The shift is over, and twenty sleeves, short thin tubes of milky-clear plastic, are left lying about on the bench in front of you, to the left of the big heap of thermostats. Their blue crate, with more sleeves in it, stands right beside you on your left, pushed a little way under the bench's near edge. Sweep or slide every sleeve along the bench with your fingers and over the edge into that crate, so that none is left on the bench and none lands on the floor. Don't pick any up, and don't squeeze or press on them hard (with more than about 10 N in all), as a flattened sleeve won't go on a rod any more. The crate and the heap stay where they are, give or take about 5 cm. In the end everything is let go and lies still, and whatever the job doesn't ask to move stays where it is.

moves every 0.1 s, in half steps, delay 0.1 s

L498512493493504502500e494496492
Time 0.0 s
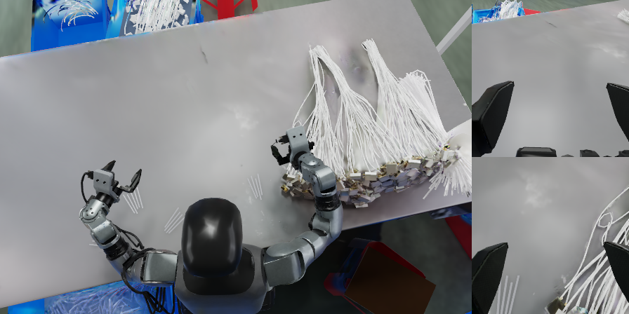C569 R539728353472562573595505532082e562710287 L421724334532528591595496468082e428731260

L488544474477512509500e479482476
L475584444454522518500e460462455
L459608414437530522500e450442444
L455608392427532519500e450432451
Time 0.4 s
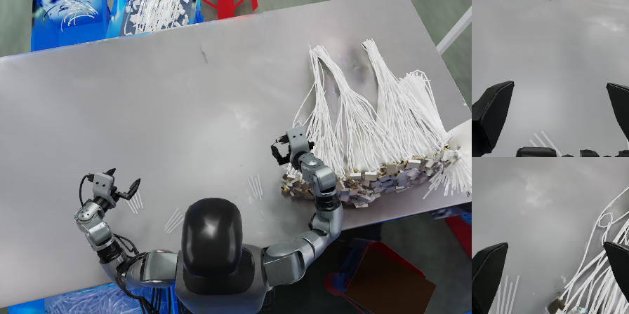C569 R539728353472562573595505532082e562710287 L417737325538551577591495459082e424726254

L455586390433530514500e460436463
L467554416451520508500e474454479
L482524456477510502500e488476491
L491506485494502501500
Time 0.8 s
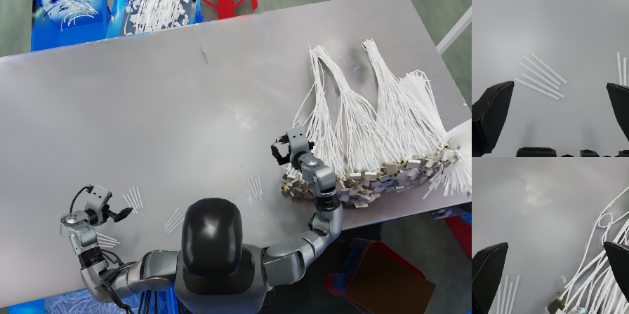C569 R539728353472562573595505532082e562710287 L412749309543573552585485450082e418718248

L494498499
L496496499
L494496499
L494496499
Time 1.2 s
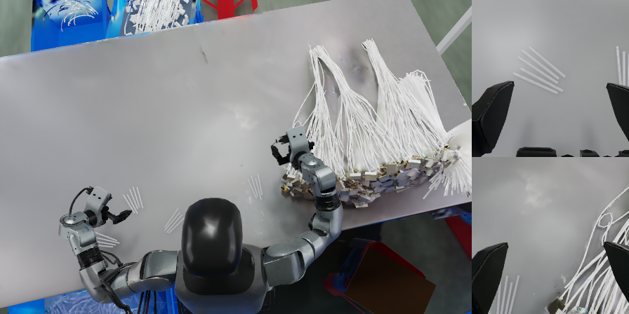C569 R539728353472562573595505532082e562710287 L411749308544574551585485450082e418717248

L496496501
hold
hold
hold
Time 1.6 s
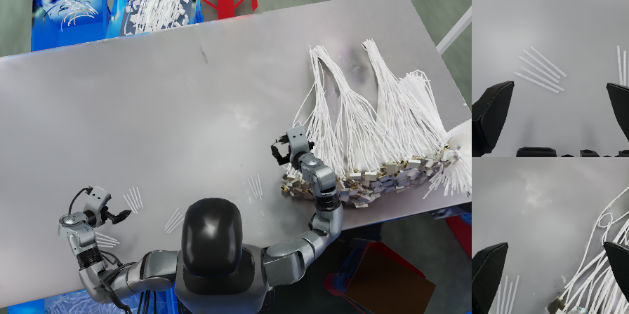C569 R539728353472562573595505532082e562710287 L411749308543574551585485450082e417717248

L499506504490508508460
L498512508482518514460
L499522512469530525465
L499532512461538534484e473442557
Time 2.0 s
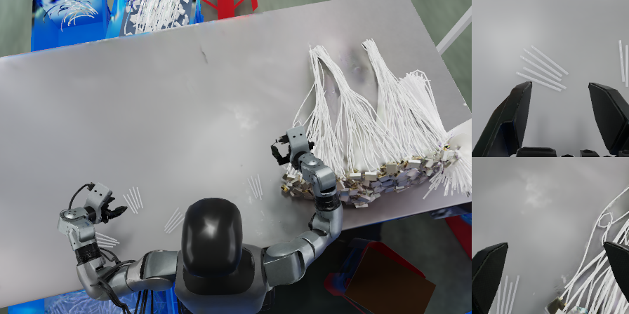C569 R539728353472562573595505532082e562710287 L411749310542580544582487445045e416714252

L499536512459544541494e478438563
L500542508460544544500
L504544507467544543500
L497544505467546550500
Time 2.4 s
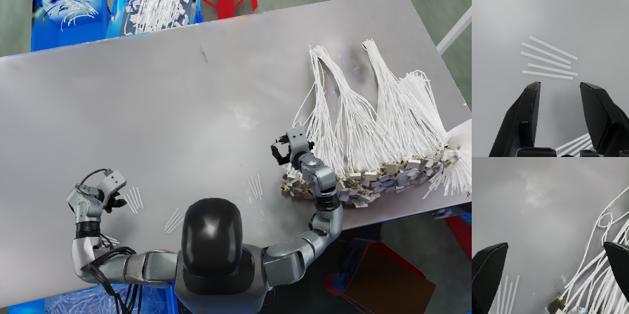C569 R539728353472562573595505532082e562710287 L411753313528594516567493427034e412705262

L491538502473542549500
L493532502478538546500e507494537
L494526499486528534500e504494524
L496516501489522526500
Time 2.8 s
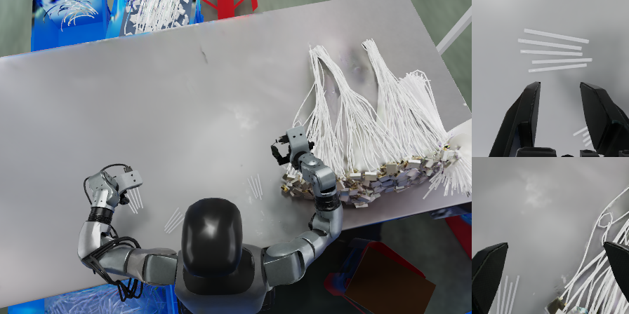C569 R539728353472562573595505532082e562710287 L410759315502600499547498412034e413704270

L494510501494510515500
L497502505500506508500
L501500504
L501498506
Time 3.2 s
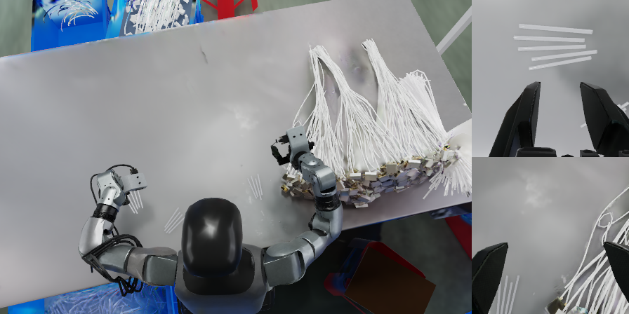C569 R539728353472562573595505532082e562710287 L409761314496600495542498409034e414704272

L501498506
L499498506
L499498506
L501498504
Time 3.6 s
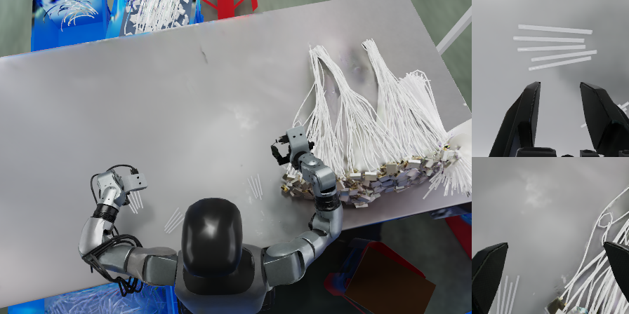C569 R539728353472562573595505532082e562710287 L409760314495600496542499409034e414704272

hold
hold
hold
hold
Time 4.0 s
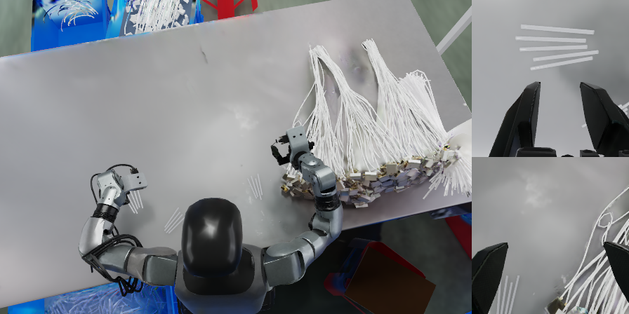C569 R539728353472562573595505532082e562710287 L409760315495600496542499409034e414705273

L522510518500488500500
L545520534500476500500
L555540536500470502500
L541552525495466505500
L524552512495474505500
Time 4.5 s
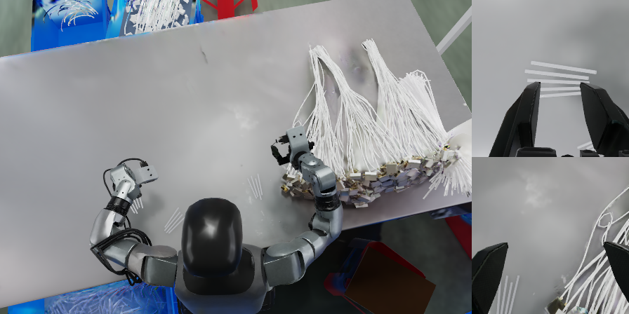C569 R539728353472562573595505532082e562710287 L418765321497600498552500414034e418710279

L508544508497480503500e523516524
L496532501499488504500e510506511
L502526499498494500500
L503528495
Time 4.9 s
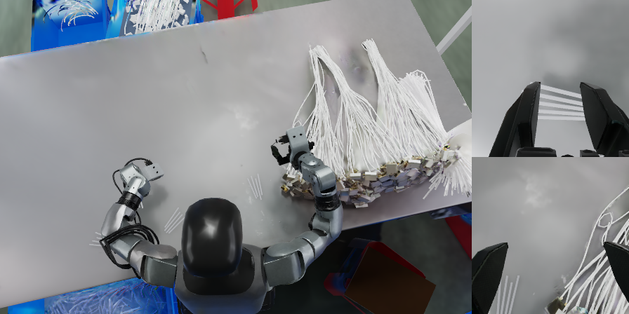C569 R539728353472562573595505532082e562710287 L420771323494600497560501420034e422714283

L501530496
L501524494
L501514494
L503510495
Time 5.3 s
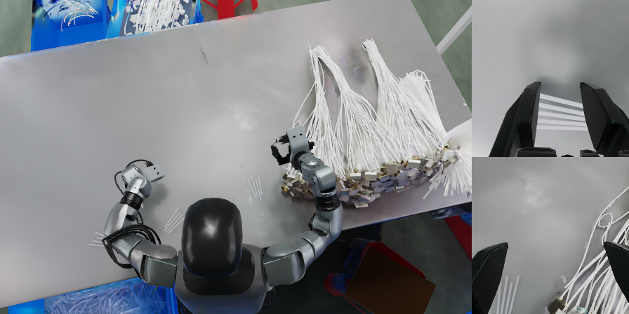C569 R539728353472562573595505532082e562710287 L420774323494600496561501421034e423715283

L503510495
L503510495
L503510495
L504510493
L504510493
L504510493
L504510493
L504510493
L504510493
L504510493
L502504492
L502498492
L497498489
L492498484496500501500
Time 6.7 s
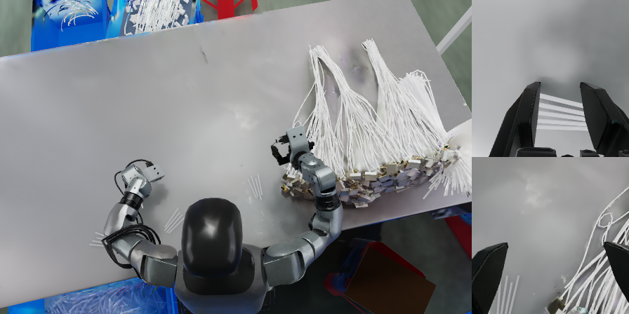C569 R539728353472562573595505532082e562710287 L420774323494600497561501421034e423715283

L484500480
L479500476
L471500474501488496500
L471498476503478495500
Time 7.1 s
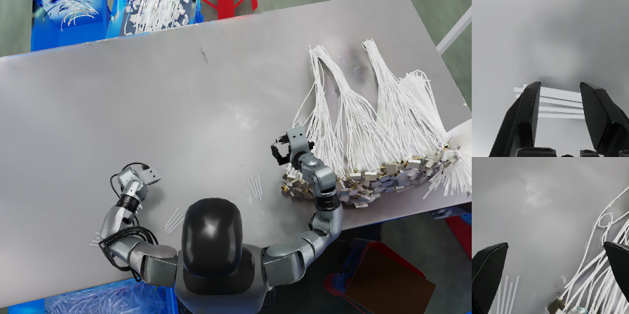C569 R539728353472562573595505532082e562710287 L415774319492600495563501422034e421714280

L469498476503468495500
L468498471501462496500
L467500467499458498500
L466500463499456498500
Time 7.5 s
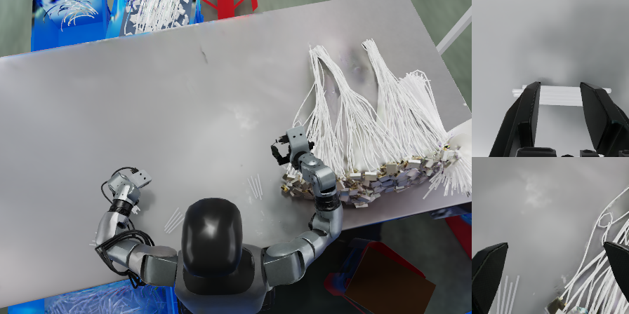C569 R539728353472562573595505532082e562710287 L411774316495600495574501433034e419714277

L468500461500454498500
L469498457500454500500
L473496458500454500500
L476496457500456500500
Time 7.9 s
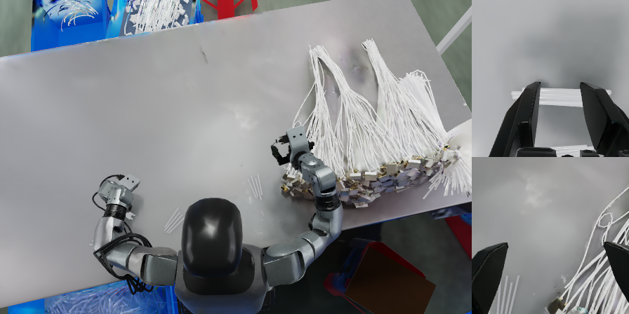C569 R539728353472562573595505532082e562710287 L405774309496600494589501455034e418714274

L480498454498466500500
L483496453496474499500
L485496453498486500500
L487496453498494500500
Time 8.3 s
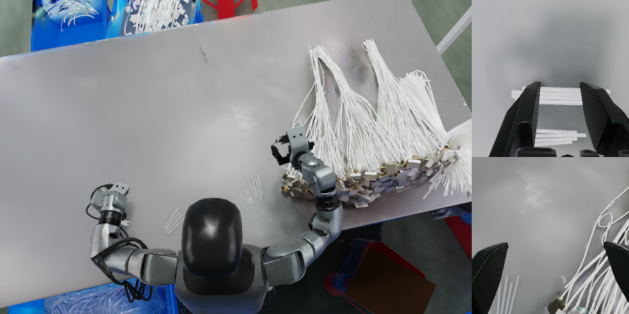C569 R539728353472562573595505532082e562710287 L402774301497600491596501473034e416714269

L489496454
L489494460
L491496463
L490496465
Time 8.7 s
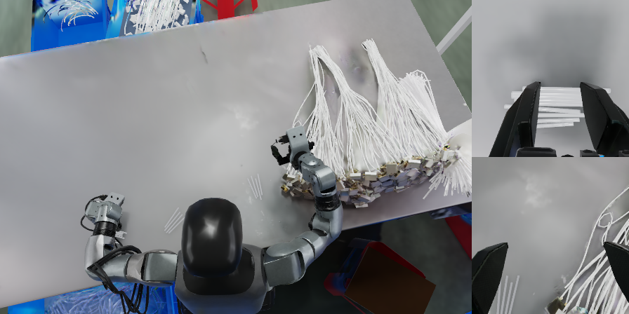C569 R539728353472562573595505532082e562710287 L399774291497599489597501475034e415712261

L489496462
L489496460
L489496460
L489498460
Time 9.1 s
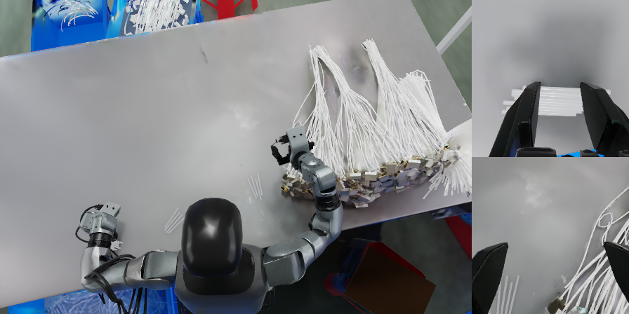C569 R539728353472562573595505532082e562710287 L397774284496599489597501475034e414711254

L490500458
L489502454
L490502450
L489504446
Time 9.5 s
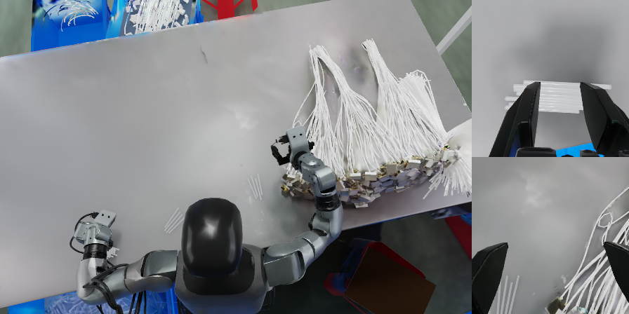C569 R539728353472562573595505532082e562710287 L394773278496600492596502474034e414709248

L490504442
L490504442
L491504438
L489504436
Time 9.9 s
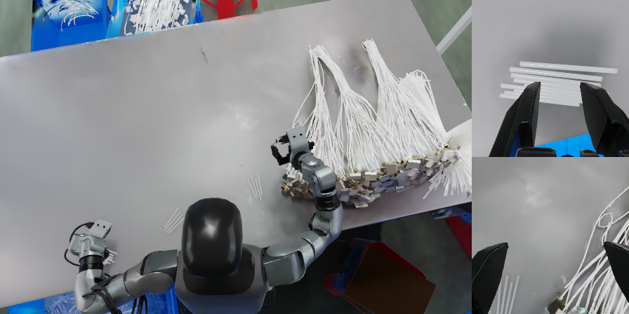C569 R539728353472562573595505532082e562710287 L392773270497600493596501473034e416708241

L488504433494496499500
L488504433492496498500
L485504428488496499500
L487502429487496501500
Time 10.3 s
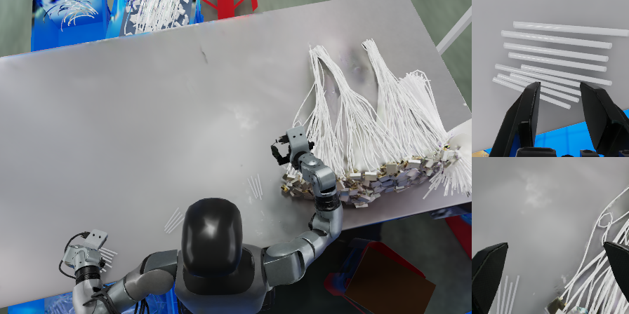C569 R539728353472562573595505532082e562710287 L390773263497600494596501473034e418706236

L486502424487496501500
L488502423487494501500
L487502429490496500500
L486502422487496501500
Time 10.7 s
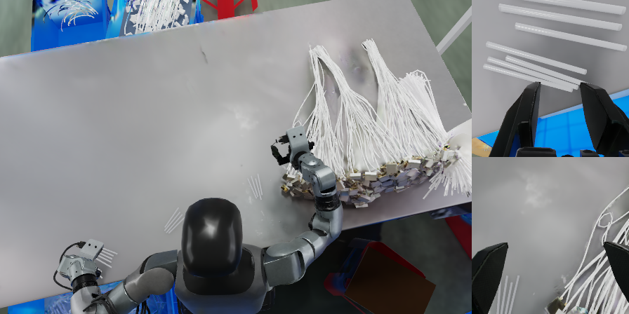C569 R539728353472562573595505532082e562710287 L388773255496599491596501473034e419705233

L487502420487496501500
L488498433494500501500
L485496437
L483498434
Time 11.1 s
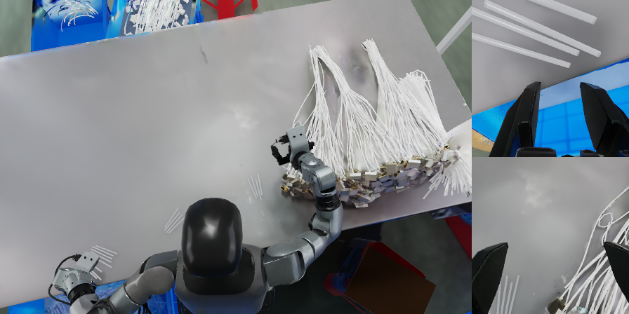C569 R539728353472562573595505532082e562710287 L386774245496599487597500474034e421703230

L486484441
L487472443
L495448464
L500434484
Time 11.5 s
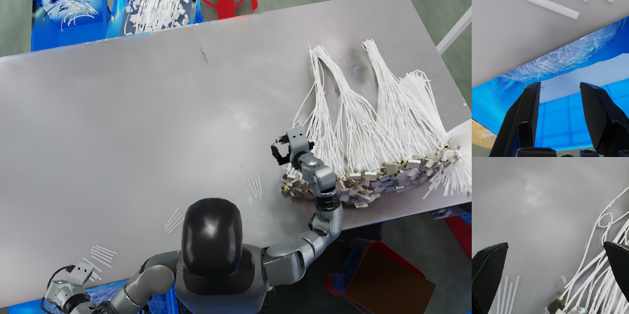C569 R539728353472562573595505532082e562710287 L383771237495599486596501474034e422701227

L503450495
L504474499
L504492493
L503494486
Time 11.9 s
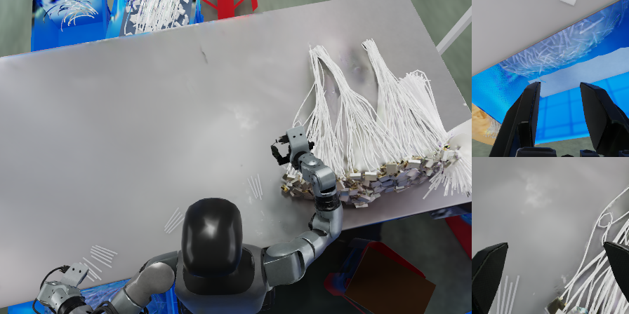C569 R539728353472562573595505532082e562710287 L383764237494599486596502473034e423697225

L504496484497496497500
L504496484497496497500
L503498488
L500498492
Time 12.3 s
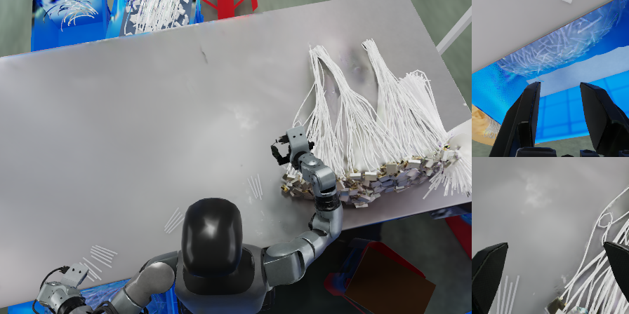C569 R539728353472562573595505532082e562710287 L383764236495599485597501474034e423696225

L499498496
hold
hold
hold
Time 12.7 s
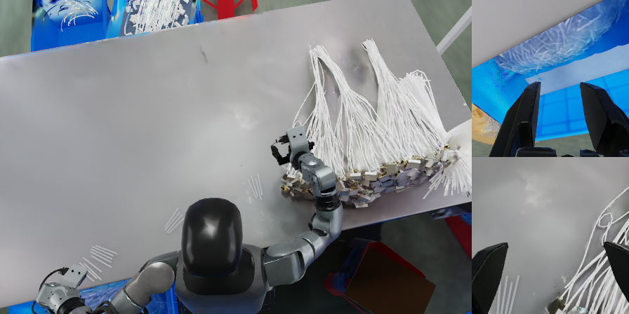C569 R539728353472562573595505532082e562710287 L383764235496599485597500475034e423697225

hold
L503502511500502498500e497506503
L511504546501508494500e493522511
L519504589504516493500e488540522
L522492621505522495500e486552532
L520478627508520500500e487552538
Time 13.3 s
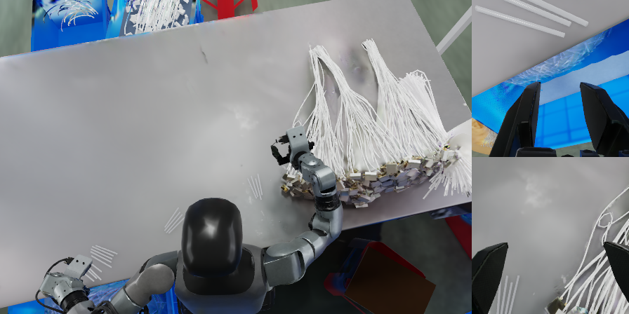C569 R539728353472562573595505532082e562710287 L386765246500599489595496470034e422700228

L515466613509516504500e488546538
L508468578507510506500e491530529
L501480537502504507500e496514516
L497490514501502506500
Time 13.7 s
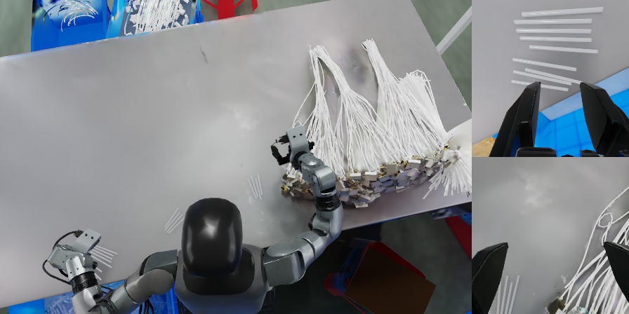C569 R539728353472562573595505532082e562710287 L390761263500600494592497462034e420708233

L496496507
L496496507
L498498508
L498498508
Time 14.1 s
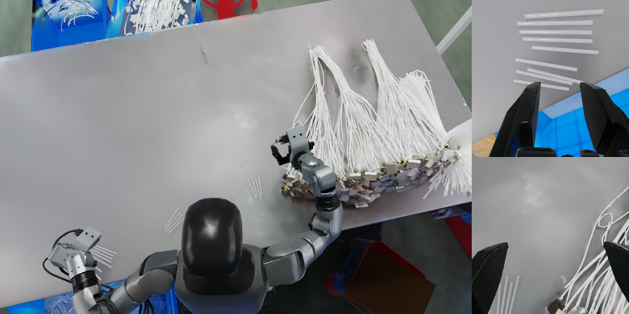C569 R539728353472562573595505532082e562710287 L389760264499600493592498462034e420708233

L499498506
hold
hold
hold
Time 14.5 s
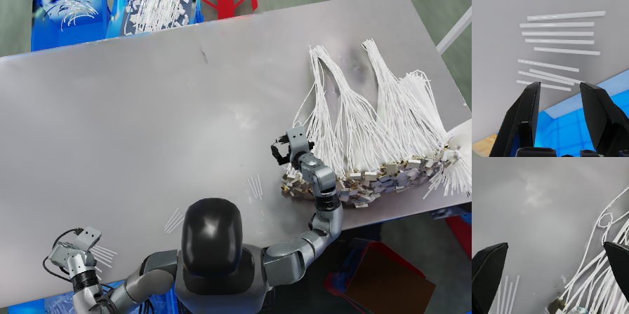C569 R539728353472562573595505532082e562710287 L389760264498600494592500461034e419709235

L513512532
L526524562
L534542572498502500500
L534554562e483514553
L524556537e490510541
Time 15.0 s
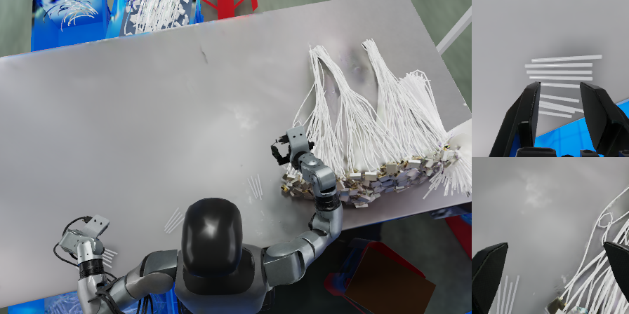C569 R539728353472562573595505532082e562710287 L393765277496600497591502459034e418712241

L518552517494498499500
L513542499
L507530498
L503522495
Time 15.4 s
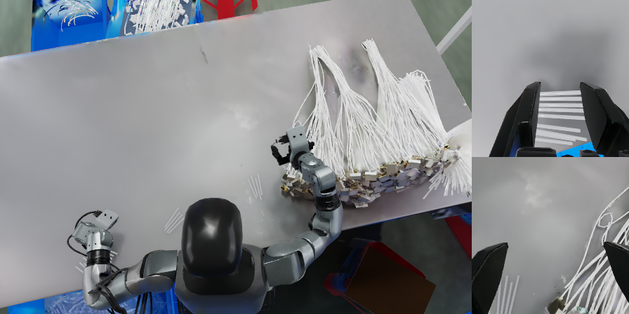C569 R539728353472562573595505532082e562710287 L395772279496600494592501460034e417714245

L502522499
L502516499
L502508500
L502506499
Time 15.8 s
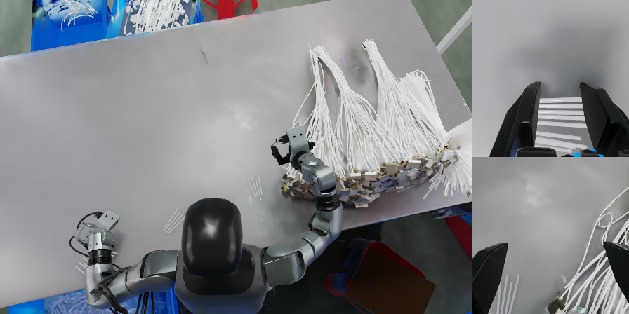C569 R539728353472562573595505532082e562710287 L395774279497600494592501461034e417715245

L504506499
L504506499
L504506499
L504506499
L504506499
L504506499
L504506499
L504506499
L502506499
L504506499
L505502497
L503498497
L500498492
L497498487496502499500
L492498482
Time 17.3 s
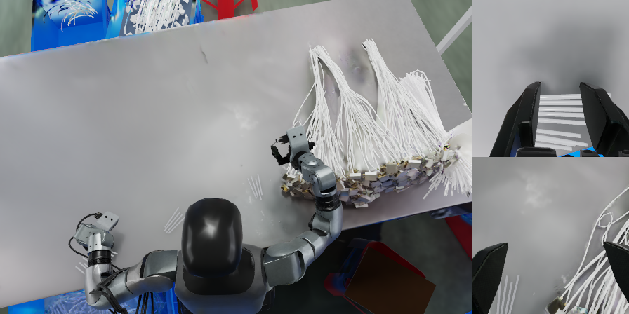C569 R539728353472562573595505532082e562710287 L395774278496600493592501461034e418715245

L490498475496502501500
L485498468
L486500466
L484502463
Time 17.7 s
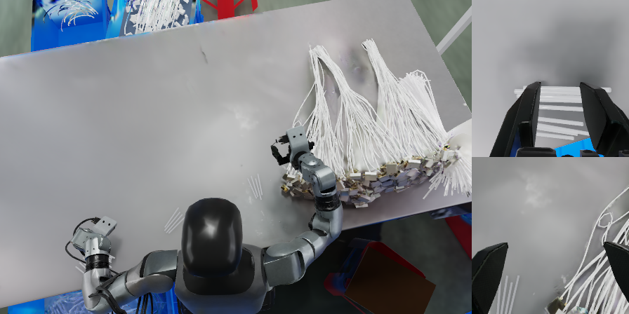C569 R539728353472562573595505532082e562710287 L393774273495599491592501460034e418713242

L482502463
L482502463
L482502463505500497500
L482502463505490497500
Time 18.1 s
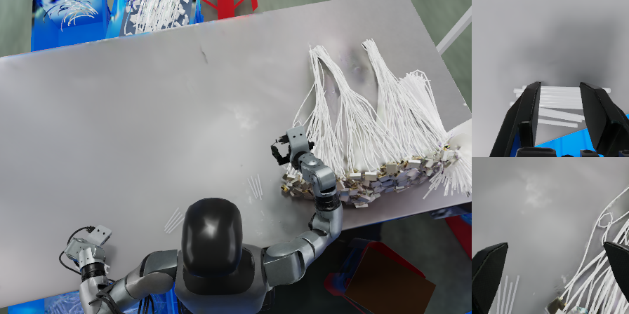C569 R539728353472562573595505532082e562710287 L390774266495599491591501459034e419712238

L480500462505482497500
L479500458500476498500
L482500456496474499500
L485500453492482500500
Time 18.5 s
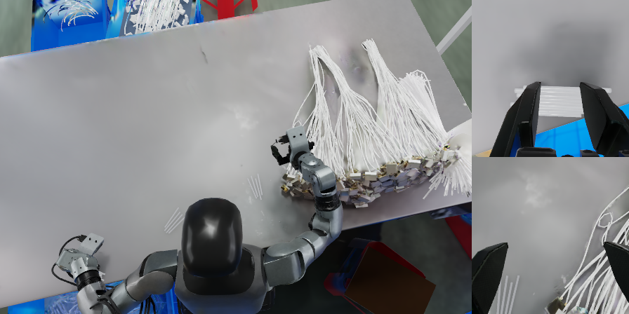C569 R539728353472562573595505532082e562710287 L386774259496600492595501469034e420711235

L487500452492488500500
L488502448492494500500
L490502448492496500500
L491504444492498500500
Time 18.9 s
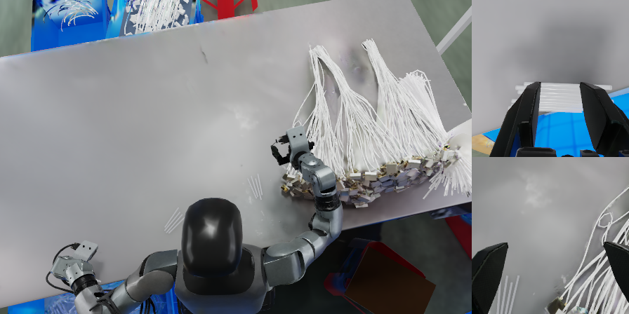C569 R539728353472562573595505532082e562710287 L383773253495599488596501472034e420710234

L490504440492496500500
L491504438494496499500
L490504434496494499500
L491504436
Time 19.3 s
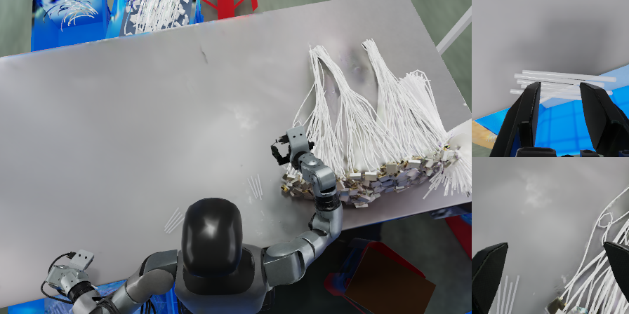C569 R539728353472562573595505532082e562710287 L381773246494599486596502472034e421709232

L491504438
L492490449
L492474459
L498452477
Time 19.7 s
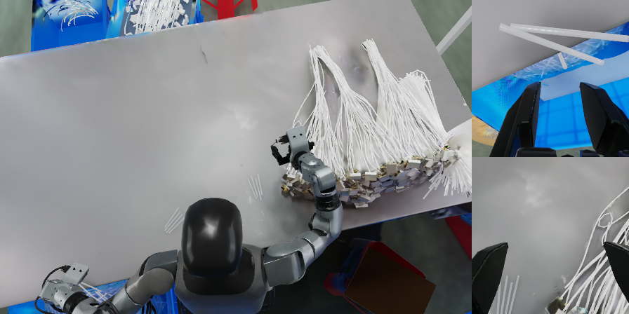C569 R539728353472562573595505532082e562710287 L378772235494599484596502473034e422707229

L501438494
L504454507
L502478509
L501496504
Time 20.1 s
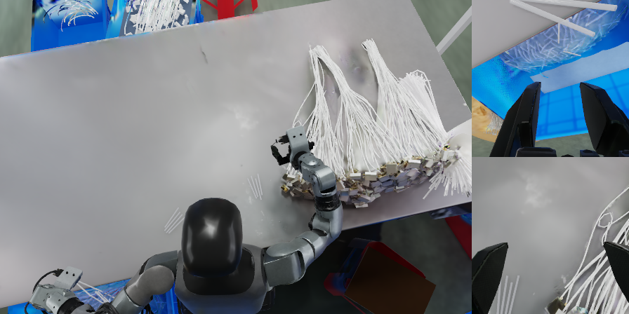C569 R539728353472562573595505532082e562710287 L379765234494599484596501473034e423703227

hold
L503498497
L503498497
L501498496
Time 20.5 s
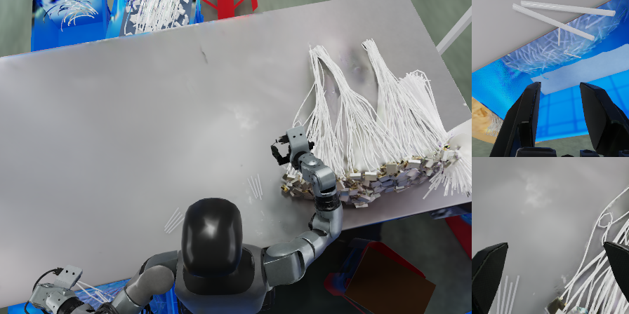C569 R539728353472562573595505532082e562710287 L379764235494599485596501473034e423702227

hold
hold
hold
hold
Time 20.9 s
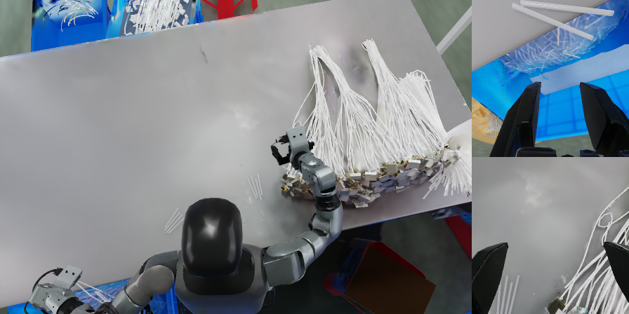C569 R539728353472562573595505532082e562710287 L379764235495599485597501474034e423702227

hold
hold
hold
hold
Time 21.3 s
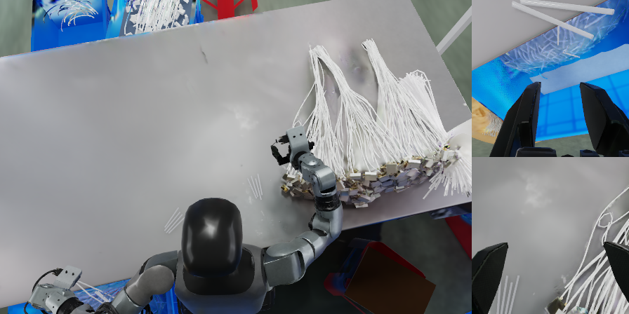C569 R539728353472562573595505532082e562710287 L379764235495599485597501474034e422702227

hold
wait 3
L493496527500508498500
L486492556500516498500
L483488601502528499500
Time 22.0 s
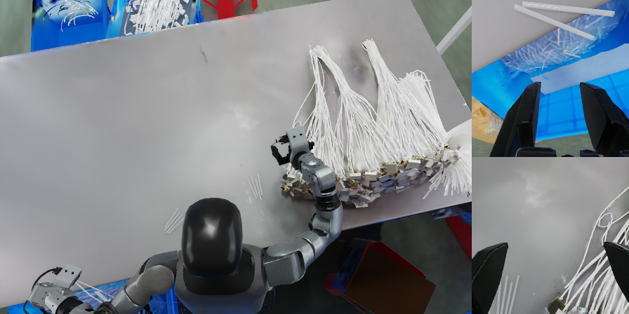C569 R539728353472562573595505532082e562710287 L378763237495599485596501472034e421702228

L487488627502534499500
L500486642502538499500
L512486645500542498500
L531488640499546496500
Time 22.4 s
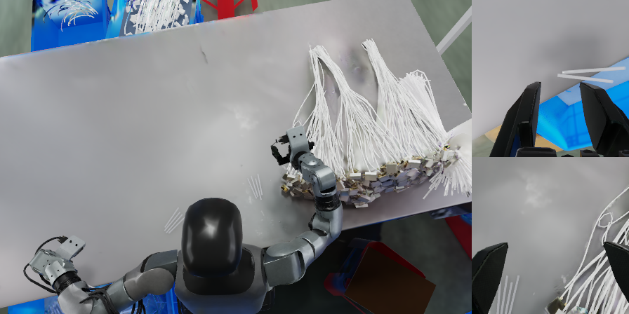C569 R539728353472562573595505532082e562710287 L376760263492599489586501449034e415701240

L545490637499548496500e478480571
L565494627499554498500e485476562
L583496623501556496500
L602500612501562494500
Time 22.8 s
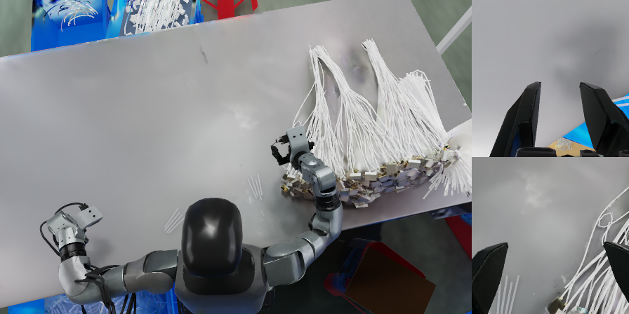C569 R539728353472562573595505532082e562710287 L383758284490599491569500428034e412699251

L613500602501568496500
L621504577499572496500
L625506562499572498500
L622508538499574498500
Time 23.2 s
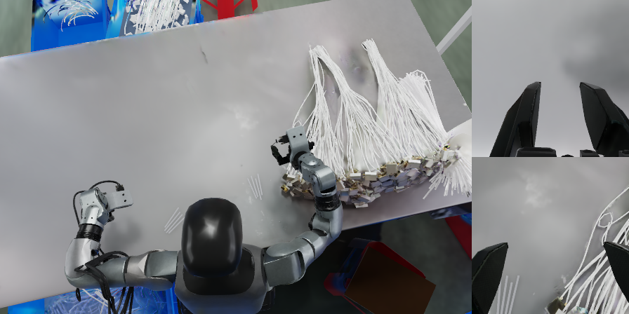C569 R539728353472562573595505532082e562710287 L405758303493600497530499405034e411698259

L619506527500574500500
L617508508498574500500
L616506504502576500500e504512526
L608506489502578500500e503508521
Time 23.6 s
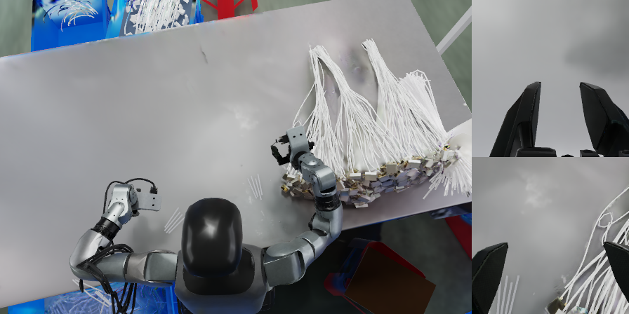C569 R539728353472562573595505532082e562710287 L423759306494600499494499400034e412701263

L604506478502578500500
L591506475502570499500
L578502476502562499500
L554500482504546499500
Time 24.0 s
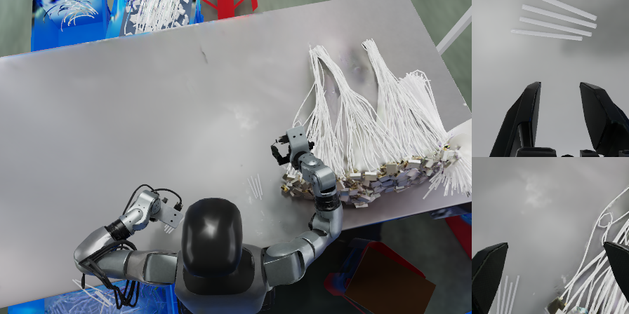C569 R539728353472562573595505532082e562710287 L439760301495600500454498411034e412703266

L540498489504536499500
L523496498504520499500e501494513
L515494506506512499500e501492513
L509494506504506499500
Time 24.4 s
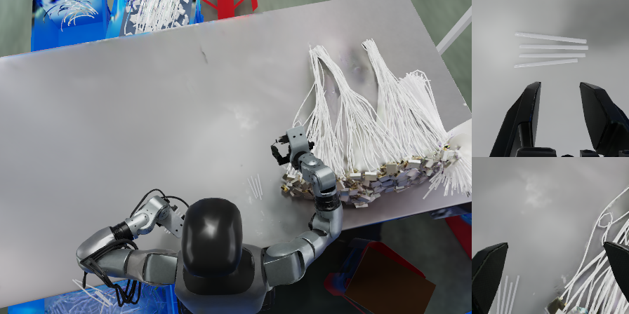C569 R539728353472562573595505532082e562710287 L444761299495600501439498421034e413705267

L509496504
L506494508
L506494508
L505496505
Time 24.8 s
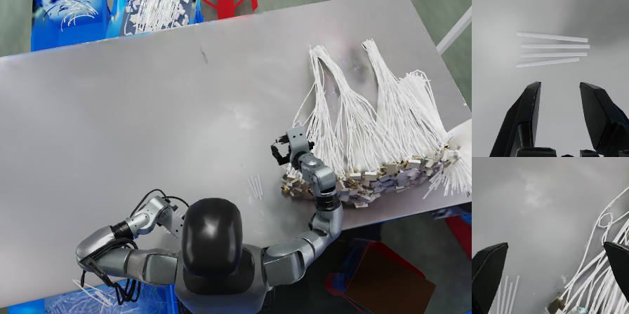C569 R539728353472562573595505532082e562710287 L445761299495600502438499422034e413704268

L503498503
hold
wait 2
L519512490
L536524478502498500500
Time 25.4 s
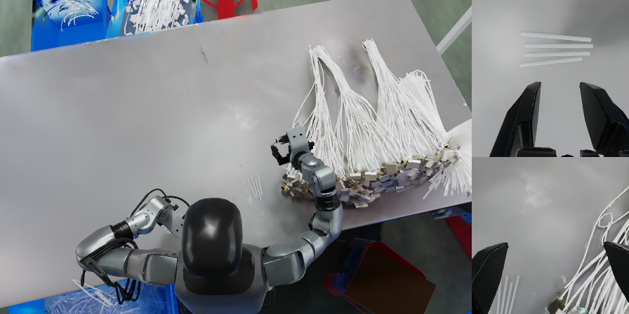C569 R539728353472562573595505532082e562710287 L446761299496600503437500422034e413705268

L544540474
L537550474503496503500
L524552479
L512548486e515526506
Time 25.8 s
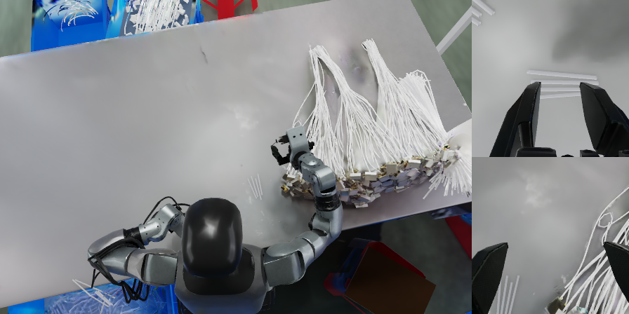C569 R539728353472562573595505532082e562710287 L454768294498600503438501422034e416714269

L499536496e506508510
L499526498
L499524496
L500522498
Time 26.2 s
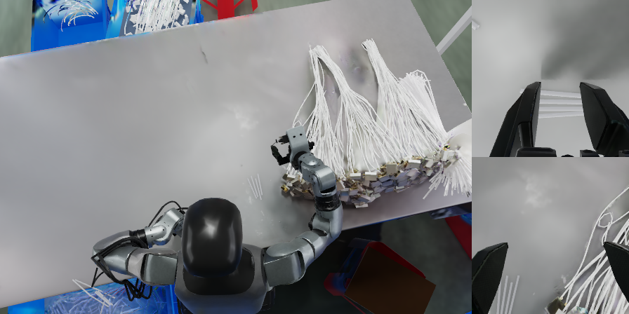C569 R539728353472562573595505532082e562710287 L454773293496600503438500421034e418716270

L500516500
L500508500
L500508498
L500506498
L500506498
L500508498
L500508498
L500506498
L500506498
L500506498
L500508498
L500508498
L500508498
L500502500
L500498500
L495498505501500502500
L488498507
L480498516503498503500
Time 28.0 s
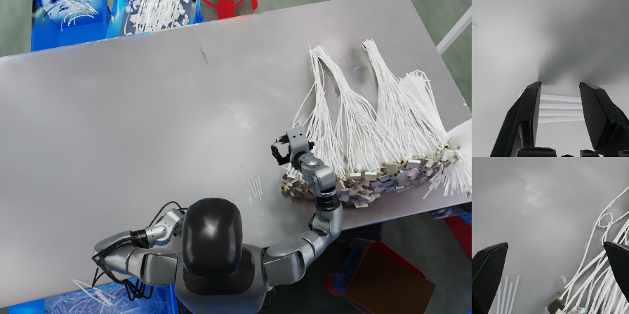C569 R539728353472562573595505532082e562710287 L454774294495600504439500421033e418716270

L474498520502496500500
L471500524500484498500
L469500527499472498500
L467502527499462498500
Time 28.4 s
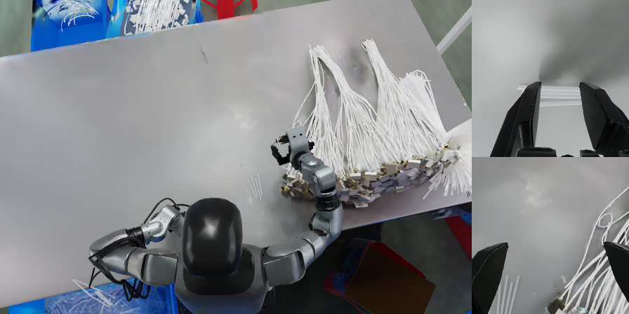C569 R539728353472562573595505532082e562710287 L449774297495600505443501418033e416714270

L463502526499458498500
L457500524500456500500e496488501
L455500522500456500500e496488501
L454500520500456500500
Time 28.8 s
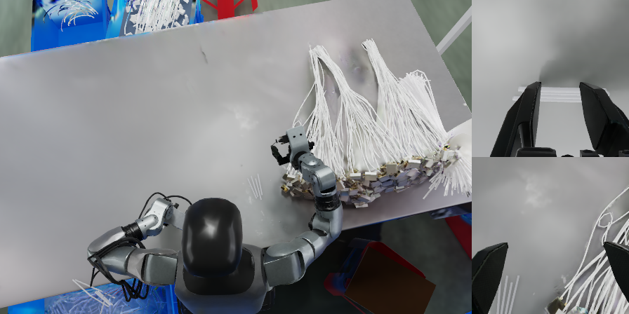C569 R539728353472562573595505532082e562710287 L444774302495600503463501407033e416712270

L454500520500456500500
L449500514500454502500
L447500514501454502500
L444500509502454500500
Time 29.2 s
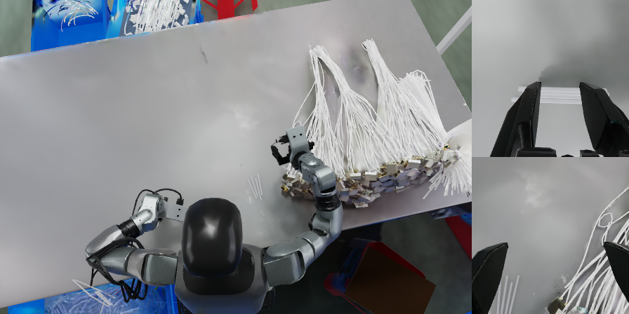C569 R539728353472562573595505532082e562710287 L436774304494600501487500401033e415711269

L445498507502454500500
L443498505502452500500
L446498503502452500500
L443498498501452502500
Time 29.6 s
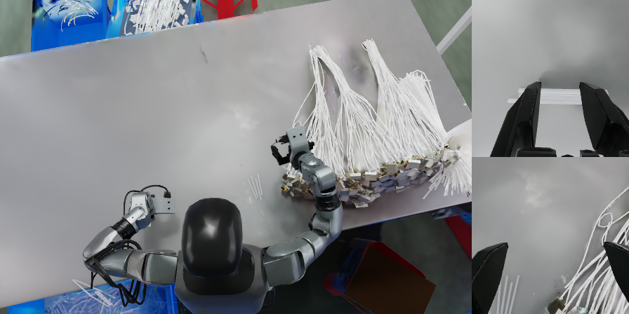C569 R539728353472562573595505532082e562710287 L427774305494600499517500401033e414710267

L443498496501454502500
L445498490500454502500
L445498489500452502500
L445498482500452502500
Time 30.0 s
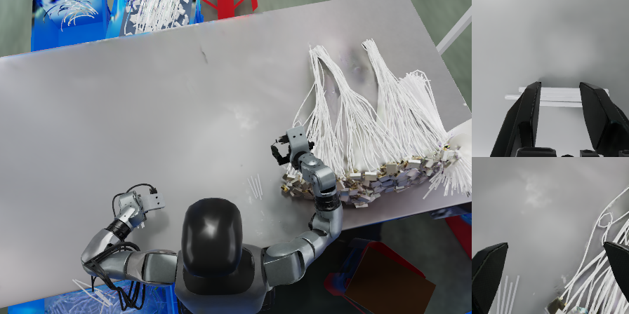C569 R539728353472562573595505532082e562710287 L420774303494600498539500408033e414710265

L445498480501452502500
L448498477502452500500
L449498473501452502500
L453498472500452502500
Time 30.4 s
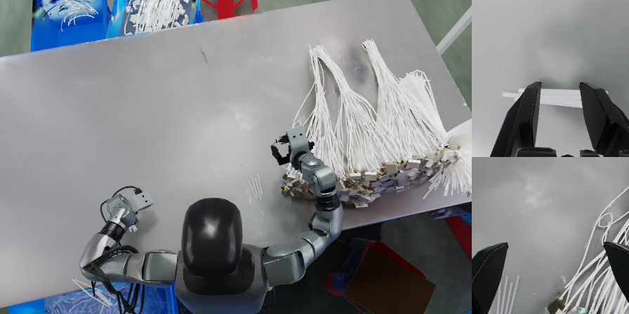C569 R539728353472562573595505532082e562710287 L412774300495600496562500421033e413709262

L456498469500452500500
L459498465500452500500
L462498464502452500500
L464498462501452502500e504514474
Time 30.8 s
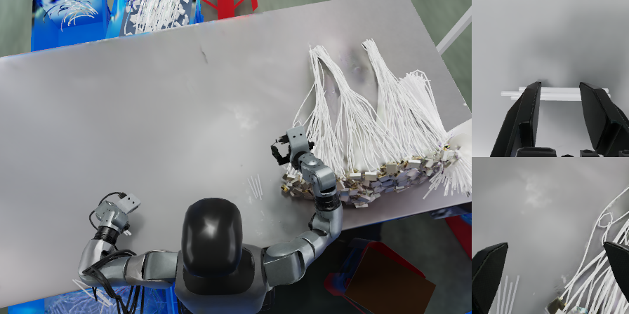C569 R539728353472562573595505532082e562710287 L405774293496600494583500444033e413710258

L466498461500452502500
L467498457497464503500
L465498448494478507500
L471498452497490505500
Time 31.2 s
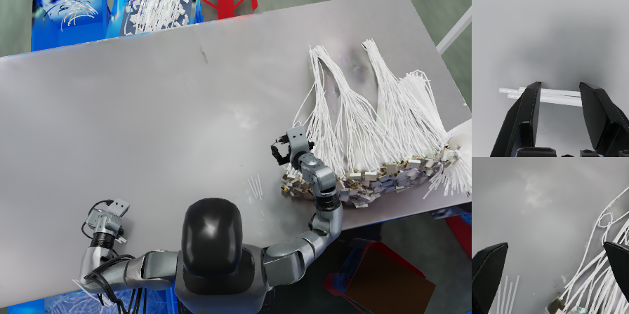C569 R539728353472562573595505532082e562710287 L401774286498600492593499462033e414711254

L474498454
L478498457
L478498457
L479498460
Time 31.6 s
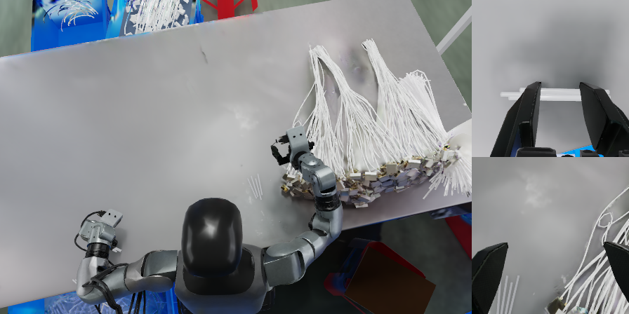C569 R539728353472562573595505532082e562710287 L398774279497600491593500464033e414709248

L477500459
L476500455
L473500452
L472500448
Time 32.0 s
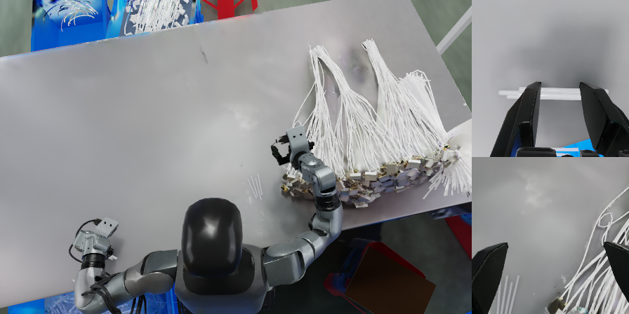C569 R539728353472562573595505532082e562710287 L395774271498600493593499463033e416707241

L472500446
L473500444
L473500442496498501500
L472500439493498502500
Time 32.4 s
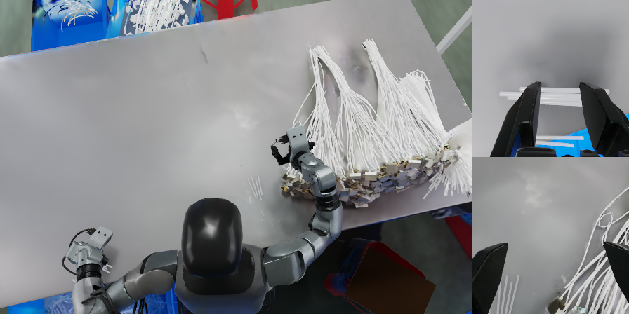C569 R539728353472562573595505532082e562710287 L392774265498600494593500463033e417706237

L472500438491496502500
L475500436491496504500
L475498434491496504500
L476498432489496503500
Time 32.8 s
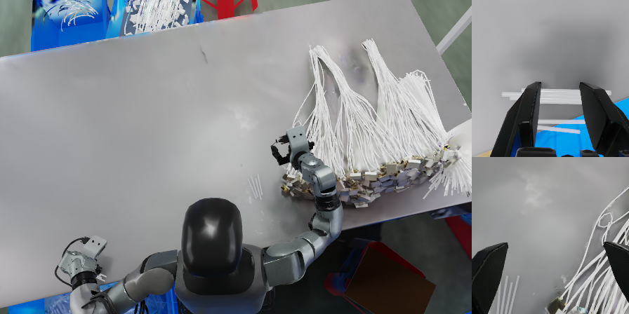C569 R539728353472562573595505532082e562710287 L388774258497600492593500463033e418704234

L476498432489496503500
L476500432488498505500
L476498432488498505500
L476498428491496504500
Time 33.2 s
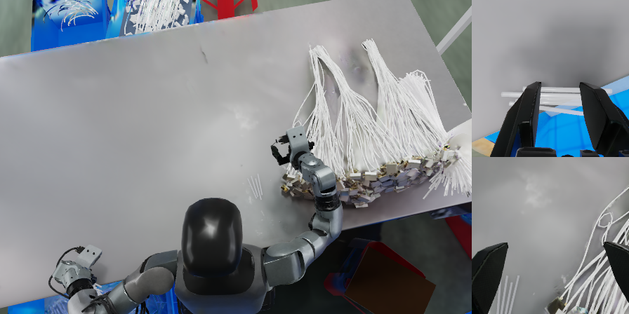C569 R539728353472562573595505532082e562710287 L385774251496599489593500463033e419703232

L477498426491496502500
L477498426493496502500
L477498424493496502500
L480486429494496501500
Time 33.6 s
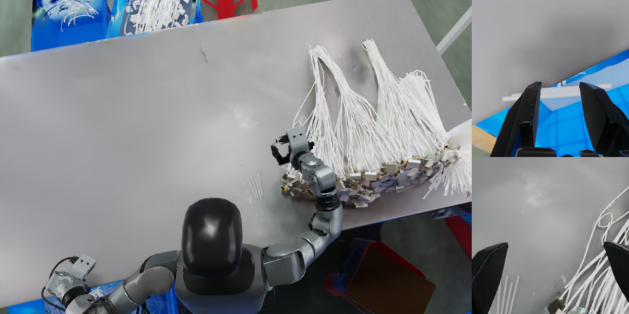C569 R539728353472562573595505532082e562710287 L381774243495599489593501463033e420703231

L484472432492496500500
L491448454494498501500
L497432479
L499448494
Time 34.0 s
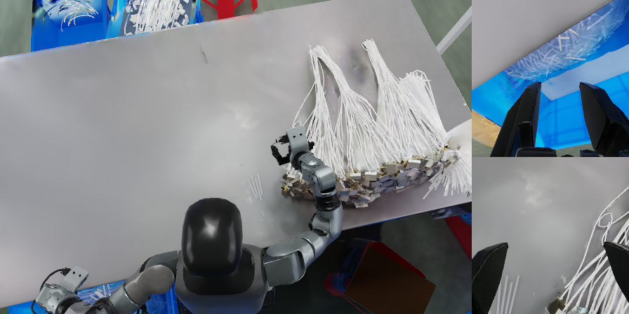C569 R539728353472562573595505532082e562710287 L379769235494599486593500463033e420700229

L498472500
L498490493
L498494485496496501500
L498494483494496501500
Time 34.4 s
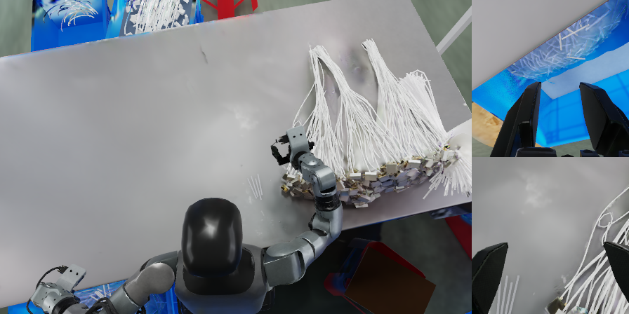C569 R539728353472562573595505532082e562710287 L379765237494599488593501463033e421696228

L498494483496496501500
L498494485
L498498491
L499500494
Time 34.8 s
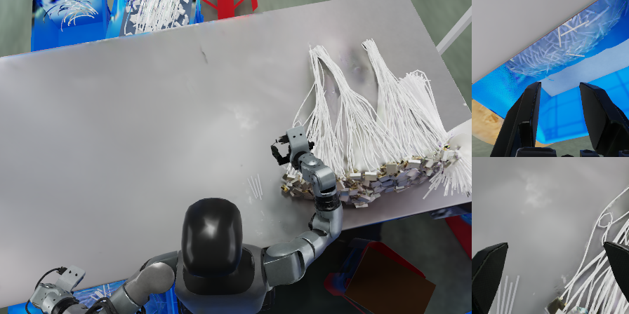C569 R539728353472562573595505532082e562710287 L379764235494599486593500464033e421696228

L501500494
hold
hold
hold
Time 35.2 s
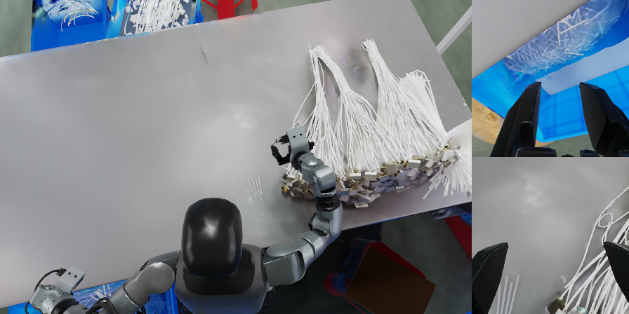C569 R539728353472562573595505532082e562710287 L379764234494599485593500465033e421696228

hold
L488496530497506512500
L478494556495512521500
L465488601495524538500
L460486628495530546500
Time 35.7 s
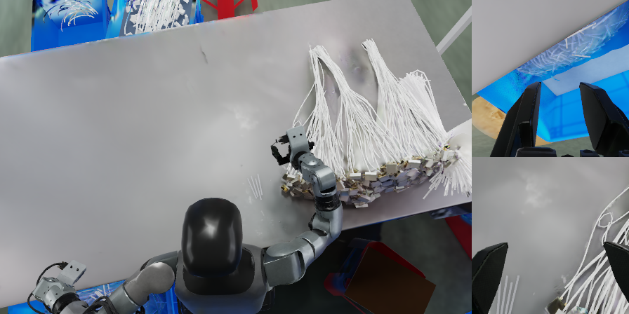C569 R539728353472562573595505532082e562710287 L377764241487598485592506461033e420696229

L471484649500534551500
L479482651504534552500
L499484648509536548500
L509484646511538546500
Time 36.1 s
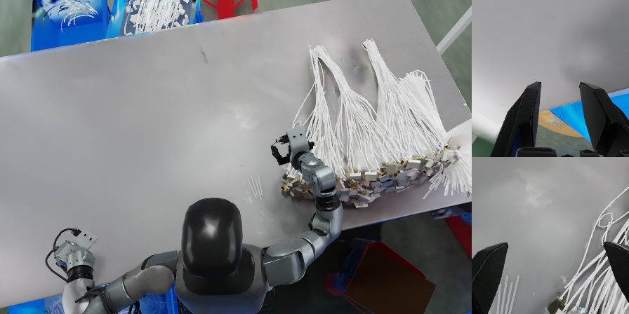C569 R539728353472562573595505532082e562710287 L372762267458591493577531444033e415698238

L527486643515540541500
L537484641516542537500
L556486633513546530500
L569486630512548526500
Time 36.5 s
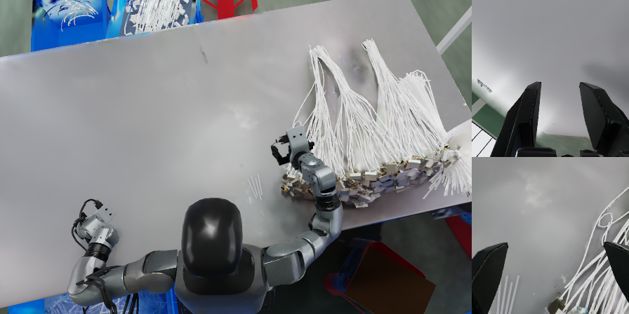C569 R539728353472562573595505532082e562710287 L379760297440578517551554433033e413704251

L586490620511552521500
L595490614510554519500
L613494602505556514500
L623494594501558511500
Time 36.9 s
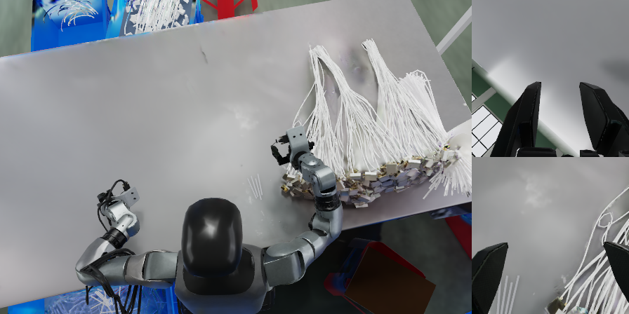C569 R539728353472562573595505532082e562710287 L393759316442572538528561426033e413708261

L634494576496562507500
L643494564493564504500e516518545
L651494548487568503500e516514543
L657492539485570502500
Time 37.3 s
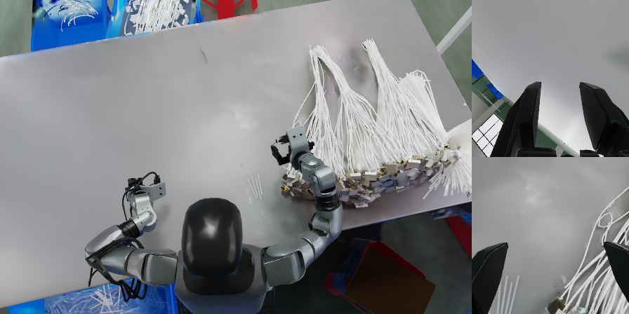C569 R539728353472562573595505532082e562710287 L416759328457573553500559419033e415711270

L652488519481572503500
L652494502475572502500
L640496485470572505500
L632496475470570505500
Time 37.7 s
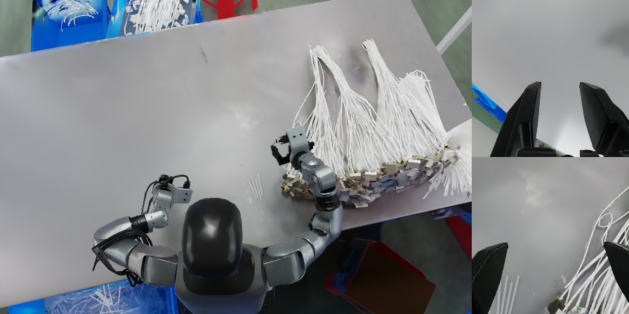C569 R539728353472562573595505532082e562710287 L445760330483583553463544418033e419712279

L617496461469570509500
L610496455467568508500
L598498446465568510500
L591498440464566512500
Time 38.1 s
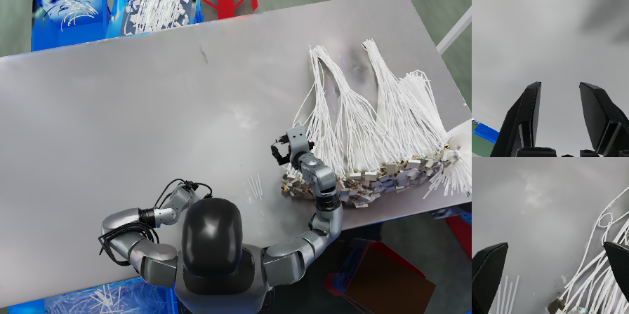C569 R539728353472562573595505532082e562710287 L462760324497591541435529430033e423712285

L578498435464566514500
L570498433464566514500
L550500438468558515500
L541500444472552514500
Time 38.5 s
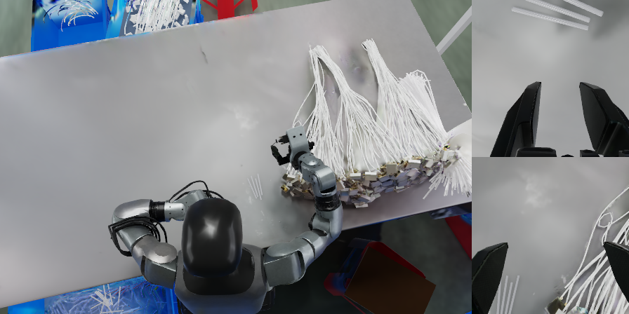C569 R539728353472562573595505532082e562710287 L475761312503598519411511455033e429712293

L526498461481538512500e530470536
L516494475487528509500e524464535
L505496487494514507500
L504498493498506501500
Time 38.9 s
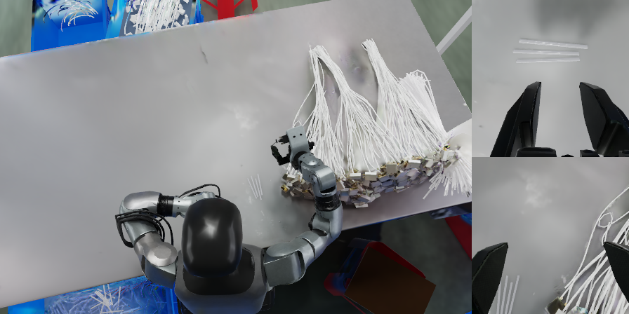C569 R539728353472562573595505532082e562710287 L480761304499600505403500475033e434709298

L503494505
L504492509
L502492509
L502492509
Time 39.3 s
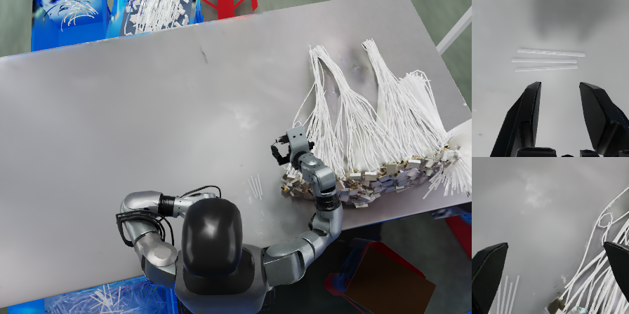C569 R539728353472562573595505532082e562710287 L480761303499600504403500476033e434709298

L502494507
L501496504
L501496502
hold
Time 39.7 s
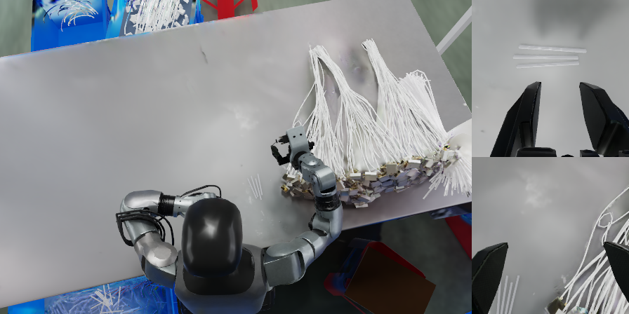C569 R539728353472562573595505532082e562710287 L480761304499600505403500476033e434709299

hold
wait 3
L510512486500490500500
L517526471500480500500
L521544466502474500500
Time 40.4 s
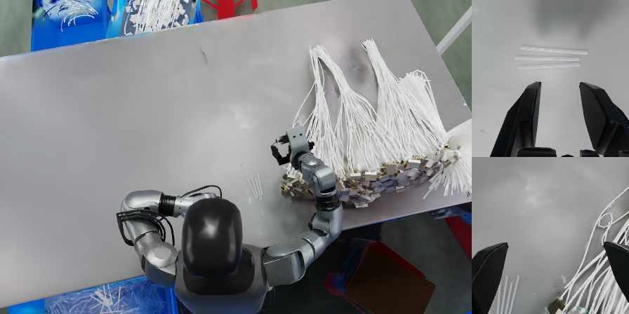C569 R539728353472562573595505532082e562710287 L481761302499600504404500474033e436710299

L515552471504472501500e535532500
L508550483504478501500e528518503
L500548492503482503500
L496536499501490502500
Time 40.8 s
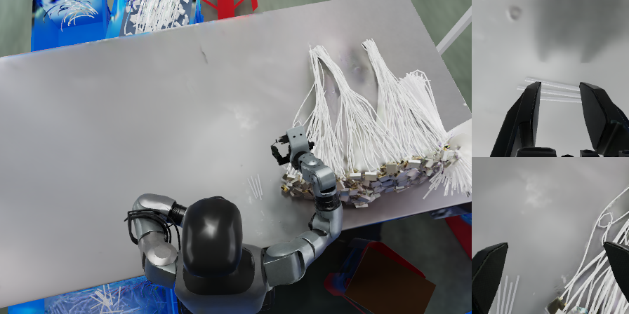C569 R539728353472562573595505532082e562710287 L484770297498600504408500460033e441715299

L498528500
L497522503
L500522502e509496506
L500514500e508492508
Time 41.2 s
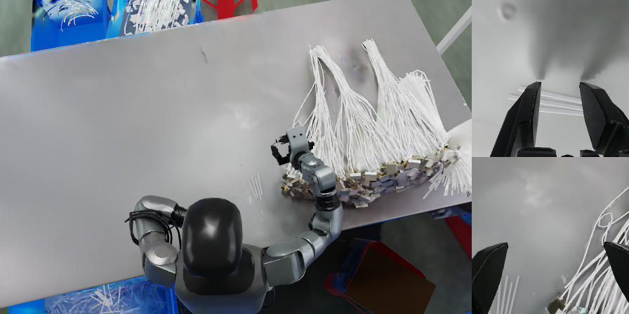C569 R539728353472562573595505532082e562710287 L484773297498600505409500458033e442717298

L497510497
L495506495
L497506495
L497506495
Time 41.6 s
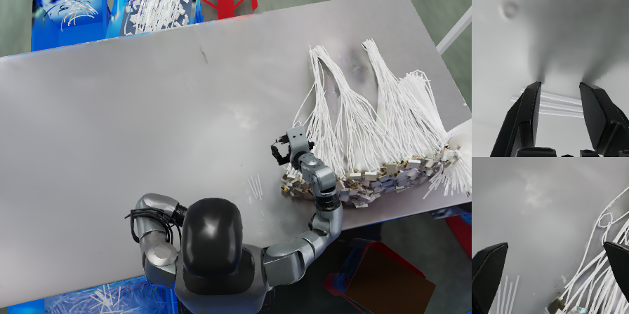C569 R539728353472562573595505532082e562710287 L485774298498600506409501458033e443716299

L497506495
L497504497
L497504497
L497506495
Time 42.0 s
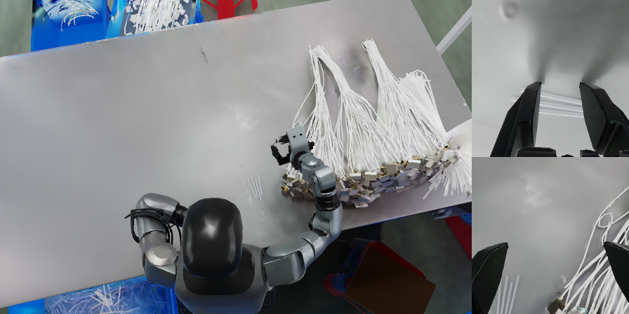C569 R539728353472562573595505532082e562710287 L485774298498600506409501458033e443716299

L497504497
L497504497
L497504495
L497504497
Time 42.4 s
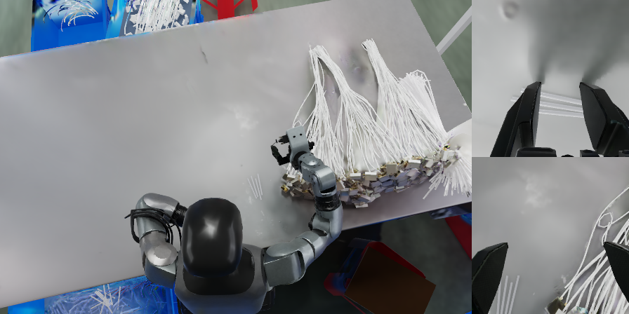C569 R539728353472562573595505532082e562710287 L485774298498600506409501458033e443716299

L497506497
L497504497
L497504497
L497504497
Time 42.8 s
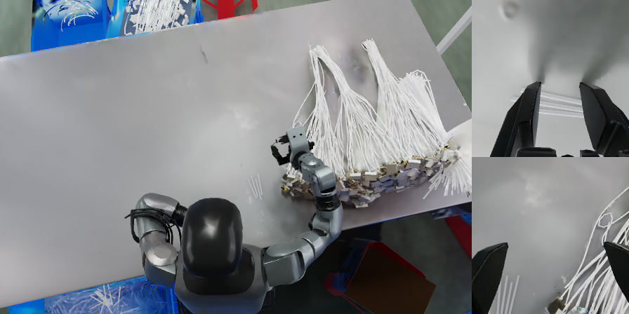C569 R539728353472562573595505532082e562710287 L485774298498600506409501458033e443716299

L497504497
L497504497
L497504497
L497504497
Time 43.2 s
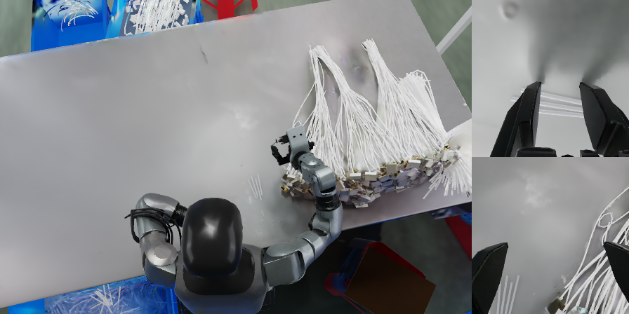C569 R539728353472562573595505532082e562710287 L485774298498600506409501458033e443716299

L497504497
L497502497
L496498499
L493498504501500502500
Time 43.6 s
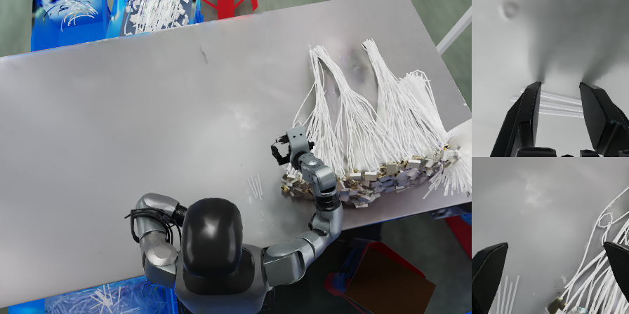C569 R539728353472562573595505532082e562710287 L485774298498600506409501458033e443715299

L491498510
L486498521
L486496532504500501500
L484496541502490499500e484476506
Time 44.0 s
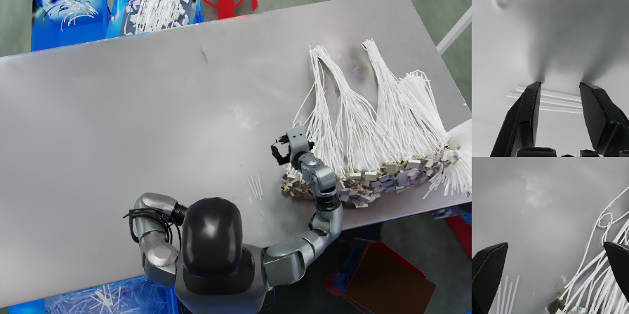C569 R539728353472562573595505532082e562710287 L483774299497600506409500458033e442714300

L485498544499484498500e484478504
L483498545497474497500
L483498543499468498500
L481496543500464498500
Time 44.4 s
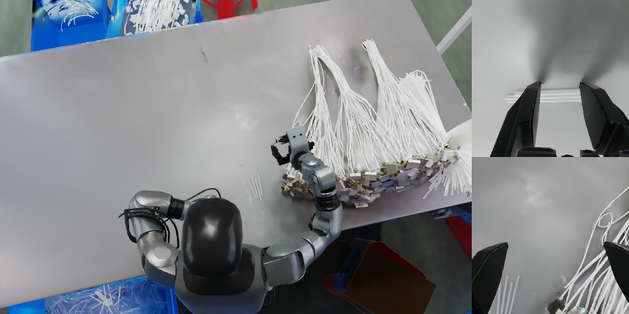C569 R539728353472562573595505532082e562710287 L480774307497600505415500447033e439711300

L481498536500466498500
L482498533500470498500
L490498522502482500500
L491498518502486500500
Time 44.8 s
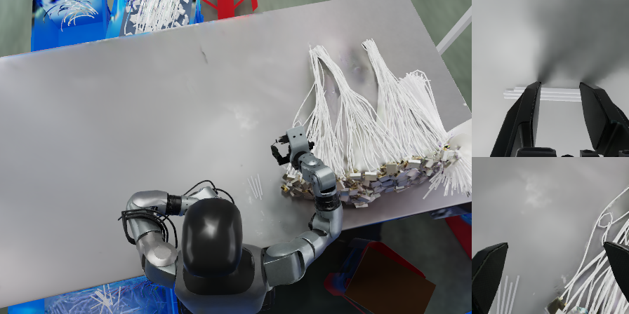C569 R539728353472562573595505532082e562710287 L477774311496600504424500435033e438711299

L490498516500486500500
L487498518500484498500
L487498518500484500500
L489498518502484500500
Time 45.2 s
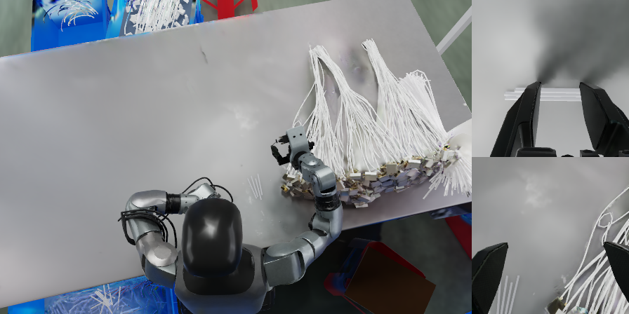C569 R539728353472562573595505532082e562710287 L475774313496600504429500429033e437711299

L490498516502486500500
L493498511502490499500
L496498507
L497498505
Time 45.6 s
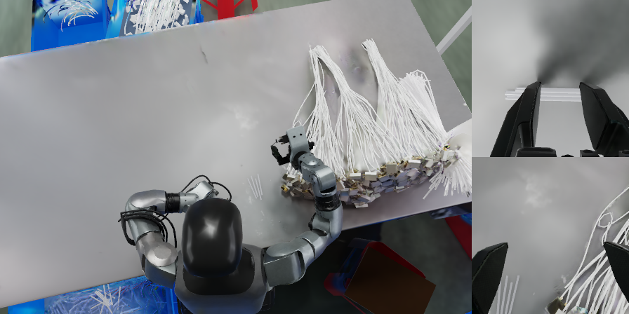C569 R539728353472562573595505532082e562710287 L474774315495600504434500425033e437711299

L499498504
L499498504
L499498504
L499498504
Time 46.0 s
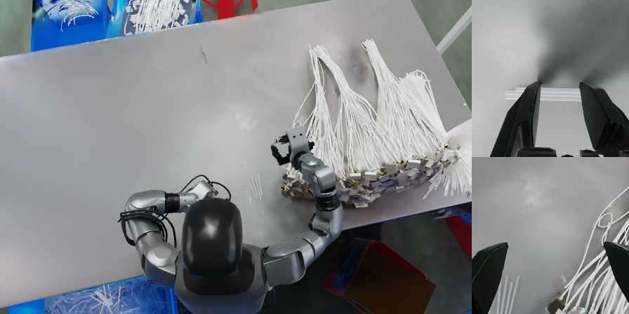C569 R539728353472562573595505532082e562710287 L474774315496600504434500425033e437711298

L486498515500484500500
L473498524500470500500
L461500532500460500500
L459498533500458500500
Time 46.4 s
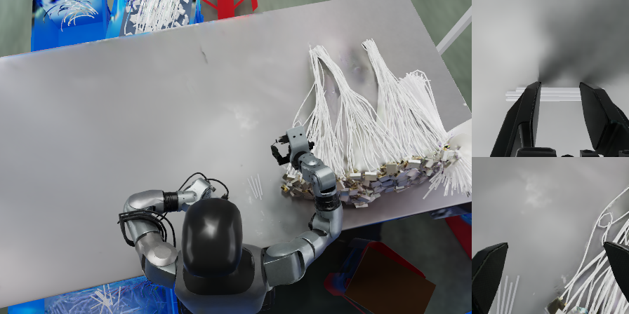C569 R539728353472562573595505532082e562710287 L471774318495600504443500418033e436711298

L457498531500456500500
L455498530500456500500
L453500525500456500500
L451498523502456500500
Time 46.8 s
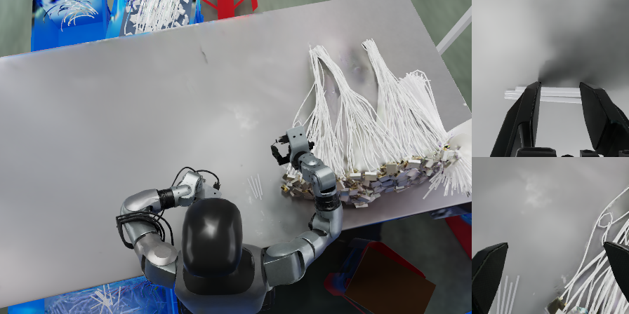C569 R539728353472562573595505532082e562710287 L463774323494600502468500405033e433711296

L450498519502456500500
L449498516502456500500
L447498514500456500500
L446498509500456500500
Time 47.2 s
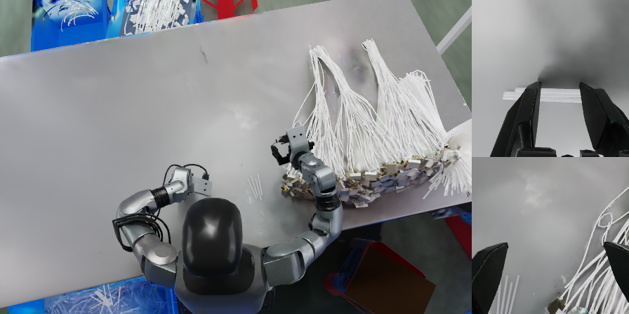C569 R539728353472562573595505532082e562710287 L455774325493600501493500400033e431712294

L445498505500454500500
L446498503502456500500
L447498499502456500500
L447498497500456500500
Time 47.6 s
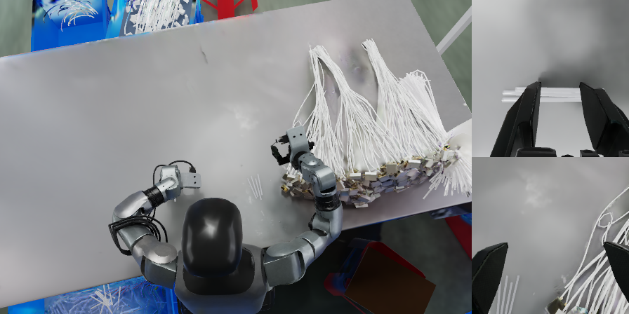C569 R539728353472562573595505532082e562710287 L447774325493600499516500401033e428712292

L446498493500454500500
L447498489500454500500e485510478
L449498483502454500500e483510475
L447496483501456502500
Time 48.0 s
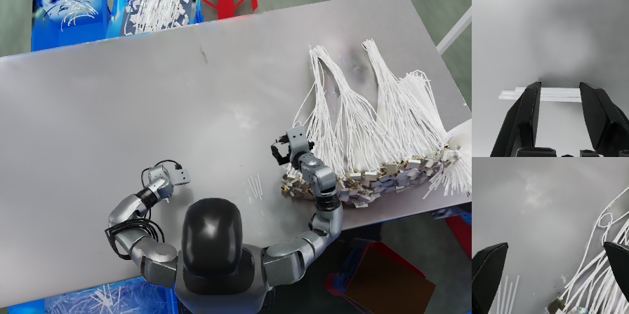C569 R539728353472562573595505532082e562710287 L439774324495600497540499409033e426712289

L444498478499456504500
L452498476500456500500
L455496474502456500500
L454496470502454500500
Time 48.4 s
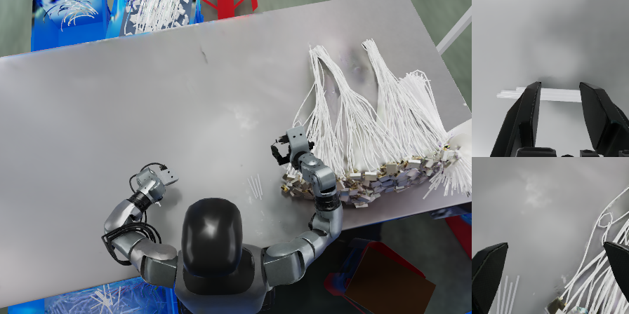C569 R539728353472562573595505532082e562710287 L429774319495600496565500424033e423714284

L461498468500456500500
L461498466500458500500
L464498462500462502500
L465498458497466503500
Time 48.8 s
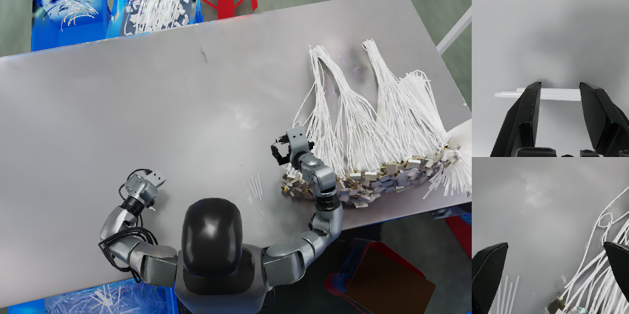C569 R539728353472562573595505532082e562710287 L424774314496600495580500440033e421714280

L469496457497478503500
L470496454495490503500
L472496456
L475496459
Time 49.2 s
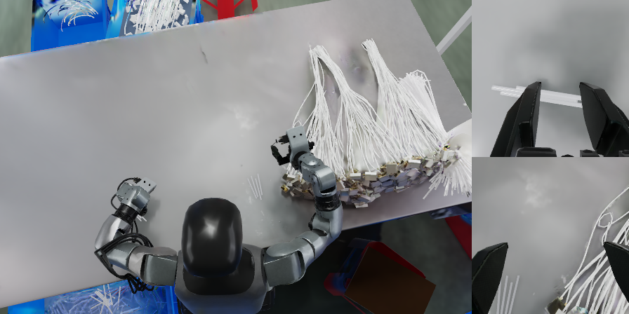C569 R539728353472562573595505532082e562710287 L418774305495599490587500451033e418714273

L476496463
L476496463
L478496466
L478496466
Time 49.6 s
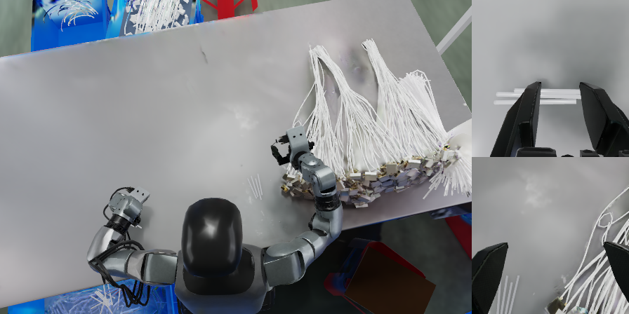C569 R539728353472562573595505532082e562710287 L414774297495599490587500451033e415712266

L477496468
L475496467
L475496467
L475496467
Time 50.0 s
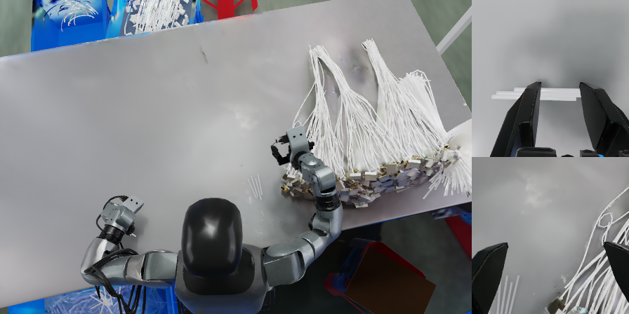C569 R539728353472562573595505532082e562710287 L410774291495599490587500451033e414711259

L475498467
L475498467
L474498465
L472498462
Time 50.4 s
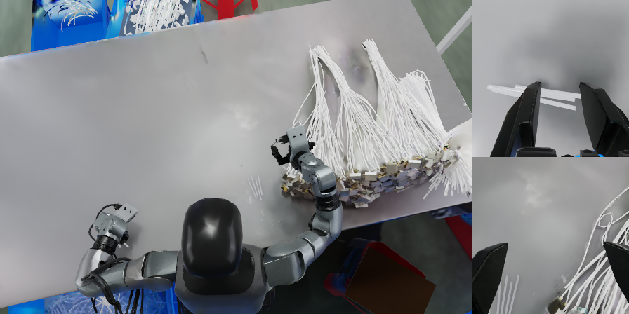C569 R539728353472562573595505532082e562710287 L405774283495599491587500452033e413708251

L472498462
L472498462
L471498460
L469500459
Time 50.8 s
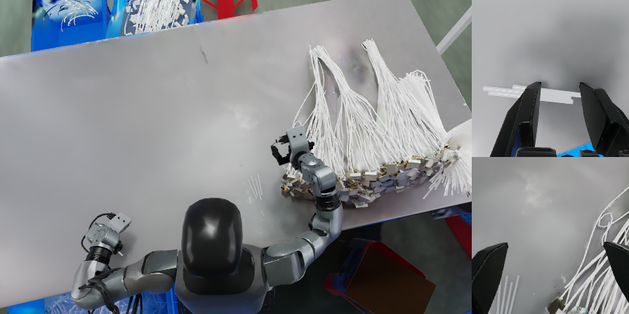C569 R539728353472562573595505532082e562710287 L402774277496600492587499451033e414705245

L467500457
L468500455
L467500451
L467500449
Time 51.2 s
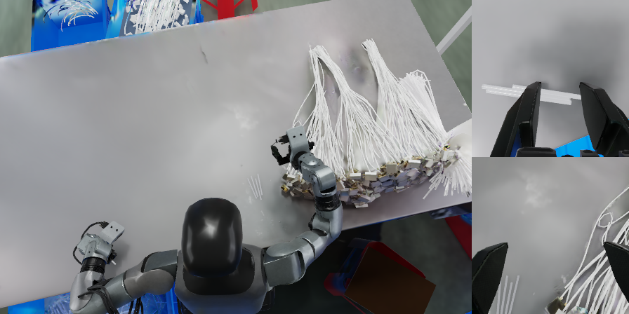C569 R539728353472562573595505532082e562710287 L398774270496600493587500451033e415703240

L467500449
L468500447
L468500445
L469500441494500501500
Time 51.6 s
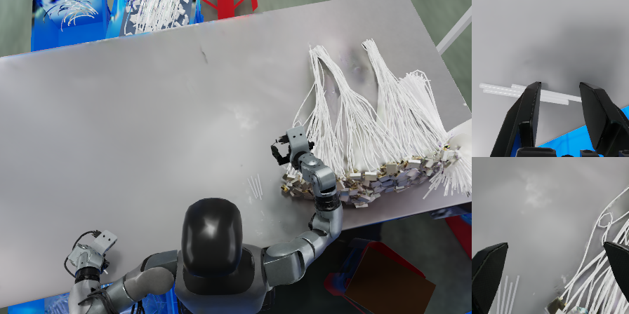C569 R539728353472562573595505532082e562710287 L393774263496600494587501451033e417701236

L467500440491490502500
L468500438489480501500
L471498435489476503500
L473498434489476503500
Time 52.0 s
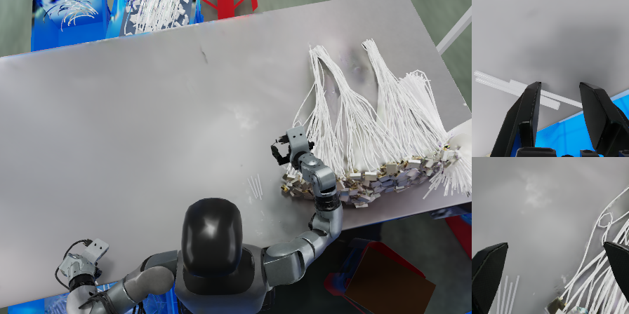C569 R539728353472562573595505532082e562710287 L388774256495600492590501456033e417701234

L477498435489484503500
L477498433487490503500
L480498431489496501500
L478498429492498500500
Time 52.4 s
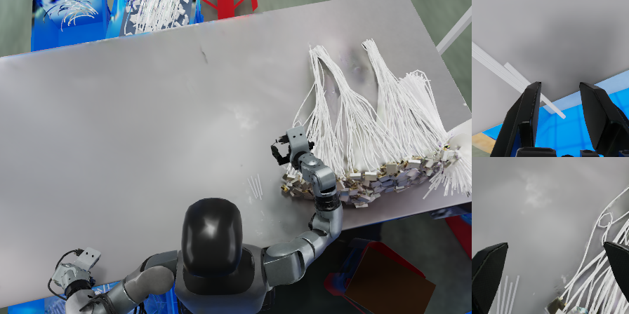C569 R539728353472562573595505532082e562710287 L384774249495599489593501464033e418701232

L478498429494500501500
L479498425492498500500
L482486430492498500500
L485472435492498500500
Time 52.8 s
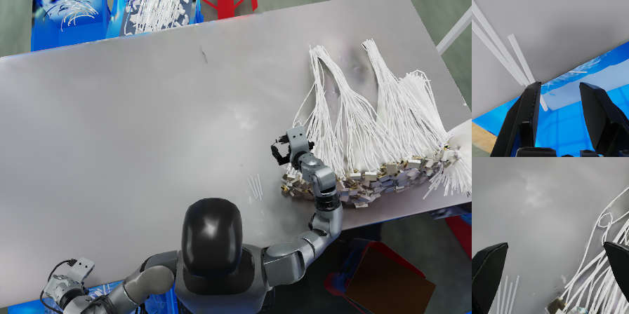C569 R539728353472562573595505532082e562710287 L381774241494599489593501464033e419701231

L491448461494500501500
L499432479
L504450493
L501476502
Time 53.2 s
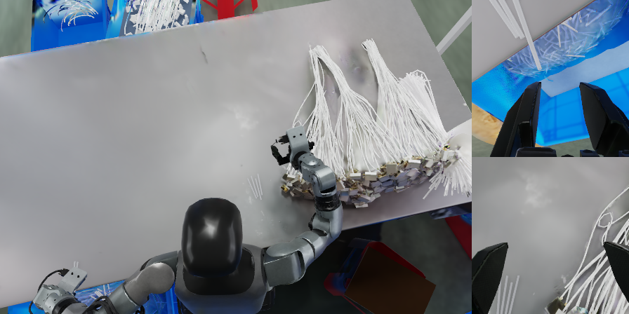C569 R539728353472562573595505532082e562710287 L379766235494599486593501464033e420696229

L499492496
L501494488
L501496488
L501496486
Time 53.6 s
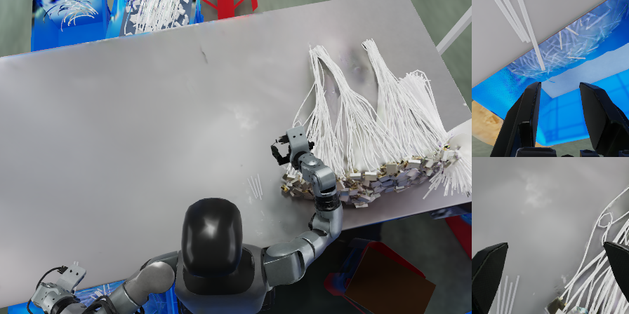C569 R539728353472562573595505532082e562710287 L379765236494599487593501463033e420694228

L499496485
L500498490
L499500496
L499500496
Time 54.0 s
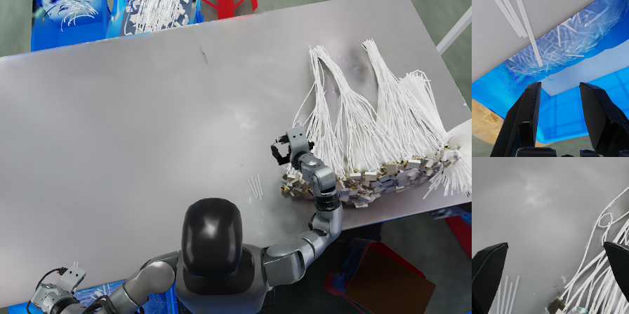C569 R539728353472562573595505532082e562710287 L379764235494599486593501464033e420694228

hold
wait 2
L498500501501498502500e500500500
L489498510507494506500e500502500
L478498523516486512500e500504500
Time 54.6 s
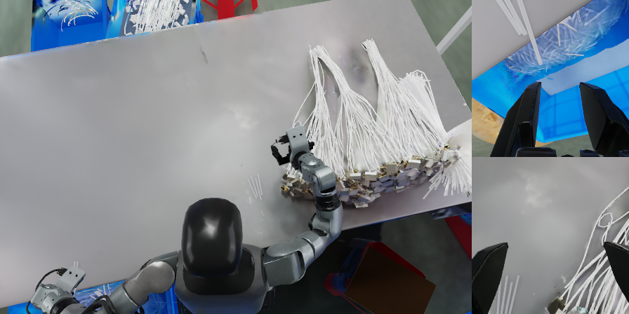C569 R539728353472562573595505532082e562710287 L379764235494599486594501465033e420694228

L463494540526478521500e500508500
L451490550534468529500e500510500
L440482553541460535500e502512499
L434476552544452538500e502514499
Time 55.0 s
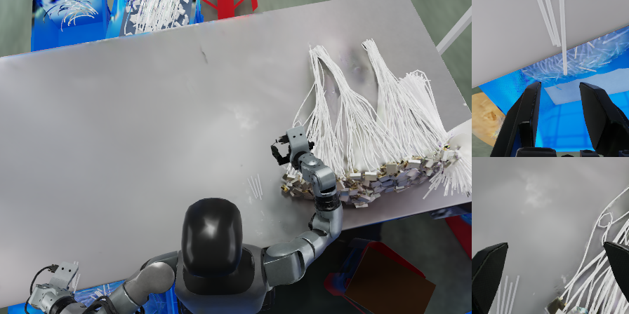C569 R539728353472562573595505532082e562710287 L371763242480598500596520482033e420696228

L431470547548446539500e502516500
L432466535547438536500e502518500
L437466523547432534500e502520500
L444468509545426528500e501520502
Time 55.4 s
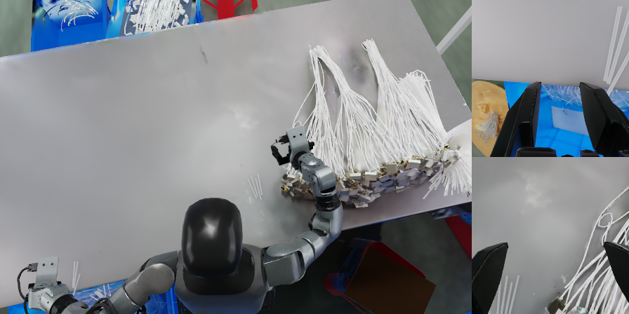C569 R539728353472562573595505532082e562710287 L360758249456589515588540524033e420698228

L458474494540422520500e501520502
L474484487536422511500e501522504
L494494482533424502500e503522503
L511504482530428495500e503522503
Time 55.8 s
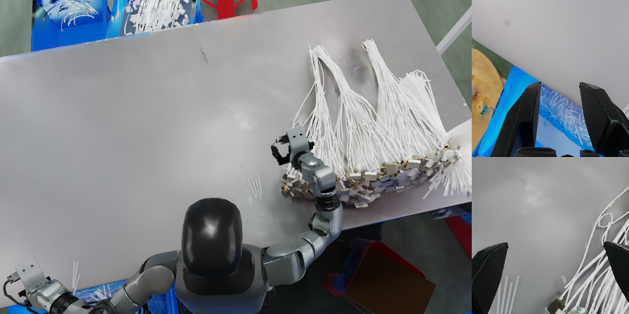C569 R539728353472562573595505532082e562710287 L354756247442581509563537568033e421702229

L528512488526434486500e503522503
L542518498522444479500e503522505
L554520507519454474500e502522507
L561520513518464469500e502522507
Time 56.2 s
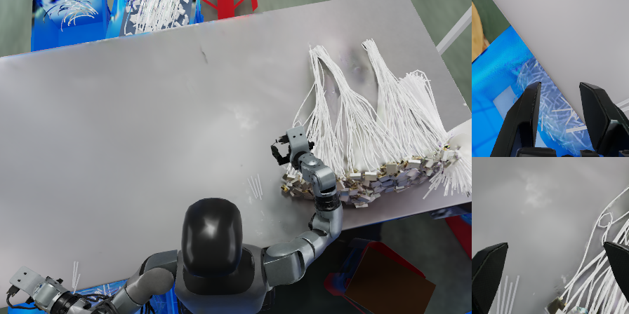C569 R539728353472562573595505532082e562710287 L360759245450586500536522591033e421706230

L565516522516474469500e502522507
L561508529513484470500e502518509
L559504529511492472500e502518507
L552498531510498476500e502516509
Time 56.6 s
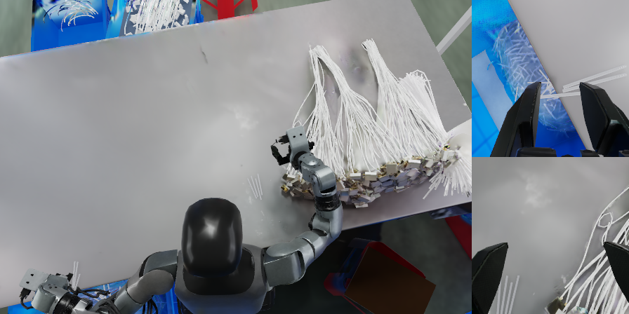C569 R539728353472562573595505532082e562710287 L369761248464593500527510596033e422709231

L547496528509502480500e502516507
L539494526508506485500e503512505
L530492522507506489500e503510505
L520492519506506493500e501508504
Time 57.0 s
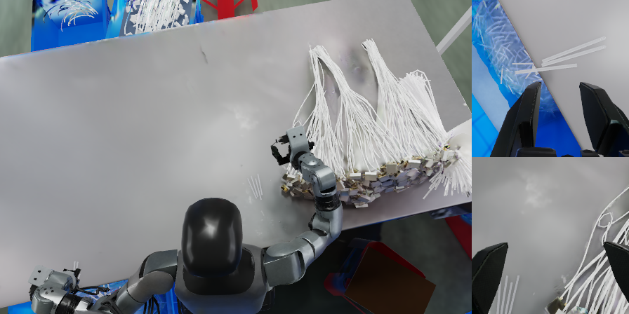C569 R539728353472562573595505532082e562710287 L377761251476597504527503596033e422711232

L512492517505506497500e501506504
L506496510e500504502
L502498509
L498496510
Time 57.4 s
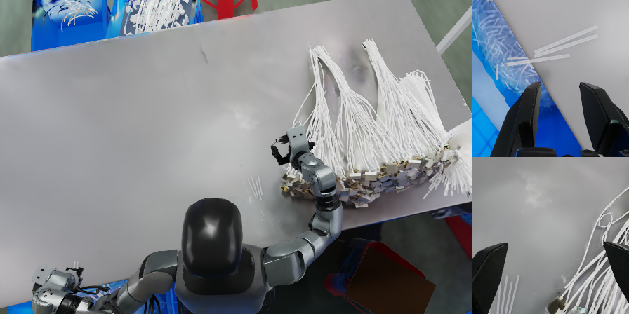C569 R539728353472562573595505532082e562710287 L380761252479598506529501596033e422712232

L498496510
L498496508
L498496508
L499498506
L499498504
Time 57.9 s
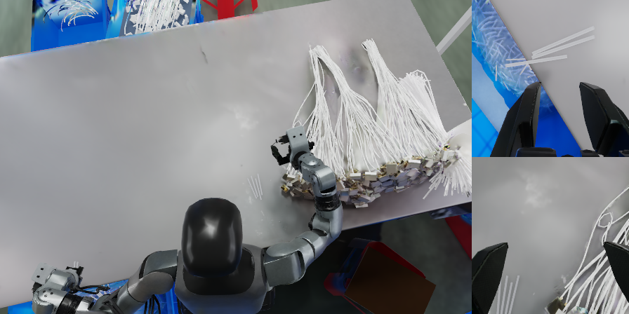C569 R539728353472562573595505532082e562710287 L380760253478597507530500596033e422712233

hold
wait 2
L473512510
L448524518500498500500
L432544510496492501500
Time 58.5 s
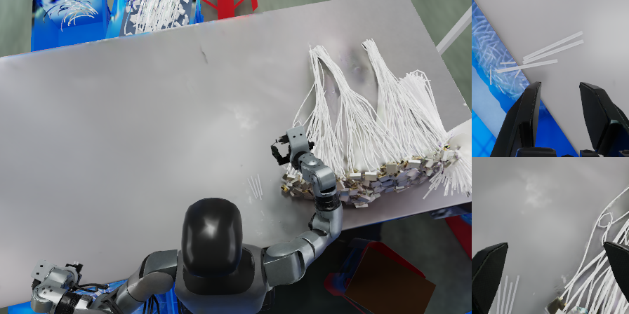C569 R539728353472562573595505532082e562710287 L377760257479597510532497595033e420711235

L438562499494490499500
L457562491494492501500
L470556478489494501500
L490544475490496500500
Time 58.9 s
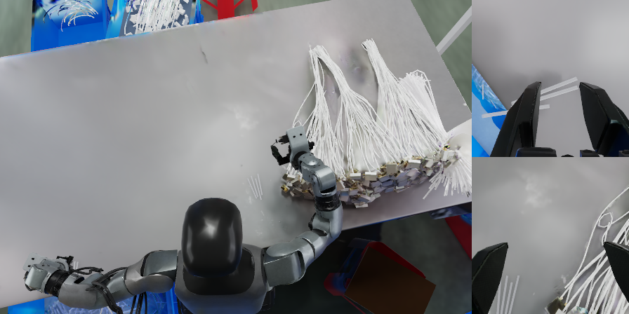C569 R539728353472562573595505532082e562710287 L368770261479597511527495596033e414707247

L491528477489498501500
L498522477492500500500
L498518485494500501500
L498512485494500501500
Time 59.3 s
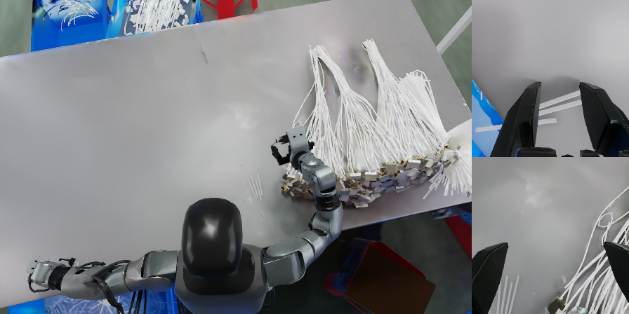C569 R539728353472562573595505532082e562710287 L367774260479597510526496596033e413708251

L499508485494500501500
L501508486
L503508486494500501500
L503508486494500501500
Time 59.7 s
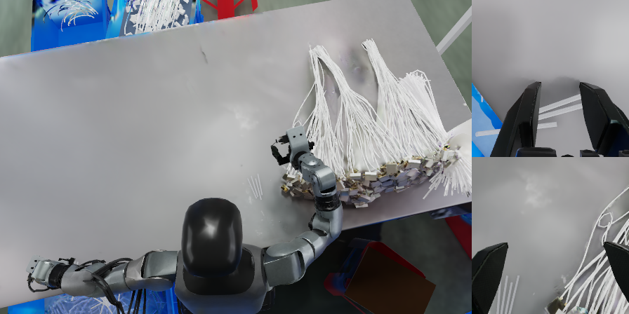C569 R539728353472562573595505532082e562710287 L366774260478597509527497596033e413708252

L505508487
L506508491
L506506491
L506506491
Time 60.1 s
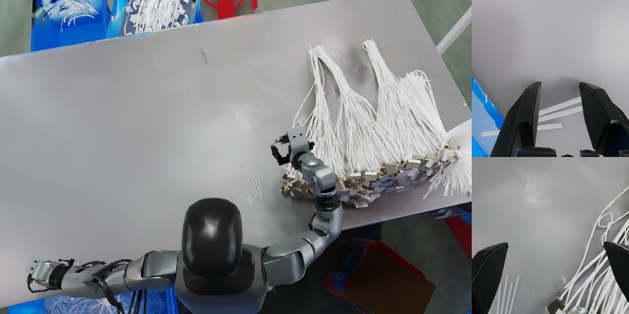C569 R539728353472562573595505532082e562710287 L366774259477597508527499596033e413708251

L505506495
L506506493
L506506493
L505504497
L506506493
L506506493
L506506493
L506506493
L506504493
L508502492
L513502491498498493500
L518502492497498489500
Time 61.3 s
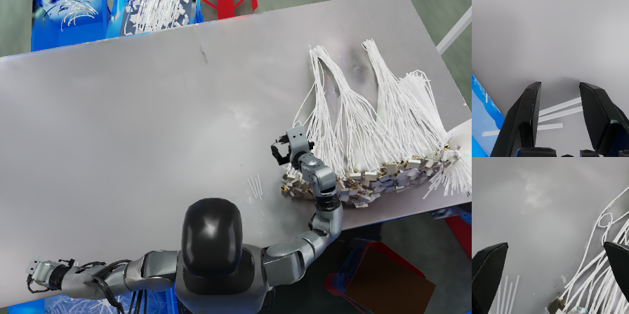C569 R539728353472562573595505532082e562710287 L366774259477597507527499596033e413708251

L527502490494502484500
L533502490495506480500
L538502487493516480500
L541502483493524480500
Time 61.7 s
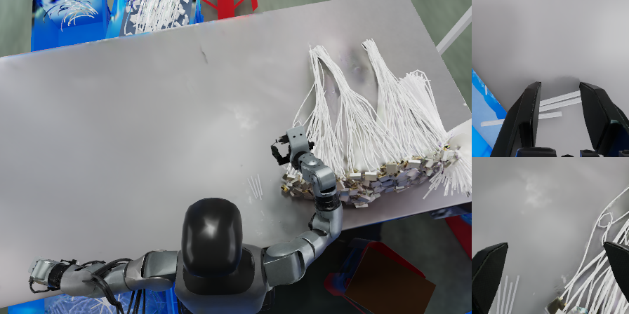C569 R539728353472562573595505532082e562710287 L370774258485599507530498595033e413707252

L544502482491530479500
L542502488491534479500
L540502487490534481500
L539502485490532483500
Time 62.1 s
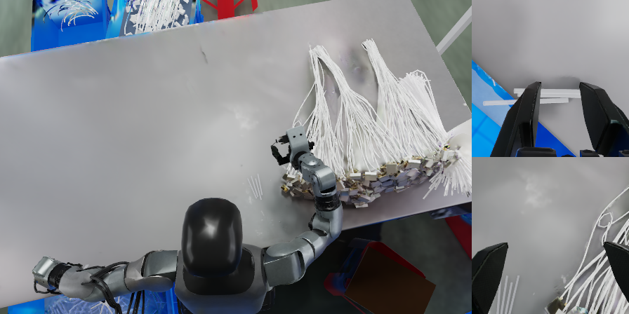C569 R539728353472562573595505532082e562710287 L376774256496600504545499589033e413707249

L537502482491532485500
L535500484493530488500
L535500482493530488500
L535500484494528490500
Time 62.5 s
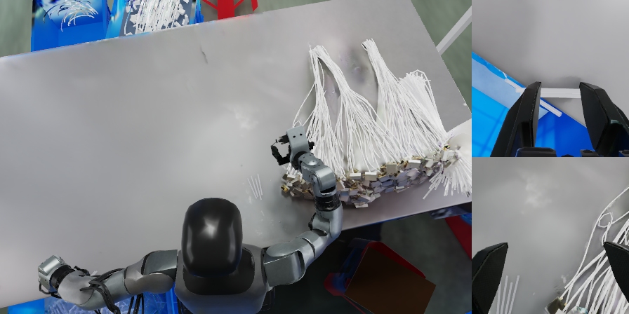C569 R539728353472562573595505532082e562710287 L382774251504600497561500580033e414705245

L533500481498518493500
L533500481499508496500
L533498481
L537498476
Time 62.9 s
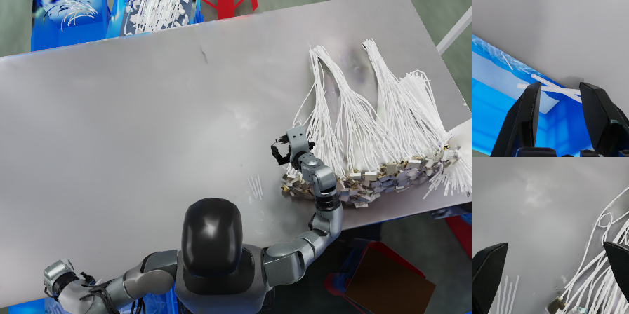C569 R539728353472562573595505532082e562710287 L388774246507600493568501573033e416704238

L537498474
L535500476
L521482489505504503500
L517466490505504505500
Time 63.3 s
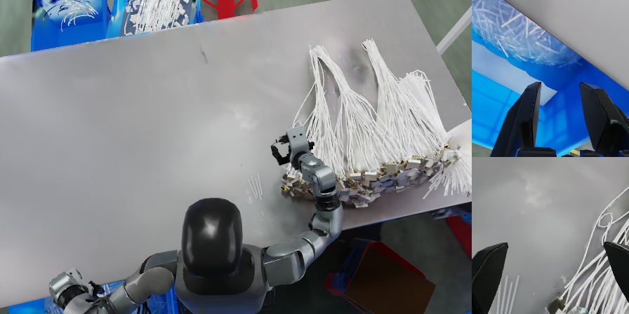C569 R539728353472562573595505532082e562710287 L395775240509599492567500574033e420703231

L504444501503502505500e507450479
L493430513e496440493
L488448522506502501500
L494476523508502502500
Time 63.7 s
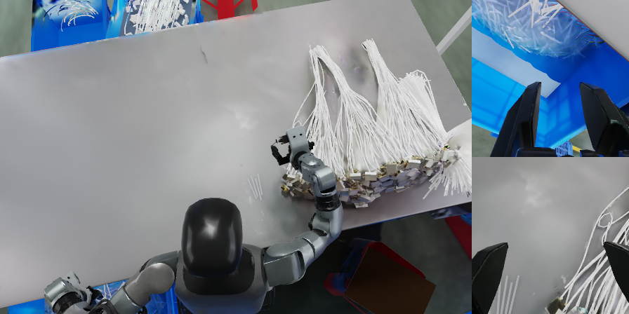C569 R539728353472562573595505532082e562710287 L397766237508599491568502574033e421696227

L496492516
L496494509
L495496505
L495496505
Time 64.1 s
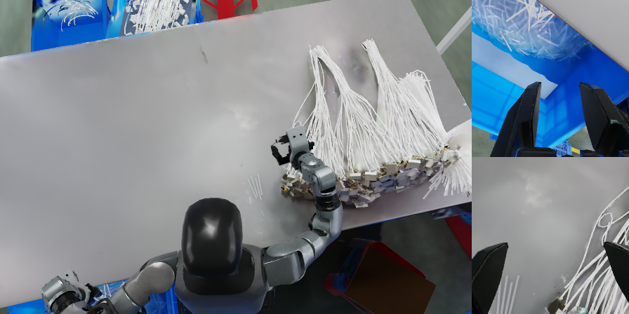C569 R539728353472562573595505532082e562710287 L397765239508599493568500573033e421695227

L495496505
L497498503
hold
hold
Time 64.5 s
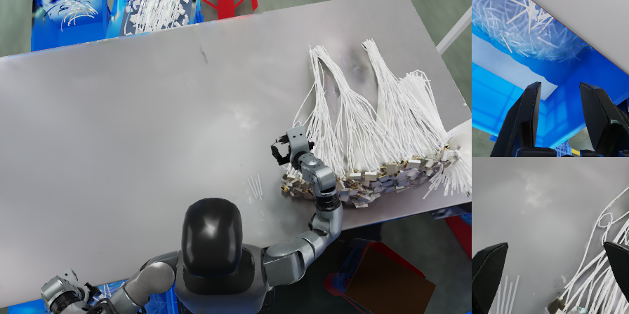C569 R539728353472562573595505532082e562710287 L396764240507600493568500573033e421695227

hold
hold
R493510494495488497460 L491494520507510504500
R486520488487476495460 L484490541515522506500
R480536481478458488466 L475484574528538511500
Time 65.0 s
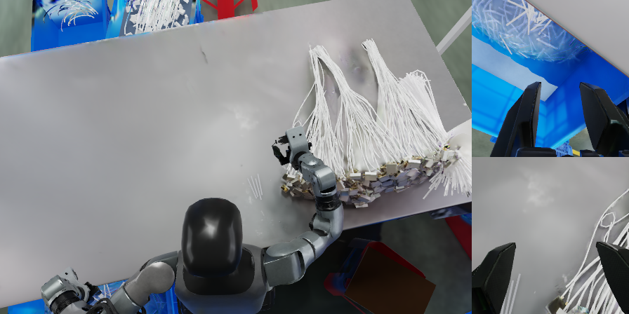C569 R538729352469563571593505536059e563709287 L396764242507600495570499571033e421694227

R475546477473446485486 L471480594535550515500
R474556473470438478495 L475478609542556514500
R475562469471438474500 L480478615543558511500
R480564466472438470500 L492478615544558507500
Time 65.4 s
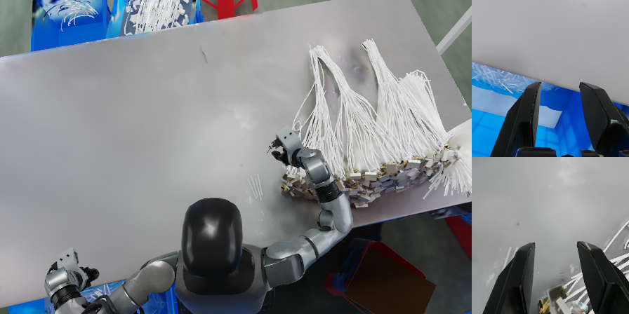C569 R534735348456575549577505563035e565700289 L392761258502599516587491548033e420692229

R484562465475438467500 L498480615542558504500
R485560468480438464500 L509482613543558500500
R486560466484436465500 L516482611542560498500
R487558468488436464500 L524486603540558496500
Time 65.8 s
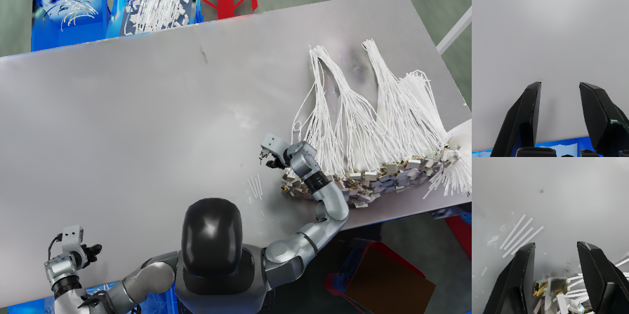C569 R529744343457588520549504587035e561696294 L393757278511591539598483512033e417694233

R489554470491436463500 L531488600539558493500
R488552472495436462500 L541490594536558488500
R490550473499436461500 L546492590534560488500
R491544477505444464500 L546496573528554486500
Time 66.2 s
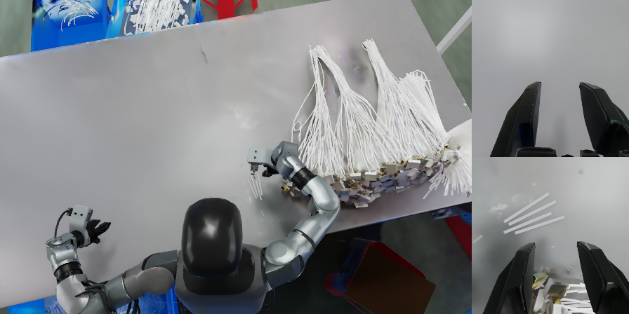C569 R526754337474597500508503600035e556697299 L401753300536575555592479468033e414700242

R490536481506448468500 L543500558522548487500
R493524488505462479500 L535504535513534491500
R496518493506472485500 L525504523507526496500
R499508498504484491500 L513504507502514499500
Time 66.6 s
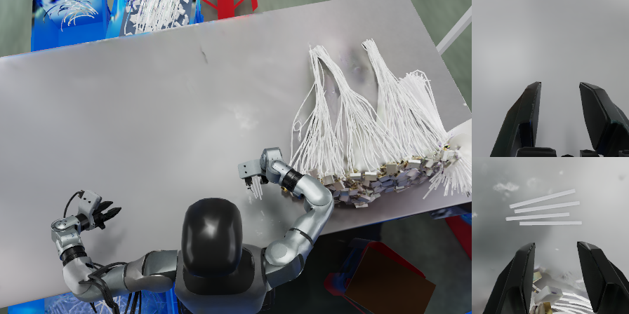C569 R525759334488599497485501599035e553698301 L407752309552566554582478447033e413705251

R497502503503492495500 L505502505500508500500
R499498506
R498496508 L501498504
R500496508 L501496504
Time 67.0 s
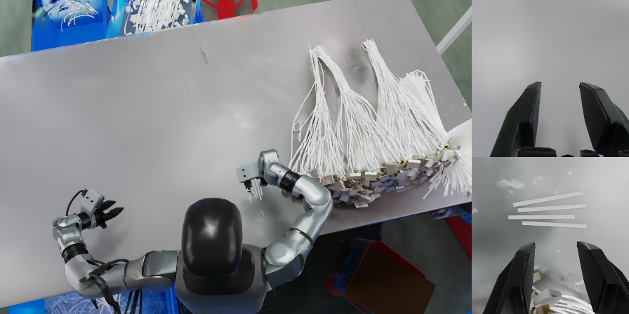C569 R524760333491600496480502598035e552699301 L409753309555566552580477444033e413706252

R500496508 L501496506
R501496506 L499496504
R499498504 L499496504
hold
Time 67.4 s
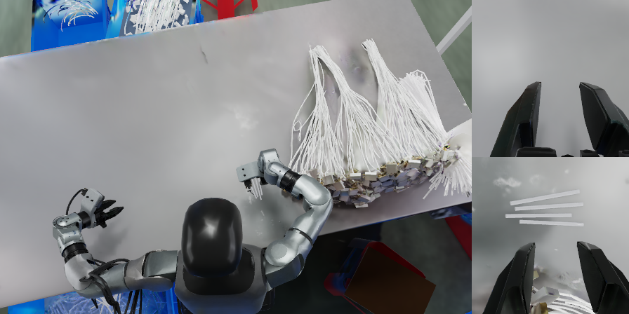C569 R524760334491600498480501598035e552699301 L409753309555565552579478443033e413706252

hold
hold
hold
hold
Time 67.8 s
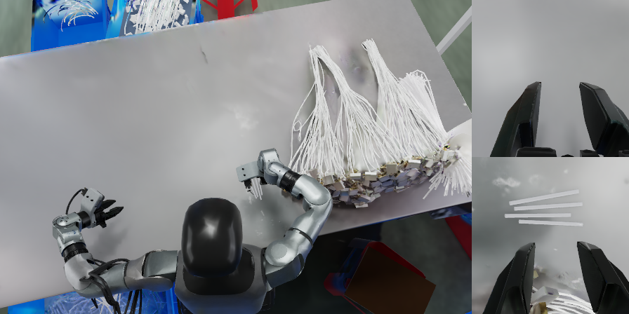C569 R524760334491600498480500598035e552699301 L409753309555566552579478443033e413706253

hold
R510520500e503510495
R532562497502498500500e510528486
R539578493e511536482
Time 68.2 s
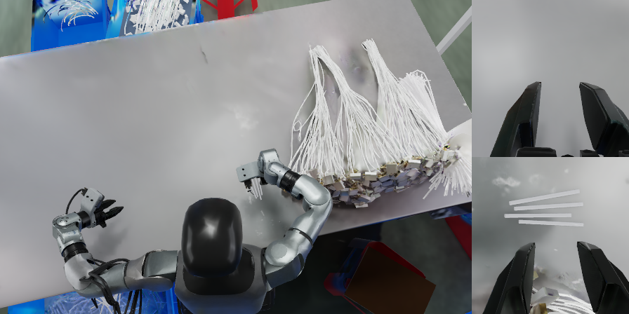C569 R525762334491600498480500598035e552699301 L409753309555566552579478443033e413706253

R528554495e507524487
R511522499
R503508497
R501506494
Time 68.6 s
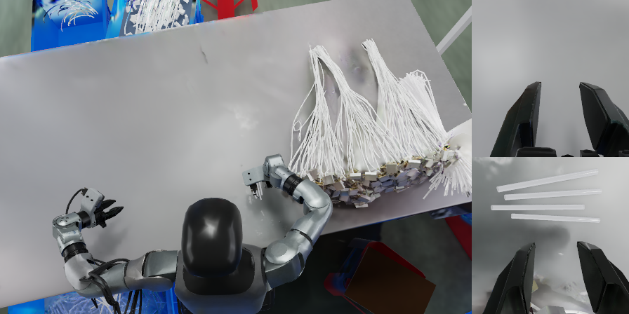C569 R529769334491600499479499598035e553703299 L409753309555566552579478443033e413706253

R502506492
R502506492
R501504494
R501502496
hold
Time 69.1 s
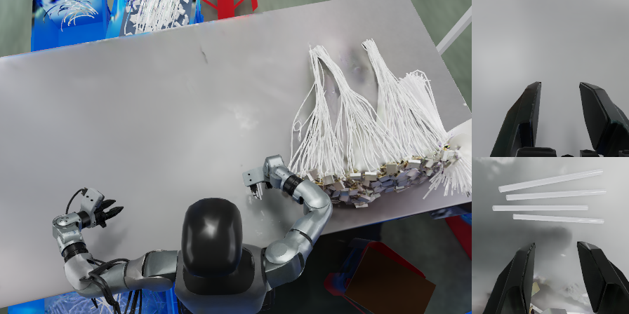C569 R529770334491600498479500598035e553704299 L409753309555566552579478443033e413706253

R500510498
R502516500
R502524500
R501526502
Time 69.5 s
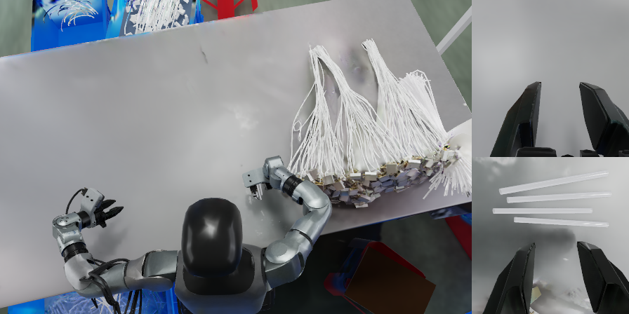C569 R529772333491600498479500598035e553704299 L409753309555566552579478443033e413706253

R502518500
R501508502
R502508499
R503508497
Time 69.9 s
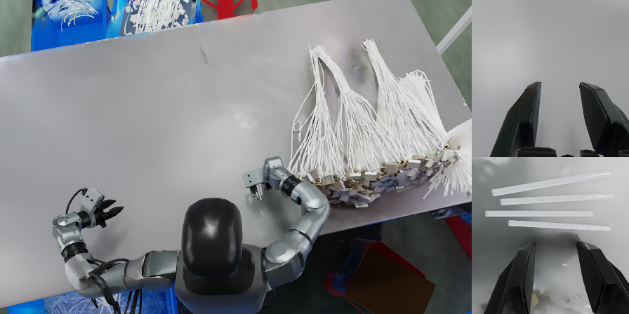C569 R529773334491600498478500598034e552705299 L409753309555566552579478443033e413706253

R501508496
R501508496
R503508497
R501508496
R501508496
R503508497
R501508496
R501508496
R503508497
R501504496
R499498496
R493498494500500502500
R487500493
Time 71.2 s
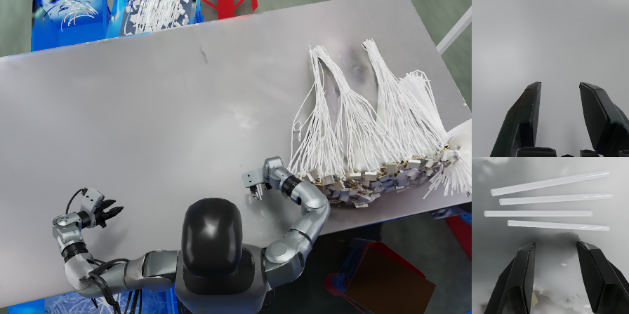C569 R529773334491600499478499598034e552705299 L409753309555566552579478443033e413706253

R477500492499500504500
R469500492
R457500489499496504500
R451500490498492501500
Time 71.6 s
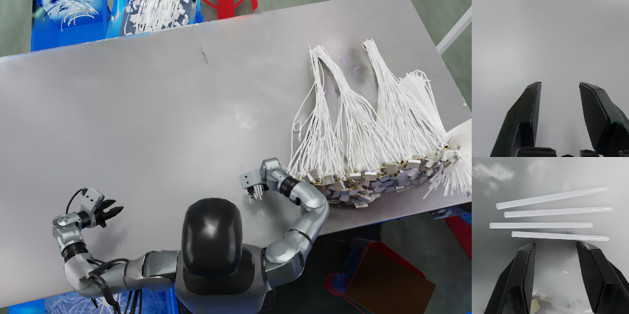C569 R526773333490600499478499598034e551706299 L409753309555566552579478443033e413706253

R450500488498488501500
R451500488500488502500
R456500487500492500500
R452500484
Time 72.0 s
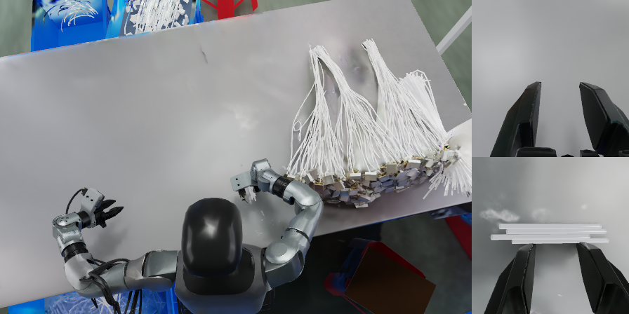C569 R518773331489599497473500596034e547707301 L409753309555566552579478443033e413706253

R452500484
R453500482
R451500482
R451500482
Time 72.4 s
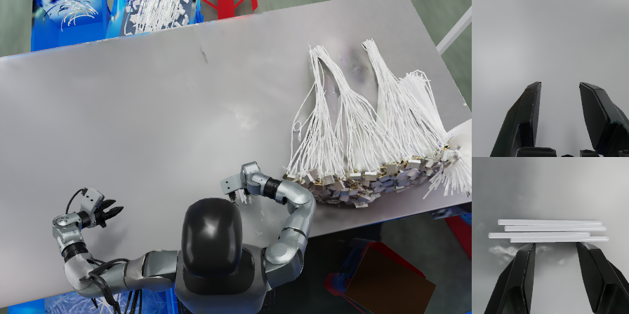C569 R510773329489599497472500596034e543708302 L409753309555566552579478443033e413706253

R450500484
R450500484
R452500484
R452500484
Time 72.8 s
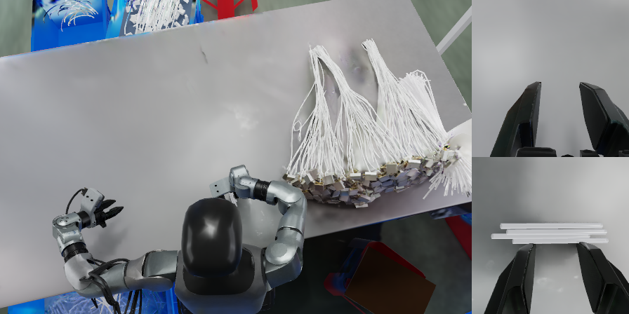C569 R501773326489599497471500596034e537710303 L409753309555566552579478443033e413706253

R454500485500502498500
R452500484500504498500
R456500485499514496500
R456500485499522496500
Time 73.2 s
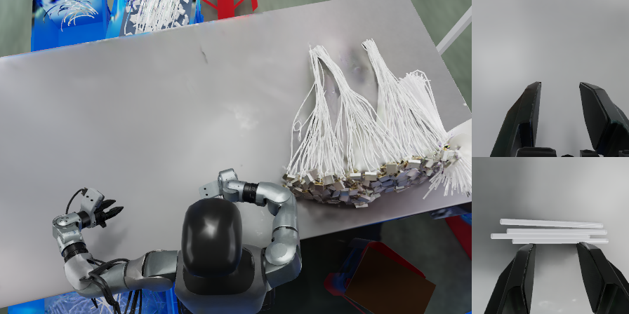C569 R493773323490599498473499596034e529711303 L409753309555566552579478443033e413706253

R456500487499528498500
R454500487498530500500
R459500490500526502500
R463500493499520504500
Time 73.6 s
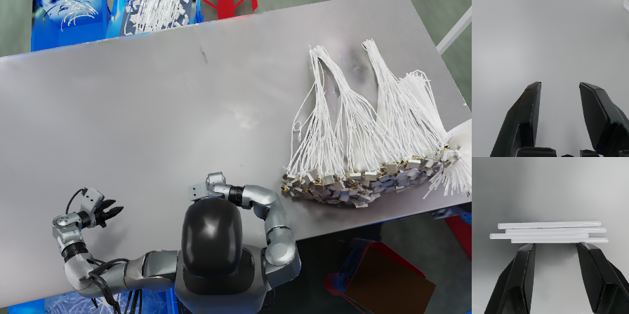C569 R484773321490600499487499599034e520713302 L409753309555566552579478443033e413706253

R472500495499512504500
R476500496498506501500
R485494494
R493488496
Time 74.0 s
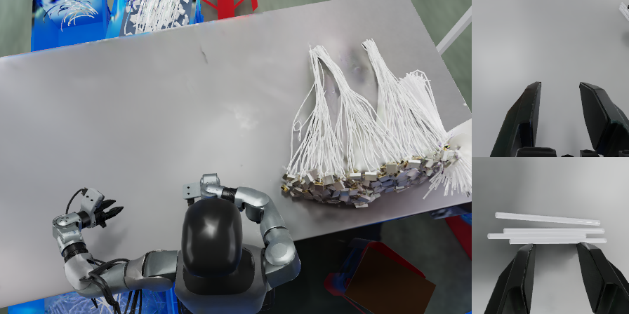C569 R480773320489599500495499600034e516713301 L409753309555566552579478443033e413706253

R501474496
R503460497
R499446494
R498438493
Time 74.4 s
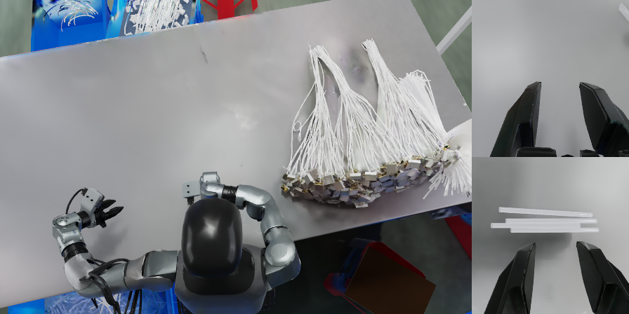C569 R481769321489599501495499600034e516711302 L409753309555566552579478443033e413706253

R496456493
R496478493
R496494493
R495496497
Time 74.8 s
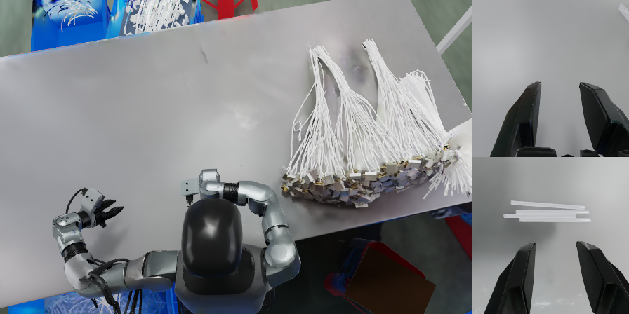C569 R481763321489599500495499600034e517708304 L409753309555566552579478443033e413706253

R495496497
R495496497
R497496497
R497498497
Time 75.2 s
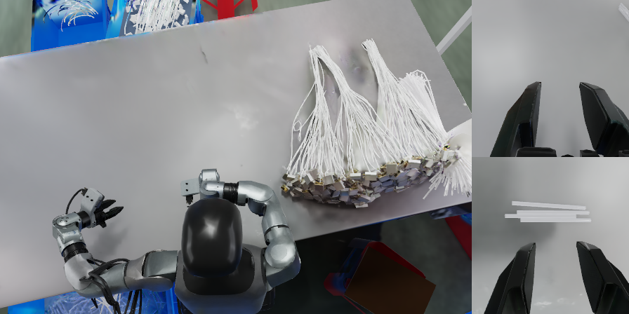C569 R481762320489599500495500600034e517708304 L409753309555566552579478443033e413706253

hold
hold
hold
hold
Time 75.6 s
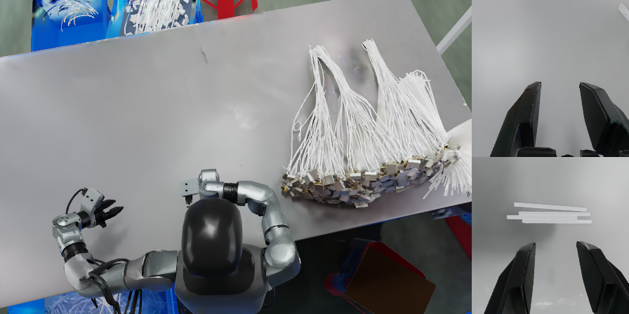C569 R480762320489599500494500600034e517708304 L409753309555566552579478443033e413706253

hold
hold
hold
hold
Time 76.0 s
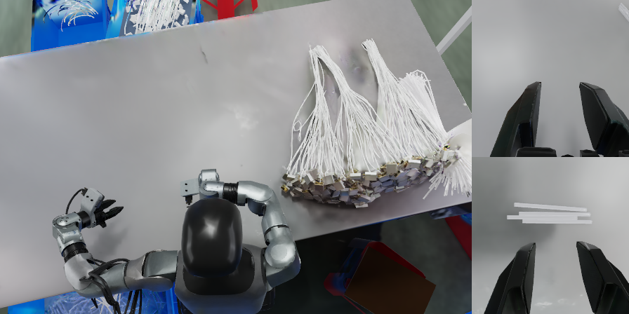C569 R480762320489599500494500600034e517708304 L409753309555566552579478443033e413706253

hold
hold
R506494510510498511540 L519502513495510505500
R512488519517496523540 L538506528489518510500
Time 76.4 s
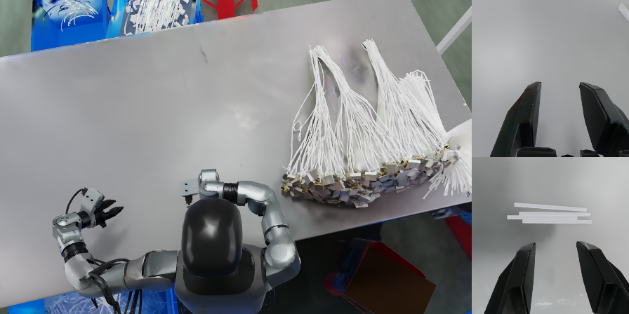C569 R480762320488599500494499600041e519708304 L409753310555566551579478443033e412706254

R521478532532492539534 L570512542479534519500
R521468542544490548515 L590518545473544526500
R523458549551488552505 L602522538471550534500
R521450550557486551500 L605530526470548538500
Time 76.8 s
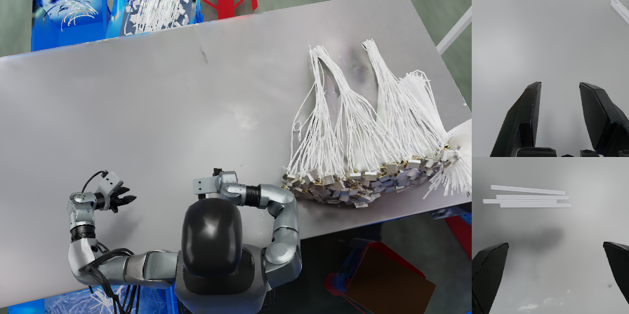C569 R487761326469594515495482598081e534713302 L421752319556575534568482429033e412704262

R529442557560486550500 L604532513472548540500
R535434560562488550500 L603532509475548541500
R555422569558498549500 L599532498481550545500
R571414573551506552500 L598528495487552546500
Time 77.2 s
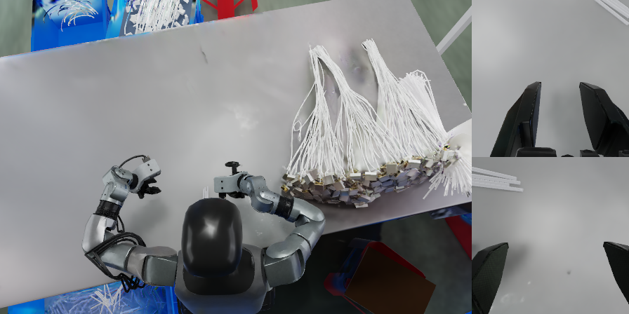C569 R496754335446573541500452587081e553716291 L440755324544589509547485413033e416706276

R586414571526522552500 L596524489493552546500
R593418564504532552500 L596520489497552545500
R588428551486542550500 L591518481502552544500
R585442540474546545500 L589514481506552543500
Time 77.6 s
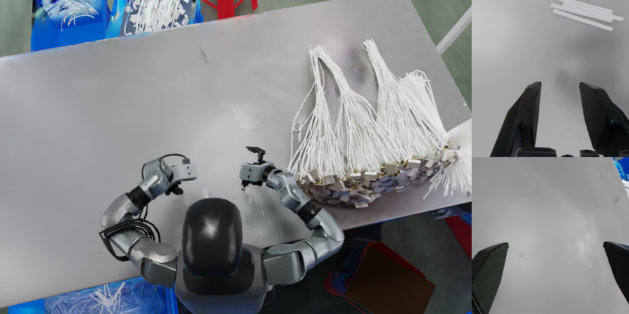C569 R511743347436550558527444578081e563714281 L458758323521598495521490403033e425708290

R576454527467550541500 L576512477509546539500
R573462522464552536500 L565510479512542534500
R568470515463554534500 L546508482510530525500
R567472510462554530500 L536502488510524517500e545482528
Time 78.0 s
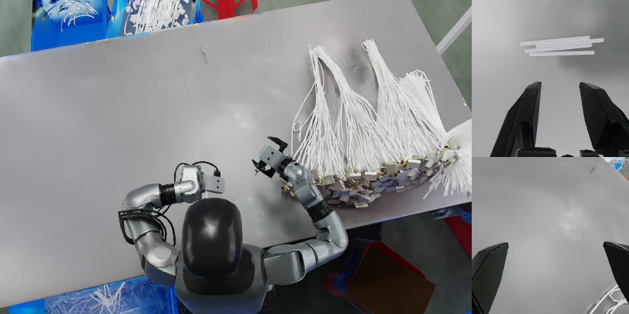C569 R523735352443547568561469573081e565713279 L471761319499600496495496400033e437707300

R564472508463556526500 L517498498506512508500e525482516
R561474505463556524500 L511498497501508502500
R555482501467552519500 L507500498
R552488498469548515500 L508496502
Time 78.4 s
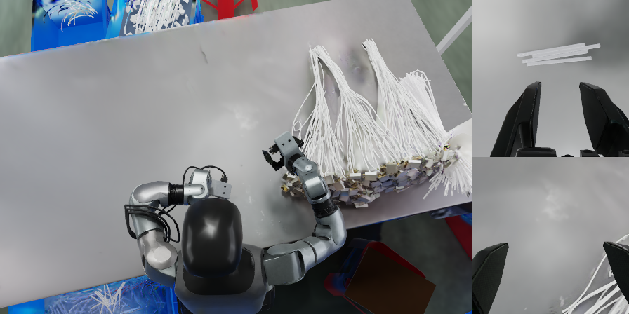C569 R533729354461554574587496549081e563712283 L473761318493600499489498401033e441706303

R542496496475536508500 L508494502
R532498494480526505500 L510494502
R522502493489514501500 L508496502
R512504495494506501500e507492496 L503498503
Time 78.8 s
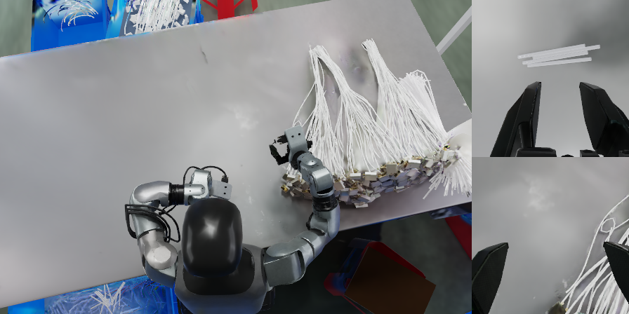C569 R538728353470561574594505534081e561711287 L473761318494600499488498401033e441706303

R505502497e512490493 L502498500
R503504497
R499506496
R502502499
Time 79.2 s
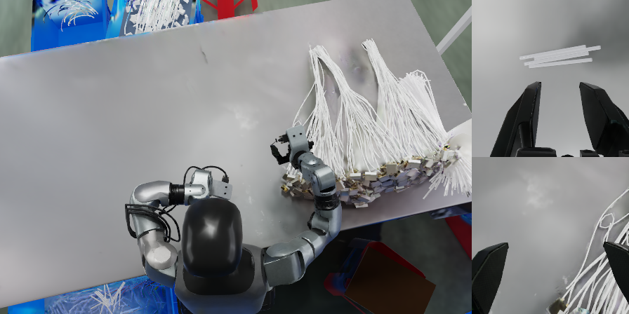C569 R539728353471562573594506532081e561710287 L474761318494600500487499401033e441705303

hold
hold
hold
hold
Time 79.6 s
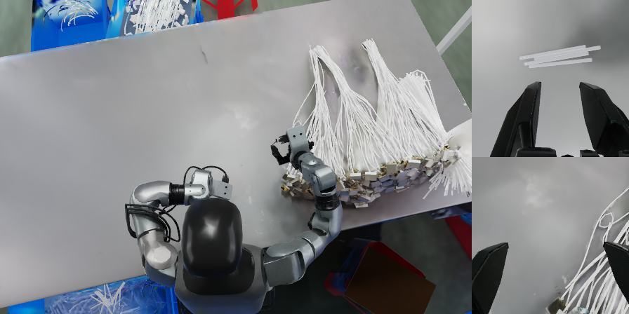C569 R539728353471562573594505532081e562710287 L474761318494600500487499401033e441705303

hold
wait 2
L503502503e504504501
L511510505e511514499
L519522507500500498500e516530496
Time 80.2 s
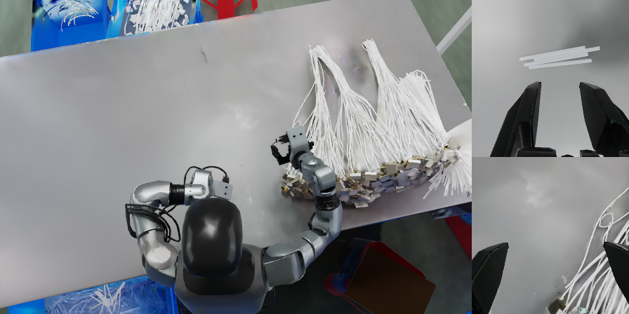C569 R539728353471562573594505532081e562710287 L474761318494600499486498401033e442706303

L522532512e521544491
L524536512e522552485
L522536512506498499500e525552481
L517534508508498502500e524548479
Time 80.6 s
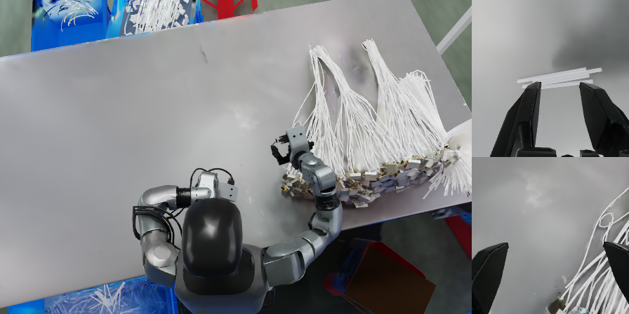C569 R539728353472562573594505532081e562710287 L479767317495600498486497401033e446713301

L509528506505498503500e519538482
L505518505503498505500e514526487
L499510506e508512494
L497504503
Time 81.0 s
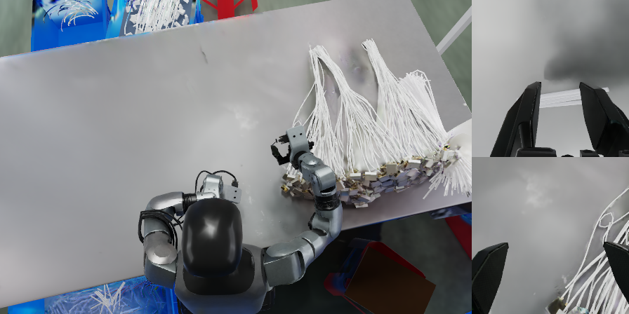C569 R539728353472562573595505532081e562710287 L481771318494600499487499401033e449719299

L496502501
L498502500
L498502501
L498502501
L498502500
L498510500
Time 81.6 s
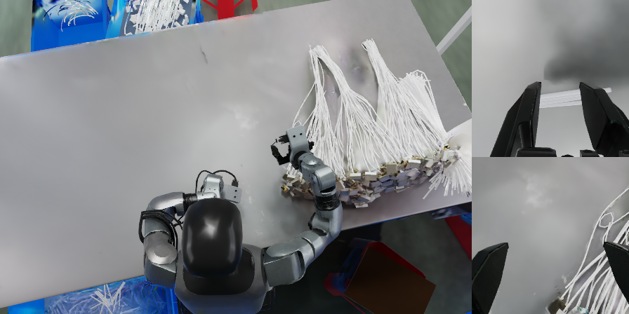C569 R539728353472562573595505532081e562710287 L481771318494600500487499401033e449720298

L499518498
L500520500
L501516502
L501510502
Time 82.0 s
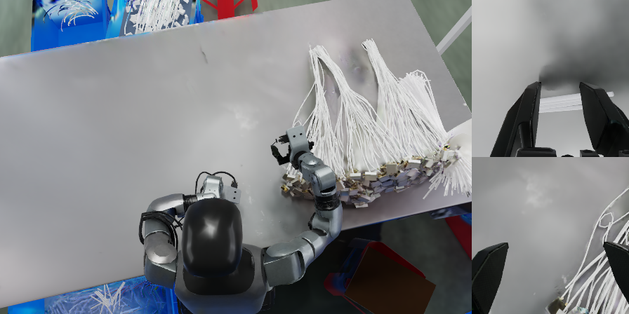C569 R539728353472562573595505532081e562710287 L480774318493600499488499401033e449721298

L502506500e499494504
L500506498e499492506
L500506492
L500504492
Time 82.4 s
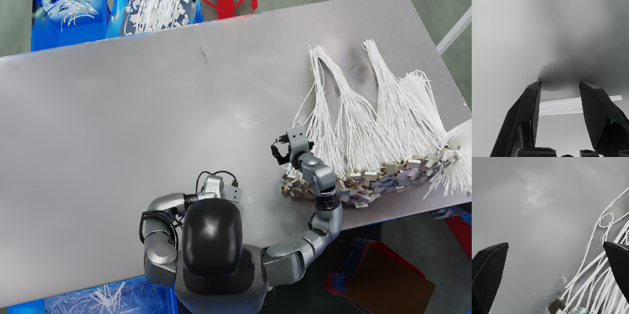C569 R539728353472562573595505532081e562710287 L481774319493600502487501401033e450720298

L500504492
L500504492
L500504492
L499504494
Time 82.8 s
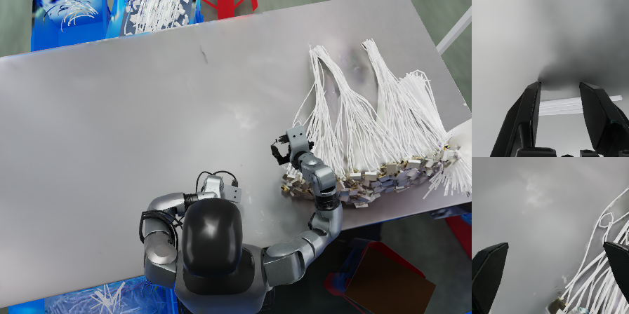C569 R539728353472562573595505532081e562710287 L481774319493600502487501401033e449720298

L499504494
L499504494
L498504493
L499504494
L498502493
L498498493
L489498495
L482498498499500504500
L473498502501498502500
L468498504501494502500
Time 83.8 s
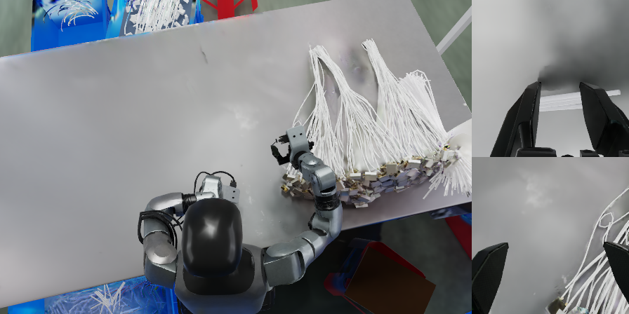C569 R539728353472562573595505532081e562710287 L479774318492600501487500401033e447719298

L459498506500488500500e469486501
L457498508500484498500e467486498
L453498505500480498500
L453498505500478498500
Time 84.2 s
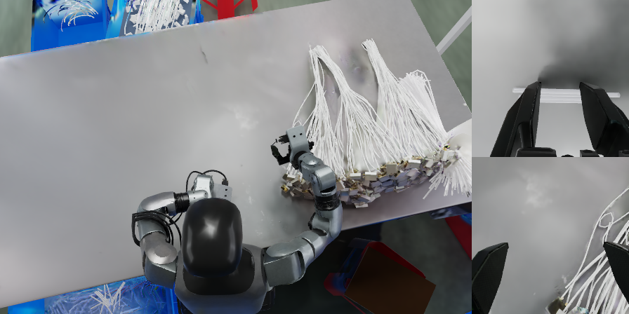C569 R539728353472562573595505532081e562710287 L472774319492600500493500400033e443718298

L453498505500478498500
L452498505500478498500
L450498502502478500500
L449498500502478500500
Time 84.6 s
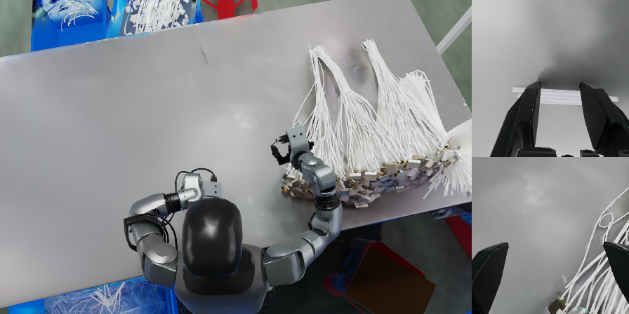C569 R539728353472562573595505532081e562710287 L464774320492600499505500400033e437718295

L447498497502476500500
L445498497500476498500
L448496495500476498500
L448496495500476500500
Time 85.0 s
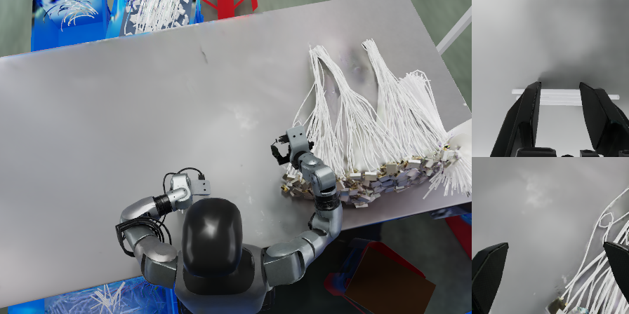C569 R539728353472562573595505532081e562710287 L455774319492600499518500402033e431717291

L450498492502476500500
L449498491502476500500
L445498489502476500500
L446496487502476500500
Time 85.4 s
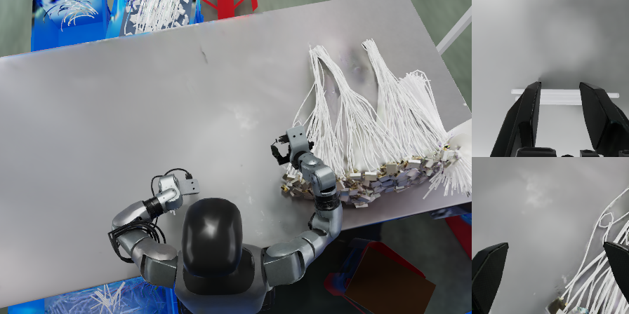C569 R539728353472562573595505532081e562710287 L445774317492600497532500405033e426717286

L448496485502476499500
L450496484502476499500
L450496484502476499500
L450496484502476500500
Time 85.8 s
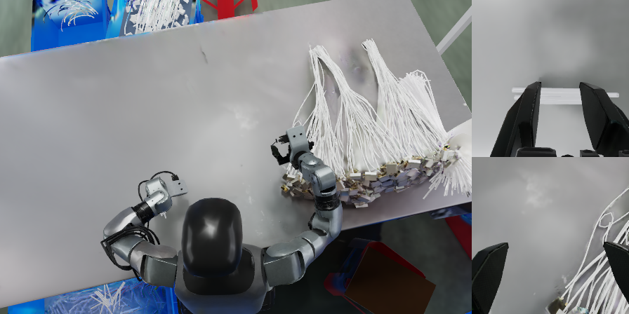C569 R539728353472562573595505532081e562710287 L437774314493600497543500410033e422716281

L451496482502476500500
L451496480502476500500
L450496477502476500500
L452496476502476500500
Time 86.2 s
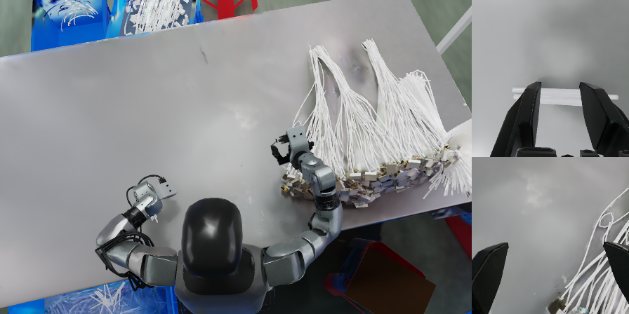C569 R539728353472562573595505532081e562710287 L429774310493600496555500416033e419715276

L453496474502476500500
L453496472502476500500
L454496470502476500500
L456496471502476500500
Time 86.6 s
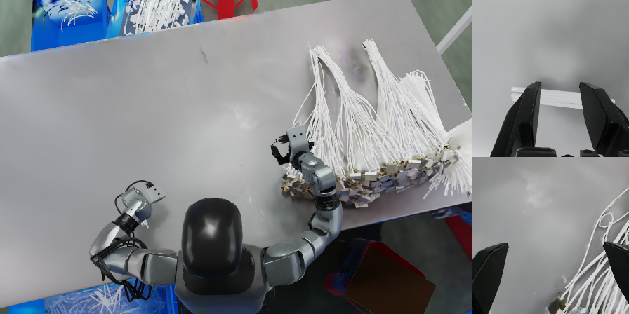C569 R539728353472562573595505532081e562710287 L422774304494600495565500424033e416714269

L456496469502476500500
L456496469501476502500
L457496467500476502500
L459496467500476502500
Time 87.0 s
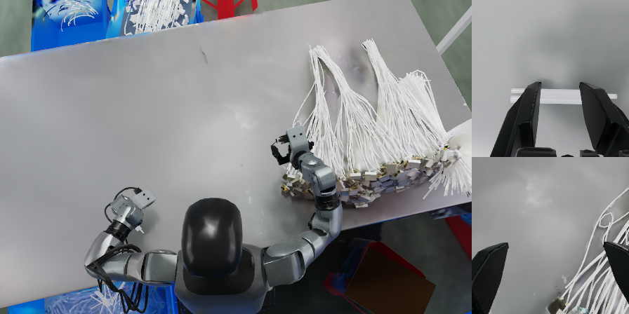C569 R539728353472562573595505532081e562710287 L416774298495600494575500433033e415712263

L461498466500478502500
L463498466501478502500
L467496467501480502500
L469496468502480500500
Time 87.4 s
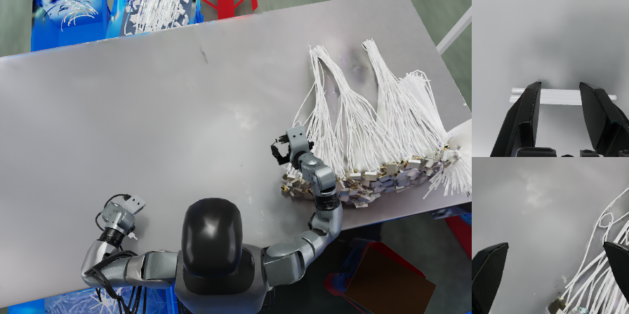C569 R539728353472562573595505532081e562710287 L410774292495600493582500443033e414711258

L473498469502480500500
L472498470502480500500
L473498467501480502500
L472498464500480502500
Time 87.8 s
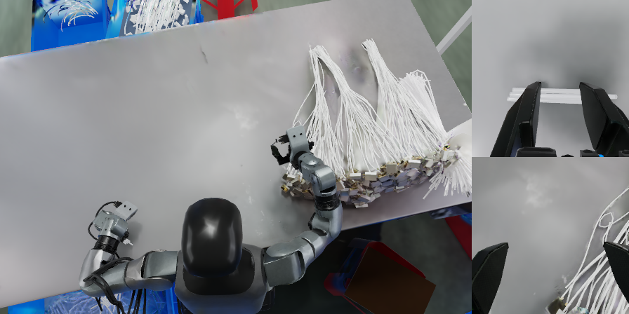C569 R539728353472562573595505532081e562710287 L406774287496600493588500452033e414711252

L473498460500480502500
L473498458500482502500
L476498457500488502500
L477498459498492501500
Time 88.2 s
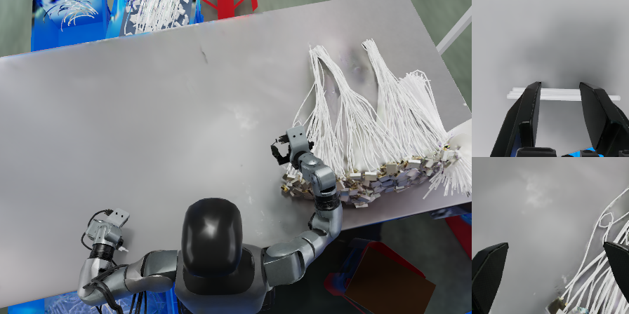C569 R539728353472562573595505532081e562710287 L402774279497600492592500461033e415710247

L479498460
L477498459
L476498455
L477500451
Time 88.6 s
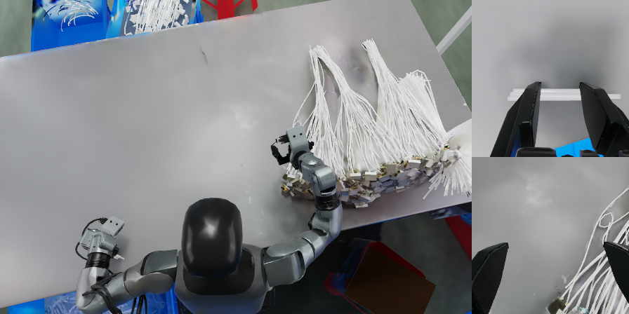C569 R539728353472562573595505532081e562710287 L399774272497600492593499462033e416708241

L474500446
L473500444
L471498441
L472500439493498502500
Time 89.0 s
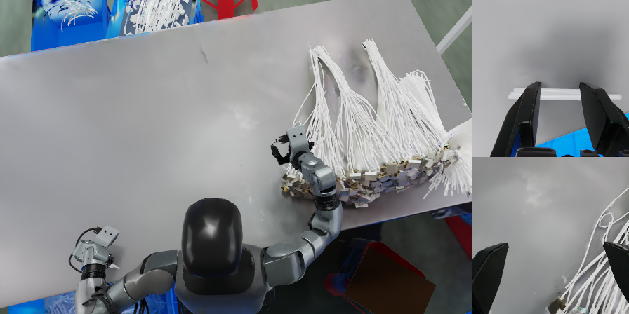C569 R539728353472562573595505532081e562710287 L396774265498600493593500462033e418706236

L472498439491498504500
L472498438490498506500
L473498436490496506500
L472498438493498504500
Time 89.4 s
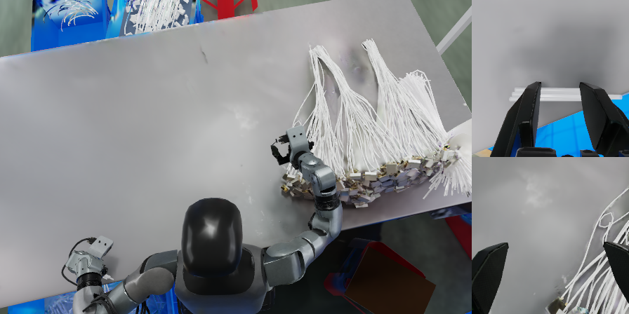C569 R539728353472562573595505532081e562710287 L393774258497600491593499462033e419704232

L471498435491498504500
L471498435490498506500
L473498434491496504500
L474498432493496504500
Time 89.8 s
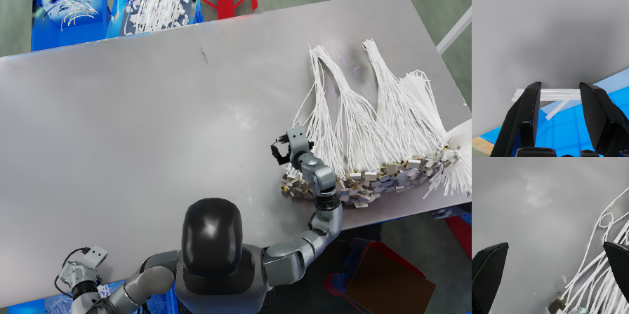C569 R539728353472562573595505532081e562710287 L389774250496599488592500462033e420703230

L475498428493496502500
L475498428495496503500
L477486433493496502500
L480472437493496502500
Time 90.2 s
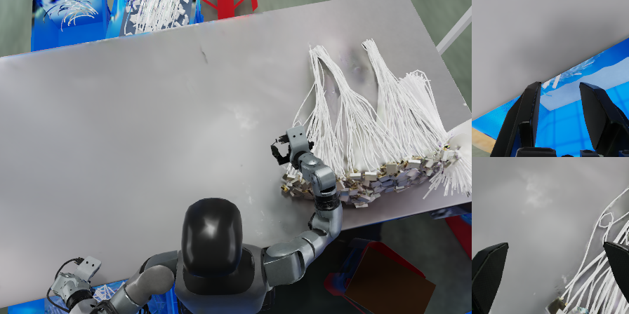C569 R539728353472562573595505532081e562710287 L385774242495599488593500463033e422702228

L486446466
L490430489
L496448501
L497472505
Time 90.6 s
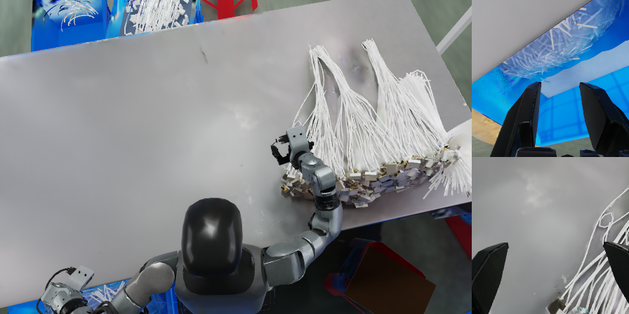C569 R539728353472562573595505532081e562710287 L384767235494599485593500463033e423697225

L496490499
L496492493
L495492488
L495492488
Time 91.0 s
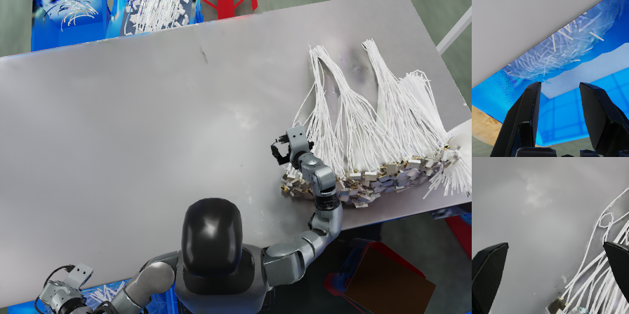C569 R539728353472562573595505532081e562710287 L384765237494599486593500462033e423696225

L496494493
L497498495
hold
hold
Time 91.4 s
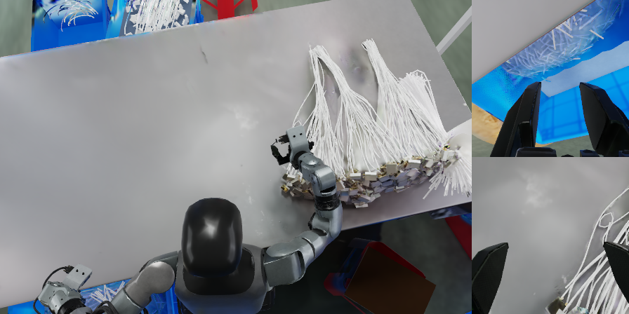C569 R539728353472562573595505532081e562710287 L383764236494599485593500463033e423695225

hold
hold
hold
L501496504508492494540
L502490509515484487540
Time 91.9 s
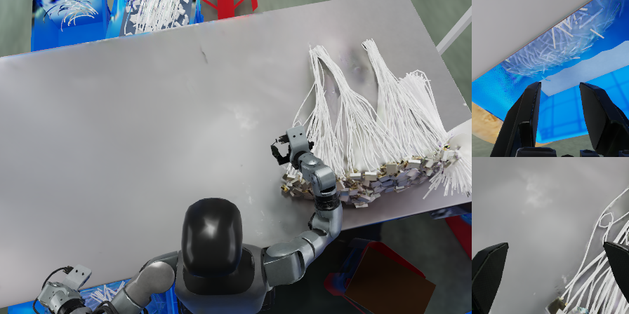C569 R539728353472562573595505532081e562710287 L383764236494599485593500464040e423695225

L502484517530472479535
L502480523541466475516
L502476525547462475506
L504474524549460477500
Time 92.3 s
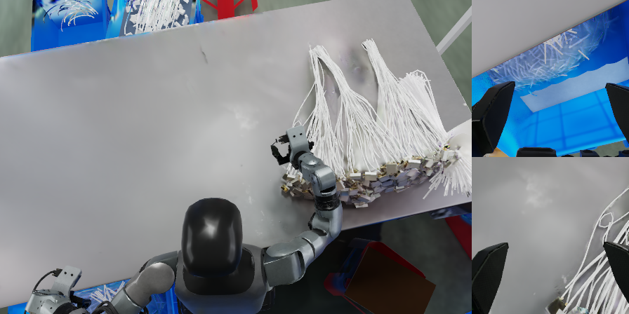C569 R539728353472562573595505532081e562710287 L384762238507600502598493479080e423697226

L505472522552460480500
L504472524554460482500
L502472525557462487500
L502470525556464489500
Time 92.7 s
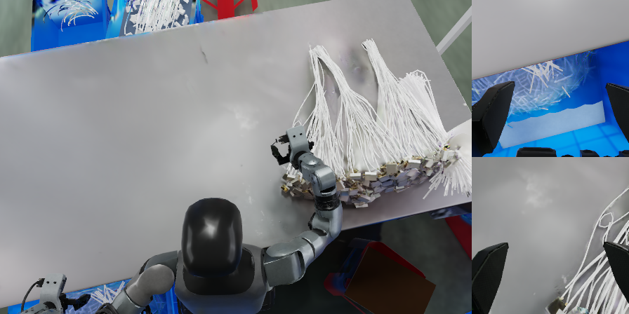C569 R539728353472562573595505532081e562710287 L385757243514591538599484502080e424701225

L500470525557466494500e516510485
L500468527558466498500e521510481
L500472525553470503500
L501476521548472506500
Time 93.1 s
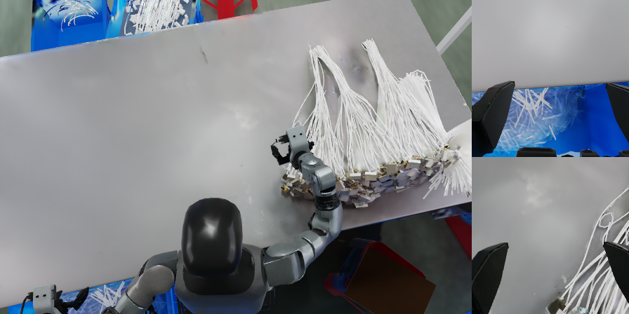C569 R539728353472562573595505532081e562710287 L385752246507576565597479515080e426704223

L499476522535482507500
L499482520527488507500
L499488514516496504500
L500494510508498502500
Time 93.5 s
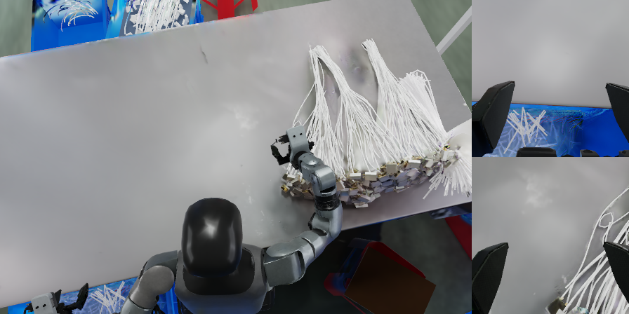C569 R539728353472562573595505532081e562710287 L385749249495561579595478523080e431706220

L499496506
L499496506
L499498504
L501498504
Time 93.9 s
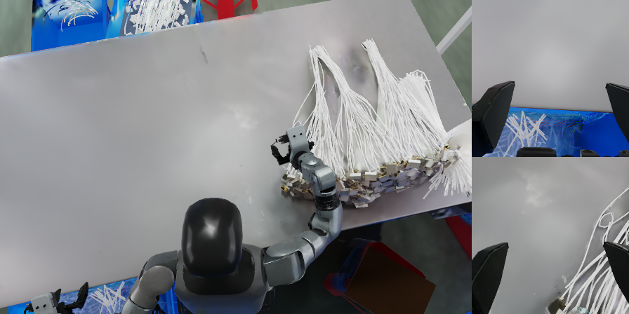C569 R539728353472562573595505532081e562710287 L385749249495561579595478523080e431707220

L501498504
hold
hold
hold
hold
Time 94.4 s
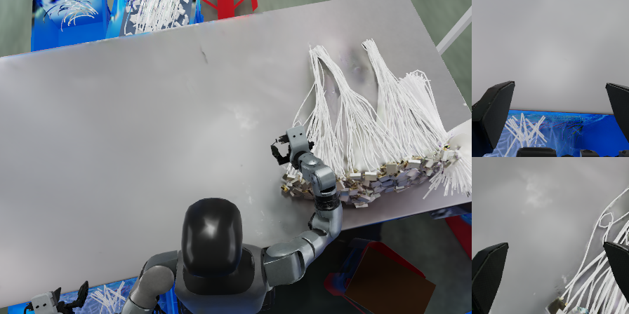C569 R539728353472562573595505532081e562710287 L385748250495560580595478522080e431707220

hold
hold
hold
hold
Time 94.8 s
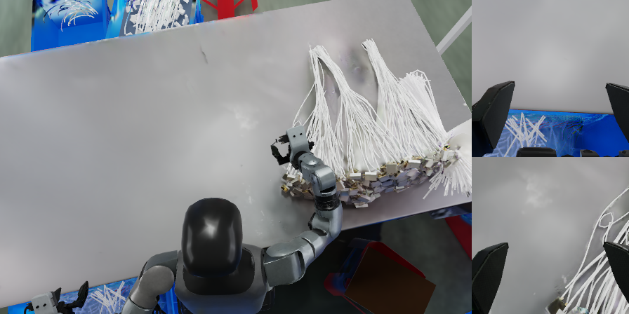C569 R539728353472562573595505532081e562710287 L385748250495560580595478522080e431707220

hold
hold
hold
hold
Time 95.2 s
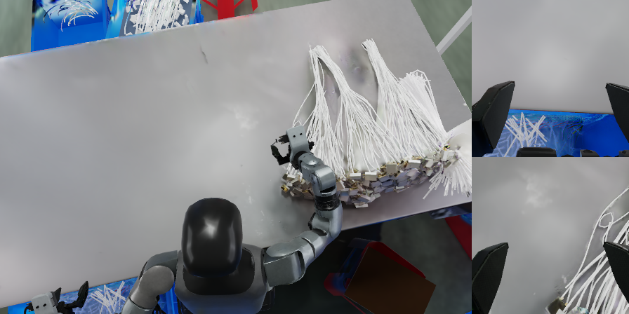C569 R539728353472562573595505532081e562710287 L385748250495560580595478522080e431707220

hold
hold
hold
hold
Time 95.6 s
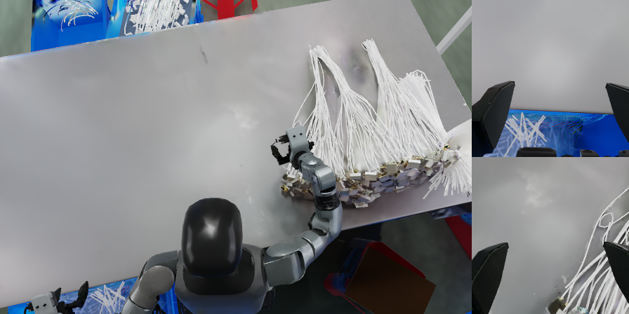C569 R539728353472562573595505532081e562710287 L385748250495560580595478522080e431707220

done
